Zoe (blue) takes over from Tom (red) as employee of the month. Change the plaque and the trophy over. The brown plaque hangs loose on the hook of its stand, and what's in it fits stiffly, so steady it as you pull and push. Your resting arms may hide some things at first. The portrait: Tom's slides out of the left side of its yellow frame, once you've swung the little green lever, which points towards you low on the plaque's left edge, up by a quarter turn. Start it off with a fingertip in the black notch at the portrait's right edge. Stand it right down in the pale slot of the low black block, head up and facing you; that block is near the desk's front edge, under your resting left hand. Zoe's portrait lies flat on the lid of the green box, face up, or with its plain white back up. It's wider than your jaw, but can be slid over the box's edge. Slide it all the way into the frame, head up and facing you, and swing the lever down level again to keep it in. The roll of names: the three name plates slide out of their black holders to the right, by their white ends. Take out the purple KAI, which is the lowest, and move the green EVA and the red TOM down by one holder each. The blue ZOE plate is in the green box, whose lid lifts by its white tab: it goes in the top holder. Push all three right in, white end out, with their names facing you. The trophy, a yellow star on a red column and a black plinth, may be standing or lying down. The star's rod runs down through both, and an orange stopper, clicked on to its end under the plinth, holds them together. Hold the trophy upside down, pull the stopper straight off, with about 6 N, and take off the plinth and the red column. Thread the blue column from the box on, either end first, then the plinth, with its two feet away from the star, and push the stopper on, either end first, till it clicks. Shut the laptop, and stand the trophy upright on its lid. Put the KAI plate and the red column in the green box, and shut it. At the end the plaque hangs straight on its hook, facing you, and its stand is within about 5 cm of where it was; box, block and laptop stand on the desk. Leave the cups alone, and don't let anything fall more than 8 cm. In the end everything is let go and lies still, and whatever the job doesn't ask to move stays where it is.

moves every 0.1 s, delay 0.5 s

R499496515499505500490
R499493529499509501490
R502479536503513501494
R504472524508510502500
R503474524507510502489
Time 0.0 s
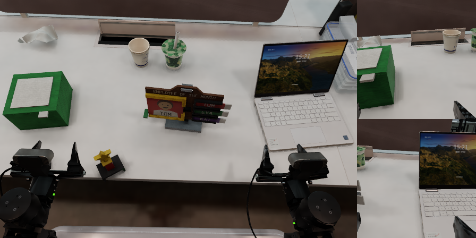C560 R572648315494509599600502506088 L424649314498508600600504501088

R501480531503512502490
R501478537502513502495
R502476536503514503489
R501478536502514502489
R501480535502514502495
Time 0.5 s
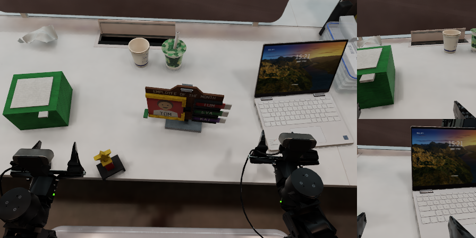C560 R571648326505515599600500495075 L424649314498508600600504501088

R501482535501514502489
R502484535500514502489
R502486534499513502494
R501488534499513501489
R500489535499514501489
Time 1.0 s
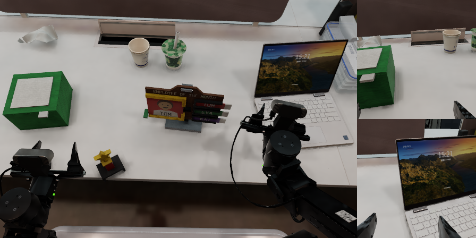C560 R570641343524516596597501476058 L424649314498508600600504501088

R501490535499514501494
R501492534499514501489
R501495534499514501489
R502497534498514501494
R502501534498514501489
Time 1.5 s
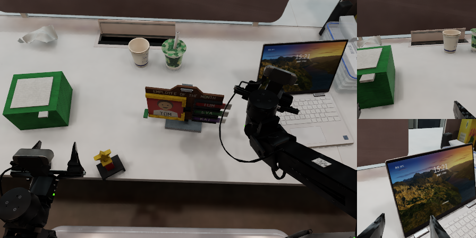C560 R569635361542518589590501457040 L424649314498508600600504501088

R501504533499515501490
R501507531499514501495
R502512528499513501492
R502516526499513501492
R503517523499512500500
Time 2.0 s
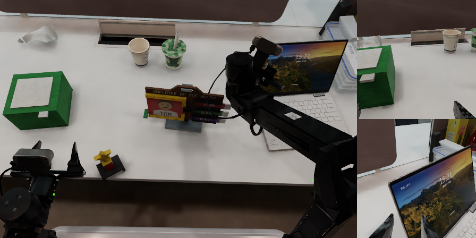C560 R566634379558521578580501440024 L424649314498508600600504501088

R503510513499508500500
R504506509500507499492
R503504509501507499492
R503507508501507499500
R503507506500506499500
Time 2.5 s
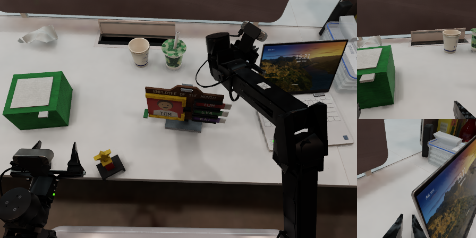C560 R564641396571524566568500426009 L424649314498508600600504501088

R503503504501505499500
R504500503501504499500
R503499503501504499500
R503499502501504499500
R503500502500504499500
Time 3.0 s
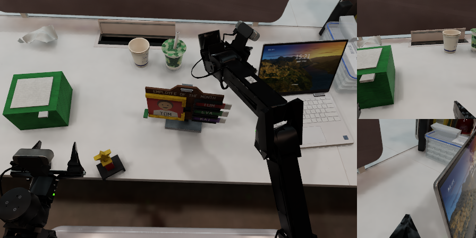C560 R564648402576526559562499421000 L424649314498508600600504501088

R503500502500504499500
R504498499500503498500
R504496497501503498500
R503492498502502498500
R503491498502502498500
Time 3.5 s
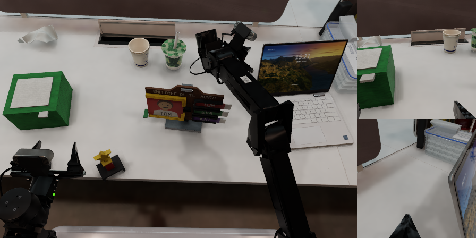C560 R563651405578526557559499419000 L424649314498508600600504501088

R503491498
R503489498502502499500
R502491498
R502494498
R501498499
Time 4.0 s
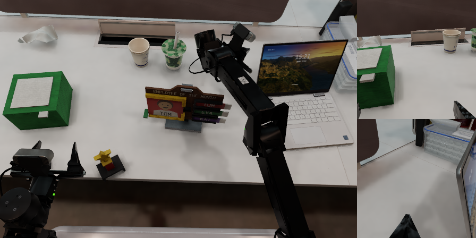C560 R564653406579527555558498418000 L424649314498508600600504501088

R501498499
hold
hold
hold
hold
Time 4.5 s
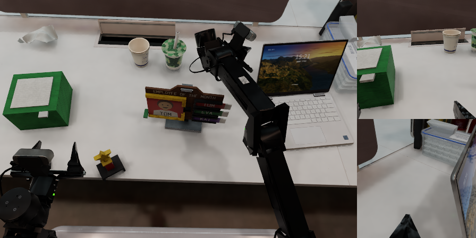C560 R564651406580525554557498418000 L424649314498508600600504501088

hold
R511501504
R521502507
R528500509501499502500
R527499509501498503500
R514492499500494505500
R503488489498491506500
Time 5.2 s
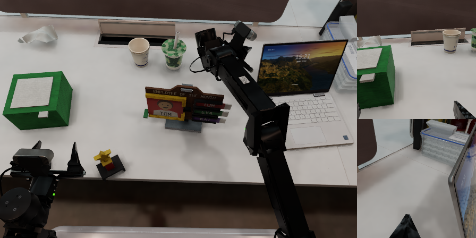C560 R565651405580525554556498417000 L424649314498508600600504501088

R500481478497491507500
R506478471497492507500
R512483478498497503500
R517485475498499501500
R520489467496499501500
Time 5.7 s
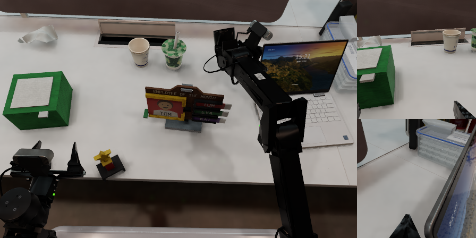C560 R575651406577530556559498419000 L424649314498508600600504501088

R522488467495500501500
R525489466494498501500
R526492461492496502500
R526494470493499500500
R510501478493492504500
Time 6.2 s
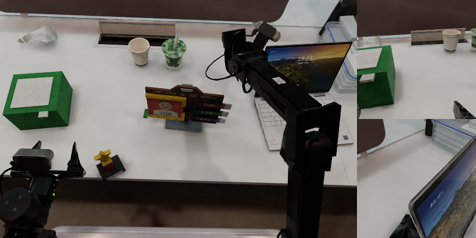C560 R571645394561543566573502431000 L424649314498508600600504501088

R495510476490483507500
R496511470490482507500
R500512469491483506500
R498514477492486505500
R497516478492486505500
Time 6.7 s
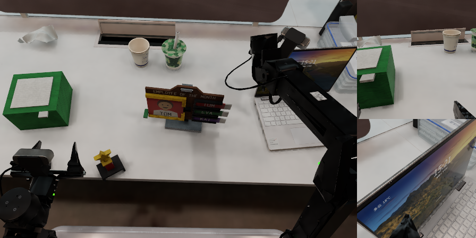C560 R582640379556552565576500435000 L424649314498508600600504501088

R497520474491485505500
R497518478493487504500
R497520480493486503500
R497524478493485503500
R497522481494487503500
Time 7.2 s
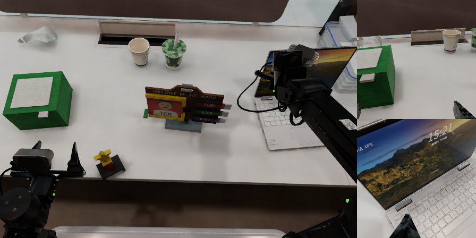C560 R583644364536565567588500453000 L424649314498508600600504501088

R496524484495486503500
R497528484496485503500
R497525486497486502500
R496526490497485502500
R496529492497484502500
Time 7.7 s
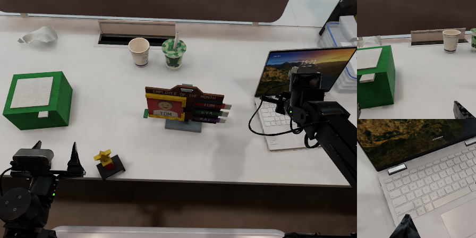C560 R585653350521575563595499470000 L424649314498508600600504501088

R496529493496485502500
R496526496497487502500
R496522499498488501500
R495519500498490501500
R495516501499491502500
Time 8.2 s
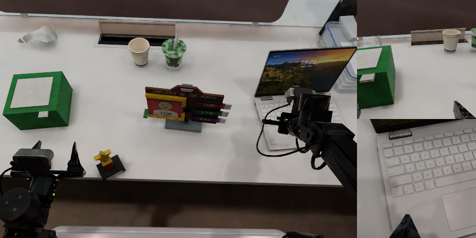C560 R586665341508580559599499488000 L424649314498508600600504501088

R496514502499493502500
R496513502499494502500
R495508502500495502500
R495508502500495502500
R495509502500495502500
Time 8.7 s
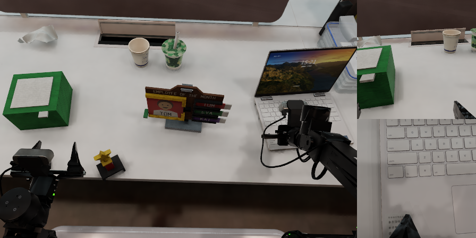C560 R587676338500584554600499502000 L424649314498508600600504501088

R495510501500495502500
R495510501499495502500
R495508502500496502500
R495505502500497502500
R495503503501497502500
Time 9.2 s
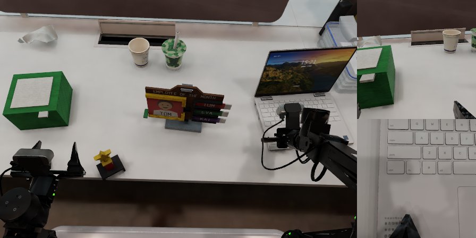C560 R587680338497585553600498508000 L424649314498508600600504501088

R495503502500497503500
R495503502500497503500
R495503502500498502500
R497501502
R498500502
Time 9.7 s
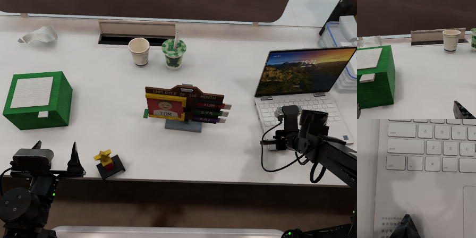C560 R587682337496585552599498510000 L424649314498508600600504501088

hold
hold
hold
hold
R500485501
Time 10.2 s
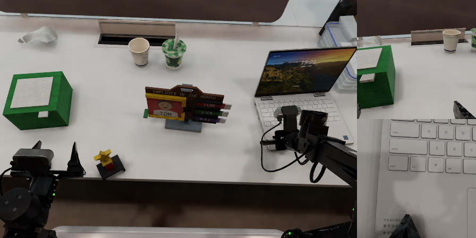C560 R586683337494585552599500511000 L424649314498508600600504501088

R500470501
R499461511
R497463520500500501500
R497463528
R497462532499501501500
R497461534500501500500
R498462534
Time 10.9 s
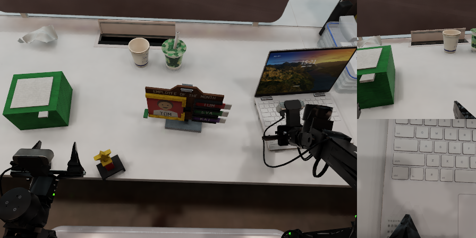C560 R586675340494584553599499512000 L424649314498508600600504501088

R498462534499501500500
R498462534500502500500
R498462534
R498462535499502500500
R498465536500501501500
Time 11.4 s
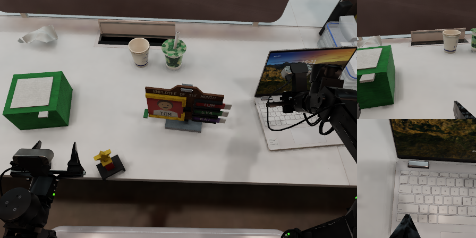C560 R584655358493582557599500513000 L424649314498508600600504501088

R498467536
R498484527499501500500
R498502514
R500507510499502500500
R501504509
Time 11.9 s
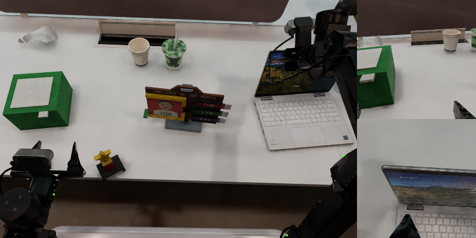C560 R582634379493580560599499513000 L424649314498508600600504501088

R501500508
R501500507
R501502505500501500500
R501503505
R501501506
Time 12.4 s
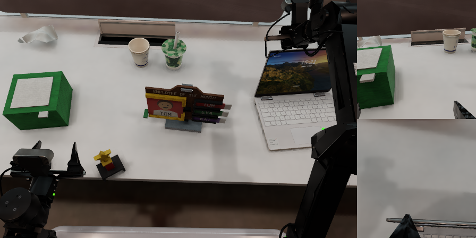C560 R579629391492579561599500513000 L424649314498508600600504501088

R501501504
R501502499
R502501498
R502500498
R502498498
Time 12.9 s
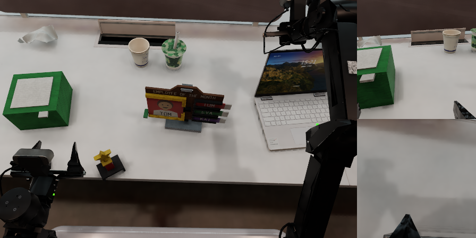C560 R579629395492578562599500513000 L424649314498508600600504501088

R502499498
R501499498
hold
R500498499
R500498499
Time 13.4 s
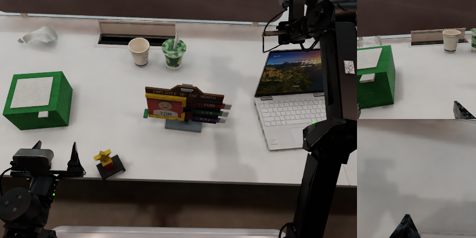C560 R579630396492578562599501513000 L424649314498508600600504501088

hold
hold
hold
hold
hold
R500510505
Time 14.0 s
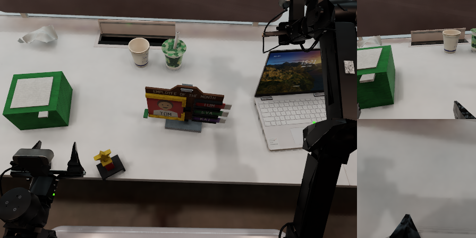C560 R579630396492579561599500512000 L424649314498508600600504501088

R500521509498500500500
R499526510496500499500
R499529509495500499500
R501522494492500499500
R501513481490500500500
R503507472488500499500
R504508465485500499500
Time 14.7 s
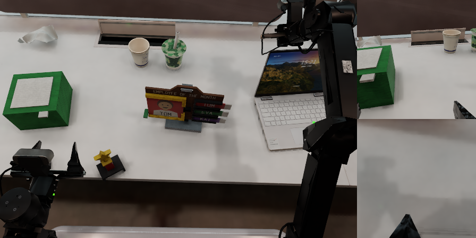C560 R579634397493579560599500512000 L424649314498508600600504501088

R505514457484500499500
R505519450482500499500
R505521456483500499500
R505526457486500499500
R505529454489500499500
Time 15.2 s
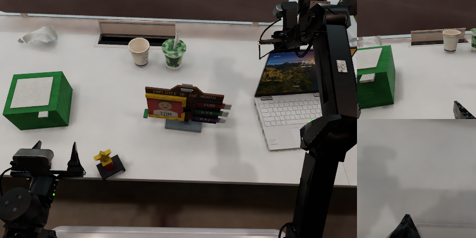C560 R579638394494584553599500512000 L424649314498508600600504501088

R505522462492500499500
R504517470
R504519468
R504518471
R504519474
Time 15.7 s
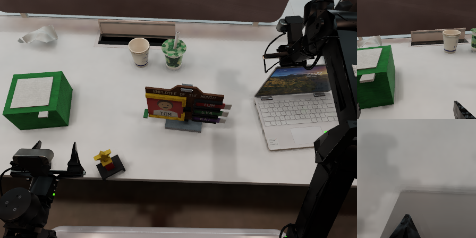C560 R581641376494591541599501512000 L424649314498508600600504501088

R503523472
R503522474
R503524477
R503528477
R502527478
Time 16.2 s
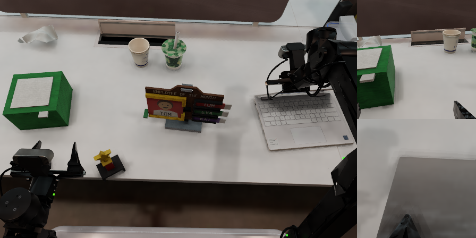C560 R583649361495592538599500511000 L424649314498508600600504501088

R502530480
R502533482
R502530484
R502527488
R501524492
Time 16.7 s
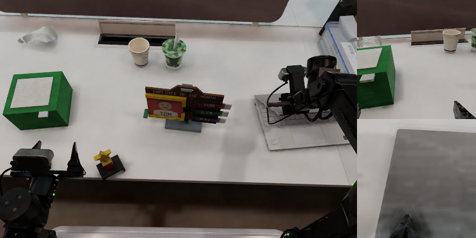C560 R584659349495592538599500511000 L424649314498508600600504501088

R501523493
R501516496
R501515496
R500516496
R500516496
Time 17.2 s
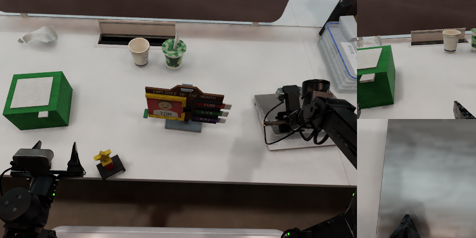C560 R585672343496593538599500511000 L424649314498508600600504501088

R500511497
R500510497
R500512497
R500514496
R500513496
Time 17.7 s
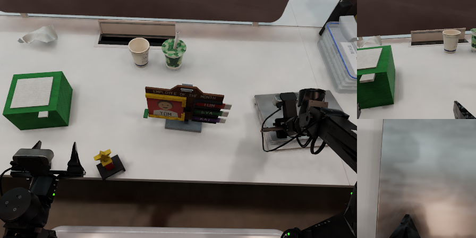C560 R585678341496592538599500511000 L424649314498508600600504501088

R500511496
R500509497
R500507497
R500506496
R500506497
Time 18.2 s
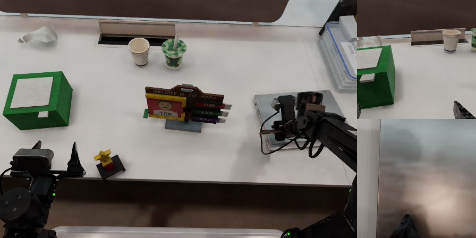C560 R585681341496592539599500511000 L424649314498508600600504501088

R500506497
R500504497
R500502497
R499502498
R499502498
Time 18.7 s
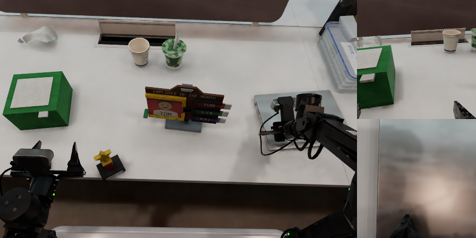C560 R586682341496592538599500511000 L424649314498508600600504501088

R499501498
R499501498
R500501498
R499501499
R499501499
R500501499
hold
R500501498
hold
R499488499 L500497506494507506493
R498474499500499500500 L499493512489514513492
R489459505504491501514 L505486515488521516488
R480450513508483502507 L509486516489524516492
R471451512508476504500 L511493515488524515488
R467453511508473505500 L512499514488524514492
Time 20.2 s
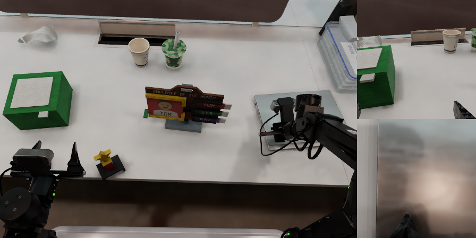C560 R586683340495593536599500512000 L423650315499510599600505501086

R466455511508473505506 L514502513488525513488
R466456511509472504506 L516504513488526512491
R465459510509472504507 L519507513489527509487
R465462510509472505500 L521508513490528507491
R465465510508472505506 L525510512490529504486
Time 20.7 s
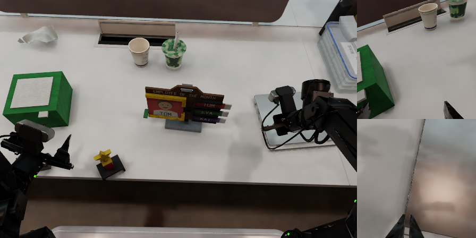C560 R578666340484592535595505532005 L423646322523535591592522469068

R466465510509472505505 L527511512491529502490
R466468508509472506506 L531514512492529498485
R465469508509472506500 L533515513492529495490
R465472508508472506506 L538517514493529490484
R465474507508472506505 L541519514494528487488
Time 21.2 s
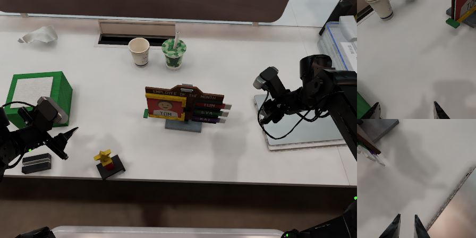C560 R562649343462587530572508569014 L430649331549556567568523431048

R466482506508475506505 L545522514496524484484
R466488505508477505500 L546523513497521483490
R471499506506486504500 L547523513498517482491
R477508506505494503500 L546523513498513482495
R487504507505498502500 L537520509499509486493
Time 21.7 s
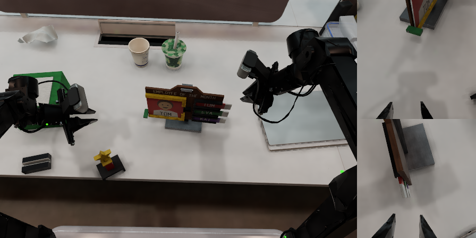C560 R547637347444581515534506594024 L443658341574559531532509406023

R494496508505500502500 L528517505499505490500
R498492507505500502500 L515505503499502493500
R498492506505500502500 L506497501499500495500
R498492506505500502500 L502493499499500496500
R498492506504500502500 L501494498498500497500
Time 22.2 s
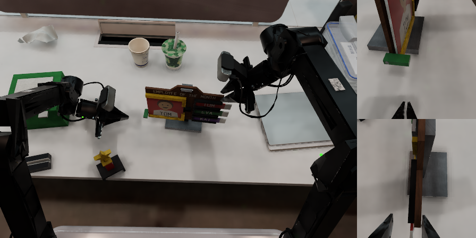C560 R533639347438579502509504600027 L464674349591541504504501400001

R498493504503500502500 L501494498498500497500
R499495502 L501494498498500497500
R500497501 L501495498
L501497499
L500498499
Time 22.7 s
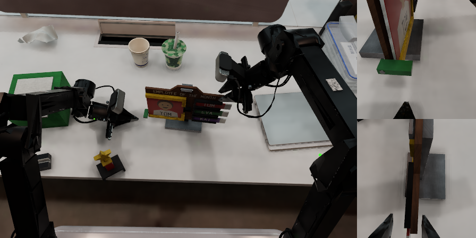C560 R532639348438578504509502600027 L469678350593536502501502400000

hold
hold
hold
hold
R495505501
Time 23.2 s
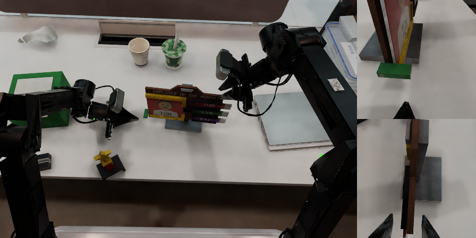C560 R532638348437577505509500600027 L470677350594534501501500400000

R492509503
R491510503
R492510503
R495509502
R496509502
R496511502
R496512502
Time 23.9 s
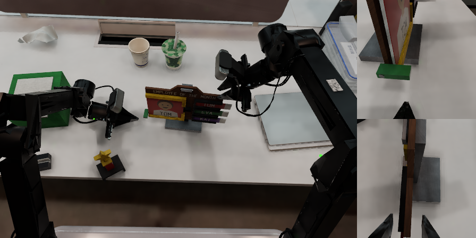C560 R531639349436577506509500600028 L470677350594534501501500400000

R496511502
R498509501499501498472
R500507501499501498472
R501506501499501498487
R501505501499501498494
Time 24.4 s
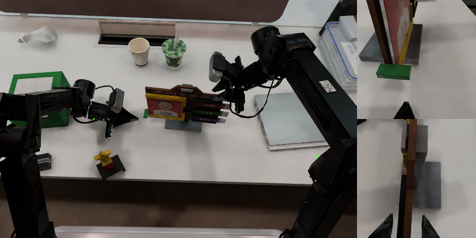C560 R528641349436576506509499600028 L470677350594534501501500400000

R502505501499501498494
R502505501500501498494
R502505501
R502505502
R502504502
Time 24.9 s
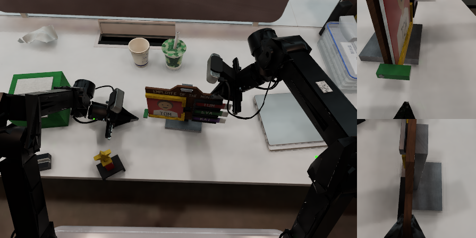C560 R527643349436576506509500600007 L470677350594534501501500400000

R502504501
R502503501
R502503501
R502503501
R502502501
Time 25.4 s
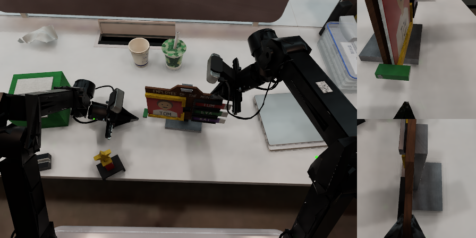C560 R527643349435576506510500600007 L470677350594534501501500400000

R502503501
R502502501
R502502501
R502502501
R502501501
R502501501
hold
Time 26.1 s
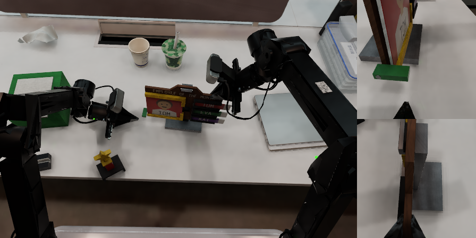C560 R527643349436576506510500599007 L470677350594534501501500400000

hold
L508497502501501503500
L516494503502501505500
L513491503502500505500
L507491501501500504500
L501492502500499503500
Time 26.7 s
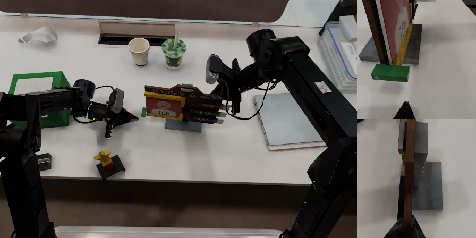C560 R527643350436577507510500600007 L470677350594534501501500400000

L501490504
L501490507
L501491510
L501495509
L501500509
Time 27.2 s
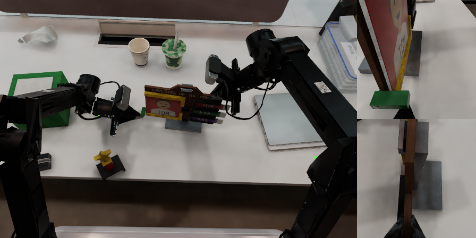C560 R527643350437577507510500600007 L474672350593537501500502400000

L501504508
L500504505
L500504504
L500504504
L500504504
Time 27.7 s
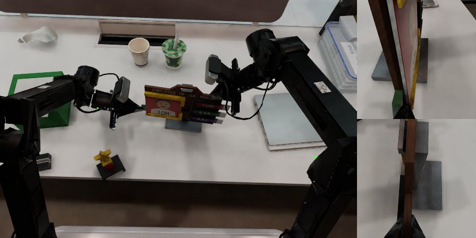C560 R527643350437577507510499600007 L474667354593537502501503400000

L500504504
L500504504
L499503504
L499503503
L499503503
L500502502
L500501502
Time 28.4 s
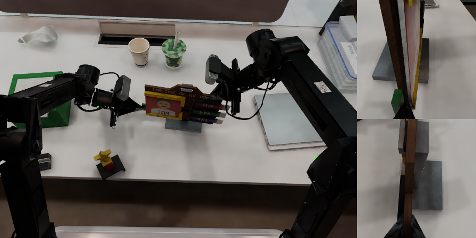C560 R527644350437577507510500600007 L474667354593537501501501400000

R498500499 L500501501
hold
L498493492
L496486483
L501472475499496498500
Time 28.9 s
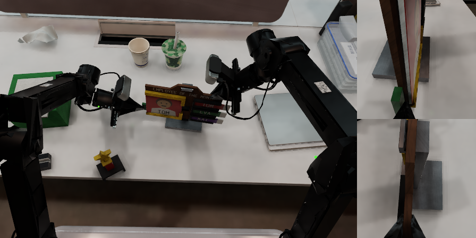C560 R527644350437577507510500599007 L474668355592538501501501400000

L506464470498492497500
L511457471498486497500
L516453469497484496500
R500499499499500499494 L519453470497481496500
R500498499 L519455471496478496500
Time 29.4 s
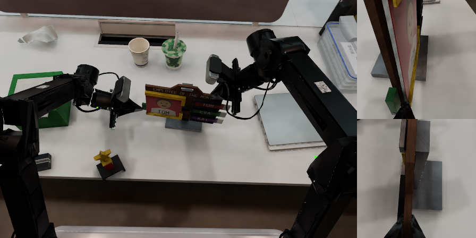C560 R527644350437577507510499600007 L474666352591540504502503400000

R501498499499500497494 L521463475496474496500
R501498499499500497494 L521470479496472496500
R502497499499500497494 L521483486496470496500
R502497499499499497494 L520491491496470497500
R501498499 L519501496496469498500
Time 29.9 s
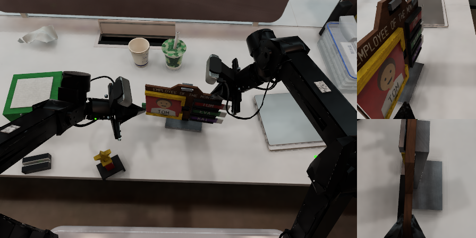C560 R527644350437577506510500600007 L480645339588538527527506404000

L518506499497469498500
L518516506498469498500
L518521510499470498500
L517530517500472498500
L516537521500473497500
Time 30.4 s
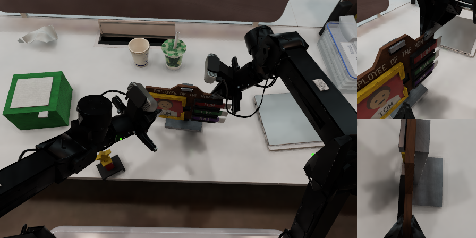C560 R527643350440580505509500600007 L492633331569535563566503425000

L514543524500476498500
L514544524500479498500
L511533524500484498500
L508522524500489498500
L503508515500495499500
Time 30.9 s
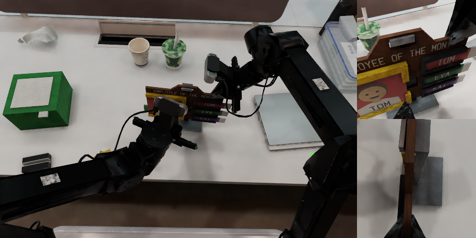C560 R527643350441580505508500600007 L503644335534535587593503463000

L499504504
L498502500
L500502498
L500502498
L500502498
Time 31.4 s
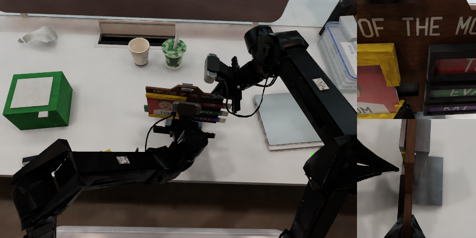C560 R527643350441581505508500600007 L509660346510534593599500489000

L500502499
L500502499
hold
hold
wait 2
L503499504501500500500
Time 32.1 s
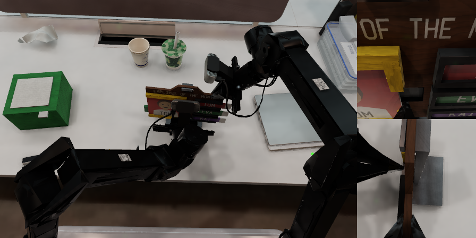C560 R528643350441581505508500600007 L508660348509534594600500491000

L505499508
L504499511
L501499511
L495500508
L489501505
L486501503
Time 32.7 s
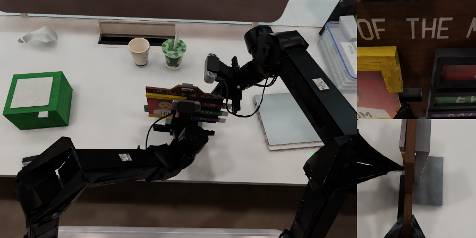C560 R528643350441581505508500600007 L509660348509534594600501490000

L488498503
L489496503
L492497503
L492497503
L490498503
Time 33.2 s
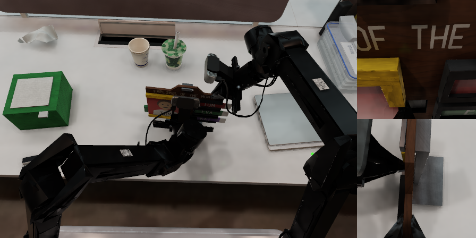C560 R528643350441581505508500600007 L508661351509535593599501490000

L488498504
L489498503
L493497502
L495497502
L497498502
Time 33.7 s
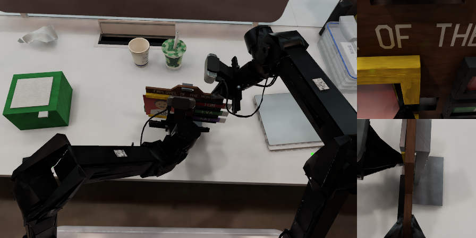C560 R528643350441581505508500600007 L505661351510535593599501489000

L497498502
L497498502
L497498502
L497498502
L498498501
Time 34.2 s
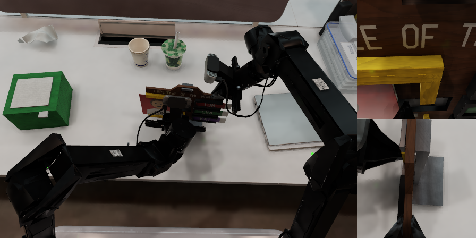C560 R528643350441581505508500600007 L503661351510535593599501489000

hold
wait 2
L498498489
L495497478
L495485476499503502514
L496473479498506503505
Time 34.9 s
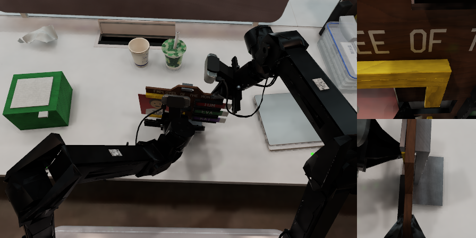C560 R528643350441581505508500600007 L502660352509534594599501490000

L493461481496510505500
L493458480494513507500
L493456480493515508506
L493455481493516509506
L490457482492519511506
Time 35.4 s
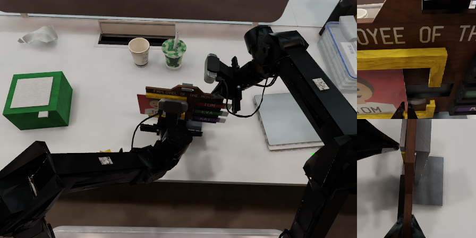C560 R528643350441581505508500600007 L499655345510534594599502489005

L488458483491522513505
L486464485490525514505
L486470486490528515500
L486481490489529516505
L487487492489529515500
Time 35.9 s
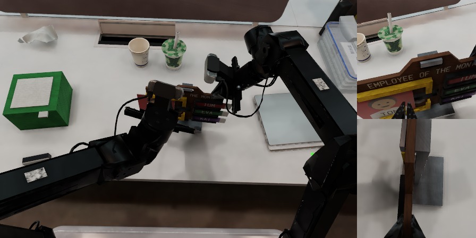C560 R528643350441581505508500600007 L496630337526541588595507469003

L488498495489529515500
L488505497489529515500
L487514502489529514505
L487519504488529513505
L487529508488529513505
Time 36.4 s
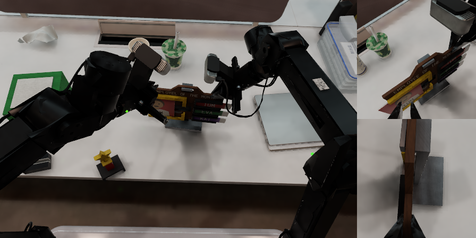C560 R528643350441581505508500600007 L487609334546557568575517436009

L487536511488530512500
L488545514489527510500
L490549515490523508500
L493549517492520506500
L494548518493518505500
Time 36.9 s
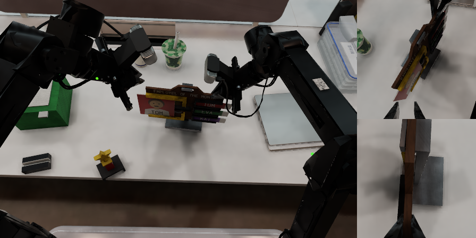C560 R528643350441581505508500600007 L479611339553576537539517409015

L498543513493515503505
L502538508494512502505
L504521501496507500500
L504507497497503499500
L503500496498501498500
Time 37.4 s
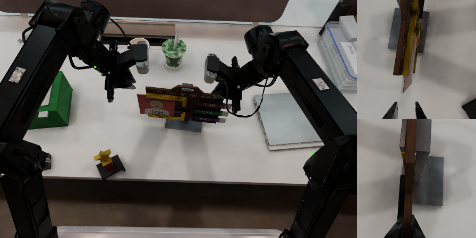C560 R528643350441581505508500600007 L472633350548588509504508400017

L503500495497500498500
L503500495497500498500
L503499495497500498500
L503499495497500498500
L502500497
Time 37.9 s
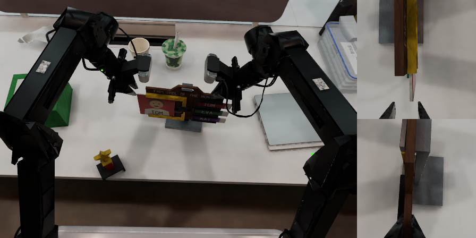C560 R528643350441581505508500600007 L471645355545589500492504400021

hold
hold
hold
hold
L503506500
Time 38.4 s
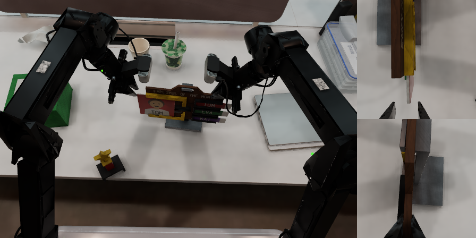C560 R528643350441581505508500600007 L471645354546589498491502400021

L505510499
L506511500
L506506500
L505503501
L504503501
L504504501
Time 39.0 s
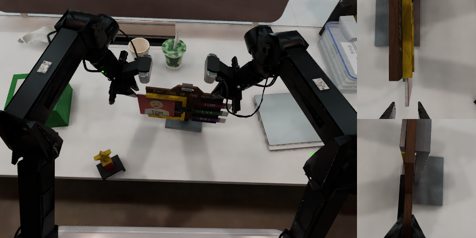C560 R528643350441581505508500600007 L472647354546589496492500400021

L504504500
L503503500
L502500501502501500478
L501498501502500500478
L500497501502500500492
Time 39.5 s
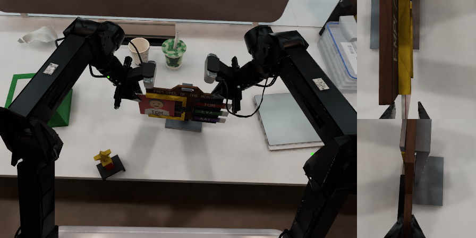C560 R528643350441581505508500600007 L474651353546589496491500400021

L500498500
L500498500
L500498500
hold
hold
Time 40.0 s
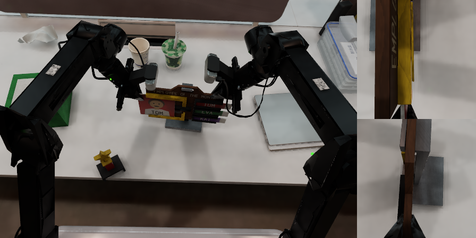C560 R528643350441581505509500600007 L475653353547588497491501400003

hold
hold
L494499501
L488499502
L478500502
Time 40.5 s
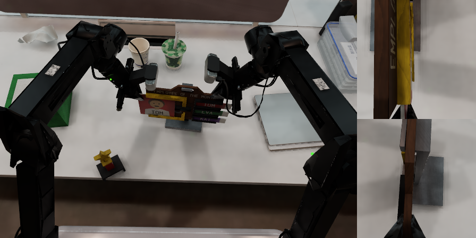C560 R528643350441581505509500600007 L475652353546588497491502400003

L469500503
L466500504
L467500504
L468500503500501500498
L468499503
L477499502
L485500501
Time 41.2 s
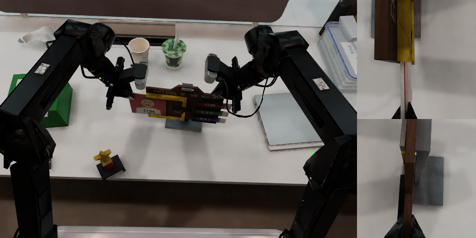C560 R528643350441580505509500600007 L467652354546589498492502400003

L491502500
L493502500
L484499492
L473497484498499500498
L468493479499497500498
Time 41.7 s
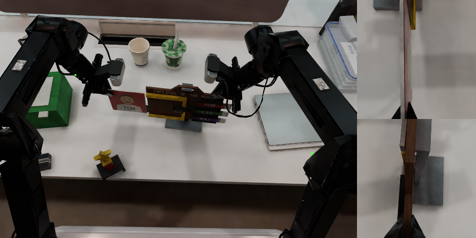C560 R528643350441581505509500600007 L452651356546589499493503400003

L480494485
L480497486
L474499483499499499498
L468497479499498499498
L479497486
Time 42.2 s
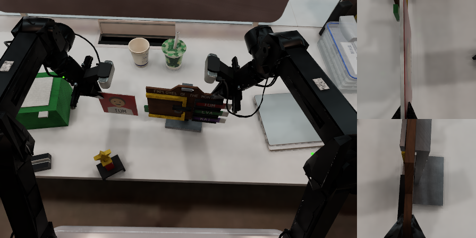C560 R528643350441581505509500600007 L444650352546589499493502400003

L481500485499499499498
L476501481
L468500479499498499498
L479500485
L481502484498499499498
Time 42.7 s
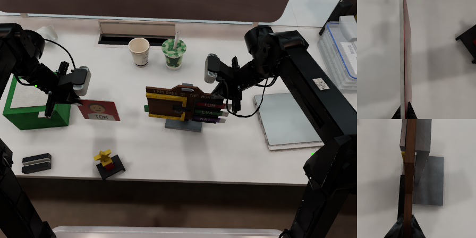C560 R528643350441581505509500600007 L432648344545589501498503400003

L475503481
L468503478499498499498
L479503484
L480504484499499500498
L475505481
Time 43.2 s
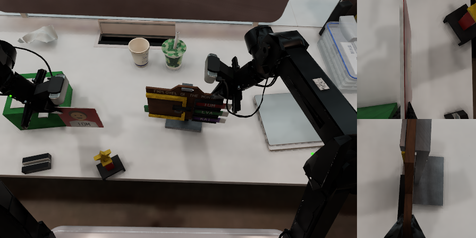C560 R528643350441581505509500600007 L421647336546589503501503400003

L467506477498498500498
L479505483
L480506483498500499498
L476507481499499499498
L471509478
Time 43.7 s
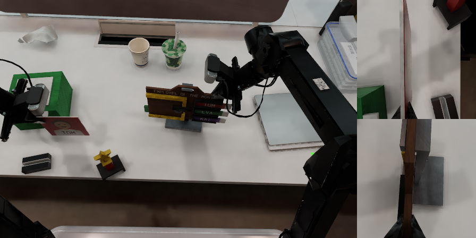C560 R528643350441581505509500600007 L409648329546589505504503400003

L480507483498500499498
L485507486498500499498
L486508487497500498498
L486509487497499498498
L489508489
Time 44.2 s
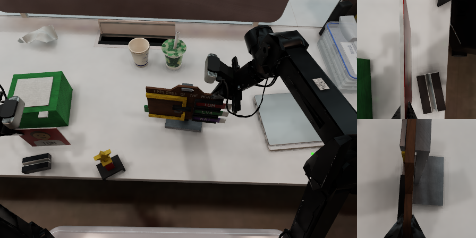C560 R528643350441581505509500600007 L396651320546589507509503400003

L491506491
L493506492
L494505493
L495505493
L495505493498500499498
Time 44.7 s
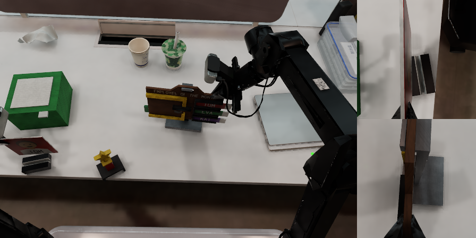C560 R528643350441581505509500600007 L388653315546589508511503401003

L494505492
L496504494
L499503496
L501503497
L501503497
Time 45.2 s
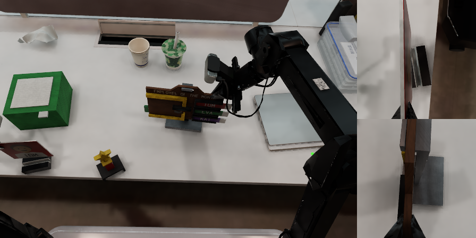C560 R528643350441581505509500600007 L385655313546589508511503401003

L501503497
L501502497
L501501498
hold
hold
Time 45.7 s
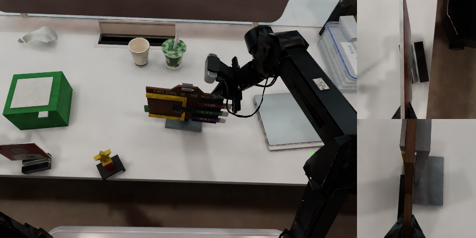C560 R528643350441581505509500600007 L384655311545589508511503401003

hold
hold
L499501498500492499498
L499501495500485499498
L499499499501488500498
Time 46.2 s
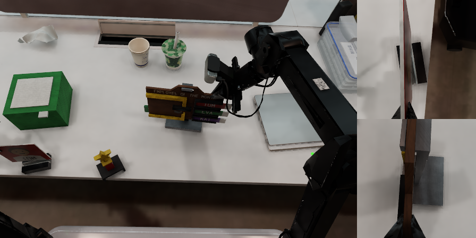C560 R528643350441581505509500600007 L384656311546588507511502401003

L500497504502494500498
L501498504502498500498
L501498503
L501498503
L500498504
L500498503
L500499502
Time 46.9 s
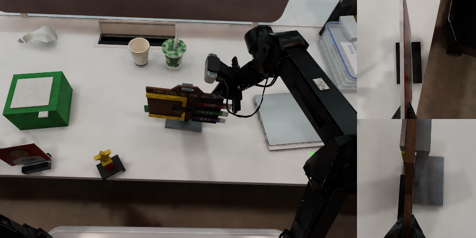C560 R528643350441581505509500600007 L383657309546588511523500403003

hold
hold
hold
hold
L500504500
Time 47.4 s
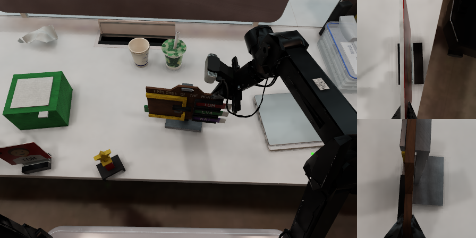C560 R528643350441581505509500600007 L384656309546588512524501403003

L501509499
L501513499
L500512500
L499509500
L500508500
L500509500
L500509499
L500510500
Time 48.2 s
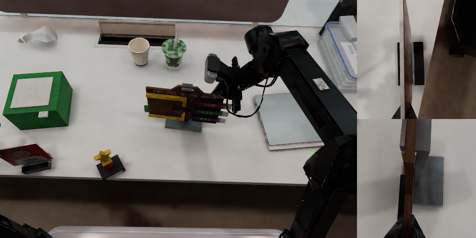C560 R528643350441581505509500600007 L384659309546588513524502403003

L500510500
L500508500
L500505500
L500503500
L500503499
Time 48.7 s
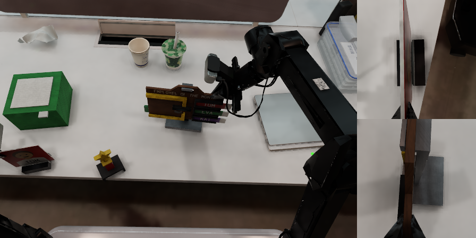C560 R528643350441581505509500600007 L383662309545588513524502403003

L500503499
L501503500
L501502500
L500502499
L499502499
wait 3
L499501499499500500520
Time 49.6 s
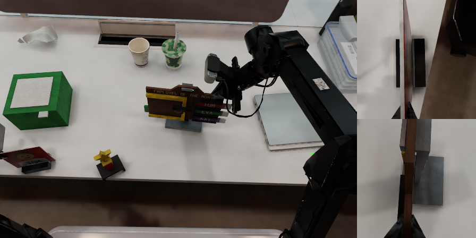C560 R528643350441581505509500600007 L384664309546588513524502403003

L499501499499500500520
L500500499500500500513
L501497500
L501497500
L501497500
L501498500
L494485500500499500500
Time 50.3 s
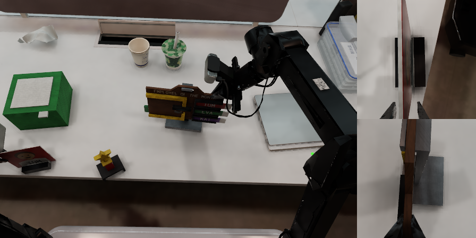C560 R528643350441581505509500600007 L383665309546588512524501403021

L488473499500498500500
L488470502499487499500
L492474507498478498500
L495478516499472499494
L496480521500469500494
L495485526500468500494
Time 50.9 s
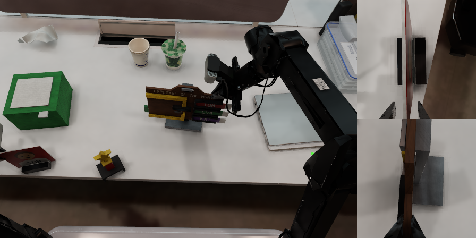C560 R528643350441581505509500600007 L382661310545588513525502403021

L494488530500468500500
L494490534500468500495
L493491536500468500500
L492494538500468500500
L490496539500467501500
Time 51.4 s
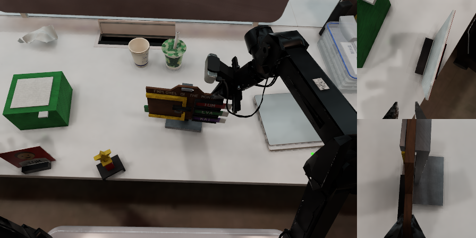C560 R528643350441581505509500600007 L378650315537589526558500418016

L489498542500467502500
L489500545500467501500
L488504549500467501495
L488506552500466501495
L490513541501473502494
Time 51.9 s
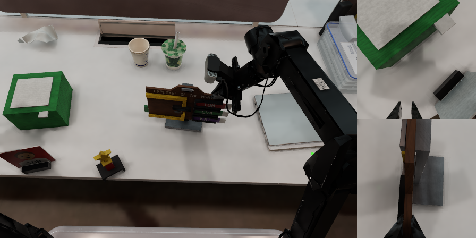C560 R528643350441581505509500600007 L376646330521590538589499454010

L491518529501480502500
L491512516501489501500
L492505508502495501500
L494498504502498502500
L494497504502499502500
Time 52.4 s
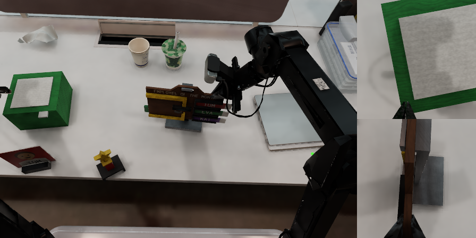C560 R528643350441581505509500600007 L374649351501592540600499500001

L495498503502499502500
L495498503
L495499502
L497499501
hold
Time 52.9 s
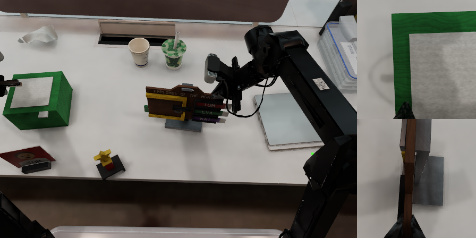C560 R528643350441581505509500600007 L373653356496592539599499512000

hold
hold
L500507499
L500514499
L499515499
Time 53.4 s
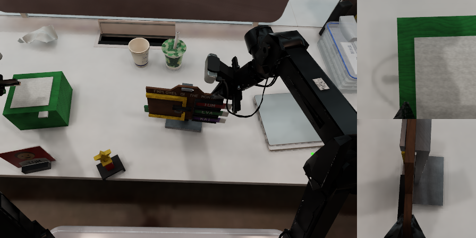C560 R528643350441581505509500600007 L371653356494591541599501512000

L499510500
L499507501
L499506501
L504503501
L509501501
L512501501
L514501502
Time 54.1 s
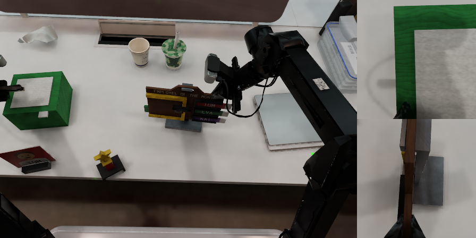C560 R528643350441581505509500600007 L371659356494591540599501513000

L516501502
L518501502
L520501501
L519501501
L517501501
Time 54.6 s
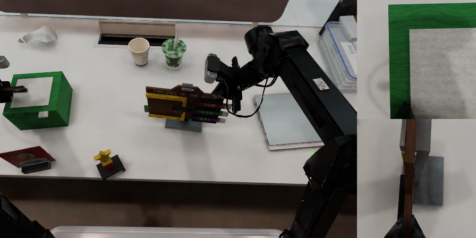C560 R528643350441581505509500600007 L373660356493591541599501513000

L514501501
L512501501
L508501501
L508501500
L508501500
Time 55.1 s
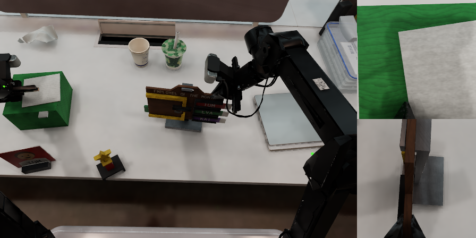C560 R528643350441581505509500600007 L381660357493591541599502513000

L510501500
L510501501499500499500
L508501500
L505501499
L503501499
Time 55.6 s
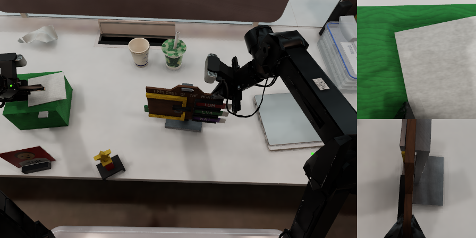C560 R528643350441581505509500600007 L385660358493591541599502514000

L503501499
L503501499
L503501499
L503501499
L502501499
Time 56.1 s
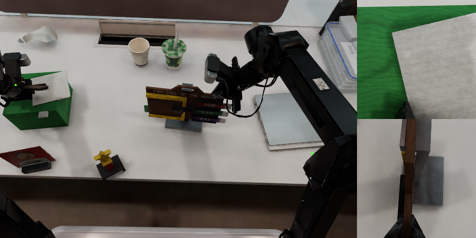C560 R528643350441581505509500600007 L387660358493591541599501514000

L502501499
L502501499
hold
L500488498500500500500
L498474497500501502500
L504470491500502512514
L511473485500504522507
L517482483499505527505
L514487486499504529500
L512490492500503530507
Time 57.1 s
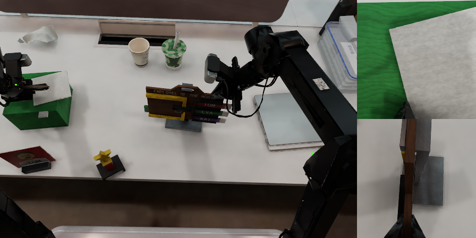C560 R528643350441581505509500600007 L388658357494592539599501513000

L512491495500503530506
L513492498501503529508
L513493500501503529505
L513494503501503530507
L514496504501503530505
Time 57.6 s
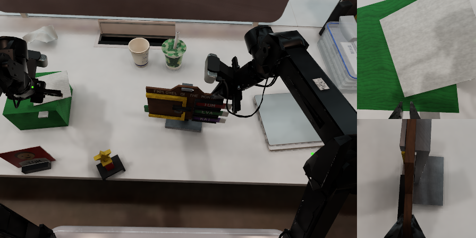C560 R528643350441581505509500600007 L398649350468587537594533503009

L514501507501503530507
L515502510501503530505
L516505514502503530508
L516507517502503529506
L509513513503501520500
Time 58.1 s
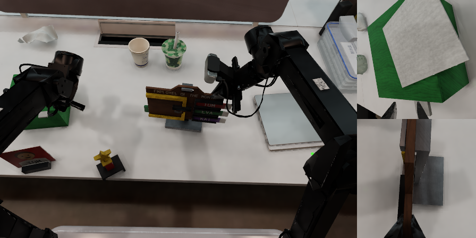C560 R528643350441581505509500600007 L408648349437567539571570492020

L502516507503499512500
L498508503503498506500
L497499502503498504500
L496494501504498503500
L496494501503498503500
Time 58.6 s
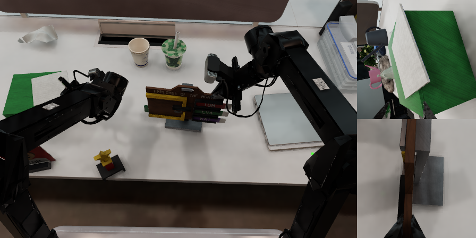C560 R528643350441581505509500600007 L418654355419538544534592483031

L496495501503498503500
L496495501503498503500
L497496501502499502500
L498498500
hold
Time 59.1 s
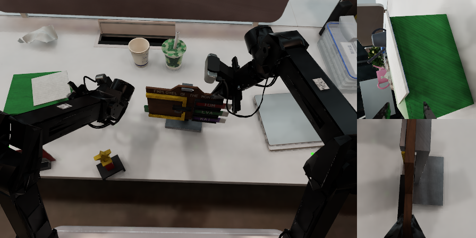C560 R528643350441581505509500600007 L419658356417534545529594483031

hold
hold
hold
L492502504
L485504508
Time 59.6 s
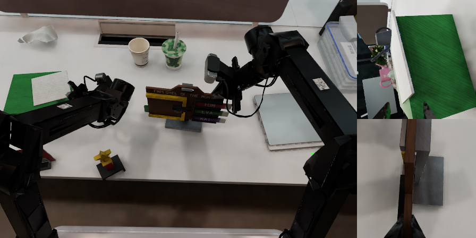C560 R528643350441581505509500600007 L419657356416531545527595485031

L481505511
L484505512501501499500
L489504511
L492504509
L497503506500502499483
L501503503499502499483
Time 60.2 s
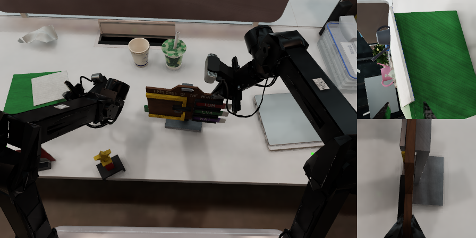C560 R528643350441581505509500600007 L414659357415530544526595485031

L502500502499501499485
L502499502500501499492
L501492502
L501487503
L501483503
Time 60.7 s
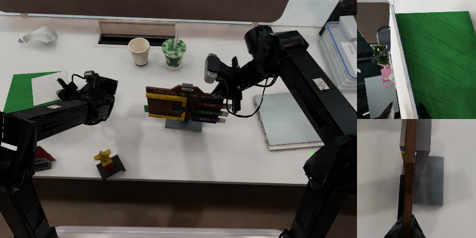C560 R528643350441581505509500600007 L409659360415529544525596486020

L501483502
L499483502499501498494
L499483502499501498494
L501490501
L502497501
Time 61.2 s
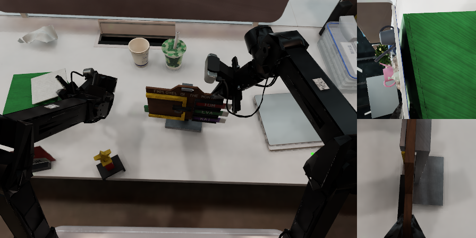C560 R528643350441581505509500600007 L409656361415528544525596487006

L502500501
L502500502
L501500502
L502500502
L501499502
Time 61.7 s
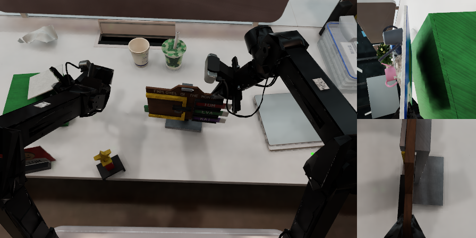C560 R528643350441581505509500600007 L408649361415529544525596486003

hold
hold
hold
hold
R500500500500500500520 L503484497500500496498
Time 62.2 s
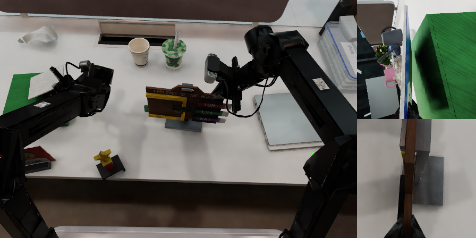C560 R528643350441581505509500600007 L408649361416530545526595485003

R500500500500500500520 L506468494499499492498
R507487498499501501514 L515459485498498480498
R513475495498501503500 L524462476495497470498
R501471485490506513500 L531473468492496463498
R486473474480512522500 L532482465491495460498
R473473468475515528500 L533490465491495459498
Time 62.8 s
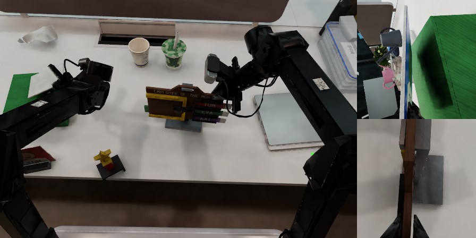C560 R528643350442581505509500600018 L409645361417533545529594486003

R469471468474517530500 L534492467491496459498
R468470470475517531500 L535493468491496459498
R468469472475517531500 L535491468492495459498
R468469474475517531500 L537492469492496459498
R470469475475517531500 L538492470492496459498
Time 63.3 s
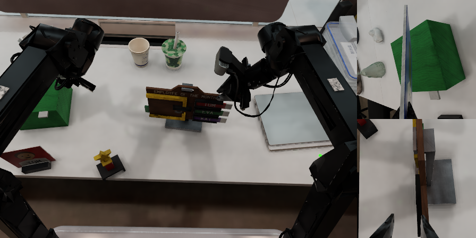C560 R529635343431573499519519596026 L422626352443572540574566486003

R472469477475517532500 L538491472493496459498
R473468478475517532500 L539492472493496458498
R475470480475517531500 L540491474494497458498
R478473481475518531500 L540489476494497457498
R482480483475518531500 L540489477494497457498
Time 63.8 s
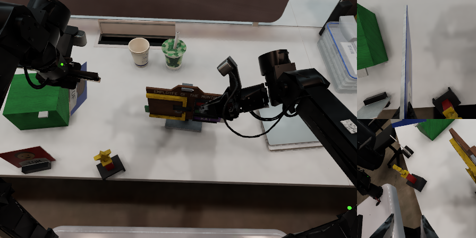C560 R515626327407536500526567570026 L438620339499595531599504490003

R485485486475518531500 L540489477494497457498
R490497491475519531500 L539489477495497456498
R495507494476520531500 L538489478495496456498
R492503505483515524500 L524489489497498471498
R488493513491510518500 L511489498500501487498
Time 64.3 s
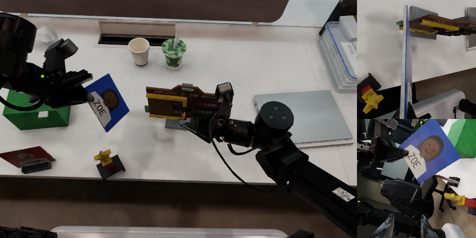C560 R503619313402498521504596528026 L455616325556578527581442500003

R492487509497505511500 L504496501500501496498
R499489503500502506500 L502501499
R501490500502501504500
R501491500503500503500 L502501500
R501491499503500503500
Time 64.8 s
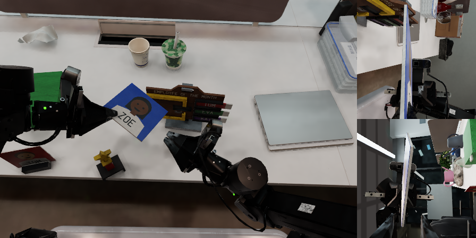C560 R495624309416479550472596493026 L469613316587539529538408508003

R500492499502500503500
R500494500
R500497500
hold
hold
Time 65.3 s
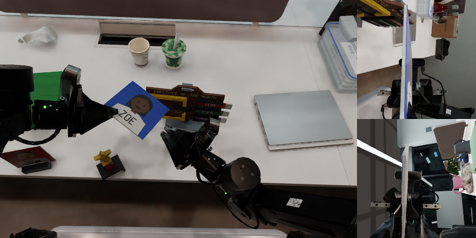C560 R494623311419476554466594492026 L469613317588537529536407508003

hold
hold
R494498505
R490496510499500499500
R492498509
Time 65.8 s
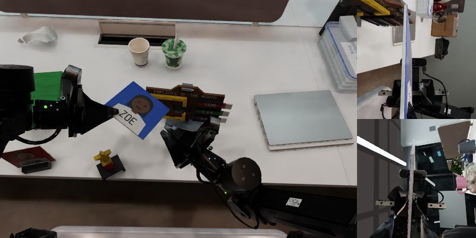C560 R494621311420473554464593493026 L469613317589536529536407508003

R492501507
R492502506
R493500505
R493501504
R495501504
R495501504
R494501504
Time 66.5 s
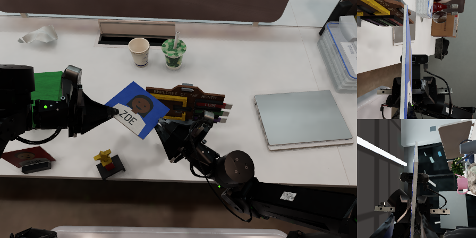C560 R490619315420473554464593493026 L469613317589536529536407508003

R495502504
R497502502499500499474
R499502501500500499474
R499502501500500499489
hold
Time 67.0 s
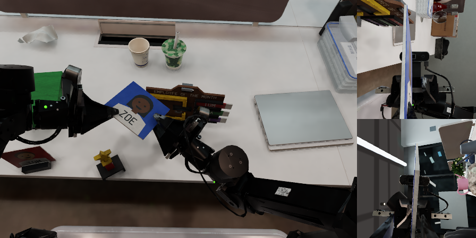C560 R488618317420473554464593493026 L469613317589536529536407508003

hold
hold
hold
hold
hold
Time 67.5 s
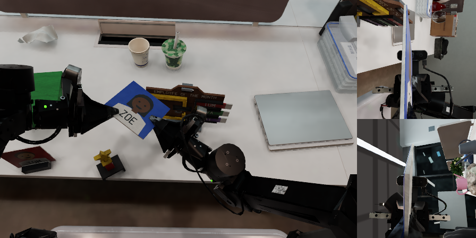C560 R486619317420474554465593492003 L469613317589536529535407508003

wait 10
R503503499511497493498 L500500500500500500524
R506505499523495486498 L500500500500500500524
R506507496530493481498 L488493496500501499516
R506509494531492480498 L476488492
R506510494531492480498 L480491491510509501500
R505515494531492479498 L490494491520517501500
R505513495531493479498 L499501495527521503500
R505512496531493479498 L504504498531523503500
R506512496530493480498 L507505500533523503500
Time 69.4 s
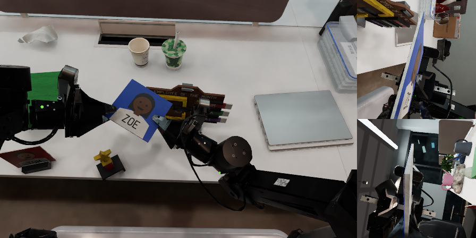C560 R488619317413474541480596519003 L466613316587539530537408509025

R507512496530493480498 L508505500533523503500
R507513496530493480498 L508504500533523503500
R507513496530493479498 L507504500532523503500
R508514496530493479498 L507505500532523503500
R508514497530493479498 L506506501532522503500
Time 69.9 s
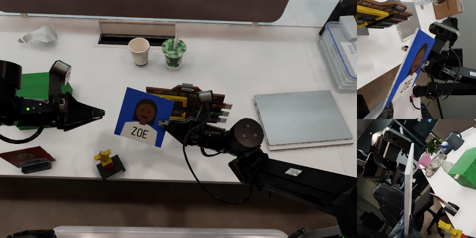C560 R492624316403486519502577564003 L461615316590538520542415470026

R509515497530493479498 L506507501532522504500
R509516496529493479498 L506508502531522504500
R506512496518495487498 L506508502531522504500
R504509497506498494498 L506508502531521504500
R502505498 L513509500522515502500
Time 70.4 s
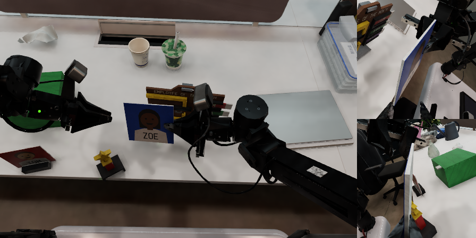C560 R495627317401509508510532594003 L464619317591541506529447420026

R501503499 L520511499513509500500
R501502498 L515506500506504499500
R501502498 L506499501
R501502499 L501496500
R500502499 L501496499
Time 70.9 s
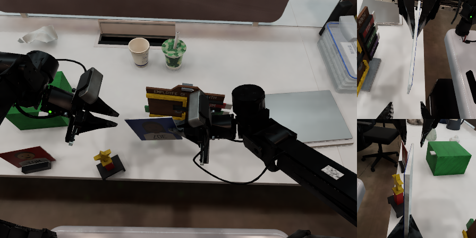C560 R498630316404526506506499600003 L467624318587550497500493400026

L501496499
L501496499
L501497499
L501497500
L501497500
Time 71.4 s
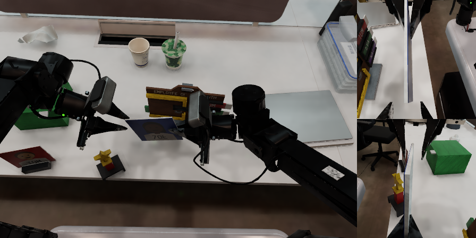C560 R498630316404526506506499600003 L472627318586551495493502400026

hold
hold
hold
hold
L505505499
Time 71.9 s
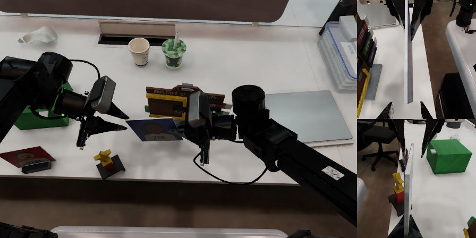C560 R498631316404527506506500600003 L472627318586551495494501400026

L509509498
L509508499
L508506500
L508506500
L508506500
L507506500
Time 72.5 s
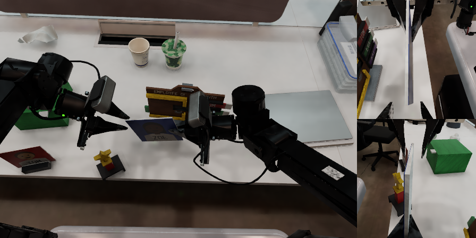C560 R498631316404527506506500600003 L473627318587550495494501400026

L503505501
L503505501
L505506500
L505506500
L502505501501499502474
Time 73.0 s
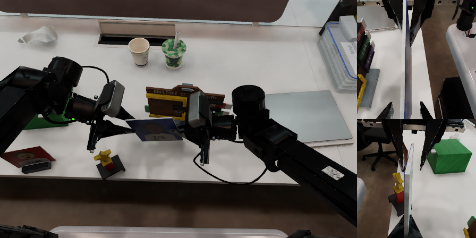C560 R498631316404527506506500600003 L477629317587549495494501400026

L500504502501499502474
L499503501501499502488
L499503501
L499503501
L499503501
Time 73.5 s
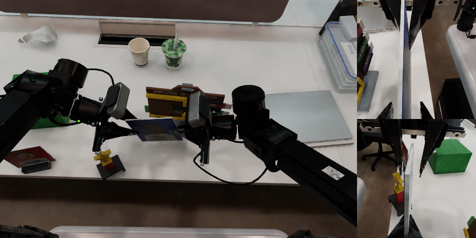C560 R498631316404527506506500600003 L479631317587549495494500400019

L499503501
L499503501
L499503501
L499502501
L499502501
L499502501
L499502501
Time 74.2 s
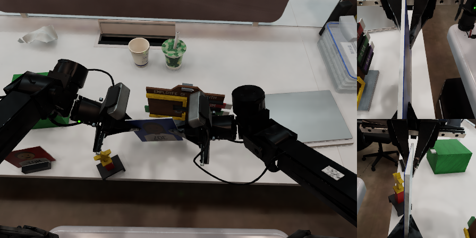C560 R498631316404527506506500600003 L479631317587549496494501400003

L499502501
L499501501
hold
R500499500500499500524
R500499500500499500524
R500499499500499500516 L501498499
L503495497499502496498
L503495497499502496498
L503496498499501497498
L502497499
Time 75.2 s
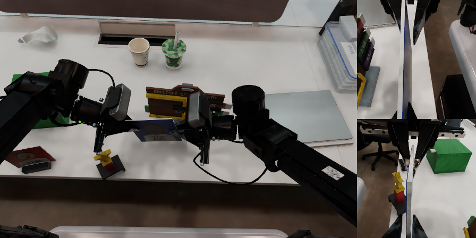C560 R498631316404527506506500600017 L479632318585552497495502400003

R513497499
R525494498
R532494504500500496500
R533498509499500492500
R521502506499500493500
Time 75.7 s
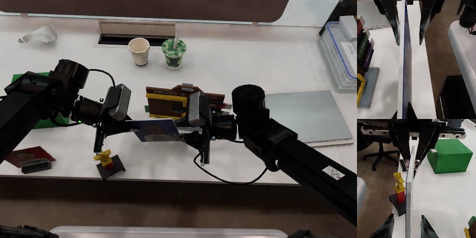C560 R498631316404527505505500600026 L479632317586551496495501400003

R517506509498499491500 L487505507500500501498
R520506518498499488500 L475510514500500502498
R525506521498501486500 L470513515500500503498
R526509520497501485500 L471512514501502503498
R526509521497501484500 L471512515501502503498
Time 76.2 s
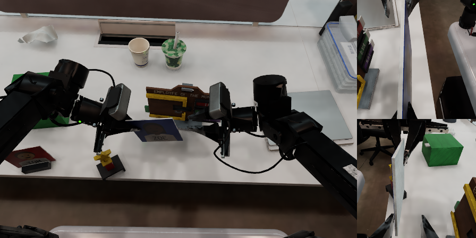C560 R510628320405532508508499600026 L479632317586550496495501400003

R525509520497501484500 L472513514501502503498
R525508519497501484505 L473514515501502504498
R527508520497501484505 L473516518501502505498
R526508519496501485500 L474517518500501505498
R522510517496500486500 L477519519500501506498
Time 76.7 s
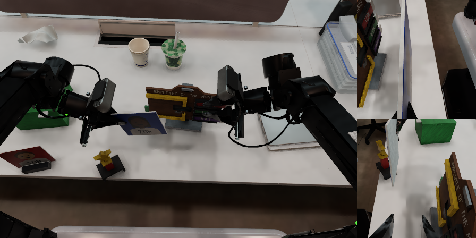C560 R520628330413549508508499600026 L468636325585552497496501400003

R518511516496500487500 L479519521500501506498
R516511515497501488500 L481519521500501506498
R505514508497501493500 L486520523499501506498
R496516502498500497500 L491521525499501506498
R492515501 L493520523499501505498
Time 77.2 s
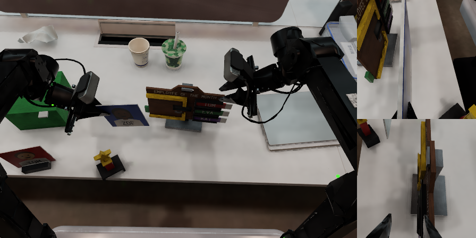C560 R531630343427568508510499599030 L455642334583555498496502400003

R493510501 L495513513499501504498
R497505500 L500511510499501504498
R500503499 L503510510499501504498
R501503499 L504511509499500504498
R501503499 L504509508499500503498
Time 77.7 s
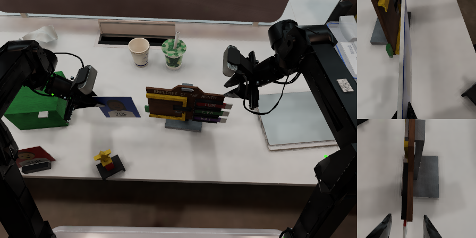C560 R535635349436576508511499599030 L448651347579561498496502400003

R501503499 L502507507499500503498
R501502499 L501506503499500503498
L502504500
L505503498
L507503497
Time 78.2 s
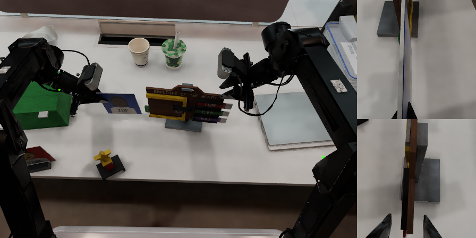C560 R533637349436576507510499600030 L449656353577563498495502400003

L507502497
L503500498
L500499498
L499499497
L499499497
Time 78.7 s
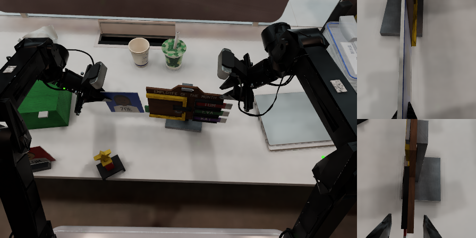C560 R533637349436577507510500599030 L451658355577564498496502400003

L499500498
L499500498
hold
hold
hold
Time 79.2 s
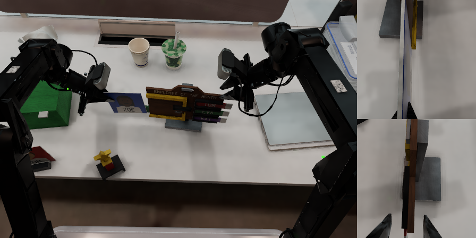C560 R533637348436577507510500599030 L453658355577564498496502400003

hold
hold
hold
R496505501
R492509502
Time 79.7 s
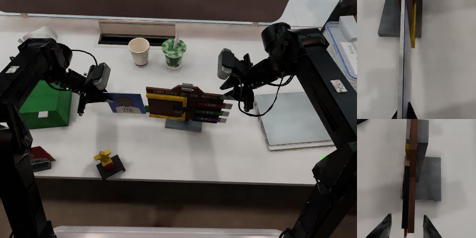C560 R533637348436577507510500599030 L452658355576565497495502400003

R491509503
R491507503
R494505503
R495504504
R494504503
R494505503
R495504503
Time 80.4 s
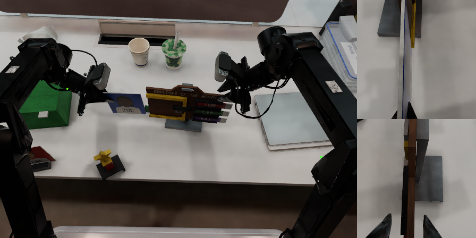C560 R531641349436577506511501599030 L452658355576565497495501400003

R496502502501500500470
R498500501501500500470
R499499501501500500484
R499499501501500500494
R499499502501500500494
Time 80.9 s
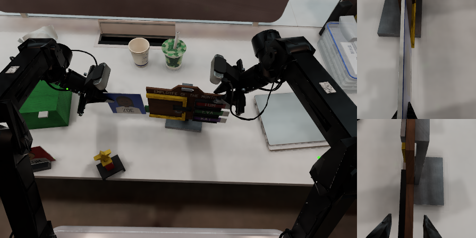C560 R529643349437577507511501599030 L452658355576565497495501400003

R499499502501500500494
R499499501
R499499501
hold
hold
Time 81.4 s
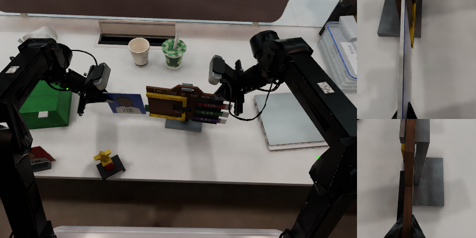C560 R529644349437577507512501599007 L452658355576565497495501400003

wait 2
L502500502
L505500503501502500498
L504500503
L501503502
L499504501
L500503501
L500503502
L499503502
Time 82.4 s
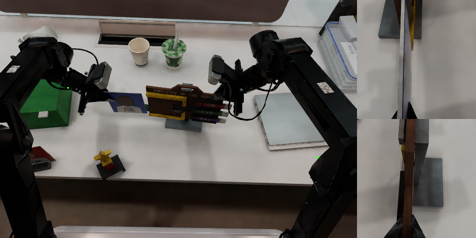C560 R529644349437577507512500599007 L453657355576565497494502400003

L499502501
hold
hold
L504500502
L507500502501501500498
L505500502
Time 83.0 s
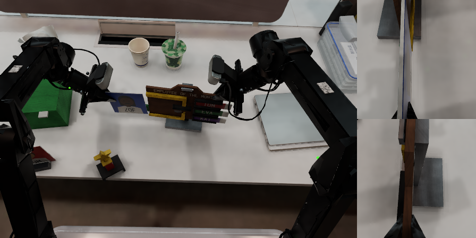C560 R529644349437577507512500599007 L454658355576565496493502400003

L505501501500501500498
L506502501500501500498
L505502501
L506500501500502500498
L507499501
L506499500
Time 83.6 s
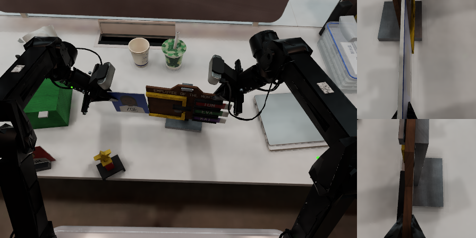C560 R529644349437577507512500599007 L455658356576565496492503400003

L504499500
L502499500
L502499500
L502499500
L502499500
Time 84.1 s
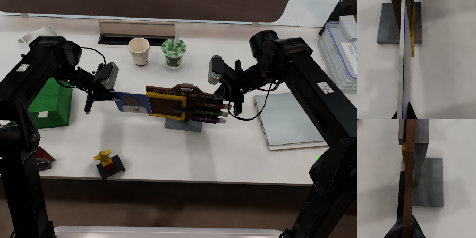C560 R529644349437577507512500599007 L458658356575566495490503401003

L502499500
L502499500
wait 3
L506497499500501502498
L511495499499501505498
L516496498499501505498
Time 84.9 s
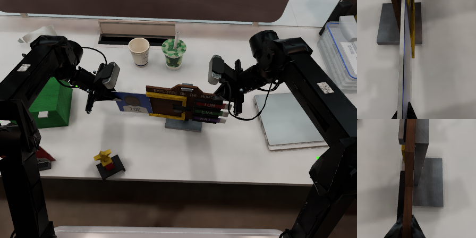C560 R529644349437577507512500599007 L458658357575566494490503401003

L516498497499500503498
L517499497
L517500497
L510499498
L507499498
L506499498
L507499499
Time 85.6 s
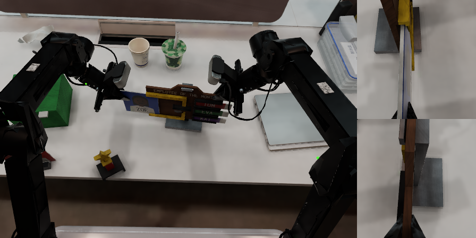C560 R529644349437577507511500599007 L465657356572569492487502401003

L506499499
L503499499
L502500499
L502500499
L504499499
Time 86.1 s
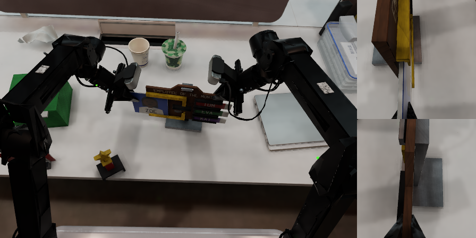C560 R529644349437577507511500599007 L472657355572569492488501401003

L502499499
L499500500500499502514
L497500500500499502512
L496499500500499502508
L496500500
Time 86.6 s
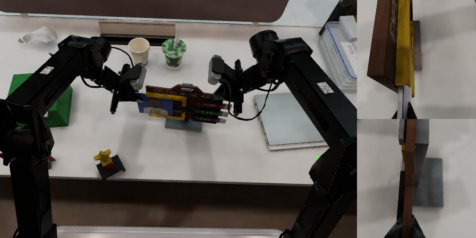C560 R529644349437577507512500599007 L476657355572569492488501401003

L496500501
L496499501
L497499501
hold
hold
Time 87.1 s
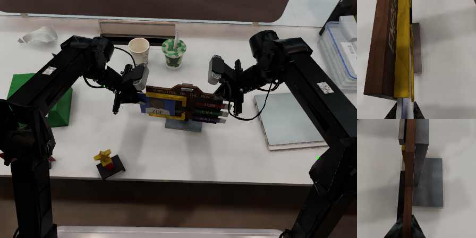C560 R529644349437577507512500599007 L477657354572569492488501401014

hold
L491503501499497500500
L483505503498495500500
L485505504498496500500
L487505503498497500500
L489506501498497500500
L489507500497497500500
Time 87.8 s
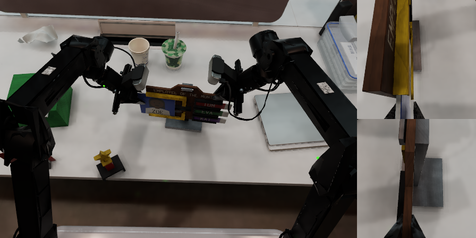C560 R529644349437577507512500599007 L476657354571570492488501401014

L490505501498497500500
L494503501
L498501500499500500486
L500501500500500500486
hold
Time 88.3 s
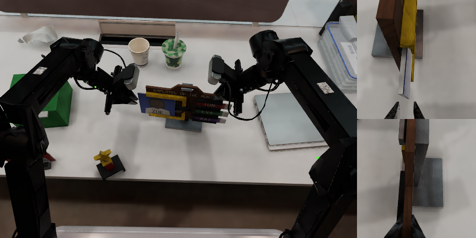C560 R529644349437577507512500599007 L469659355571570494495497400014

L500502500
hold
hold
L503501500
L506501499500502500500
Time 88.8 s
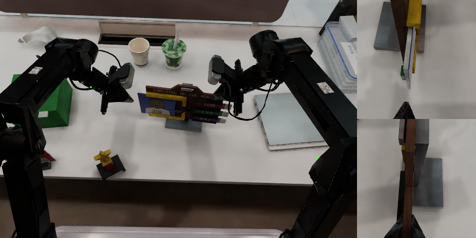C560 R529644349437577507512500599007 L467659356571570495497496400000

L506501499
L506501499
L507503499500502500500
L506502499
L503502500
L500502501
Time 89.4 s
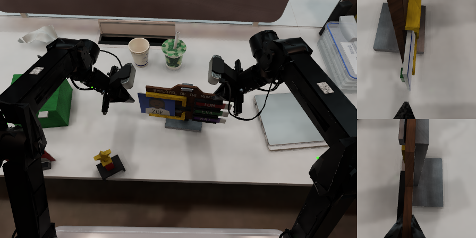C560 R529644349437577507512500599007 L468659356571570495496497400000

L500502501
L500502501
L500502501
L500502500
hold
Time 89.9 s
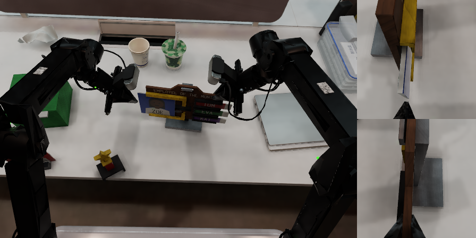C560 R529644349437577507512500599007 L470659355571570494494497400000

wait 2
L503501499
L506501499500502500500
L511500497500503500500
L513499496500503499500
L510499497
L509499498500502499500
L511498498
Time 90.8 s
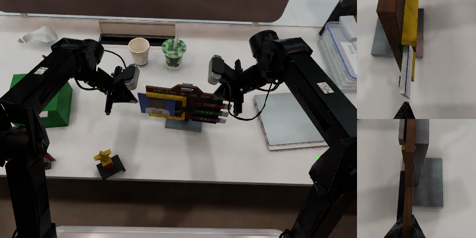C560 R529644349437577507512500599007 L470660355571570494494497400000

L513498497500503499500
L510498497
L509499497500502499500
L509499497
L509499497500502499500
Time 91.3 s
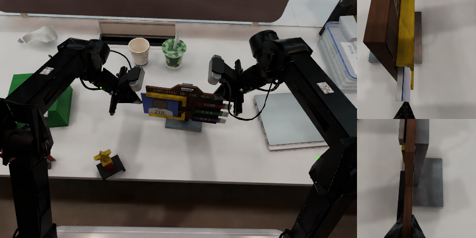C560 R529644349437577507512500599007 L474660355570571492491498400000

L507499498
L504498498
L504498498
L503498498
L503498498
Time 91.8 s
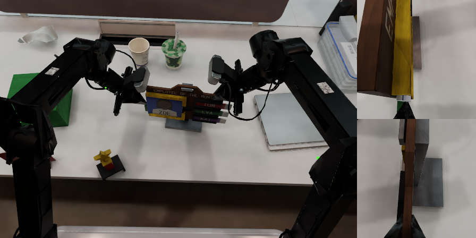C560 R529644349437577507512500599007 L477660355570571491488500401000

L503498498
L503498498
L503499498
L502499499
L502499499
L502499499
L502499499
L502498499
L502499499
L502499499
L502499499
L502499499
L502499499
L493498500
L484497501
L478497502
L473500506
L478505509501498498500
L485507511500498492500
L491508511499498489500
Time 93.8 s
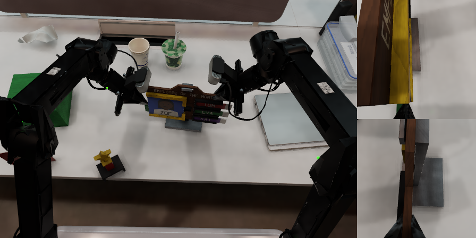C560 R529644349437577507512500599007 L478659354571570489486499401000

L492508511500498488500
L493508512500498488500
L494509512500498488500
L495511510501499494500
L496510509
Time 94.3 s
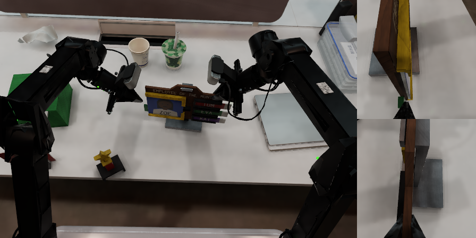C560 R528644349437577507511500599007 L474657355580559488486499401000

L495511508502499502500
L495511508502498502500
L496512508501498503500
L496512507501498504500
L494510506500498504500
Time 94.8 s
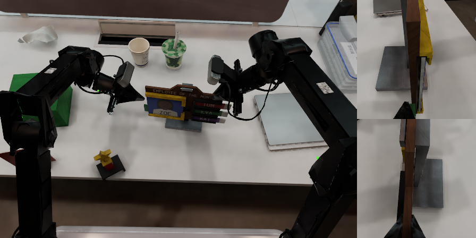C560 R528644349437577507511500599007 L476659358591540488487500401000

L491508505501498504500
L490508505501498504500
L490507505501498504500
L490507504500498504500
L490507504500498505500
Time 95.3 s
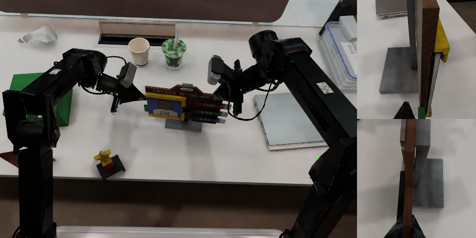C560 R528644349437577507511500599007 L478661360592538489487501401000

L492507503500499504500
L494506502500499503500
L497503501
hold
hold
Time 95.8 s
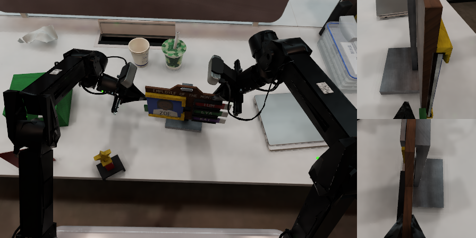C560 R528644349437577507511500599007 L478661360592538489488501401000

hold
hold
L502506498
L504511497501499501500
L502508492
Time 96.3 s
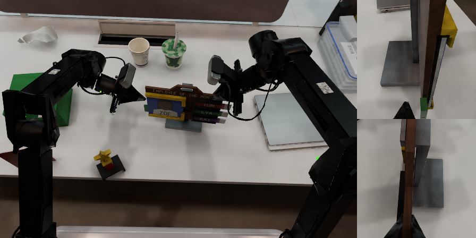C560 R528644349437577507511500599007 L476663361591541490489501401000

L501500489
L501497486
L500499487
L500499491
L500501493
L501503494
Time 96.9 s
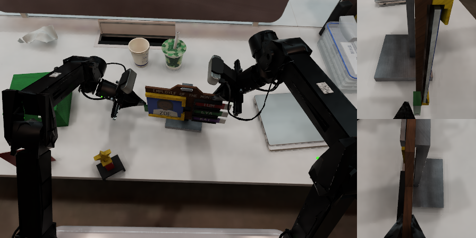C560 R528644349437577507511500599007 L476667358590542491490500401000

L501504494
L501502496
L500502497
L500503497
L500505497
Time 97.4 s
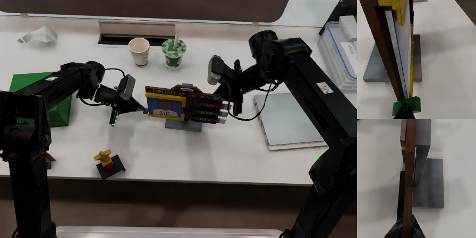C560 R528644349437577507511500599007 L475668354590542491490501400000

L501502498
hold
hold
hold
hold
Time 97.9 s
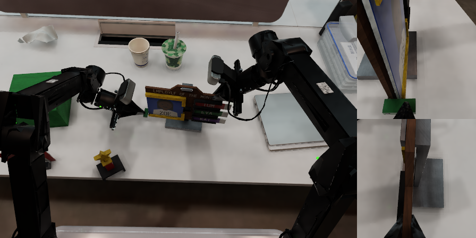C560 R528644349437577507511500599007 L475670352590542491490501401000

hold
hold
hold
hold
R500500500500500500520 L486495498
R500500500500500500520 L473488496499498501500
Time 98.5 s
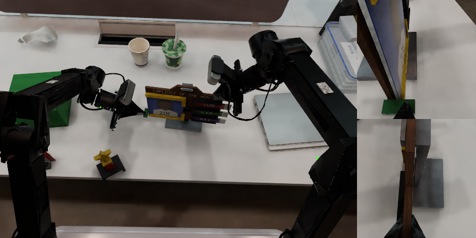C560 R528644349437577507511500599007 L476670352591542492490502401000

R509491499500500499514 L457482495498488502514
R519482497 L449479496498479502506
R531485495500500501500 L447479498497474503500
R539494492499500504500 L446480499496472503500
R545504491500499507500 L445480498496471504506
R548511490500499510500 L444480498496471504506
R535528490501498511496 L443480497496471504505
R521541491502497512500 L443481496495471503500
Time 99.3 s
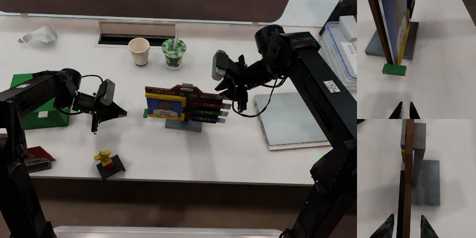C560 R532639350435576508511499599025 L459665347588547505507497400005

R504550494502497510500 L444483496495470504500
R495551497503498509500 L446485496496471504500
R492546499502499507500 L448487496496471504505
R490541500502499506500 L449490496496471504505
R484528502501500504500 L453495497496470504506
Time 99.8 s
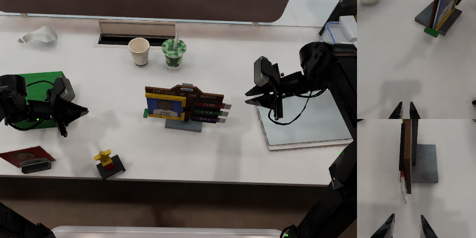C560 R552644347425565510513501599023 L432656344572556541553494415008

R479518503 L456499498497470504500
R485508502 L463508500497470505500
R495504500 L468515501497470505500
R501503499 L477523503498475504500
R502502498 L484527506500481503500
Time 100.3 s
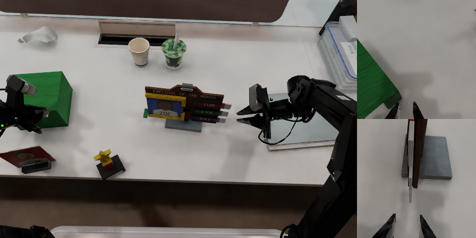C560 R549666345417555510511499599022 L407650339541566563587494451014

R501502497 L492527508502490502500
R501503497 L496526509503496501500
R501502498 L498513508503499501500
L498501507503500501500
L498495506503500501500
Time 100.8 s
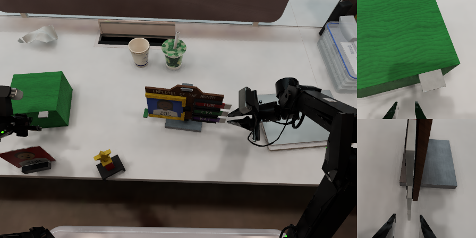C560 R543668346416553509510498599022 L393660336505574567600499493016

L499496505
L499497504
L499497504
L499497504
L500498502
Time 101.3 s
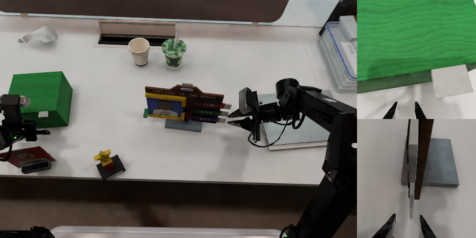C560 R544669346416553509510500599022 L392669337499574567600501500016

L500498502
hold
hold
hold
hold
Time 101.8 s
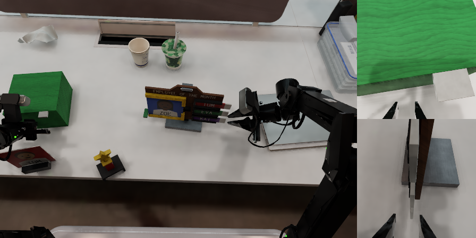C560 R544669345416553509510500599022 L391668338499574568600502500016

L507501502
L513501505
L516502505
L515503504
L508495502
L501487500
L493472498503498500500
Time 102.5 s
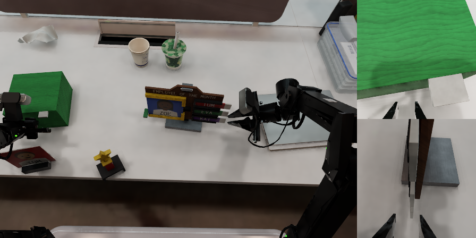C560 R544669345416554509510500599022 L393668339500573568600501499016

L489461498506499500500
L483456500510500500500
L480457500512500501500
L474461499513500501500
L470463499513500501500
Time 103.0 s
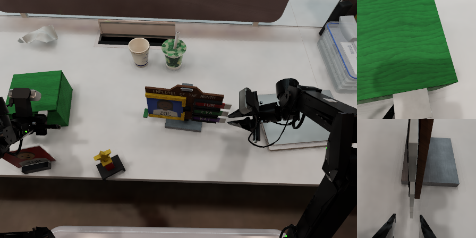C560 R544669345416554509511500599022 L399665341501573568600501498016

L467470499509501501500
L466475499506501502500
L477485498503501501500
L478492496
L476495496
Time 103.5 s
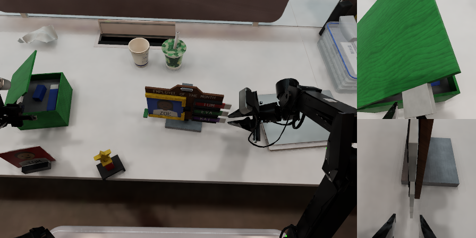C560 R544669345416554509511500599022 L389647341500561579600499500016

L475496496
L486498497
L489500497
L488501497
L488501497
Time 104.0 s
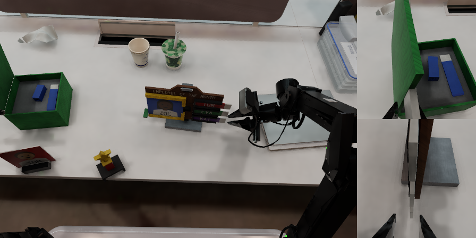C560 R544669345416554509511500599022 L375637340500554584600500500016

L494501498
L495501499499501501500
L494501499
L493501498
L493501497
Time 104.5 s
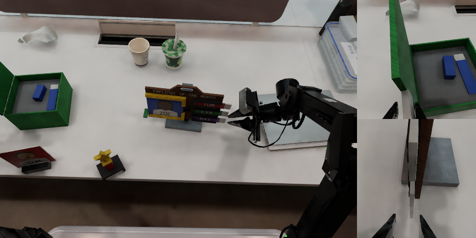C560 R544669345416554509511500599022 L367636339499554584600500501016

L494501498
L496501498
L497501498
L497501498
L497501498
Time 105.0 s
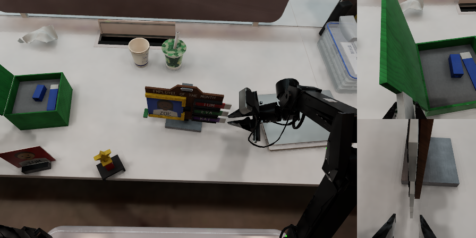C560 R544669345416554509511500599022 L363637338499554584600501500016

L497501498
L496501498
L497501498
L497501498
L497501499
L497501499
L497501499
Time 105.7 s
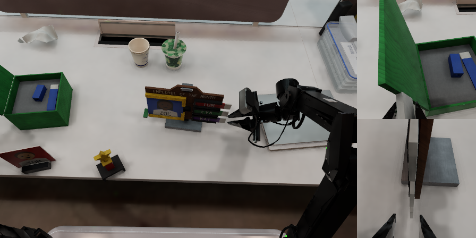C560 R544669345416554509511500599022 L363637338501554584600500499017

L497501499
L497501499
L498501499
L498501499
L498501499
L498500499
L498501499
L498501499
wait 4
L500500497500500500513
L502501494500500499513
L505501484500501499506
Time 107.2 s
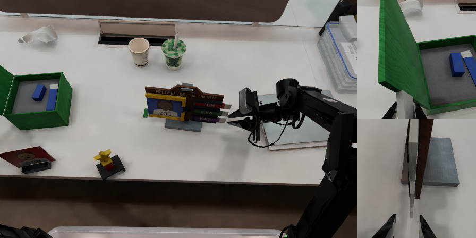C560 R544669345416554509511500599022 L362637338500554584600501499017

L510500477501503498500
L527503476502511497500
L549505481504521495500
L566506486505529493500
L571506488506531492500
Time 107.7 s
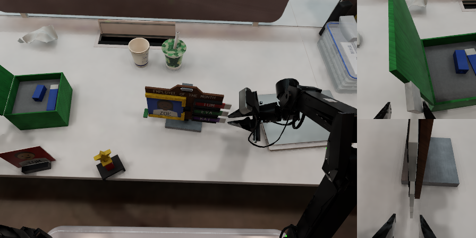C560 R544669345416554509511500599022 L361638335498555583600502502030

L575506493506533492500
L575505497507533492500
L575503502507532491500
L574502504507531491500
L572501507507530490500
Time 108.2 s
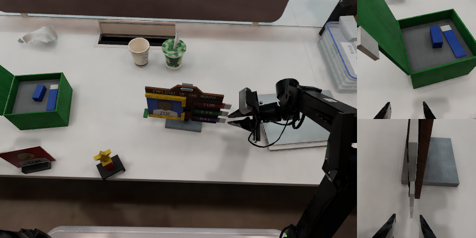C560 R544669345416554509511500599022 L372642323511557581599502485030

L571501509507530489500
L569501512506529489500
L568500513505528488500
L566499516505526488500
L565497519505526489500
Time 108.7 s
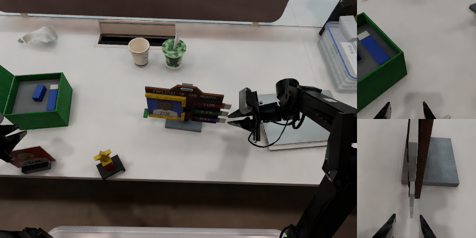C560 R544669345416554509511500599022 L401649323548555568582500443030

L564497521504526489500
L563497521503525488500
L561497522502524488500
L560495523502524488500
L557495525500523488500
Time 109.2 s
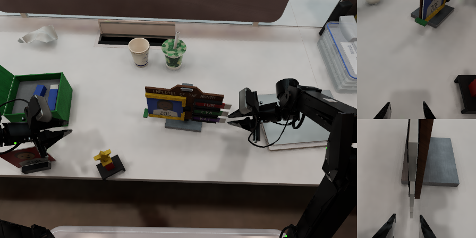C560 R544669345416554509511500599022 L428655331575551542549498413030

L555495526499522489500
L551494520498518489500
L547494513497514489500
L542494503496508490500
L540496494496503491500
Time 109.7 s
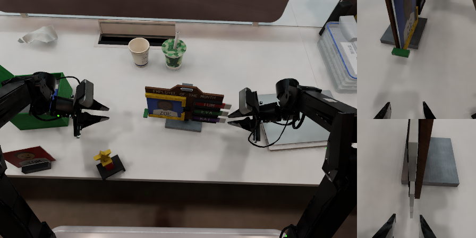C560 R544669345416554509511500599022 L452660346588547512512502401030

L529492493496501491500
L518486495497500491500
L512483495496500491500
L511483494496501491500
L512484493496501491500
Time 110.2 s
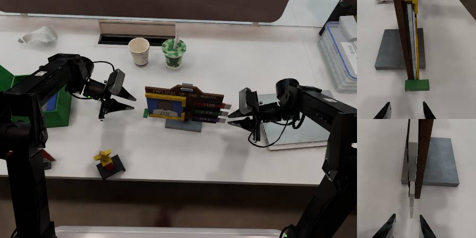C560 R544669345416554509511500599022 L469665356589545492490503401030

L512484493496501491500
L509487495497501493500
L507490496498501495500
L504494498499501497500
L502497499
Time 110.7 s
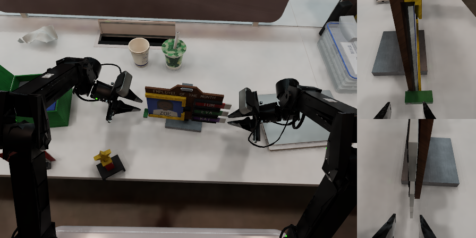C560 R544669345416554509511500599022 L473666356589544493490503401030

L501498500
hold
hold
hold
hold
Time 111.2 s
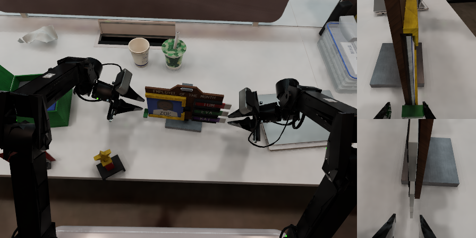C560 R544669345416554509511500599022 L475663355592538491490501401030

R493503501 L506503499
R488506502 L511505498
R487507503 L512505498
R490505502 L510502499
R494504502 L507502500
R496503502 L507502500
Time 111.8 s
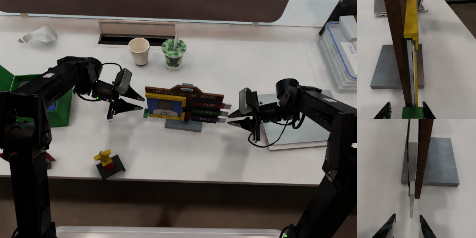C560 R544669346416554509511500599022 L475662355592537491490501401030

R495503501 L507502500
R497502500500500500478 L507502500
R499502500499500500478 L506503500
R500501500499500501492 L504502501
L502501501501500501470
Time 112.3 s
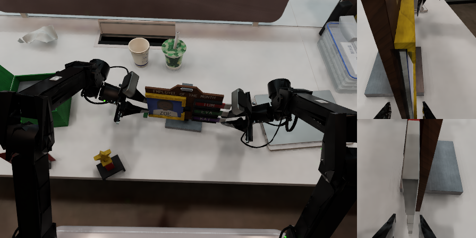C560 R539671346416554509510500599022 L480664354592537490489501401030

L500501501501499501470
L499501501500499501485
L499501500500500501491
L499501500500500501491
L500501500500500500491
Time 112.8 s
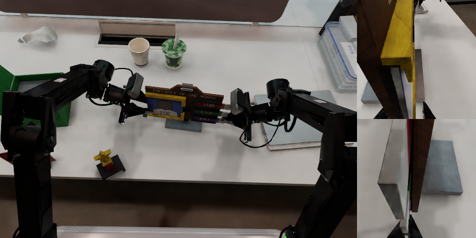C560 R538671347416554509511500599003 L483665354592537490489501401023

hold
hold
hold
hold
R505500499
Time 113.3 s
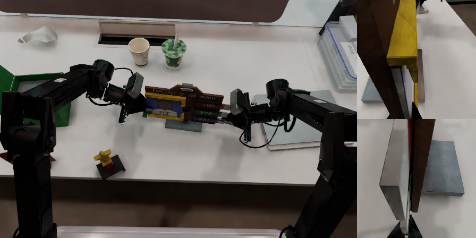C560 R538672346416553508510501599003 L483665354592537490489501401010

R510500498
R519500496
R527501496
R530501495500500499498
R529500495
R518500495
R515500496
R515499497
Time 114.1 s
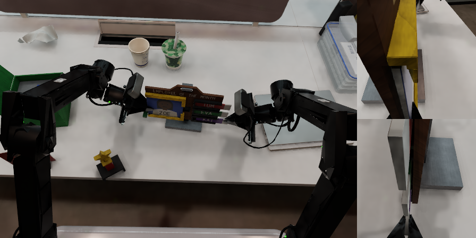C560 R542672346415553508510501599003 L483665354592537490489501401010

R515500496
R513500496
R508500497
R507499498
R507500498
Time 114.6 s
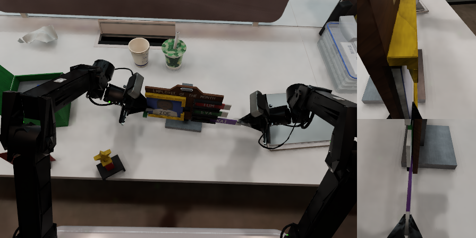C560 R553672345416553509511500599003 L483665354592537491489501401010

R508500497
R508500497
R508499497
R505500497
R502500497
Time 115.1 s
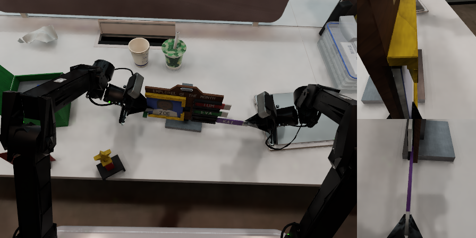C560 R558672345416553509510500599003 L483665354592537490489501401010

R501500498
hold
hold
hold
hold
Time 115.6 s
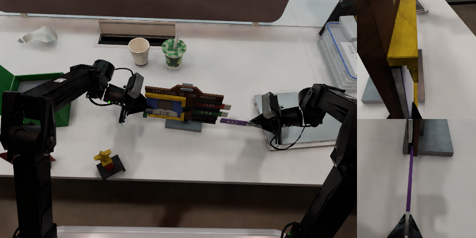C560 R561672344416553509511500599003 L483665354592537490489501401010

hold
R486488488505495497498 L500500500501500501519
R472476475509490494498 L500500500501500501519
R463467471513486492498 L486495502500500501513
R461469472513485492498 L473488503499499500500
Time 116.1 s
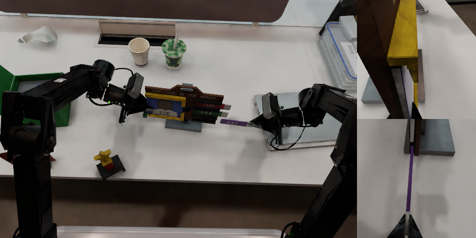C560 R561672344416553509510500599003 L483665354592537490489501401010

R460473475514485492498 L464481492492495502500
R458474478515484492498 L463476480485491504500
R455475483516484492498 L466470469479488505507
R454477486516484492498 L468468463476486506507
R451480491518483493498 L469472459474485506508
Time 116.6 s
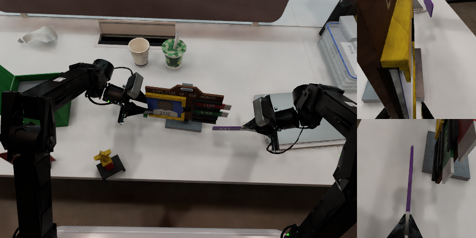C560 R551663334419559504496489599003 L481664354592538490489502401027

R450480496520483493498 L470474457473485506505
R448482501521484494498 L489486467479489504500
R447484505522484496498 L506498477486493503500
R447488512522484497498 L509503490493496502500
R447492516522484498498 L503500498498498501500
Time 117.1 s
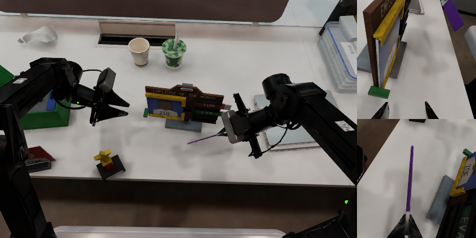C560 R529650324427568497466467588003 L464652342591541495506475403035

R448497523522485500498
R449500528522485501498
R452504534521486502498
R454505536521487502498
R472502524514492502498
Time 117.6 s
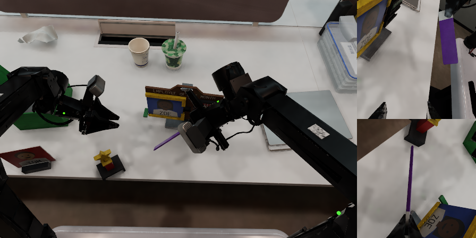C560 R504644323433574499440446560003 L461648330589545496520454414038

R489498511507497502498
R496494504503499502498
R497494503503500502498
R497495502
R497496503
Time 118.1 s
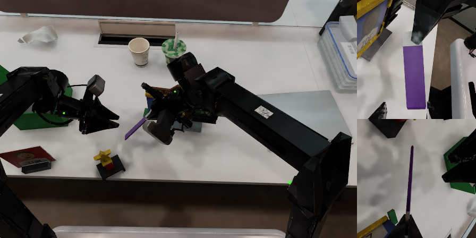C560 R481647335432573504431433527003 L461648331589545497520454414038

R498496502
R499497501
R500498501
hold
hold
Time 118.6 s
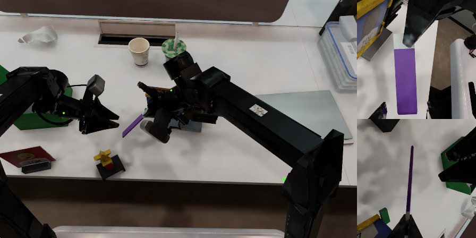C560 R480646337431572506431432523003 L461647330589545497520453414038

hold
hold
hold
L506506501499499500500
L511511501
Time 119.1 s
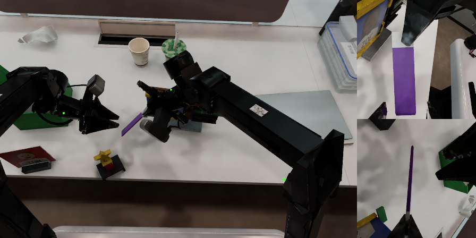C560 R479646337430571507431431523003 L461647331589545497520453414038

L510509502
L510505502
L510503501
L510503500
L508503500
L506502501
L507502500
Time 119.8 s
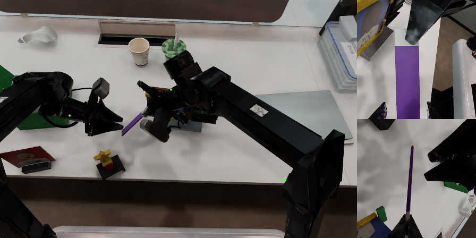C560 R479646337430571507431431523003 L464651331589545498522453415038

L508503500
L507503500
L504501501500500499462
L502500501500500499462
L501500500500500500476
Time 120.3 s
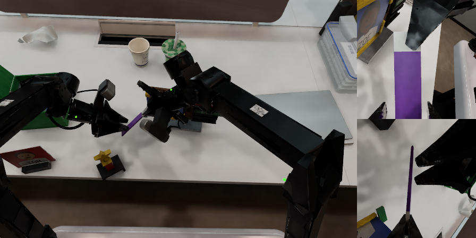C560 R479646337430571507431431523003 L467652331589545498522452415038

L501500500500500500476
L501500500501500500476
hold
hold
hold
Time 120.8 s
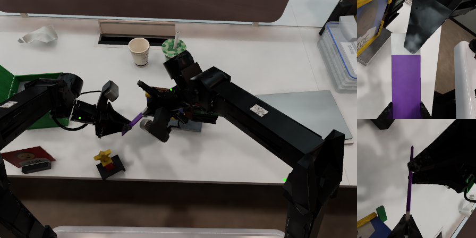C560 R479646337430571507431431523003 L469653331589545498522452415025

hold
R500500499499500500516
R499500499499500500516
R499500499500500500511
hold
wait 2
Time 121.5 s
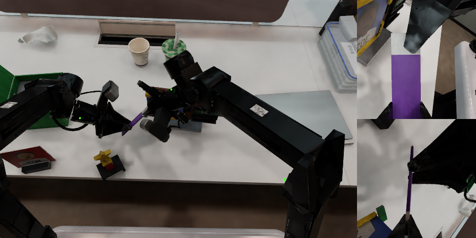C560 R479646337430571507431431523005 L469653331589545498522453415025

hold
R510490499
R521480498
R530475498497501500500
R536477502494504500500
R543479504490507500500 L478500507498490508490
R548477506487509500500 L456499515497480516490
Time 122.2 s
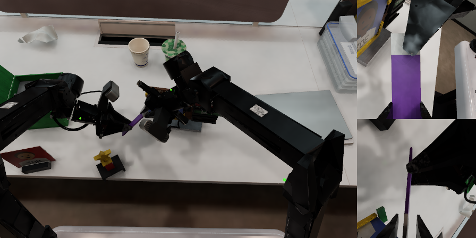C560 R479645337430571507431431523018 L469653331589545498522453414025

R552478507484511500500 L443499520497474521490
R552482506482511501500 L443501518496473522490
R553491504479513502500 L443502518495473522490
R555498504477515503500 L442501519496473521490
R553504503476517504500 L441500519496472522490
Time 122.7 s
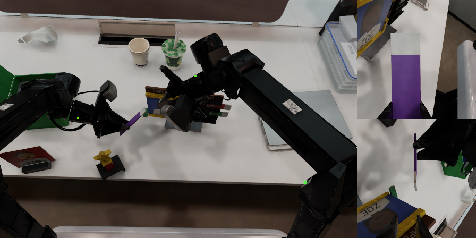C560 R495633339430571507434432533018 L465653332586550504531454417025

R549508502476518506500 L441499518497472522490
R543514501476518507500 L440498518497472522490
R539518500476518508500 L439498519497472522490
R534525498476519509500 L439498519497472522490
R530529497477519510500 L439499518497472522490
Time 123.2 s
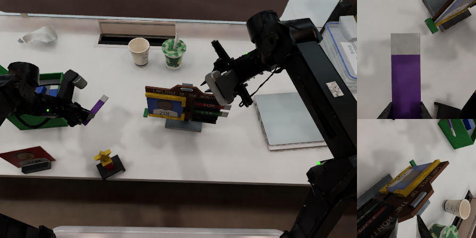C560 R522625345429571504448444564018 L437653340556577531575469442025

R523537498479519511500 L438498517498472522490
R517542498481519511500 L437497517498471523490
R509546499483518511505 L437496518498471523490
R504546500485517510505 L437496517498471523490
R490532503491511507500 L455507510499479516490
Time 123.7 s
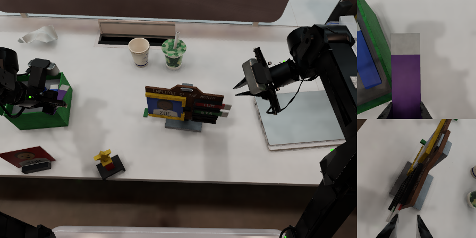C560 R543634346424565502477470593018 L410652347509591540598498481025

R480518505496505504500 L474518504500488510490
R484505505499502503500 L489513503501495505490
R493500502 L493504504501497503490
L495498504501498502490
L495498503501498502490
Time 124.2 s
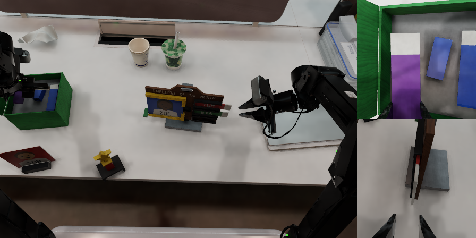C560 R549656344417556508508498600022 L382652354463588529592532521025

R499500498 L496498501
R499500498 L496498501
L497499501
L498499502
L499499501
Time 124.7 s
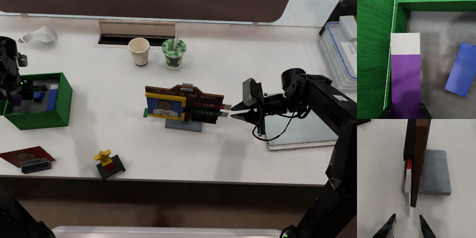C560 R544659346417554509510499599022 L379656354457587526589536526025

hold
hold
hold
L499508501
L499515501
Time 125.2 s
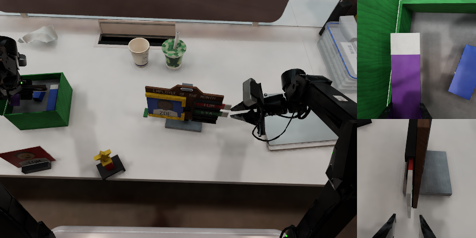C560 R544659345416553509510500599022 L378656354456586525588537528025

L500517500
L500515499
L500512500
L500511500
L500510500
L500508500
L500508499
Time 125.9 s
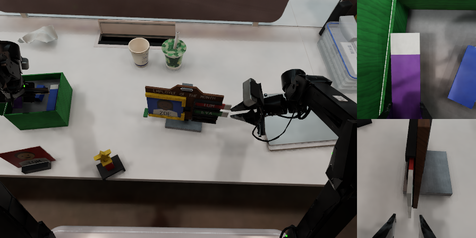C560 R544659345416553509510500599022 L378660355455586526588538528025

L500509499
L500509499
L500506499499500500514
L500504499499500500512
L500503499499500500509
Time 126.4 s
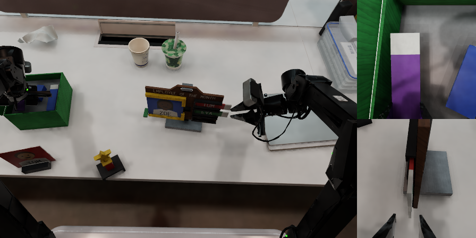C560 R544659345416553509510500599022 L378664355455586526588538528025

L501502499
L501502499
L501502499
L501502499
hold
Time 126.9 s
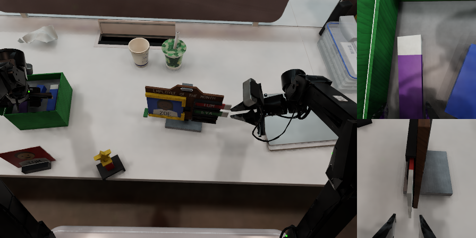C560 R544659345416553509510500599022 L378666355455586526588538528035

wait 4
L501486499
L502472499500501499500
L516468500503510495500
L530471500505519491500
L539480501505525489500
L543488501505528488500
L545491502506529488500
L544490504507529488500
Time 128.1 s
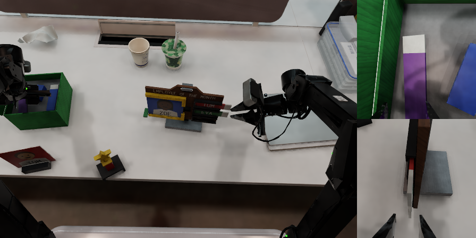C560 R544659345416553509510500599022 L378661354456586526589537527036

L544491504507529488500
L544492503507528488500
L545492502508528487500
L545492502509529487500
L546493502509529487500
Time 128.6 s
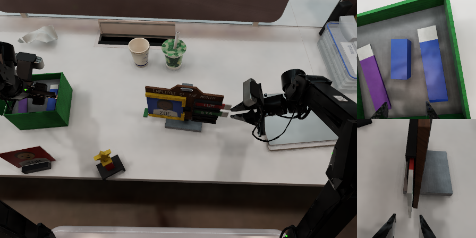C560 R544659345416553509510500599022 L395654354486589544598519494036

L546493501508529487500
L546495501508529487500
L545496500508529486500
L545494499508529486496
L545494498508529486500
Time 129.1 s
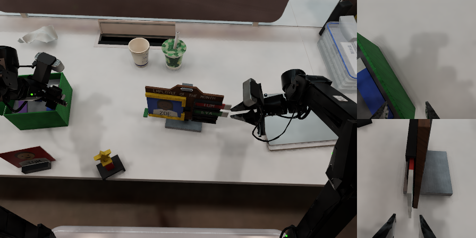C560 R544659345416553509510500599022 L414652355523583550590502456036

L546495497508529486500
L546496497508529485500
L545497496508529485500
L544497495508528485500
L543498495508528484500
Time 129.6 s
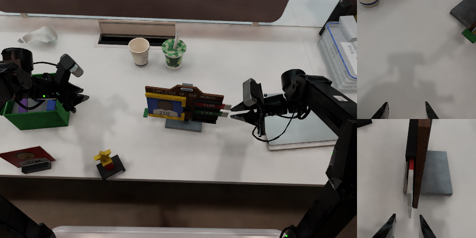C560 R544659345416553509510500599022 L434652356558570541563493422033

L543499495507528484500
L541502493506525485500
L540502492506521486500
L535501493504512490500
L531501495502505493500
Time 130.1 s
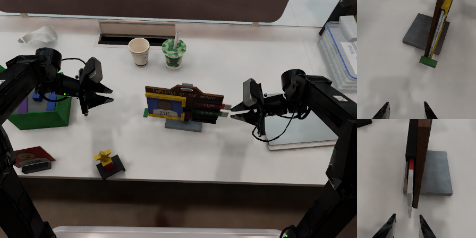C560 R544659345416553509510500599022 L454655357583554516522494403032

L519497499502501495500
L508492501501500495500
L503489500500500495500
L501489500500499496500
L502490500500500496500
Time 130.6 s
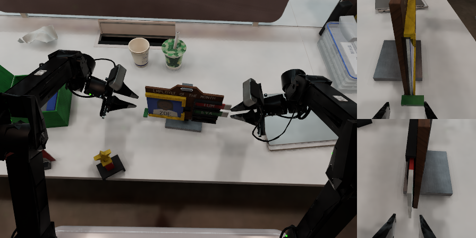C560 R544659345416553509510500599022 L471660355591541491490500400032

L502490500501500496500
L501492499500500497500
L500496499
L500498500
hold
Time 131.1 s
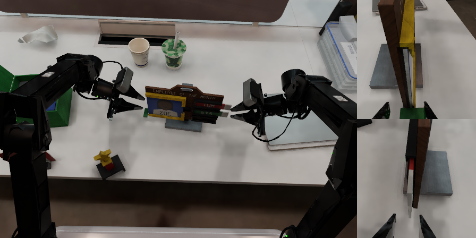C560 R544659345416553509510500599022 L475661355591540490489500401032

hold
hold
R495502501 L506502499
R491504502 L511505499
R490505503 L512505499
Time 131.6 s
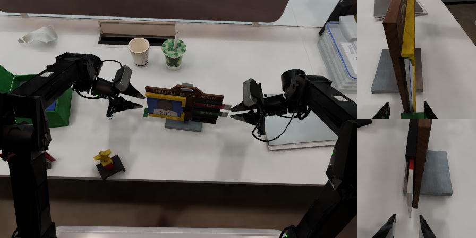C560 R544659345416553509510500599022 L475659355592538490489501401032

R491504503 L512505499
R494503502 L509504500
R495503502 L507504500
R496502502 L507503499
R495502503 L508503499
R495503503 L508504499
R497502502501500499478 L505503500500500500468
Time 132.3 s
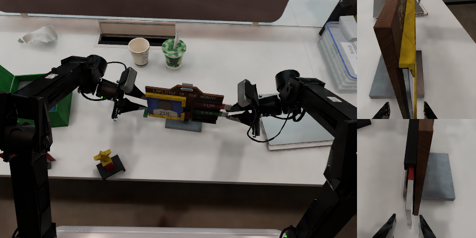C560 R540660345416553508510501599022 L479660355592537491489501401032

R499502501501501499478 L502502500500500500468
R500502501501501499492 L501501500500499500483
L501501500500500500491
L501501501500500500491
L501501500500500500491
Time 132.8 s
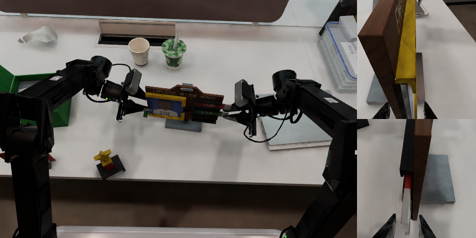C560 R538661346415553509511501599015 L482661354592537491489501401025

hold
hold
hold
hold
hold
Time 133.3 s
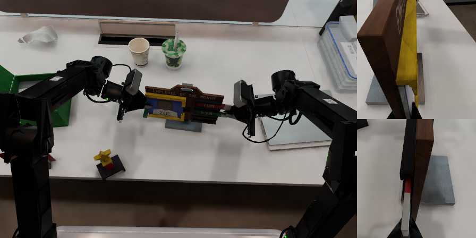C560 R538661346415552510511500599003 L482662354592537491490501401010

hold
hold
hold
hold
R506501499
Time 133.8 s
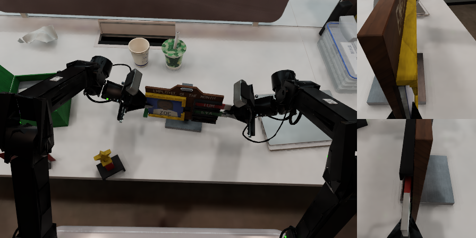C560 R538661346416553510511499599003 L482662355593537491490502401010

R511501499
R519501496
R527502496 L498501501
R531502495 L498501502
R531501495 L498500501
R529500495
R528500495
R521499496
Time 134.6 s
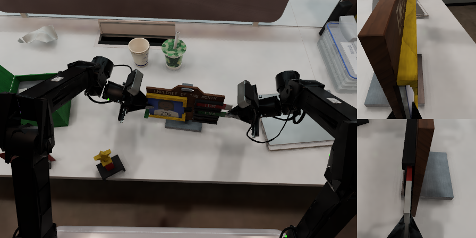C560 R542661346416553510511499599003 L483662354593537491490500401010

R514499497
R508497500
R505497501
R504507500501501502498
R502515499500503502498
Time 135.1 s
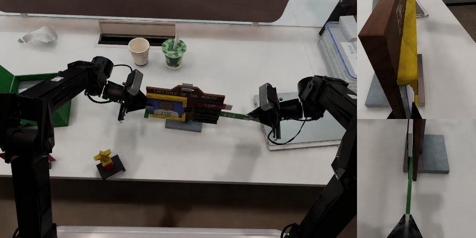C560 R557662344417554510512500599003 L483662354593537491490501401010

R502518500500503502498
R502514503501503502498
R501510503501503502498
R500507502501502503498
R500504502501502503498
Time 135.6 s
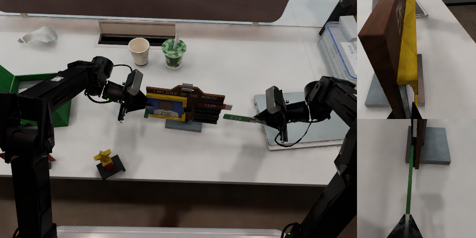C560 R561664343417555510512500599003 L483662354593537490489501401010

R497501503501501503498
R493498504501501503498
R491497504501501503498
R491496504501501503498
R492494505502501503498
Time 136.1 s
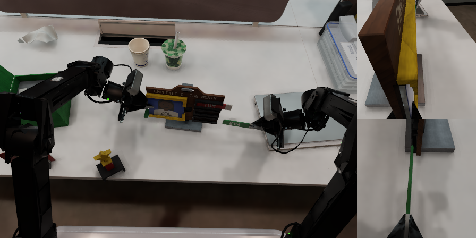C560 R562671342417555512515501599003 L483662354593537491489501401010

R495494504502500503498
R497494503502500503498
R498493503502501503498
R498494503502501503498
R498494503502500503498
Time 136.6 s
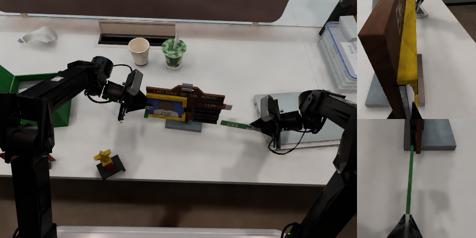C560 R560673342418556512516502599003 L483662354593537491489501401010

R498494502502500503498
R499496501
R500498501
hold
hold
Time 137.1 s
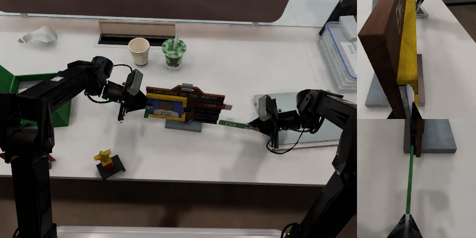C560 R559673342417555512516502599003 L483662354593537491489501401010

hold
R497501501
R495502502499498500498
R493502503
R493502502500497500498
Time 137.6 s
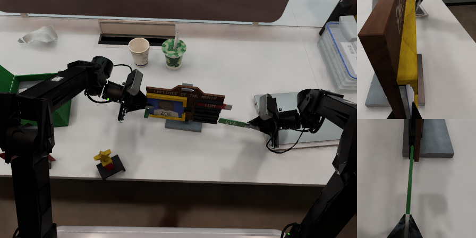C560 R558671343416553513516501599003 L483662354593537491489501401010

R493502501
R496502501
R497502500
R497502500
R497502499
R498502500
R498502500
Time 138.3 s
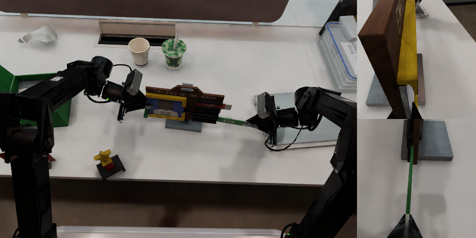C560 R557671344416553512514500599003 L483662354593537491490502401010

R497502499
hold
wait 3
R495499501500499499498
R489499503500498497498
R485499505501498497498
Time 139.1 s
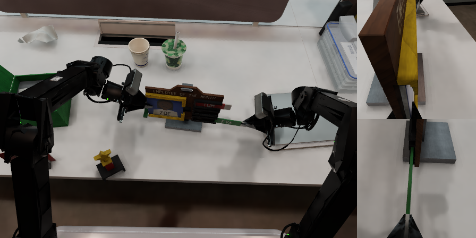C560 R555672344416553510512500599003 L482662354593537491490501401010

R482498505501498497498
R480499505
R479499504
R485499503
R488500503
R489500502
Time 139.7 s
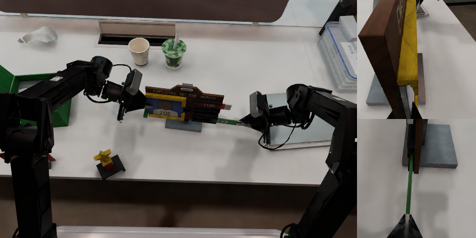C560 R551672345416554509510500599003 L482662354593537491490501401010

R489500502
R492499502
R492499502
R492499502
R494499501
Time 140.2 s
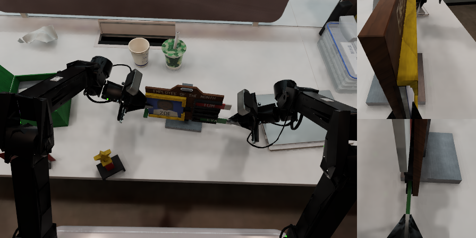C560 R543672346417555508510501599003 L482662354592537491490501401010

R494499501
R493499501
R493499501
R496499501
R497499501
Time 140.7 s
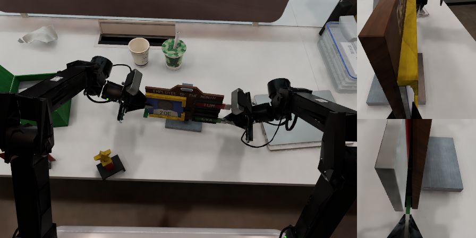C560 R539672346417555508510501599003 L482662354592537491490501401010

R497499501
R497499500
R497499500
R497500501
R497500500
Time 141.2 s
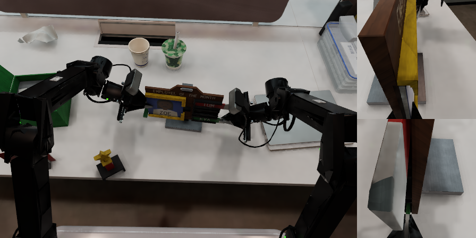C560 R538672347417555509511501599003 L482662355593537491490502401010

R498500500
R498500500
R498500500
R498500500
R498500500
R498500500
R498499500
R498499500
R498500500
R498500500501499500514
R498499500501499500514
R500499500500500501509
R503499502
R503499502
R502499501
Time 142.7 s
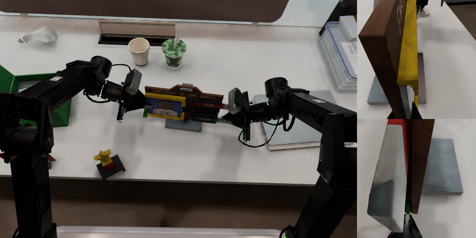C560 R538672347418556509511500599005 L482662355593537491490502401010

R514495499
R526490496
R529472495500500498500
R523457493499500496500
R517447493499500496500
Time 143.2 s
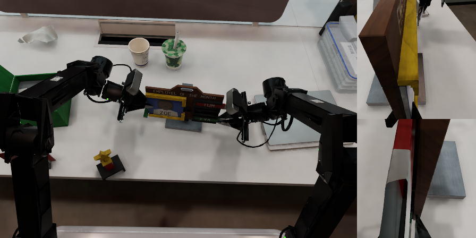C560 R536671346417556508510500600015 L483662354592537491490501401010

R515449492498500495500
R506473492497500495500
R500494494497500496500
R496506497497500497500
R495507499498500497500
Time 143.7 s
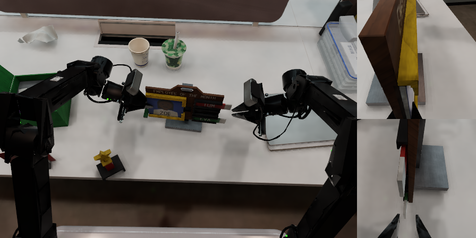C560 R546658347417555510511498599015 L483662354592537491490501401010

R496506500498501497500
R496505500498501497500
R498504500499501497500
R501503499499501497500
R502503499499501497500
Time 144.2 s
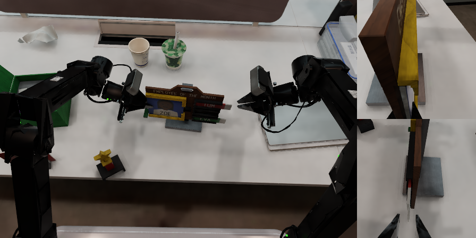C560 R546647346418556509510498599015 L483662354592537491490501401010

R503504499499501497500
R504504499499501497500
R504503499499500497500
R503503499499500497500
R502502499
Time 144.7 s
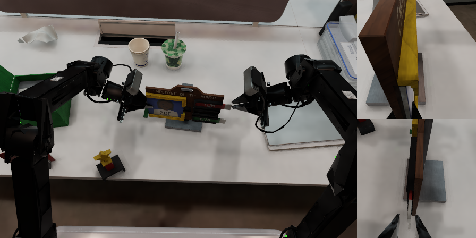C560 R543648346418556508509499600015 L483662354592537491490501401010

R502502499
hold
hold
hold
hold
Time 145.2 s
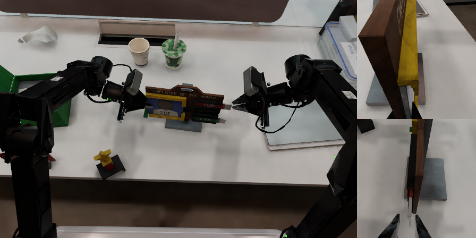C560 R543648346419558508510500600015 L483662354592537491490501401010

R496502501
R492504502
R491505503
R491504503
R493503503
R493503502
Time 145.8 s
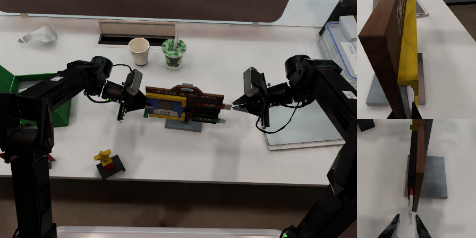C560 R544649345419559508510500600015 L483662354592537491490501401010

R493503502
R493503502
R496501502501501500485
R498500501501501500485
hold
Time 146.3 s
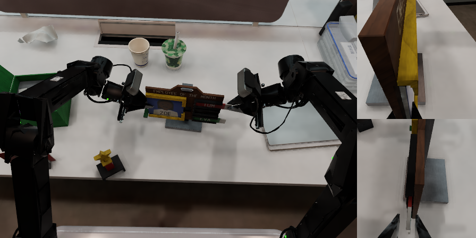C560 R540650346419559507509500600015 L483662354592537491490501401010

hold
hold
hold
hold
hold
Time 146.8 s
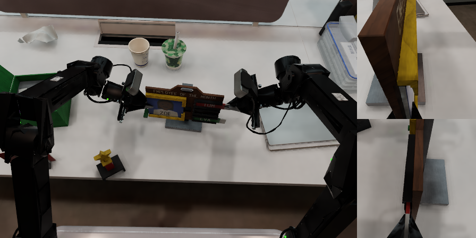C560 R538651346420559508510500599003 L483662354592537491490501401010

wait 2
R505500500
R511500499
R519500496
R526500495
R530501495
R530501494
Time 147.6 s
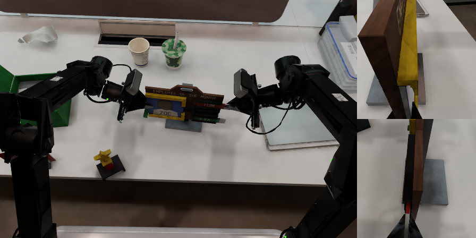C560 R538651347420559509510499599003 L482662354592537491490501401010

R529501494
R528501493
R521501494
R513500495
R508500496
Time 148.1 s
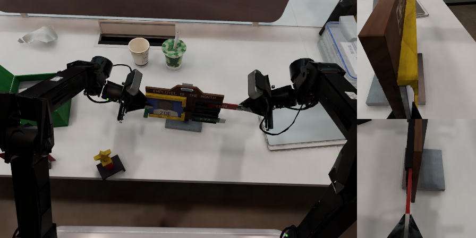C560 R549651346420559510511499599003 L483662354593537491490501401010

R506501496
R505513495497501501498
R504521495497502500498
R503523496498503500498
R503519497498503500498
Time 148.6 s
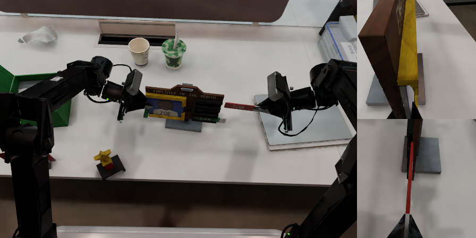C560 R560651345420559511511497599003 L483662354593537491490501401010

R503514497
R502510498
R501508498
R498506498
R495504498
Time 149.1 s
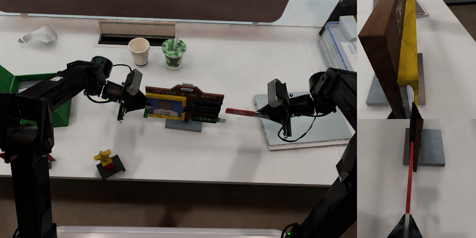C560 R561657344420559511513499599003 L483662354593537491490501401010

R492504498498501500498
R492503498
R494501499
R497501499
R499501498
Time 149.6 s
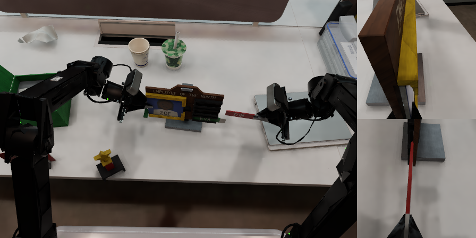C560 R562661344420559513515498599003 L483662354593537491490501401010

R500501497
R500501497
R500501497
R500501498
hold
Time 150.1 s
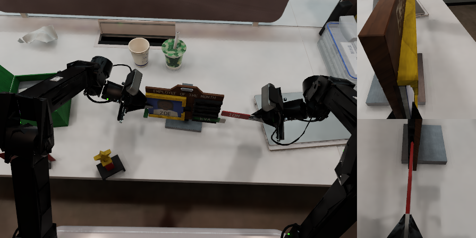C560 R559661344421559513515499599003 L483662354593537491490501401010

R497500499499499500498
R494500500499498500498
R494500502
R494500503501498500498
R493501503501497500498
R494501504
R496502503
R498501502
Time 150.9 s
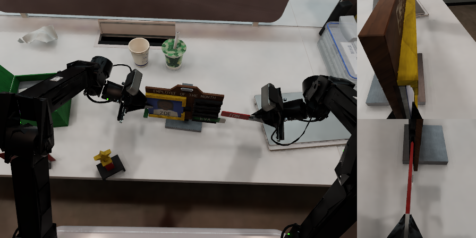C560 R558661343421559512515499599003 L483662354593537491490501401010

R499501501
hold
hold
R499501501
hold
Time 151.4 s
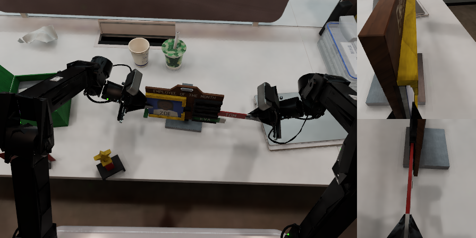C560 R556661344420560510512499599003 L483662354593537491490501401010

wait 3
R494500502500499501498
R489501503
R483500504500498501498
R481500503
R478500503
R478500503
R485499503
R488499502
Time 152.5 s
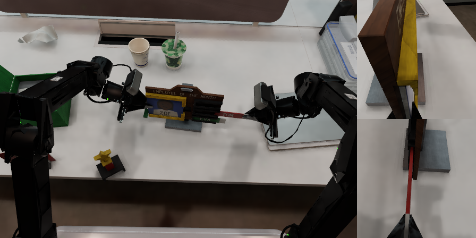C560 R553662345420559509510499599003 L483662354593537491490501401010

R489499501
R490499502
R493499502
R493499501
R493499501
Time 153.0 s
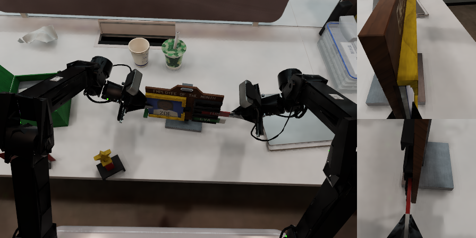C560 R544662346419558507509500600003 L483662354593537491490501401010

R495499501
R495499501
R494499501
R494499501
R497499500
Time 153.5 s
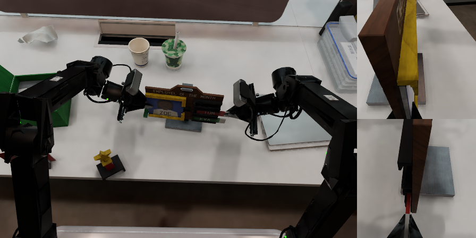C560 R540662347419559508509500600003 L482662354593537491490501401010

R497499500
R497499500
R497499500
R497499500
R497499500
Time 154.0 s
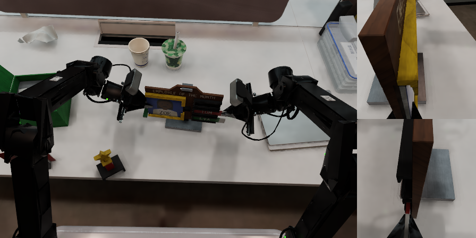C560 R538662347420559508510500600003 L482662355593537491490502401010

R497499500
R498500500
R498500500
R498499500
R498499500
R498499500
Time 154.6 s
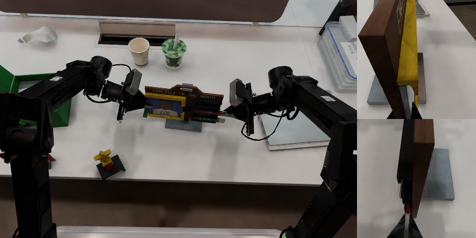C560 R538662347420559508510500599003 L482662355593537491490502401010

R498499500
R498499500500499501514 L501501500500500500519
R498499500500499501514 L501501500500500500519
R500499500500500501510 L500501500500500500513
R505501501 L496500503
R505501501 L496500503
R502501500 L497500502
hold
R514498497 L487495502
R528494496 L474490504500499501500
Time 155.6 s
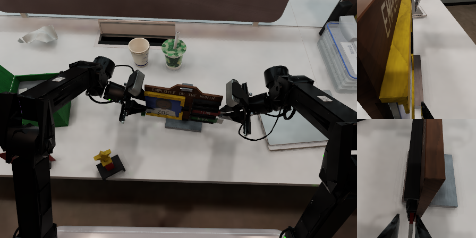C560 R535661346419559507508499600016 L484662354592537490489501401027

R523495497 L463486505497491504500
R507498497 L461485504494484506500
R498500498 L462483505492479508500
L463483507492476509500
L462488507490474510500
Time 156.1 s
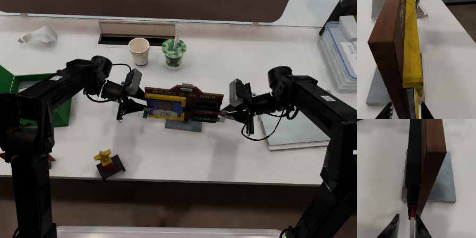C560 R539661346419559508509500600016 L480661355592537491490501401027

L462490507490473510500
L461492507490473509500
L461492507490473509500
L461494507490473510500
L461495507491473510500
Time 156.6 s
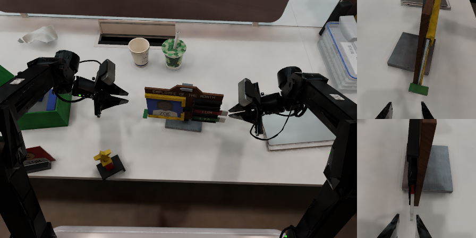C560 R543660346419559508509500600016 L462654356587547512519490402027

L460496506491473510500
L459497506491473510500
L459498505490473510500
L459497505491473510500
L458498505491473510500
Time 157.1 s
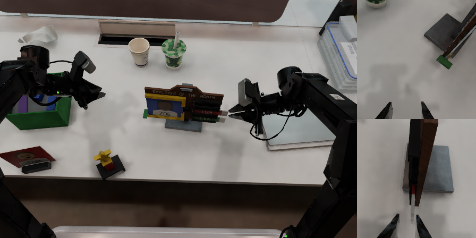C560 R543660346419559507509500600016 L443651358568564536559482421027

L458498505491472510500
L458501504491472510505
L458505503490472510505
L457508503490472510500
L457508503491473510500
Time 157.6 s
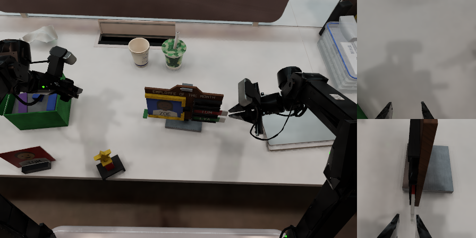C560 R543660346419559507509500600016 L425650359538580546588483456027

L468516502494480507500
L480522501497487505500
L491515502499494503500
L495504504501497502500
L497498504
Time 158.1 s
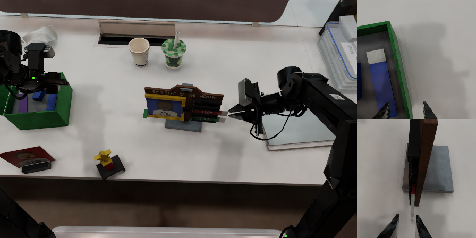C560 R543660346419559507509500600016 L406652360506591542600495498032

L497498503
L497499502
L498499502
L498499501
hold
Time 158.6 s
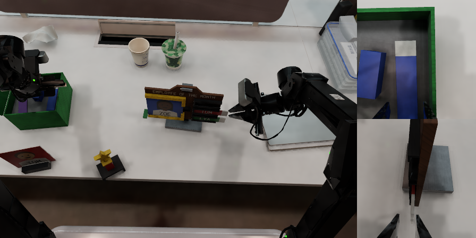C560 R543660346419559507509500600016 L400658360496593537599500512032

hold
hold
L500507500
L500514500
L500513501499501500500
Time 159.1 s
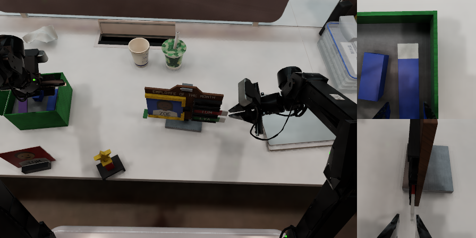C560 R543660346419559507509500600016 L399658360495593537599500513032

L500510502
L500511502
L500511501
L500511501
L500509501
L500509501
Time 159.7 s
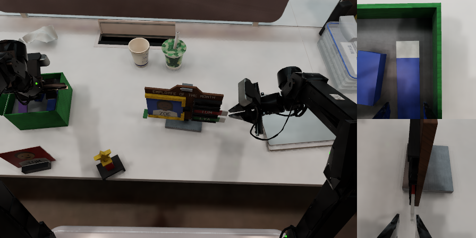C560 R543660346419559507509500600016 L399662360494593537599501513032

L500509500
L500509500
L500506500500500500468
L501504500500500500468
L501503500499501500476
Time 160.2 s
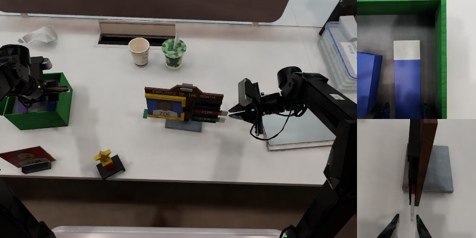C560 R543660346419559507509500600016 L399666361494593537599501513032

L500503500499501500476
L500503500499500500476
L501503500
L500502500
L500502499
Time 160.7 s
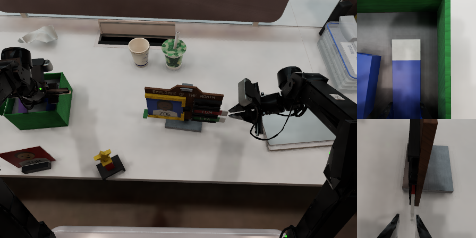C560 R543660346419559507509500600016 L399668361494592538599501513025

L500502499
L500502499
L500502499
L500502499
L500502499
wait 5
R506490498502498499500 L500487499
R512480497504496499500 L500473499
R507463495509492497500 L511463494501505496490
R498450492513488496500 L521459491504510493490
R489443490517485496500 L537464485506517488490
R483445489518483495500 L547470482507522485490
R476454489519482494500 L553477479507525483490
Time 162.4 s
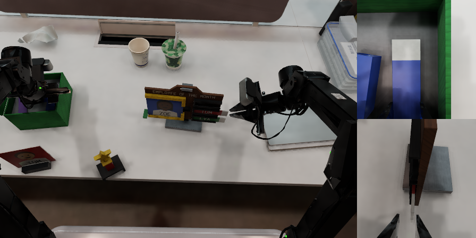C560 R544658346419559507508498600016 L399667360494593536599501513025

R472461489520481494500 L553480478507526483490
R467470490521481494500 L553481479507525483490
R464476491522481494500 L553482479507525482490
R459485492522481493500 L553484478508525482490
R457490494523481494500 L552486477508525482490
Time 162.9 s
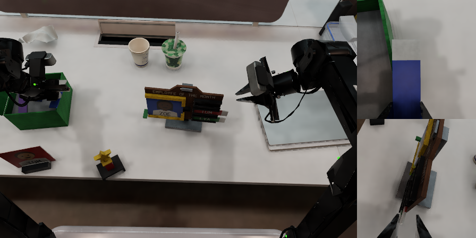C560 R542634345421561506487474596016 L412655354516591538599485493025

R453500496523482494500 L553487478508525481490
R450506497524482495500 L552487478508525481490
R449516499522484495500 L552490477509525481490
R450522500520486496500 L552493477509525480490
R453526502518489497500 L551497478508525480490
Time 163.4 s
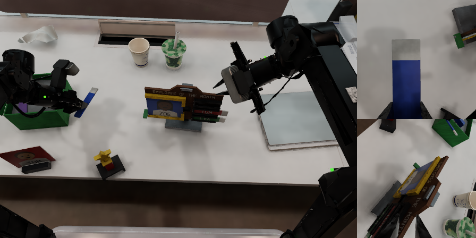C560 R524622340425566502455447572016 L436651345553579531582462457025

R455527503516490497500 L550498478508524480490
R465523505511494498500 L532495487507515486490
R474519506507497499500 L513490496505506492490
R486510505504500500500 L503489501504502495490
R495503505 L502489500503501496490
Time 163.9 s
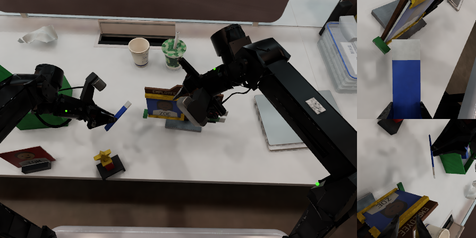C560 R499629336429570503435433537016 L460652334580559511547449428025

R499499504 L502489500502501496490
R499498503 L502489500502501496490
R499499502 L502491500502500497490
L501494500
L501497500
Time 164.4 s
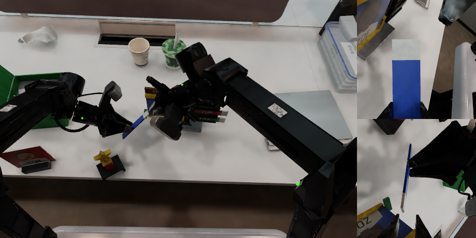C560 R486639335431572505431432523016 L470654330587549499528448419025

hold
hold
hold
R496505501
R493511502
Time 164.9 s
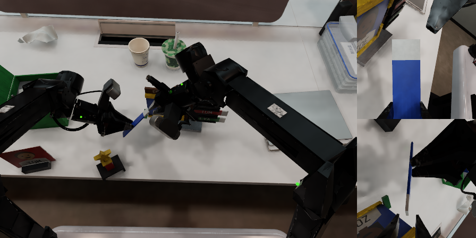C560 R485639336431572506431431523016 L470651330589546500526449418025

R494511503
R493511502
R492509501
R492509501
R493509501
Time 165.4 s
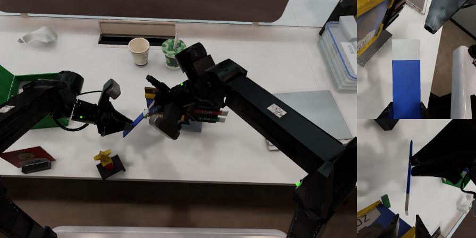C560 R485639336430571507431431523016 L470651330589546500526449418025

R496507501
R496506501
R495507501
R494507500
R496504500499500500484
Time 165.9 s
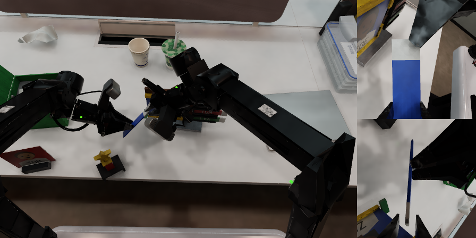C560 R482643337430571507432431523016 L470651330589546500526449418025

R498503500499500500484
R499503500
R500502500
R500503501
R499502500
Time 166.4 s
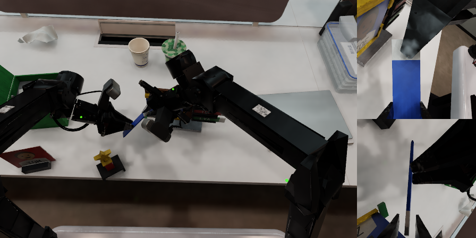C560 R480645337430571507431431523010 L470651330589546500526449418025

R499502500
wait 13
R519502486493506498498 L500500500500500500514
R538504472486512498498 L500500500500500500512
R551504464481515497498 L490496502501500500509
R551496473483517501498 L481493501
R552494480482518503498 L478492499
R553496484480519504498 L479494497
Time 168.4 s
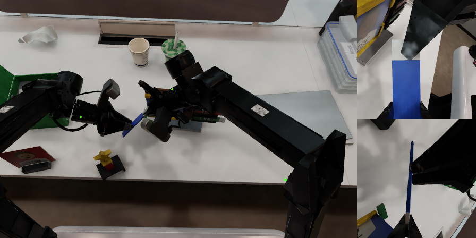C560 R480646337430571507432431524003 L470651330589546500526449418026

R554497491480520506498 L487498496
R554497494480520507498 L496502496
R553497500481520508498 L500504497
R552497504481519509498 L500503497
R552497510482519510498 L500503497
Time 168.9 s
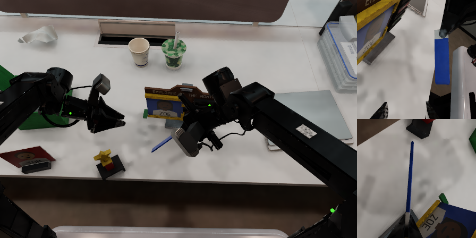C560 R506649324436577503440448561003 L464646331589545501526451417036

R551498515483519511498 L500503498
R548497522485519512498 L507506511507506499500
R545496527487518512498 L514507523516511497500
R540495531489516512498 L518507529521513495500
R536495533490515511498 L518505530522513494500
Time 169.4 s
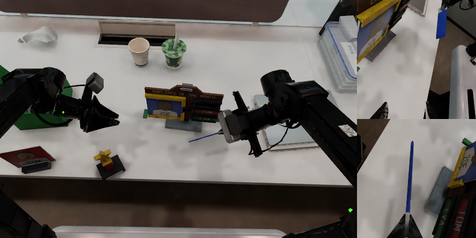C560 R535651326432573502472472592003 L461646331589545501526450417036

R512494522494510508498 L518505530522513495500
R490493510498504505498 L518505529522514495500
R485492505501501504498 L518505529522514495500
R492492504503500503498 L517505528521514494500
R498493502503501503498 L510503516513508496500
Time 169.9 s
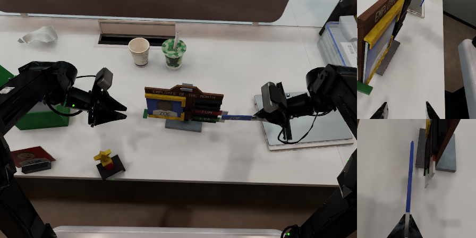C560 R559652340424565507506496600003 L466648340591542497514466407036

R498493502503500502498 L504501503505503498500
R498493502504500502498 L500498499
R498492502504500502498 L500498499
R498494502503500502498 L500498499
R499497501 L500498499
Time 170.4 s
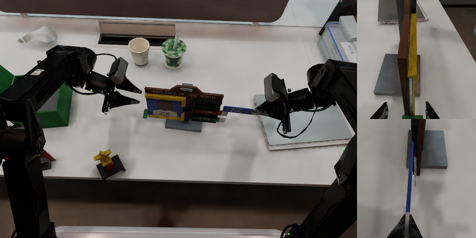C560 R559653343423563508513503599003 L474652355592538492492499400036

hold
hold
hold
hold
hold
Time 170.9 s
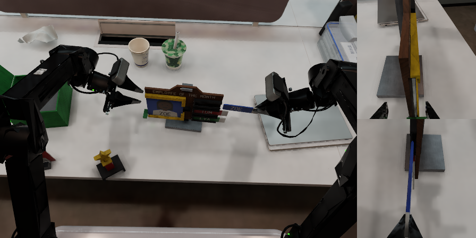C560 R559651344422561510513501599003 L475652355592537491490501400036

hold
L507502499
L512505499
L512504500
L510503501
L508503501
L507503501
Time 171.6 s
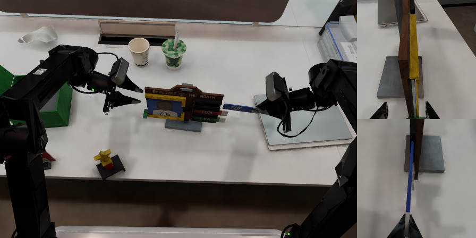C560 R559651344421561510513501599003 L475652355593537492490501400036

L508503500
L505502501
L505503501
L505504500
L505503500
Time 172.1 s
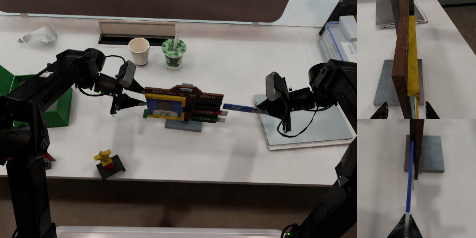C560 R559651344421561510513501599003 L480653354593537491490502401036

L503501501500500501464
L500501502500500501464
L500501502500500501480
L500502501500500501491
L500502501500500501491
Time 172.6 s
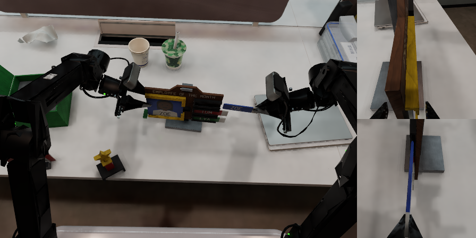C560 R559651344421561510513501599003 L482654354593536491490501401036

L500502501500500501491
L500502501
L500502501
L500502500
L500502500
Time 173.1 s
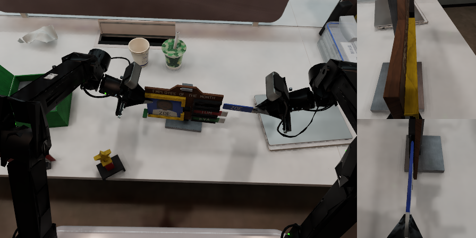C560 R559651344421561510513501599003 L483654354593537491490501401010

L500502500
hold
L500502500
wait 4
R497500500
R495500500500498500498
R493500501
R493501502500497500498
R492502503
R493502503500498500498
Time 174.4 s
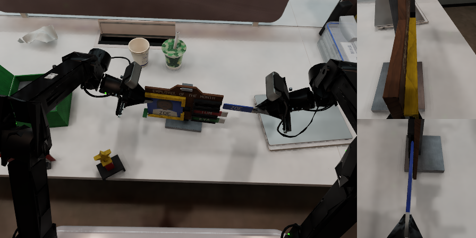C560 R559651344421561510513500599003 L483654354592537491490501401010

R496502502
R498502501
R499502501
R499502501
R499502501
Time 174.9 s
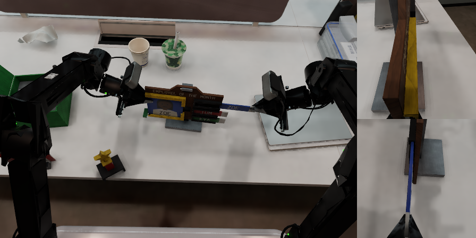C560 R556650345421561509510499600003 L483654354592537491490501401010

R499502500
hold
hold
hold
hold
hold
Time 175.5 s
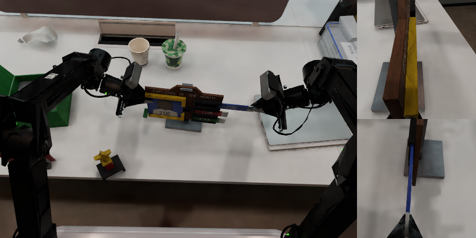C560 R555650345421561508509498600003 L483654354592537491490501401010

R494500500
R489500501
R484500502
R481500502
R479500502
R480500502
R486499502
R489499501
R490500501
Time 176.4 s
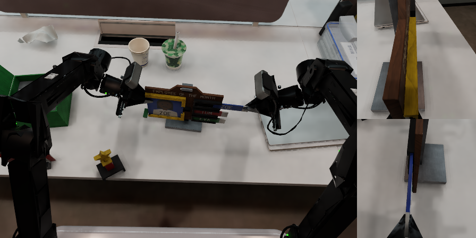C560 R551651345420560508509500600003 L483654354592537491490501401010

R490500501
R493500501
R494500501500500500498
R494500501
R494499501
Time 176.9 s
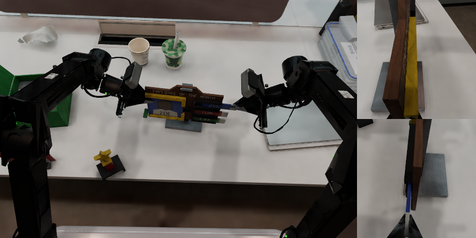C560 R543651346420560507509500600003 L483654354592537491490501401010

R494500501
R493500501
R494499501
R496500500
R496500500
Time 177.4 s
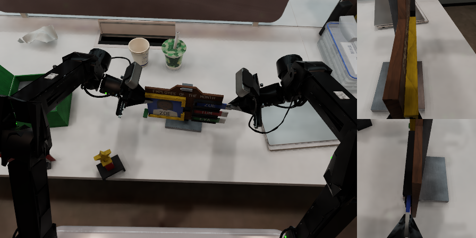C560 R539651346420560507510501600003 L483654354592537491490501401010

R496499501
R496499501
R496500500
R497500500
R497500500
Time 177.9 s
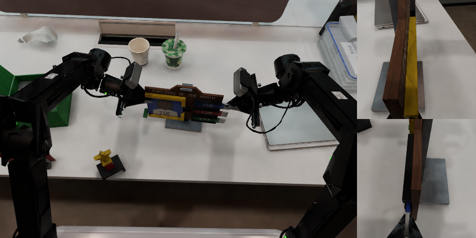C560 R538651346420560507510501599003 L483654354592537491490502401010

R497500500
R498500500
R498500500
R497500500
R498500500
R498500500
R497500500
R497500500
R498500500
R498500500501500500514 L501500500500500500519
R498500500501500500514 L500500500500500500519
R499499500501500500509 L501497500500500498513
R504498501 L500491501500500495500
R504498501 L500491501501500495500
R502499500 L501492501501500496500
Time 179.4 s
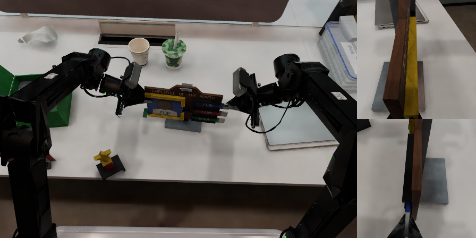C560 R538651347421561508510501599005 L483655354592538491490501401012

L500494501
R512493497 L487491502
R523486495 L473487504
R519477487497502499500 L465484504494493502500
R508471479494502499500 L464485501488488504500
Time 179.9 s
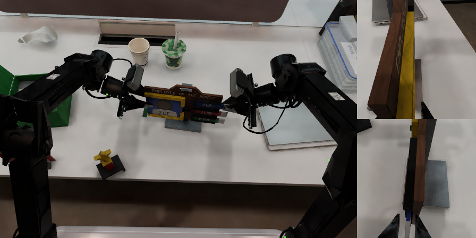C560 R536651346421560507509500600015 L483656354592539490489500401027

R490471471486507497500 L469483500485483506500
R477475465478512495500 L472484500482480508500
R471481465473515494500 L473486502481478509500
R473486469472518494500 L472487503481478508500
R474490474472518493506 L471487503481477508500
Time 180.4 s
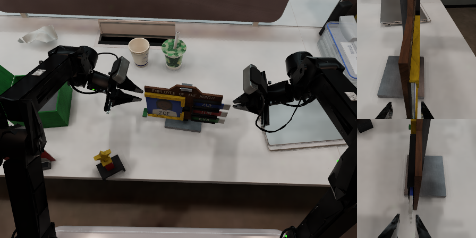C560 R543644344421561509512502599015 L473650356592538495496497400027

R474491477473518493506 L471488503480477508500
R474494479472518493505 L482494502487486506500
R474495481473518493500 L493500501494494504500
R474497484473518493500 L498503500498498503500
R473500485473518493500 L499503500
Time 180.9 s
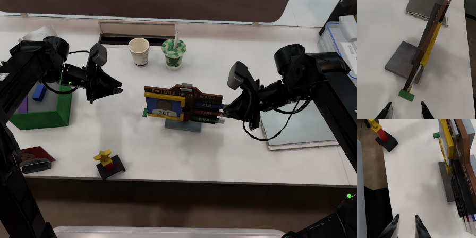C560 R531632328426567501530531590017 L460641355588547512528471408027

R473503487473518493500 L499502500
R473503488474518493500 L499502501
R473505490474517492505
R472506491474517492505
R472507493474517493500
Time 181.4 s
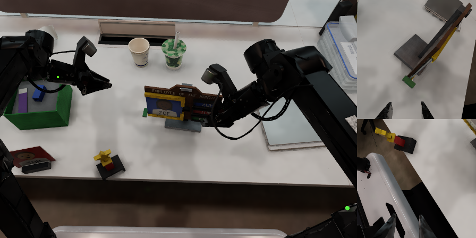C560 R517627317432572490554559560022 L453638356583553519544460419027

R472507493474517493500
R471508495474517494500
R470509495474517494500
R470511498475517494505
R469512499475516495505
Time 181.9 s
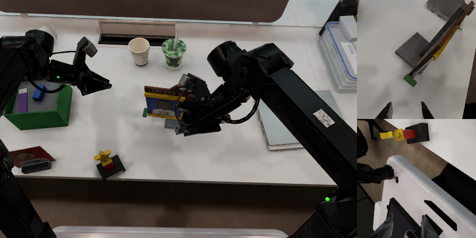C560 R503627311435572476570569517027 L453639356582555519545461420027

R469514502475516495500
R469515503475516495500
R468516505475516494500
R468518506475516494500
R468523510475516495505
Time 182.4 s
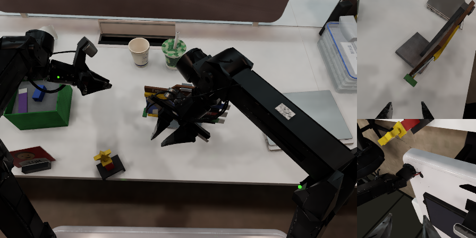C560 R489631307435567464576559471030 L453639356582555519545461420027

R468526513476516495505
R468530517476516495500
R468533518476516495500
R471526509483511496500
R473519499492506498500
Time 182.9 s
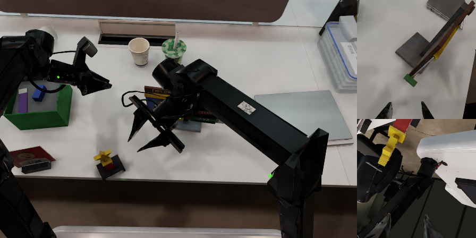C560 R474638308430556455568532434033 L453639356582555519545461419027

R483509495497502500500
R492505499
R498504501
R500504504
R499504502
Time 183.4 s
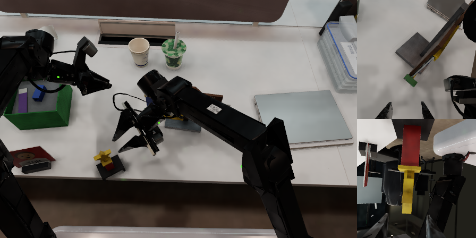C560 R460652313425547454553502415036 L453639356582555519545461419027

R499504501
R500503502
R500502502
R500502501
hold
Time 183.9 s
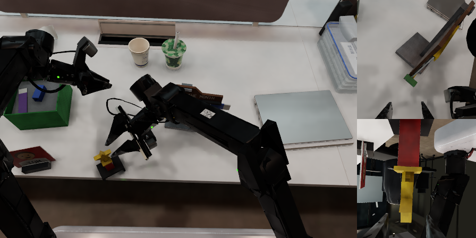C560 R457653311425546453553500415036 L453639356582555519545461419027

hold
hold
R494503497
R489505494
R490506495
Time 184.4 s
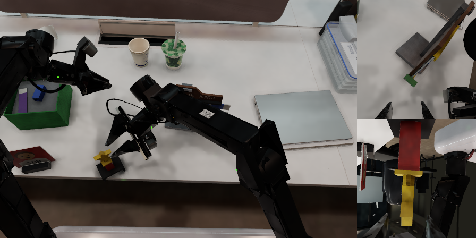C560 R457653311425546453553500415036 L453639356582555519545461419027

R490506493
R492506495
R493506496
R494505497
R496503497
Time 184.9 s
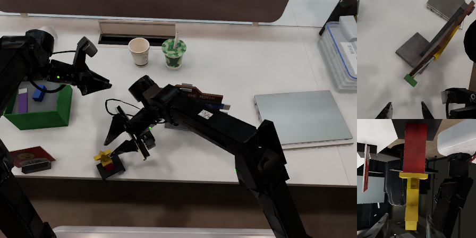C560 R455654311424546454552501415036 L453639356582555519545461419027

R496503497
R495504497
R495504497
R497503498500500500464
R499502499500500500464
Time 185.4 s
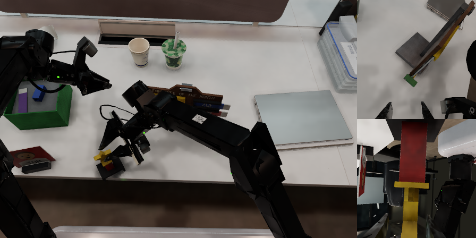C560 R452656309424546454552501415036 L453639356582555519545461419027

R500501499500500500480
R500501499500500499489
R500501499500500499489
R500501499500500499489
hold
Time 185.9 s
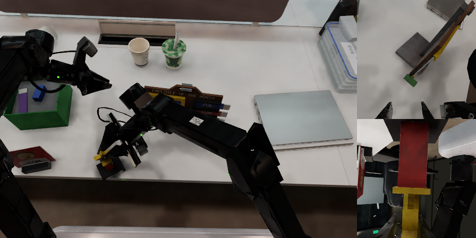C560 R450657308424546454552501415016 L453639356582555519545461419027

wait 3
R500490500
R500479500501500501490
R507475496511497508490
R514473492522494515490
R518476493533492521490
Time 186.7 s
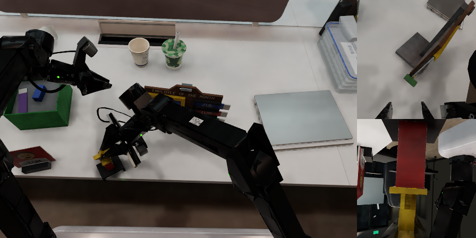C560 R450657308424547454552501415012 L453639356582555519545461419027

R518482496538491524490
R519487500541491524490
R519488502543491523490
R520489505545492522490
R519489506546492521490
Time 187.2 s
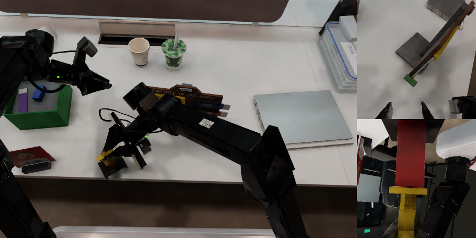C560 R455653305423548459555517418012 L453639356582555519545461419027

R519491507547493519490 L509495490493492502500
R520491508548493518490 L518491480487485504500
R520492510548494516490 L524487476484481505500
R520493510549495515490 L523489478483479505500
R520494511550496513490 L521492478482477505500
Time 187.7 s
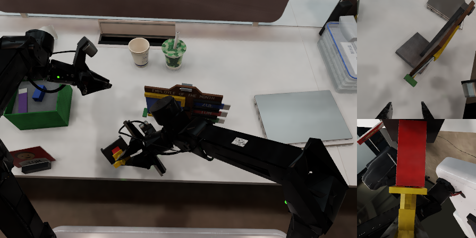C560 R466652303413542474550573453012 L453639356582555519545461419027

R521494512550496512490 L521492478482477505500
R521495515551497511490 L521491478482477506500
R521496515551498510490 L520492477481477506500
R521499517551499508490 L519492476481478506500
R522502518551500506490 L519493476482478506500
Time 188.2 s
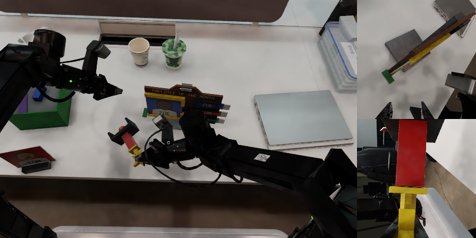C560 R477655305406534492532593516012 L463634346572565525564451441027

R523504520551501505490 L516505482487484504500
R523505521551501504490 L512515488493490503500
R513498513535500503490 L505513496497495502500
R504490504518499503490 L501505502500497501500
R499489499508498503490 L500501502
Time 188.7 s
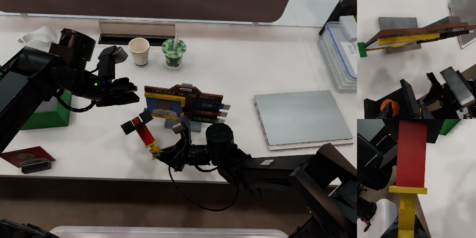C560 R488660312403521509521563575012 L475628334558578526582446479027

R499492498505498502490 L499501501
R500493499504499502490 L499502501
R500493499504499502490 L499502502
R500494499503499501490 L499501501
R500497499 L500501501
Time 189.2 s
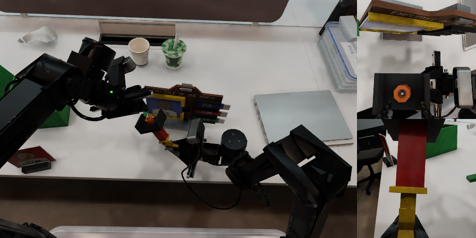C560 R495664320403511520522522595012 L480631330552582525585448493027

hold
hold
hold
hold
hold
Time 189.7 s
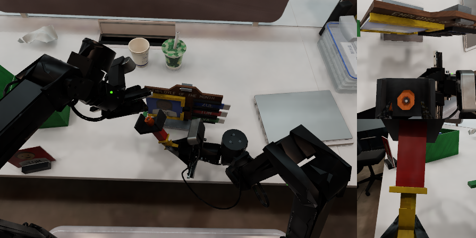C560 R495663320402509519520519596012 L480631330552582525585448493027

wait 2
L503507497499499500500
L506513495498498500500
L506510496
L505505498
L504505498
L504505498
L504504498
L503502499
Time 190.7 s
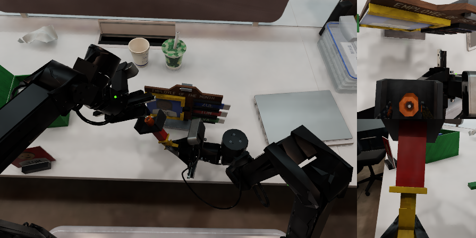C560 R495662320402508519520519596012 L481635329551583524586448495027

L503502499
L503503499
L503503498
L502501499500500500472
L501498500500500500472
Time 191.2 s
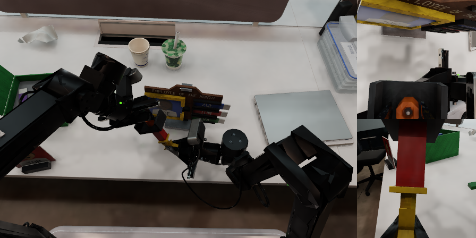C560 R495662320402508519520519596012 L483638328551582524586448496027

L500498501500500500481
L500498500500500500481
L500499500500500500481
hold
hold
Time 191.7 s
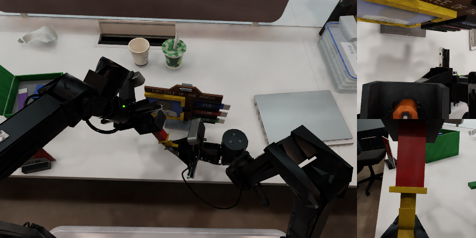C560 R495662320402509519520519596012 L484640327551582524585448496020

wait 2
L497496502502499501490
L495492503503498501490
L492488505505497502490
L491485506506497502490
R500504499 L489482509507496503490
R501506499 L487480512508496503490
R501505499 L486477512507497502490
R499498500 L488482506
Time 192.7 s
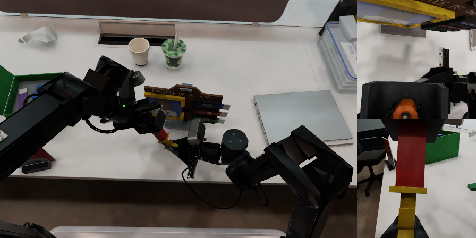C560 R495662320402508518520518596012 L484639327550583525586449495020

R499497501 L491491502
R500497501 L496500499
R500497501 L500503498
R499498501 L501502499
L501502499
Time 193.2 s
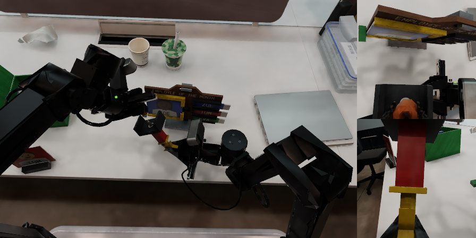C560 R495663319402509518520520596012 L480630330547582534588452495019

L501501499
hold
hold
hold
hold
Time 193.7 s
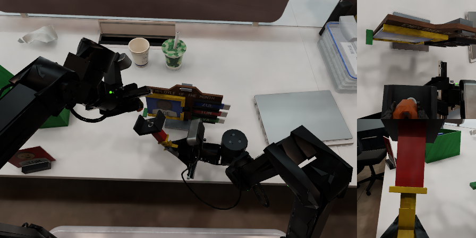C560 R495662319402509518519519596012 L478629331546582534588453496019

L488510500501501502490
L475519500502502505490
L470520502504502506490
L472518503506503506490
L472520503506504506490
L472520503506504506490
L474522503506504507490
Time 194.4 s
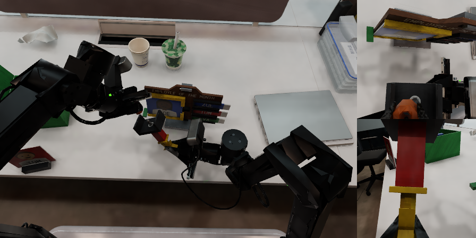C560 R495662319402508518519519596012 L475632330545583532589455494019

L476524504506504507490
L476525504506504508490
L478527504507504509490
L481529504508504509490
L482528505508504509490
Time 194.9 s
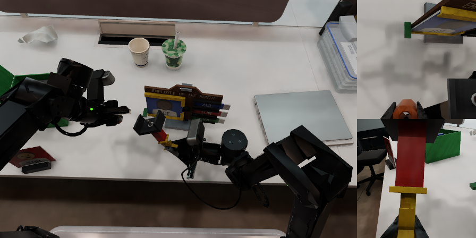C560 R495662319402508518519519596012 L461643329538586534593464488019

L487529506508505510490
L492532506508505511490
L495532505508504510490
L500529505507504509490
L503524506507503507490
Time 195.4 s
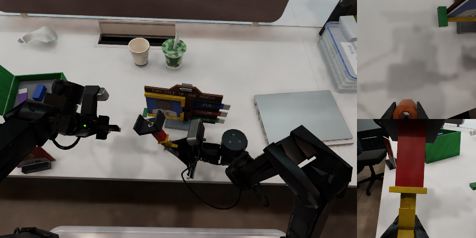C560 R495662319402508518519519596012 L451658329529588538595477480019

L504521506506502506490
L503516505505501505490
L501512504504500503490
L500510504
L499509503
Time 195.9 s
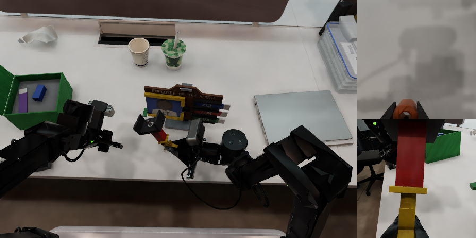C560 R495662319402508518519519596012 L449673329519588543595494471019

L499508502
L499507502
L499507502
L499507502
L499505502
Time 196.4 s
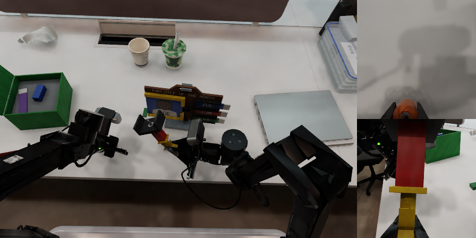C560 R495662319402508518519519596012 L450681330515587546595500469019

L499502502501500501514
L499501502501500501513
L499501501501499500510
hold
hold
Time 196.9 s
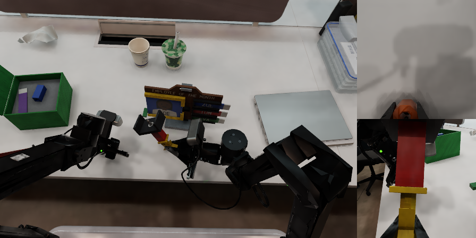C560 R495662319402508518519519596012 L450685330515587546595500469019

hold
hold
hold
hold
hold
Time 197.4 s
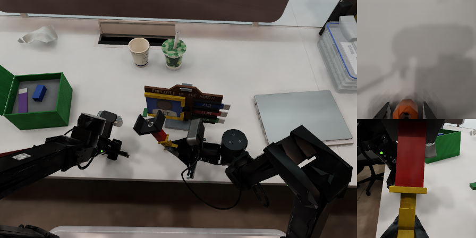C560 R495662319402508518519519596012 L450685330515587547595500468031

L500485500
L499471500
L498459503498500498506
L496458502496499496506
L496453502494499492511
L496449502493498490508
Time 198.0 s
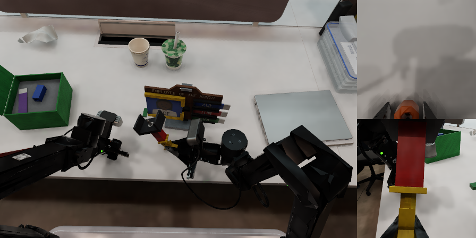C560 R495662319402508518519519596012 L450685330515587547595500469031

L503447501491498488513
L509448499490498487510
L519451496488498485516
L525453493487497484512
L535460489486496484518
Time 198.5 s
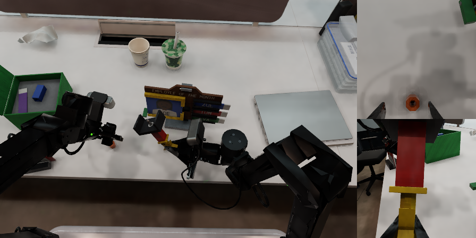C560 R495662319402508518519519596012 L449663334521586547595493471042

L543466486485496484513
L541480486486497487518
L533490488489497490512
L526496491492498493506
L522496493494499494500
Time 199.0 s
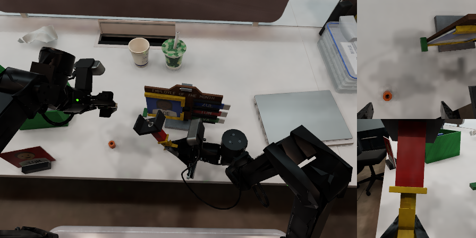C560 R495662319402508518519519596012 L456637336537584538593469479067

L518496495495499495500
L514499496497499496500
L510502497499500497500
L508504497
L507503497
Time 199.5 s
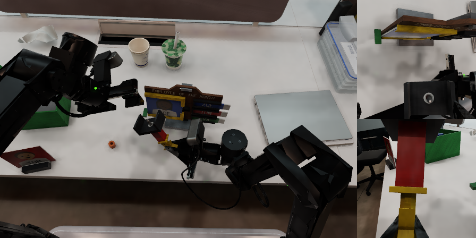C560 R495662319402508518519519596012 L472630332550582527587451489087

L507503497
L506504497499500499500
L505503498
L503501499
hold
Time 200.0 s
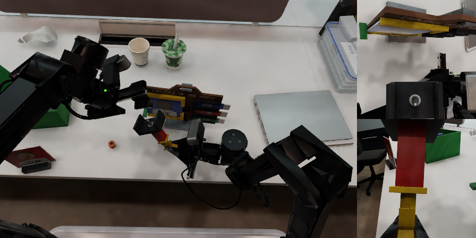C560 R495662319402508518519519596012 L477631331552581525585448492087

hold
hold
L504506496
L508510494
L507508495
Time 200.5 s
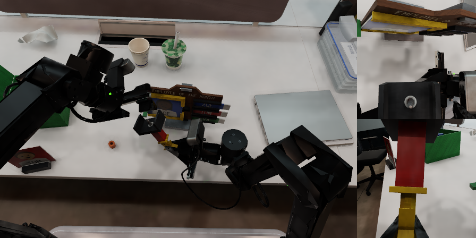C560 R495662319402508518519519596012 L479633330553581525585447492087

L505506498
L505506499
L505506499
L504505499
L503503499
L503503499
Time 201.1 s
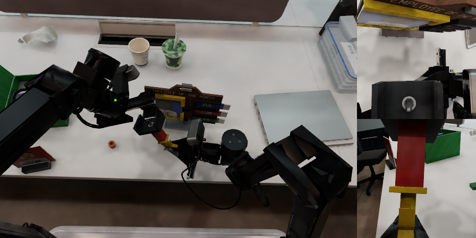C560 R495662319402508518519519596012 L481636328553581524585447492087

L503504499
L503504498
L502501499501500500460
L501499500501500499460
L500498501501500499460
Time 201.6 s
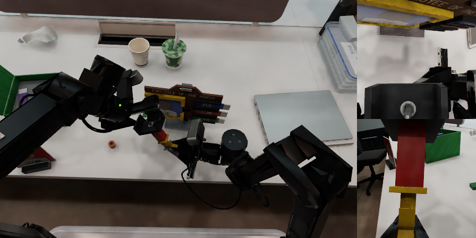C560 R495662319402508518519519596012 L483639327553581524585447492087

L500499501500500500460
L500499500500500500460
L500499500500500500460
hold
hold
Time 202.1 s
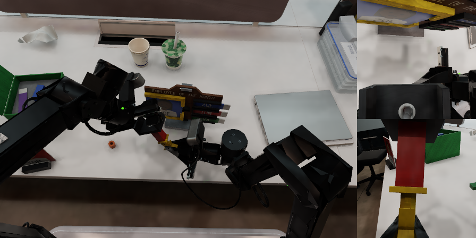C560 R495662319402508518519519596012 L484641327553581525585447492070

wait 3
L496494502
L493489504
L491485505
L490484504
L492488503
L495492501
L497496500
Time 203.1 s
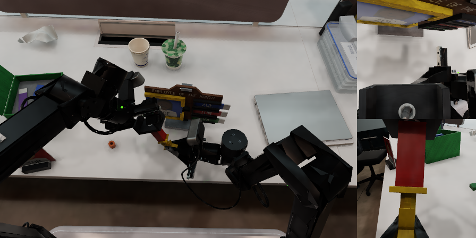C560 R495662319402508518519518596012 L484639327553581525585447492070

L498496500
L479502510503498508490
L460508521507495515490
L451521525509494519490
L454531524508495519490
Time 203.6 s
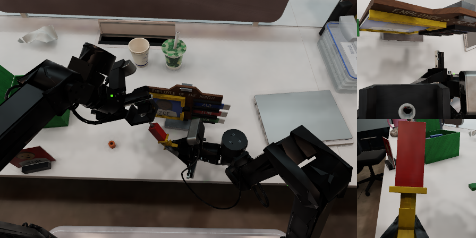C560 R495662320402508518520518596012 L480633329553581525585447492070

L460539522508495518490
L464540522509496516490
L467542521508496514490
L469542521508496512490
L472545520508497512490
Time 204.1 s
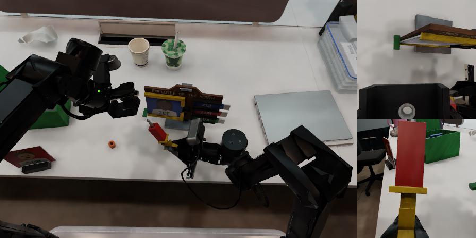C560 R495662320402508518520519596012 L465637336536587534593464495070

L474548519507497511490
L477545517507498510490
L479542516506498509490
L487533512505499505490
L494527507504499503490
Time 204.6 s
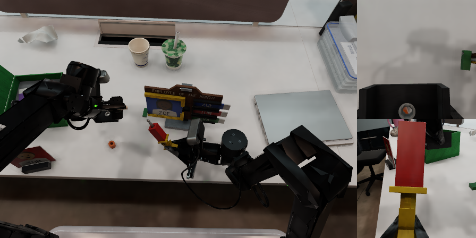C560 R495662320402508518520519596012 L449658343512589543599487500070

L498517504
L498512503
L499506502501500500519
L499503501500500500519
L499501500500500501515
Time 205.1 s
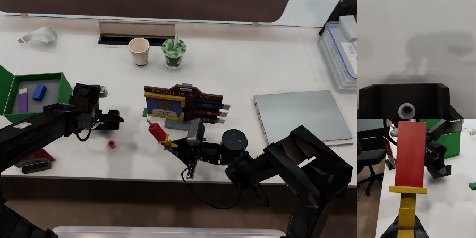C560 R495662320402508518520519596012 L440679348499588548600500502070

hold
hold
L499502500
hold
hold
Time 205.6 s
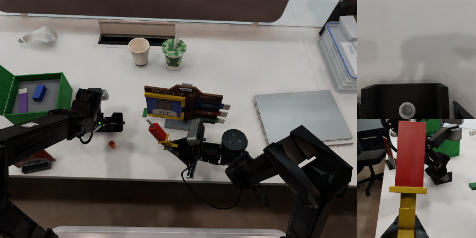C560 R495662320402508518520519596012 L439683349499587550600500503086

hold
hold
hold
L499486499500501500500
L499471498501502501500
L498465491505514512495
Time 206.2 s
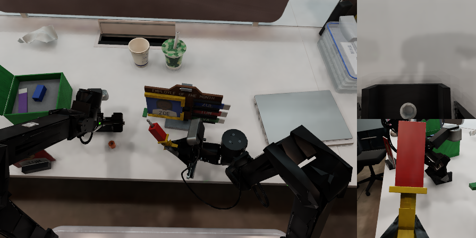C560 R495662320402508518520519596012 L439683349498587550600501503087

L496470483508524522495
L499478477509531529491
L503480478510533531494
L508479481511534532491
L511478482512534532494
L515478482512534532491
L517478482512534531493
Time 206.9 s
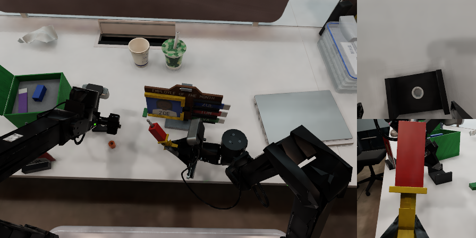C560 R495662320402508518520519596012 L438671345494582557597519484081

L520478481512534531491
L522479481512534531494
L526479480512533531491
L528479480512533531493
L530479480512533531491
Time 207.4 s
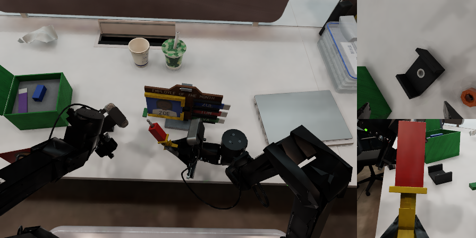C560 R495662320402508518520519596012 L444662335493567573554565446067

L531480480513533531494
L535481479513534532491
L539481479512534532494
L545479479512533531491
L548479479512533530494
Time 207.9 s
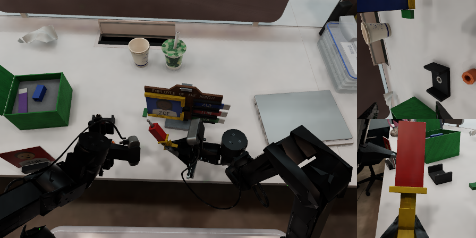C560 R495662320402508518520519596012 L456652326508553584484584448053

L538492493509523522495
L527502507505513513500
L514503508502506505500
L507497503501503500500
L504495500
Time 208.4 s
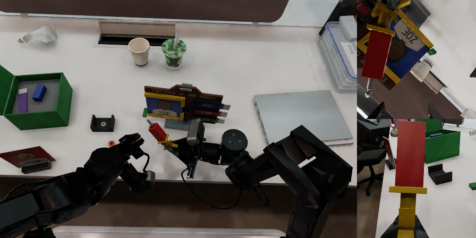C560 R495662320402508518520519596012 L476643316531548582426567489039

L503496500
L502497500
L502498500
L502498500
hold
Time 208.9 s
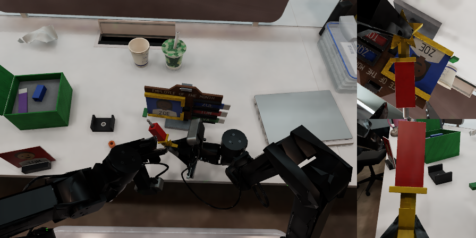C560 R495662320402508518520519596012 L485643317536550579415553506036

hold
hold
hold
L503503507501500499500
L505505513501500498500
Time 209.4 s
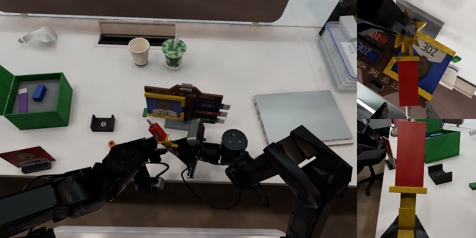C560 R495662320402508518520519596012 L485642317537549579416553507036

L504505511
L503506508
L503506507
L503506506
L503505506
L503503504
L503503505
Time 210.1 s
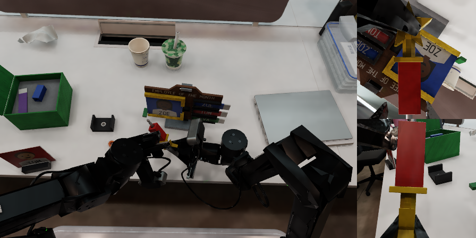C560 R495662320402508518520519596012 L487643321538548579417555507036

L503502506
L502502505
L501500502501501500464
L501500501501501500464
L500501500501500500479
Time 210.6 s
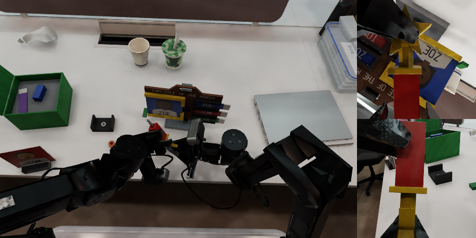C560 R495662320402508518520519596012 L488646323538548579417555507036

L500500500500500500479
L499500500500500500479
hold
hold
hold
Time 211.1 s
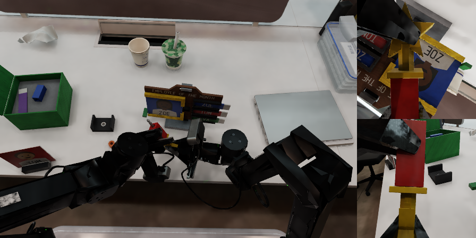C560 R495662320402508518520519596012 L489647325539548579417555508022

hold
L497496501
L494491503
L490483506
L487477508
L485476507
L485476507
L485477507
L485477507
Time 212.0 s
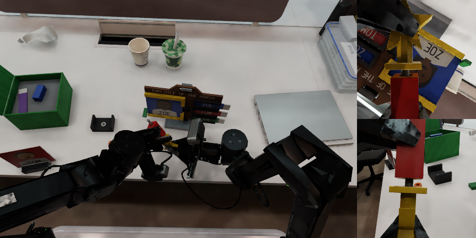C560 R495662320402508518520519596012 L487644326539548579417555508022

L490483505
L494490502
L496495501
L497494501
L481500509495487490490
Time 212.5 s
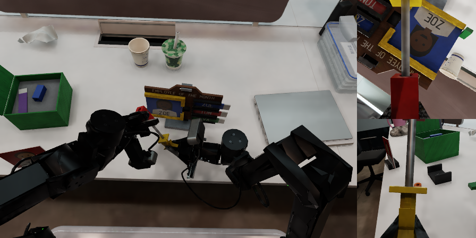C560 R495662320402508519520519596012 L480632330539547579417556507022

L466507516490474480490
L457513519487466474490
L456514519486465472490
L455514519486464471490
L456515519486464471490
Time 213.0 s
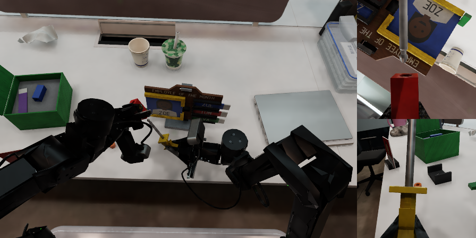C560 R495662320402508519520519596012 L476628332538548579418557505022

L457513519487464471490
L457512519487464470490
L457514518487465470490
L458515517487465470490
L459515517487465471490
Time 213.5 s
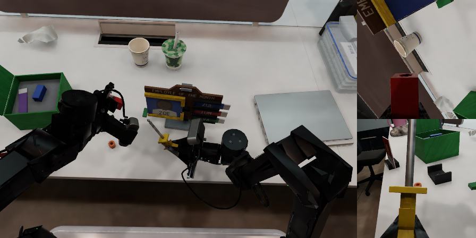C560 R495662320402508519520519596012 L456634340513553584456579457022

L460514517487465471490
L460515516487465471490
L459515515486465470490
L460515514486465470490
L461515514486465471490
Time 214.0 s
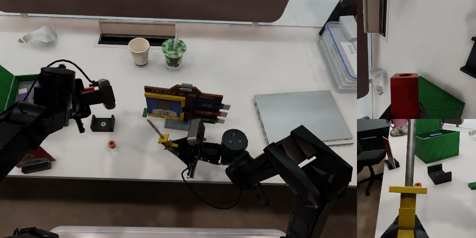C560 R495662320402508519520519596012 L434640349493567574525573436022

L462516514486465471490
L462516513486464471490
L475521507490475479490
L489527502493485487490
L499517500497494493490
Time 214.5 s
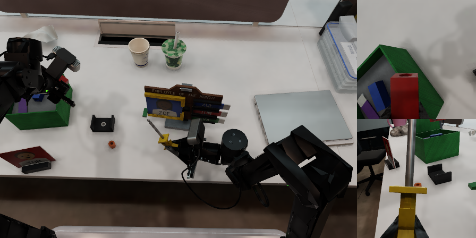C560 R495662320402508519520519596012 L412646358490584554584536459022

L502507500499498497490
L502500500
hold
hold
hold
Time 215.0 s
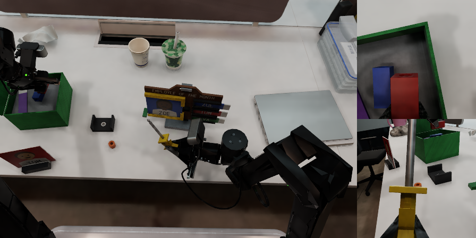C560 R495662320402508519520519596012 L397655363499592539600503495022

hold
L501509499
L501515499498500499490
L501514500
L501512502
L501513501
L500512501
L500510501
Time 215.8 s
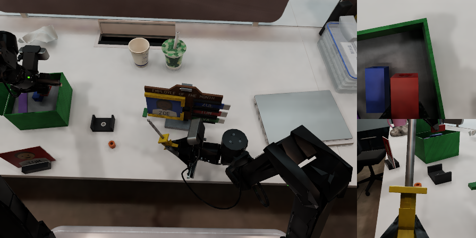C560 R495662320402508519520519596012 L398658363500593538600501496022

L500508502
L500508502
L500509501
L501508500
L501505501500500500514
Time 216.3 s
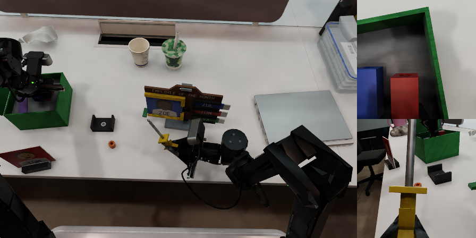C560 R495662320402508519520519596012 L398663363501593537600501496022

L500503501500500500509
L500502501500500500506
L500502500
L500503500
L500503500
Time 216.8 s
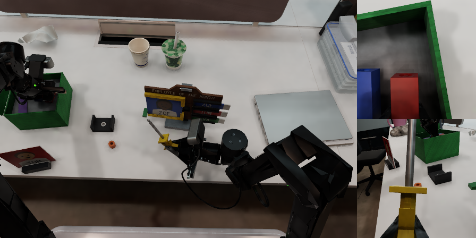C560 R495662320402508519520519596012 L398666363501593537600501496023

L500502500
hold
hold
hold
L500486499
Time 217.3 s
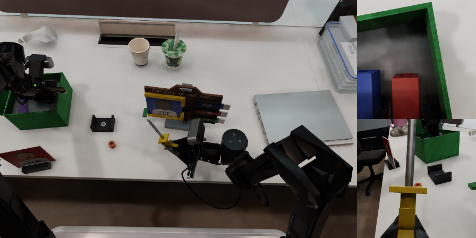C560 R495662320402508519520519596012 L398666363501593537600501496030

L501472499
L493475501500501501500
L487486500500501502500
L486495500500501503500
L486498500
L489497501
L490497501500500502500
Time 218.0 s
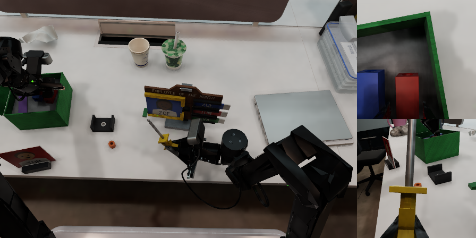C560 R495662320402508519520519596012 L398661364501593537600501496030

L491498500
L491497500500500503500
L490497500
L493497500
L495498500
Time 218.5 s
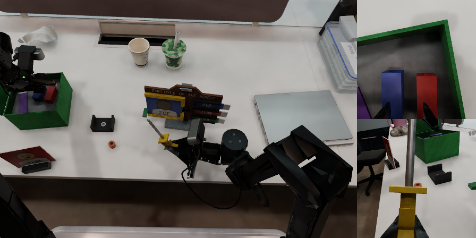C560 R495662320402508519520519596012 L393659364499593538600503496030

L497499499
L498499499
L498499499
L498499499
L498499499
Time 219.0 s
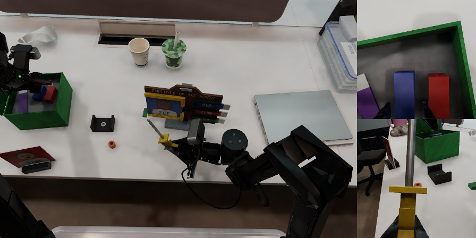C560 R495662320402508519520519596012 L390658365497592538600505496030

hold
hold
hold
hold
L499506500
L498512500
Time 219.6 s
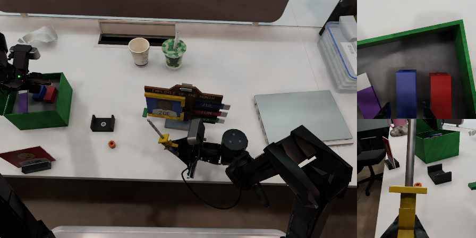C560 R495662320402508519520519596012 L389658364496593538600506496030

L498513500
L499511501
L500510502
L500510502
L500510501
L500507501
L500507501
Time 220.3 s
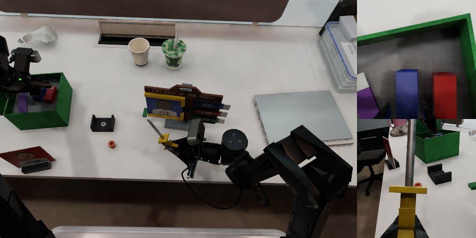C560 R495662320402508519520519596012 L389661364496593538600506496030

L500509501
L500508501
L500505501500501500470
L500502501500501500470
L501502500500500500478
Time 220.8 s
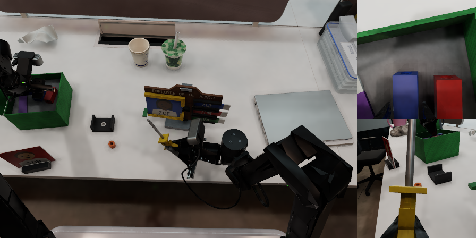C560 R495662320402508519520519596012 L388665364496593538600506496030

L501502500500500500478
L500502500500500500478
L500502500
L501502500
hold
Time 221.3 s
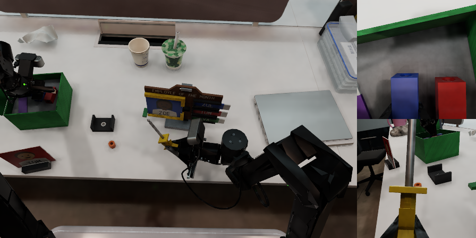C560 R495662320402508519520519596012 L388666364496593538600506495022

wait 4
L500487500
L500473500
L513465494503509507490
L525465488507517514490
L539469484510526521490
L543472485513531525490
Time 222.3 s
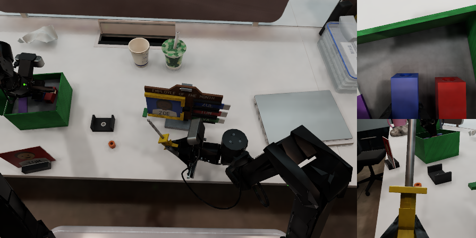C560 R495662320402508519520519596012 L388666364496592538600506495022

L543475485514533527490
L543474486515534528490
L543473486515533528490
L544473486515533528490
L544474485515533528490
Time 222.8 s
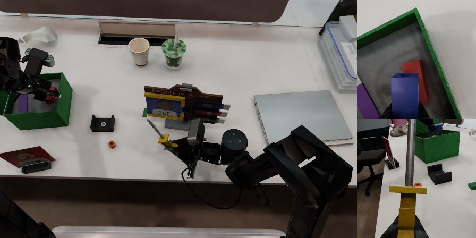C560 R495662320402508519520519596012 L399655359489588546593526473022

L544474485515533528490
L544474485515533528490
L545474484515532528490
L546475483515532528490
L546475483515533528490
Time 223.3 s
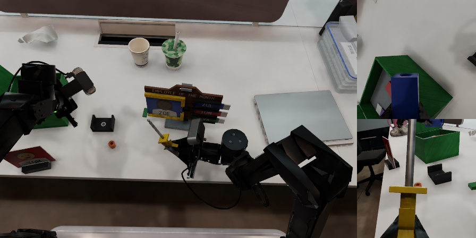C560 R495662320402508519520519596012 L422646351487571569546566441022

L546475483515533527490
L546475482515533527490
L547476482515533527490
L548476481515533528490
L543479482513529524490
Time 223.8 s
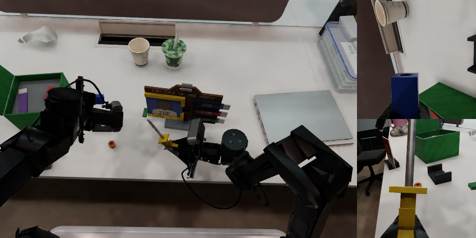C560 R495662320402508519520519596012 L445638343504553585479583449022

L538481484512526521490
L526494489507516513490
L516503493504507505490
L507501497
L502496500
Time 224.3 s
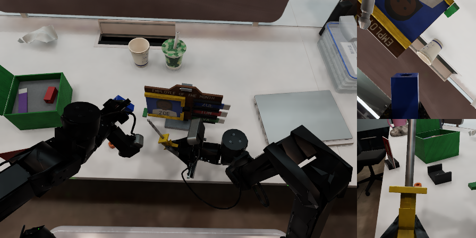C560 R495662320402508519520519596012 L468630334530543585427568491022

L501493501
L501494501
L500494500
L500494500
L500495500
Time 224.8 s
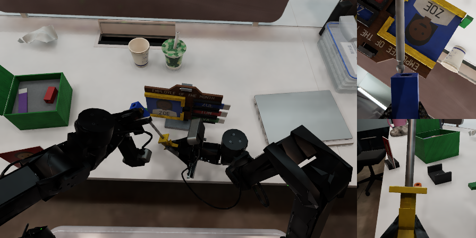C560 R495662320402508519520519596012 L478630330539543581418556510022

L500496501
L501496501
L501497500
L500499500
hold
hold
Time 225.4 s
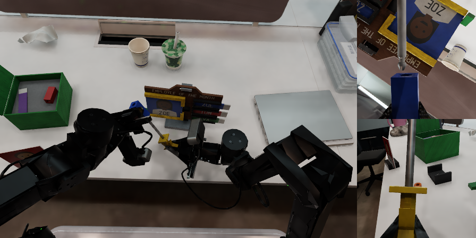C560 R495662320402508519520519596012 L478630330539542582418556510022

L502502499499501501490
L504504498
L506507497498502502490
L505509498498502502490
L503507498
L504507498498502502490
L505510497498502502490
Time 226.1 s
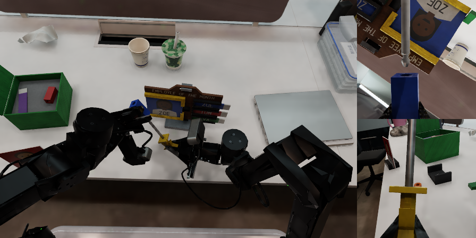C560 R495662320402508519520519596012 L478629330540541582418557511022

L504509497498502502490
L503506498
L503505498
L502505498
L502504498
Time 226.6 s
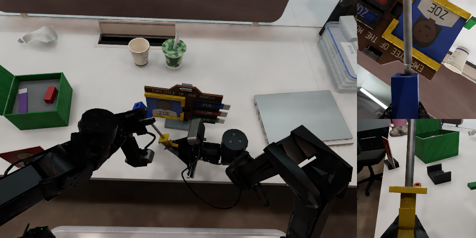C560 R495662320402508519520519596012 L480631330540543581418555512022

L502504498
L502504498
L501503498
hold
hold
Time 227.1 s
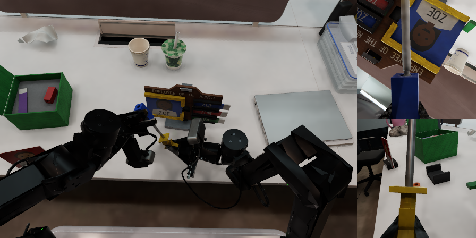C560 R495662320402509519521519596012 L480632330540544580417555512022

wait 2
L503504499
L506509499501499499490
L509512498
L509512498
L509512498
L508512498
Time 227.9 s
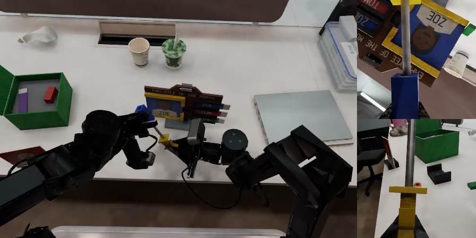C560 R495662320402508519520519596012 L481633329541545579417554512022

L507510498
L503504500
L502502501
L503503501
L504505500
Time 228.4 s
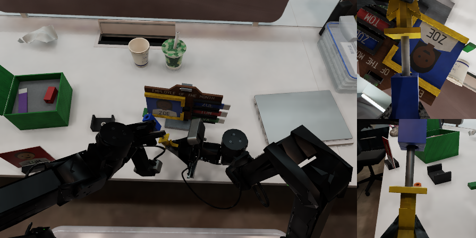C560 R495662320402508519520519596012 L485640327542545579417554513022

L503504500
L502501501
L502502501
L503503500
L502502501
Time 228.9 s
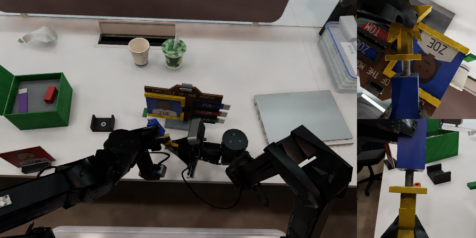C560 R495662320402508519520519596012 L488644326541545579417554513022

L500499502501499499515
L499498502501499499515
L499498502501499499512
R501500502 L499500501
R502500502
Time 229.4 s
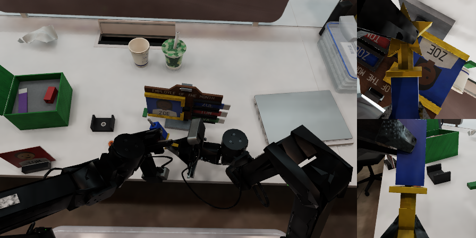C560 R495662320402509519520519596012 L489646325541545579417554513022

R501500502
hold
hold
hold
hold
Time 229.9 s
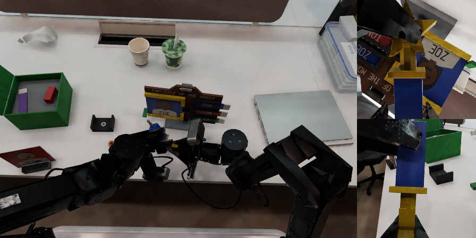C560 R495662319402508518519519596012 L490646325542544580417555513036

hold
L494494489
L488488478499499500500
L480494472492492493505
L474504471484484486505
L472514478479477480508
L472518486477473475506
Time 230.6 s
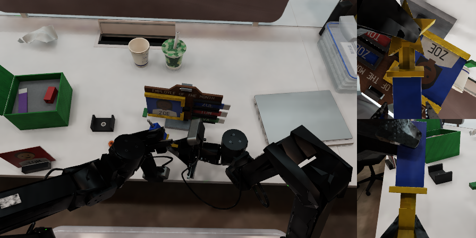C560 R495662319402509518520519596012 L489646325541544580417555513036

L472520494477471474509
L473518499478470473506
L473517504479469473508
L474516506480469472506
L476515509481468472509
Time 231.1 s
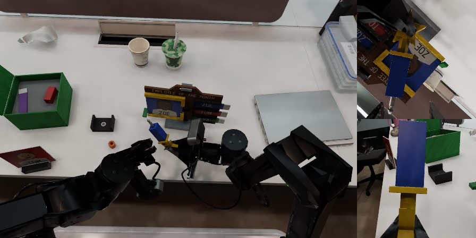C560 R495662319402508518520519596012 L480645313534549580431571486044

L477514512482468473506
L477514515483467473508
L478513518484466474506
L479513521486466474508
L479512522487466474506
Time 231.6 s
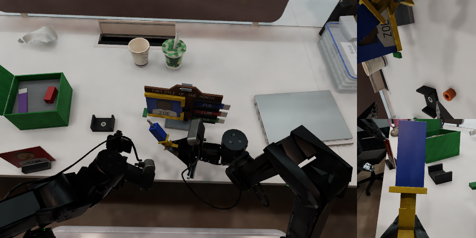C560 R495662319402508518520519596012 L468652314520562576484578440057

L479512526488465474508
L480511529488464475506
L480511534489464476508
L480510537490464476506
L480511541491463477508
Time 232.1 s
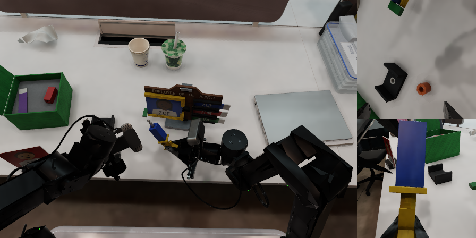C560 R495662319402508518520519596012 L455660322507574567551555434070

L481511545491463478506
L488517530494476485500
L494523512496488492500
L500515502498496496500
L500505501
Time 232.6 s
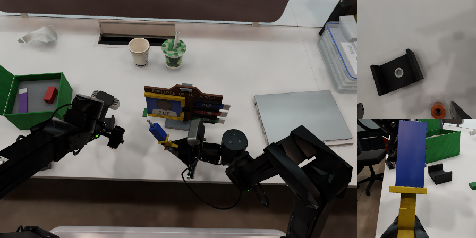C560 R495662319402508518520519596012 L444666339499583556595518474083

hold
hold
hold
hold
L500508500
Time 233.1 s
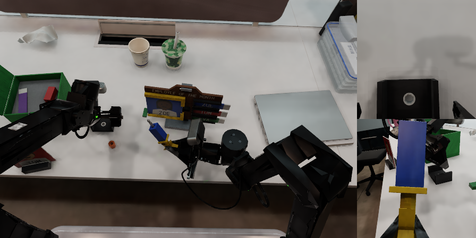C560 R495662319402508518520519596012 L440673349498587550600501502087

L500515500
L500514500
L500511500
L500509501
L500510500
L500508501
L500506501
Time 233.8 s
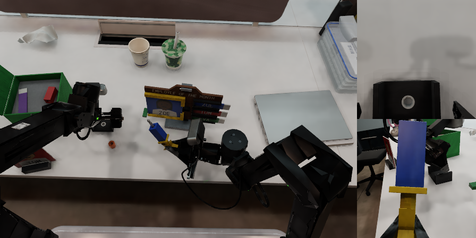C560 R495662319402508518520519596012 L440676349499587550600500503087

L500507500
L499508500
L499507500
L500504500500500500460
L500502500500500500460
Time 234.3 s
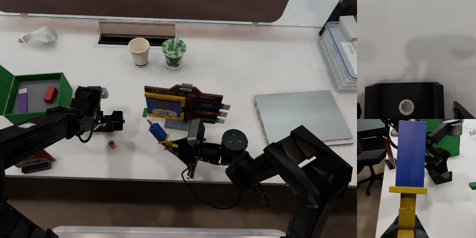C560 R495662319402508518520519596012 L440680349499586550600500503087

L500501499500500501460
L500501499500500501460
L499501499500500501460
L499501499500500501460
hold
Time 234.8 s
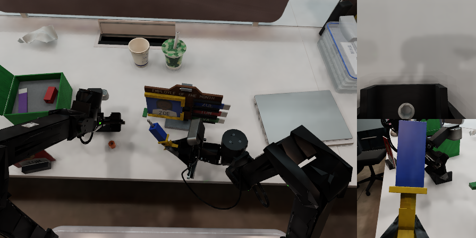C560 R495662319402508518520519596012 L440683349499586550600500503071

hold
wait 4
L499486499
L499471499
L508457497499501496490
L517452494499503492490
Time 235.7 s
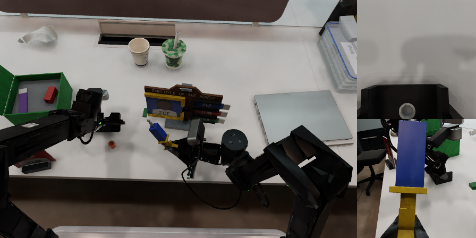C560 R495662319402508518520519596012 L440683349498586551600500503070

L527451486496505488490
L534450482495506485490
L536448480495506483490
L536448479494506483490
L537449478494506483490
L538449477494506483490
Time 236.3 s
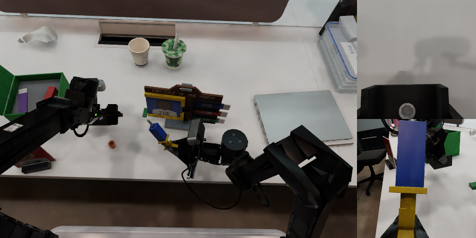C560 R495662319402508518520519596012 L441668348501587549600498502070

L541452475494506482490
L543455474493507480490
L538471477494507482490
L529485482495505486490
L523492487496504489490
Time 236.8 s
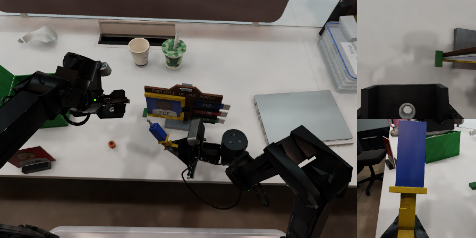C560 R495662319402508518520519596012 L457644341524587543597475496070

L520491490498503490490
L517490492499503491490
L514491493500503493490
L511494495500503494490
L510497495500502495490
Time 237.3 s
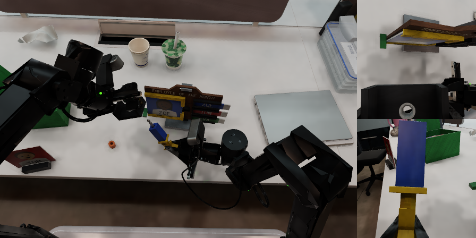C560 R495662319402508518520519596012 L472632333546582534588454492070

L510498495501502496490
L510498495501502496490
L509497497501501496490
L506495499501501497490
L505493499501502497490
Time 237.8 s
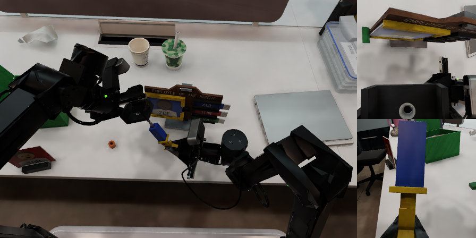C560 R495662319402508518520519596012 L477632331551580531585448492070

L504492499501502497490
L505492499501502497490
L505492499501502497490
L505492499501502497490
L504494498501502497490
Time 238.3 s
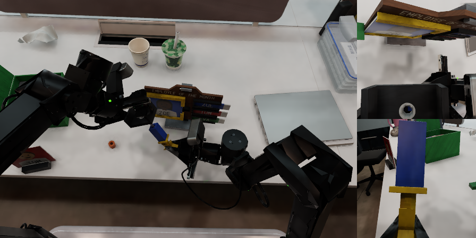C560 R495662319402508518520519596012 L478635330552580531585448492070

L503496499
L502497499
L501499499
L500500500
hold
hold
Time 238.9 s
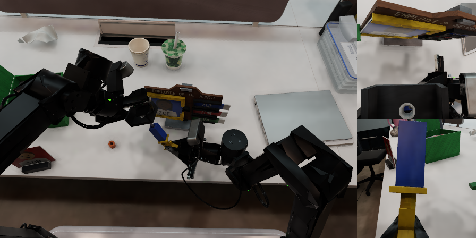C560 R495662319402508518520519596012 L479633329554578531584446491070

hold
L501503499499500501490
L504506498498501501490
L504508498
L504509498497501501490
L503506499
L503506499498501501490
L504507498498501501490
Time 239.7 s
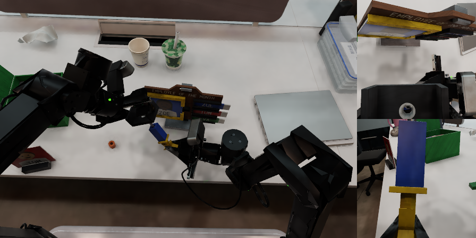C560 R495662319402508518520519596012 L480633329555578531583445489070

L504506499
L502504499
L501503500
L501502500
L501502500
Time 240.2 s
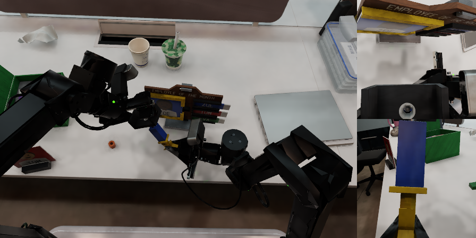C560 R495662319402508518520519596012 L482635329555579528583446489070

L500502500
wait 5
L502503499
L504505498
L504505499
L503504500
L503505499500501500490
L503505499
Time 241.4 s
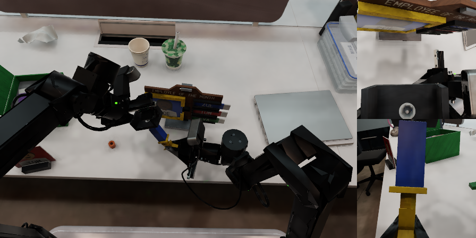C560 R495662319402508518520519596012 L482637328555579527584446489070

L502502499500500500519
L501500500501500500519
L500499501501500500515
hold
hold
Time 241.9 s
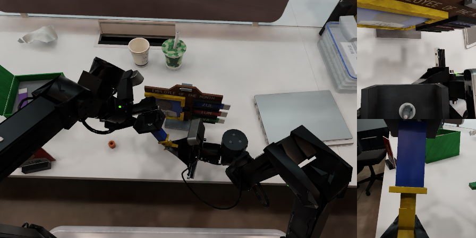C560 R495662319402508518520519596012 L484639327555580526583446489070

hold
hold
hold
hold
hold
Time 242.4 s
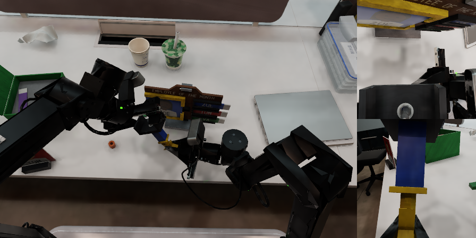C560 R495662319402508518520519596012 L485640327555579526583446489087

hold
L493489503
L486478507
L474480507501500503495
L467489503501502506495
L475497499500502506500
L474500498503502506489
L468504498504502508489
L462506499505502510495
L465515499505502511488
L468522499506503512488
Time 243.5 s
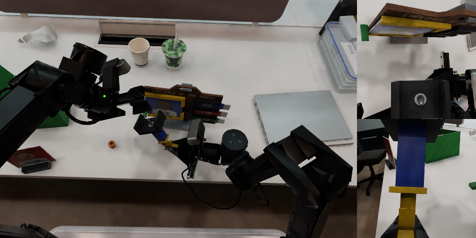C560 R495662319402508518520519596012 L475632330551581528586450488083

L470523501507503512493
L477526503508502512488
L482531504508502511489
L485533504507502511494
L493533504507502509490
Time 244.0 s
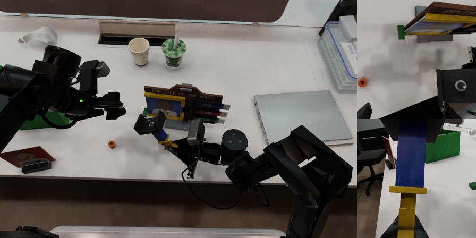C560 R495662319402508518520519596012 L460635329541585533591463482064

L498535505507501509490
L501535505506501508495
L501531505506501507492
L502527504505500505492
L502523503504500504500
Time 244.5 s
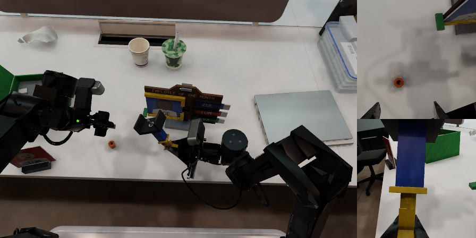C560 R495662319402508518520519596012 L449650329526588540596483476048

L502519503503500504500
L501514503502500503500
L500512502
L500511501
L500511500
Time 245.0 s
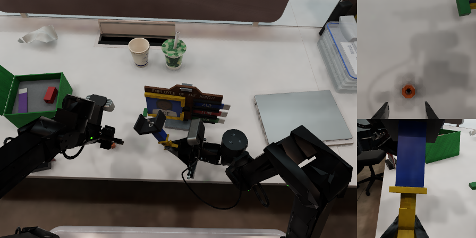C560 R495662319402508518520519596012 L449665329516587547596496473034

L501510501
L500510501
L500510500
L500509500
L500506500
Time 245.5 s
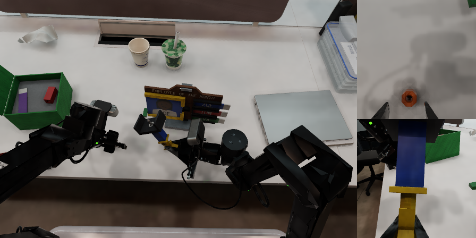C560 R495662319402508518520519596012 L450671330514586549596500473033

L500503500
L500503499
L500503499
L500503499
L499502500
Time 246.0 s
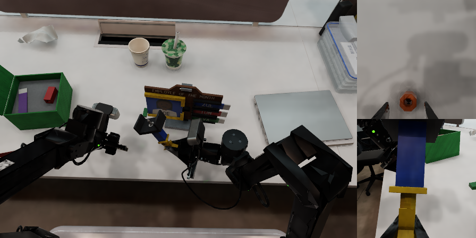C560 R495662319402508518520519596012 L450674330514586549596500473033

hold
hold
hold
L500507500
L500513500
L500512501
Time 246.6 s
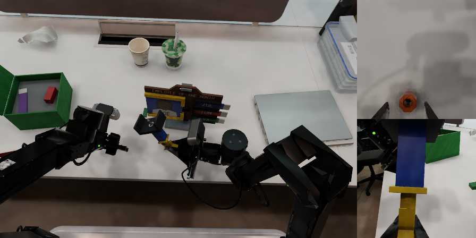C560 R495662319402508518520519596012 L450675330514586548596500472033

L501508502
L501507502
L500508501
L500507501
L500506501
L500507501
L500505501
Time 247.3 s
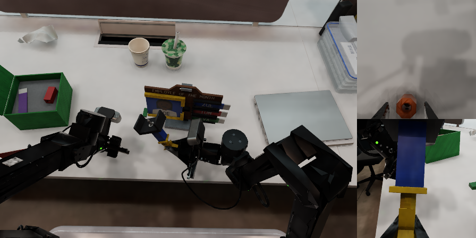C560 R495662319402508518520519596012 L450680330514587548596500472033

L500502501501500500467
L500500501501500500467
L500500500500500500481
L500500500500500500481
L500500500500500500481
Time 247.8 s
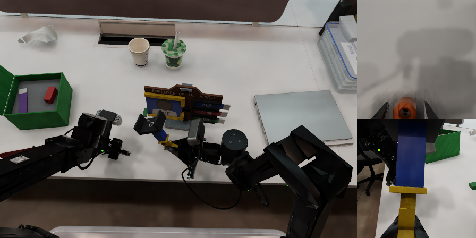C560 R495662319402508518520519596012 L450684330514587548596500472033

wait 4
L500485500
L500470500
L498457502499500498490
L496455501497500496490
L496450500495499492490
L497445501494499489490
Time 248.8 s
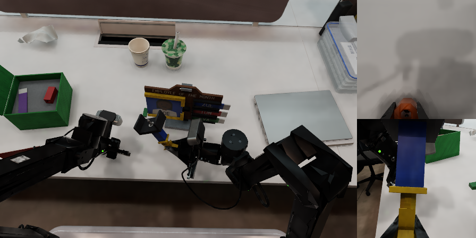C560 R495662319402508518520519596012 L450683330514586548596500473019

L505443500493499486490
L513444498492499484490
L525449494489498482490
L534453491488498481490
L537468489488498483490
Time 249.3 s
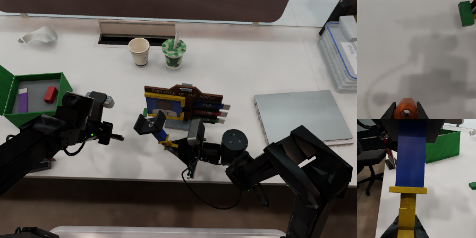C560 R495662319402508518520519596012 L449661333519586548596493474019

L538480489489499486490
L536487490490499488490
L525490493494499492490
L521494494495499493490
L521497495496499494490
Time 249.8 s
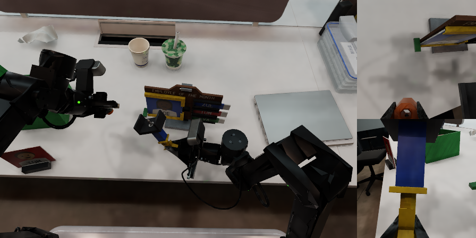C560 R495662319402508518520519596012 L458636334539583540592466480019

L522497495496500494490
L519495496498500494490
L515495497498500495490
L512496498499500496490
L509499498
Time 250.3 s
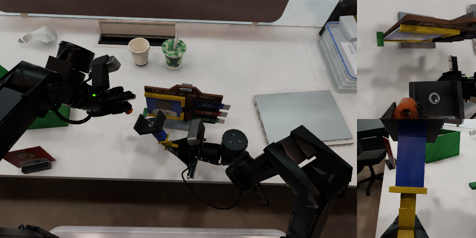C560 R495662319402508518520519596012 L471632331550580532587452487019

L508501498
L507504497
L506504497
L505502498
L503499499
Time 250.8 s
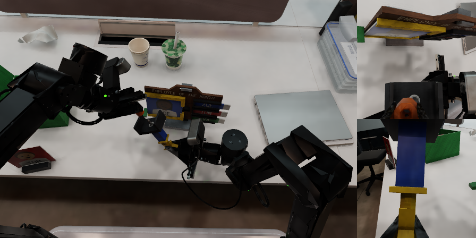C560 R495662319402508518520519596012 L478631330554579530584447489019

L501497500
L501497500
L501497499
L501498500
hold
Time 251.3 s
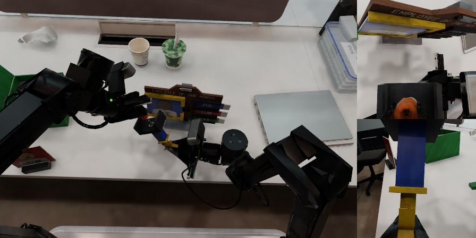C560 R495662319402508518520519596012 L480634329554579529584446490019

hold
hold
L502501497499501500490
L504503495
L503503496
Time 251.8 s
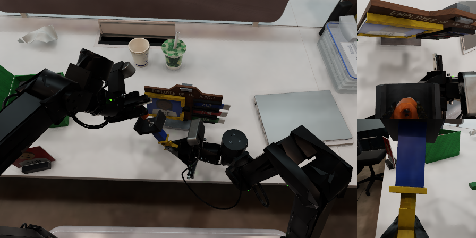C560 R495662319402508518520519596012 L480633329555578530583446489019

L501501498
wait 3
L501503499499501500490
L502505499498501501490
L503505499
L503506498498502501490
L503507498
L503506498498502501490
L502504499
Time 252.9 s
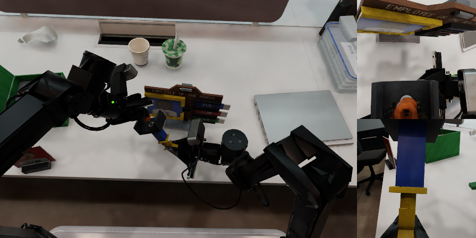C560 R495662319402508518520519596012 L481634328555578529583446489019

L502502499
hold
hold
L502502499
L503504498498501501490
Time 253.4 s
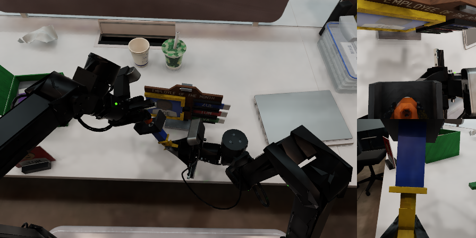C560 R495662320402508518520519596012 L482637328555580526584446489019

L504506498
L504507497498502501490
L506507496497502500490
R500498501 L507508495497502501490
R500497501 L506506495498502500490
R500498500 L503503496
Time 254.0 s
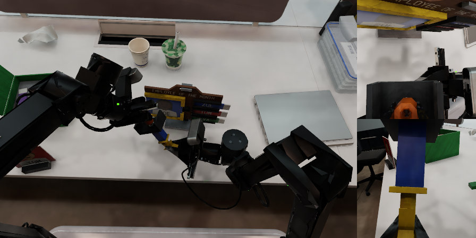C560 R495663320402509519520519596012 L483638328554580525584447489019

L502502497
L502502496
L502502496
L502502496
L502502497
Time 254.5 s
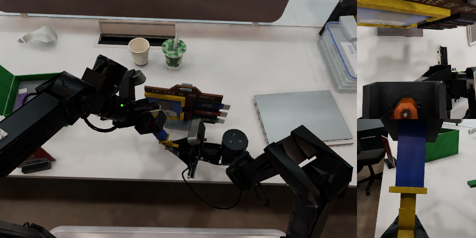C560 R495663320402509519520519596012 L484640327553581523585448488019

L502502497
R499498500 L502502497
R499498500 L502501497
R499498500 L502501497
R499498500 L501501497
L501501497
R499498501 L501501497
L502501498
L501501498
L501501498
L501501498
L501501498
L501501498
L499498499
L498496500
L497495500
L496494501
R501502499 L496495502
R502503500 L497497503
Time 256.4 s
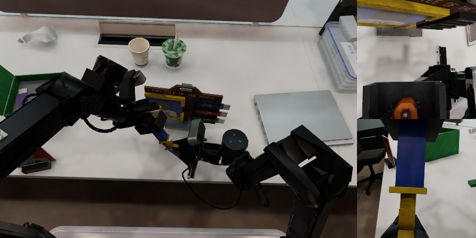C560 R495663320402509519520519596012 L484640327554581523584447488019

R502504500 L497498504
R502504500 L497498504
R502504500 L497498503
R501503501 L497498504
R501503500 L497498504
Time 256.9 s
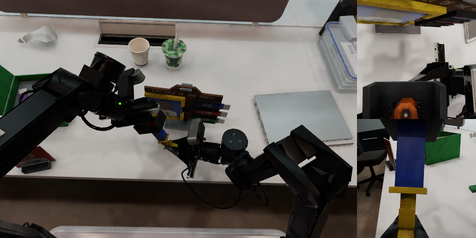C560 R495662320402507518519518597012 L484638327555581521584447488019

R501503500 L497498504
R501503500 L497498504
R501503500 L497499504
R500503499 L498499504
R500503499 L498499503
R500503499 L498499503
R500503499 L499499503
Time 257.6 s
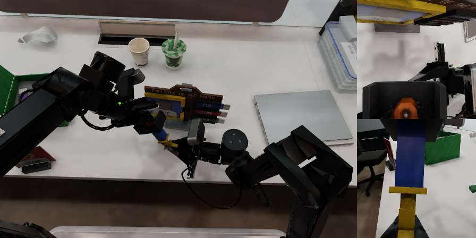C560 R495662319402507518519517597012 L484638327555581520584446488019

R500502499 L499499503
R500502499 L499499502
R500502499 L500499502
R500502499 L500499502
L500499501
L500499501
L500499501
L500499501
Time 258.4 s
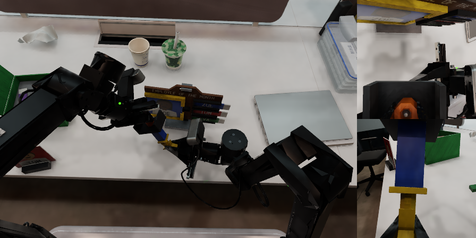C560 R495662319402508518519518596012 L484638327554582520584447488019

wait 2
L500499501500500500514
L500499501500500500511
L501499500500500500508
R499494501502500502490 L501502497
R499493501502500502490 L500502497
R500494502503500502490 L500502497
R500495501 L493490501
R500497501 L486478505
L471481506502499502500
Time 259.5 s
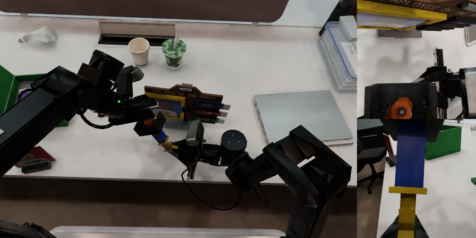C560 R495664319402510518520520596012 L483637328554581523584447488030

L459492502504498505500
R514482495490505502490 L449500500507497507500
R527465491479510503490 L444505499509496508500
R535456491473514505490 L441508500510496509500
R537462492469515504490 L442507501511496509500
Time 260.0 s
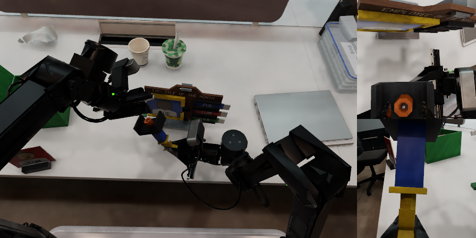C560 R495662319402508518519519596012 L480631330554581523584447488030

R541469494465516506490 L442506501512497509500
R544472496463518507490 L442506502512497509500
R547477499460519510490 L443506502511497508500
R549478502460520512490 L445506501511498508500
R551481504460521515490 L445505501511498508500
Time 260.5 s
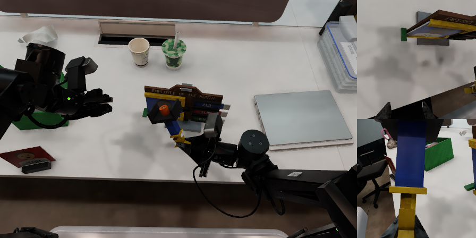C560 R505647316404508527528540587012 L454631329544582537590457488030

R551483504460521518490 L445504501512498508500
R551486507461522521490 L445504502512498508500
R551488508463522523490 L445504502512498508500
R551491511465523524490 L445504502512498508500
R550493512467523525490 L444504502511498507500
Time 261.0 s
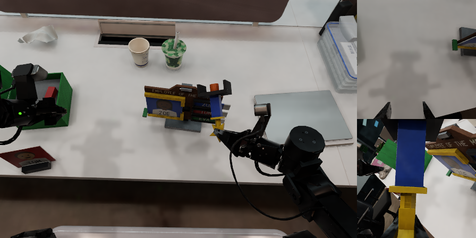C560 R527630316415515550539582542012 L425633328529579555595472490030

R550497515469524527490 L444504502512499507495
R550500516471525529490 L445504502512499508495
R550503519474525530490 L445503502512498508500
R549505521476526531490 L444502502512498508500
R548509524478526531490 L457501510510499506500
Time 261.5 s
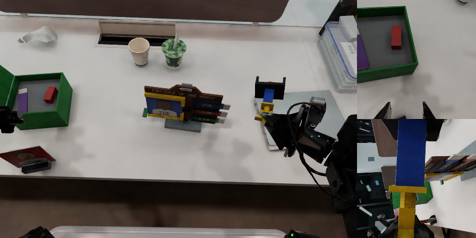C560 R553622323433525570512596477012 L397635327514570570599486495030

R550511527479527530490 L471500517507500504500
R549515529482527529490 L487497514505501502500
R547518530485526528490 L496498506
R543523532487524527490 L501498503
R541525533489523525490 L501499502
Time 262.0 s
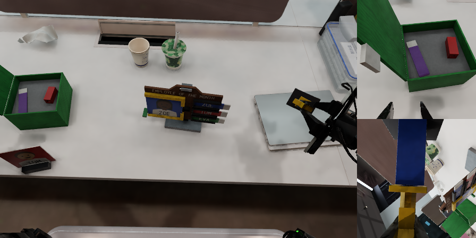C560 R578623334452534581455570444012 L369637326501559581600498500025

R537526532491522522490
R534526530493521520490
R522525520496513513490
R511525510498506507490
R503514503500502503490
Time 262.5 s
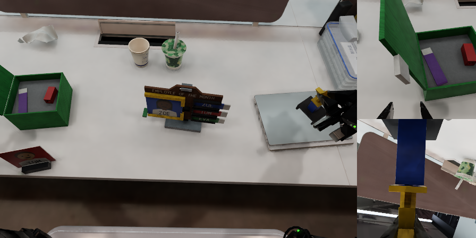C560 R600634349470542586413524458012 L364637329499555584600502500025

R500506501
hold
hold
hold
hold
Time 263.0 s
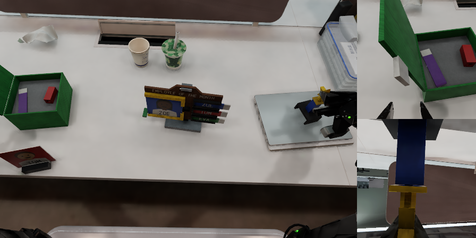C560 R611647360480545587403501477012 L364637330499554584600501500025

R500507500 L499500508
R500513500 L499500517
R501514501 L499500520
R501510501 L499500518
R501507501 L508499511499498500495
R500506501 L516498505499498500495
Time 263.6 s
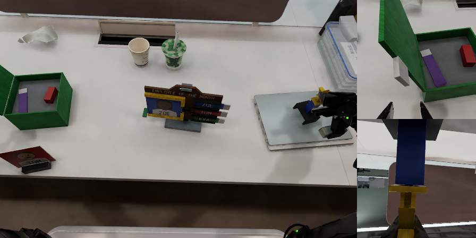C560 R611647360480545587403501478012 L364636330500554584600501500025

R500504500 L526501502
L532505502
L522506501
L520509501
L525514501499497501500
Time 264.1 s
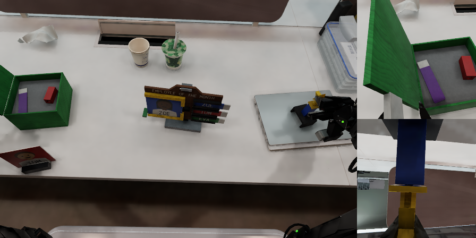C560 R611653360480545587402500478012 L366636338501554584600500499022

L521511502
R500501500500500500527 L517514501496498501500
R500501500500500500527 L518521501493497501500
R500501500500500500520 L515519500493498501500
L512522499492497502500
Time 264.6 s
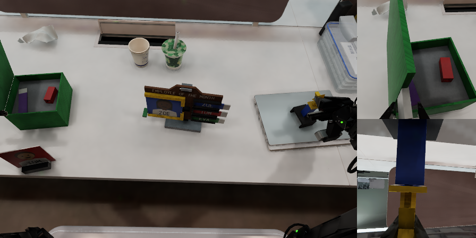C560 R611653360480545587402501478012 L380639340502554584600500498021

L514528499491497502500
L511525498492498501500
L505523498493497501500
L504523499494498502500
L504525499494498502500
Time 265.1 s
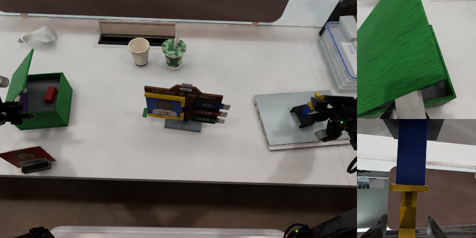C560 R611653360480545587402501478038 L391646342502561579600499497021

L500514500496498502500
L498511500498498502500
L498511500
L498512500
L497510501499498502500
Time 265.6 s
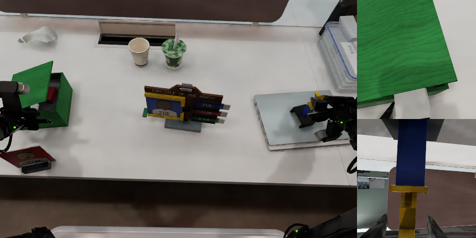C560 R611653360480545587402501478038 L397658341502570571600499498021

L497507501
L497506501
L497507501
L497507501
L497506501
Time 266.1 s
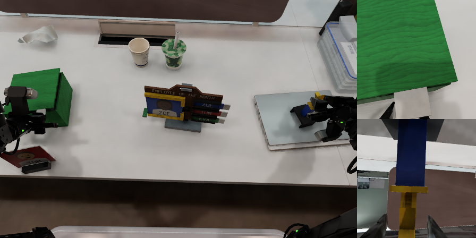C560 R611653360480545587402501478038 L399664341502572569600499498021

L497504500
L497503499
L497502499
L497502499
L497502499
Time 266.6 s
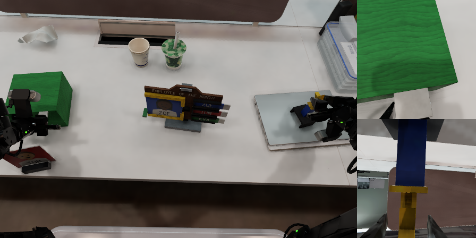C560 R611653360480545587402501478038 L399667341501573568600499499021

L498502499
L499502499
hold
hold
hold
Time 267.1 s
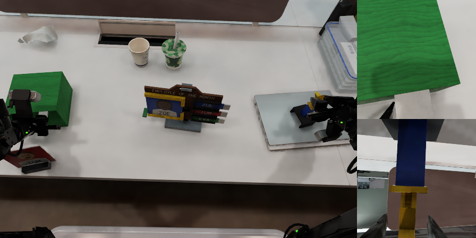C560 R611653360480545587402501478038 L398667342500572569600500499021

R502494488 L493500497
R505488476 L487499495
R505480469 L484499493
R503478469 L485498493
R501470469 L489485494
R501461469 L494473494
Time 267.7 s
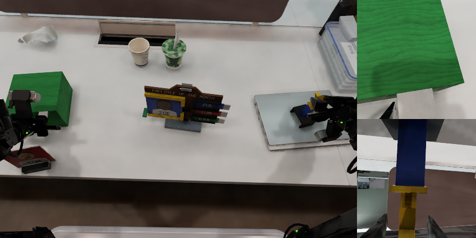C560 R611653359481545587402500478038 L398668341499573569600501500021

R499472482 L498474495
R497491493 L500483495
R497502498 L501491495
R497500499 L500490497
R497500500 L500489498
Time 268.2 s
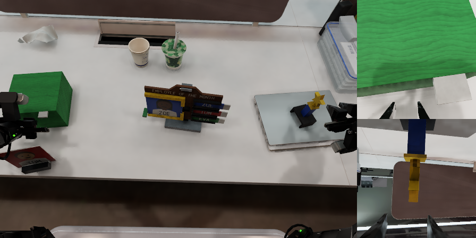C560 R615642346482544588402501479038 L391665338499573568600501501021

R497499500 L500490498
L500490498
L500491498
L501494499
L502496500
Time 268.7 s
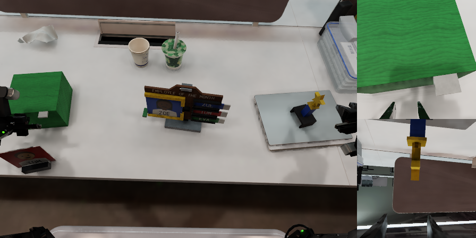C560 R616637342482544588402501479038 L390658337499573568600501501021

L502497500
L501497500
L501497500
L502497500
L501497500
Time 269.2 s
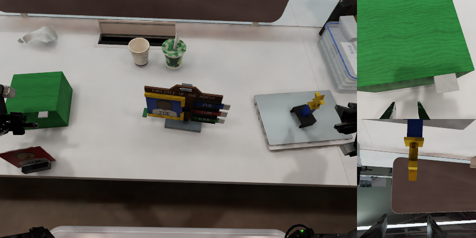C560 R615637342481545587402500479038 L389656336499573568600501501021

L500498500
hold
hold
hold
hold
hold
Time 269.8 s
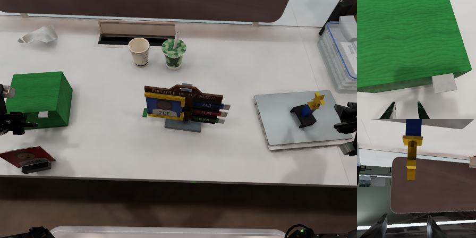C560 R615637343480544587402500478038 L390655336500573569600500500021

hold
hold
hold
hold
hold
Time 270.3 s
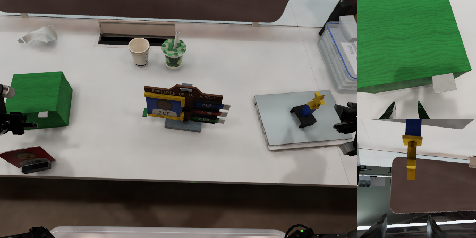C560 R615637343480544587402500478038 L390655336500573569600500500021

hold
hold
hold
hold
hold
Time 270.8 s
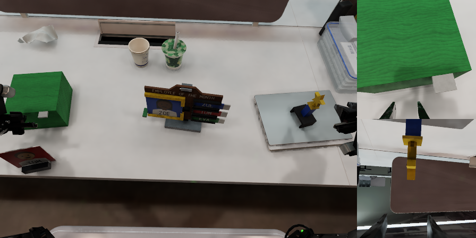C560 R615637343480544587402500478038 L390655336500573569600500500021

done
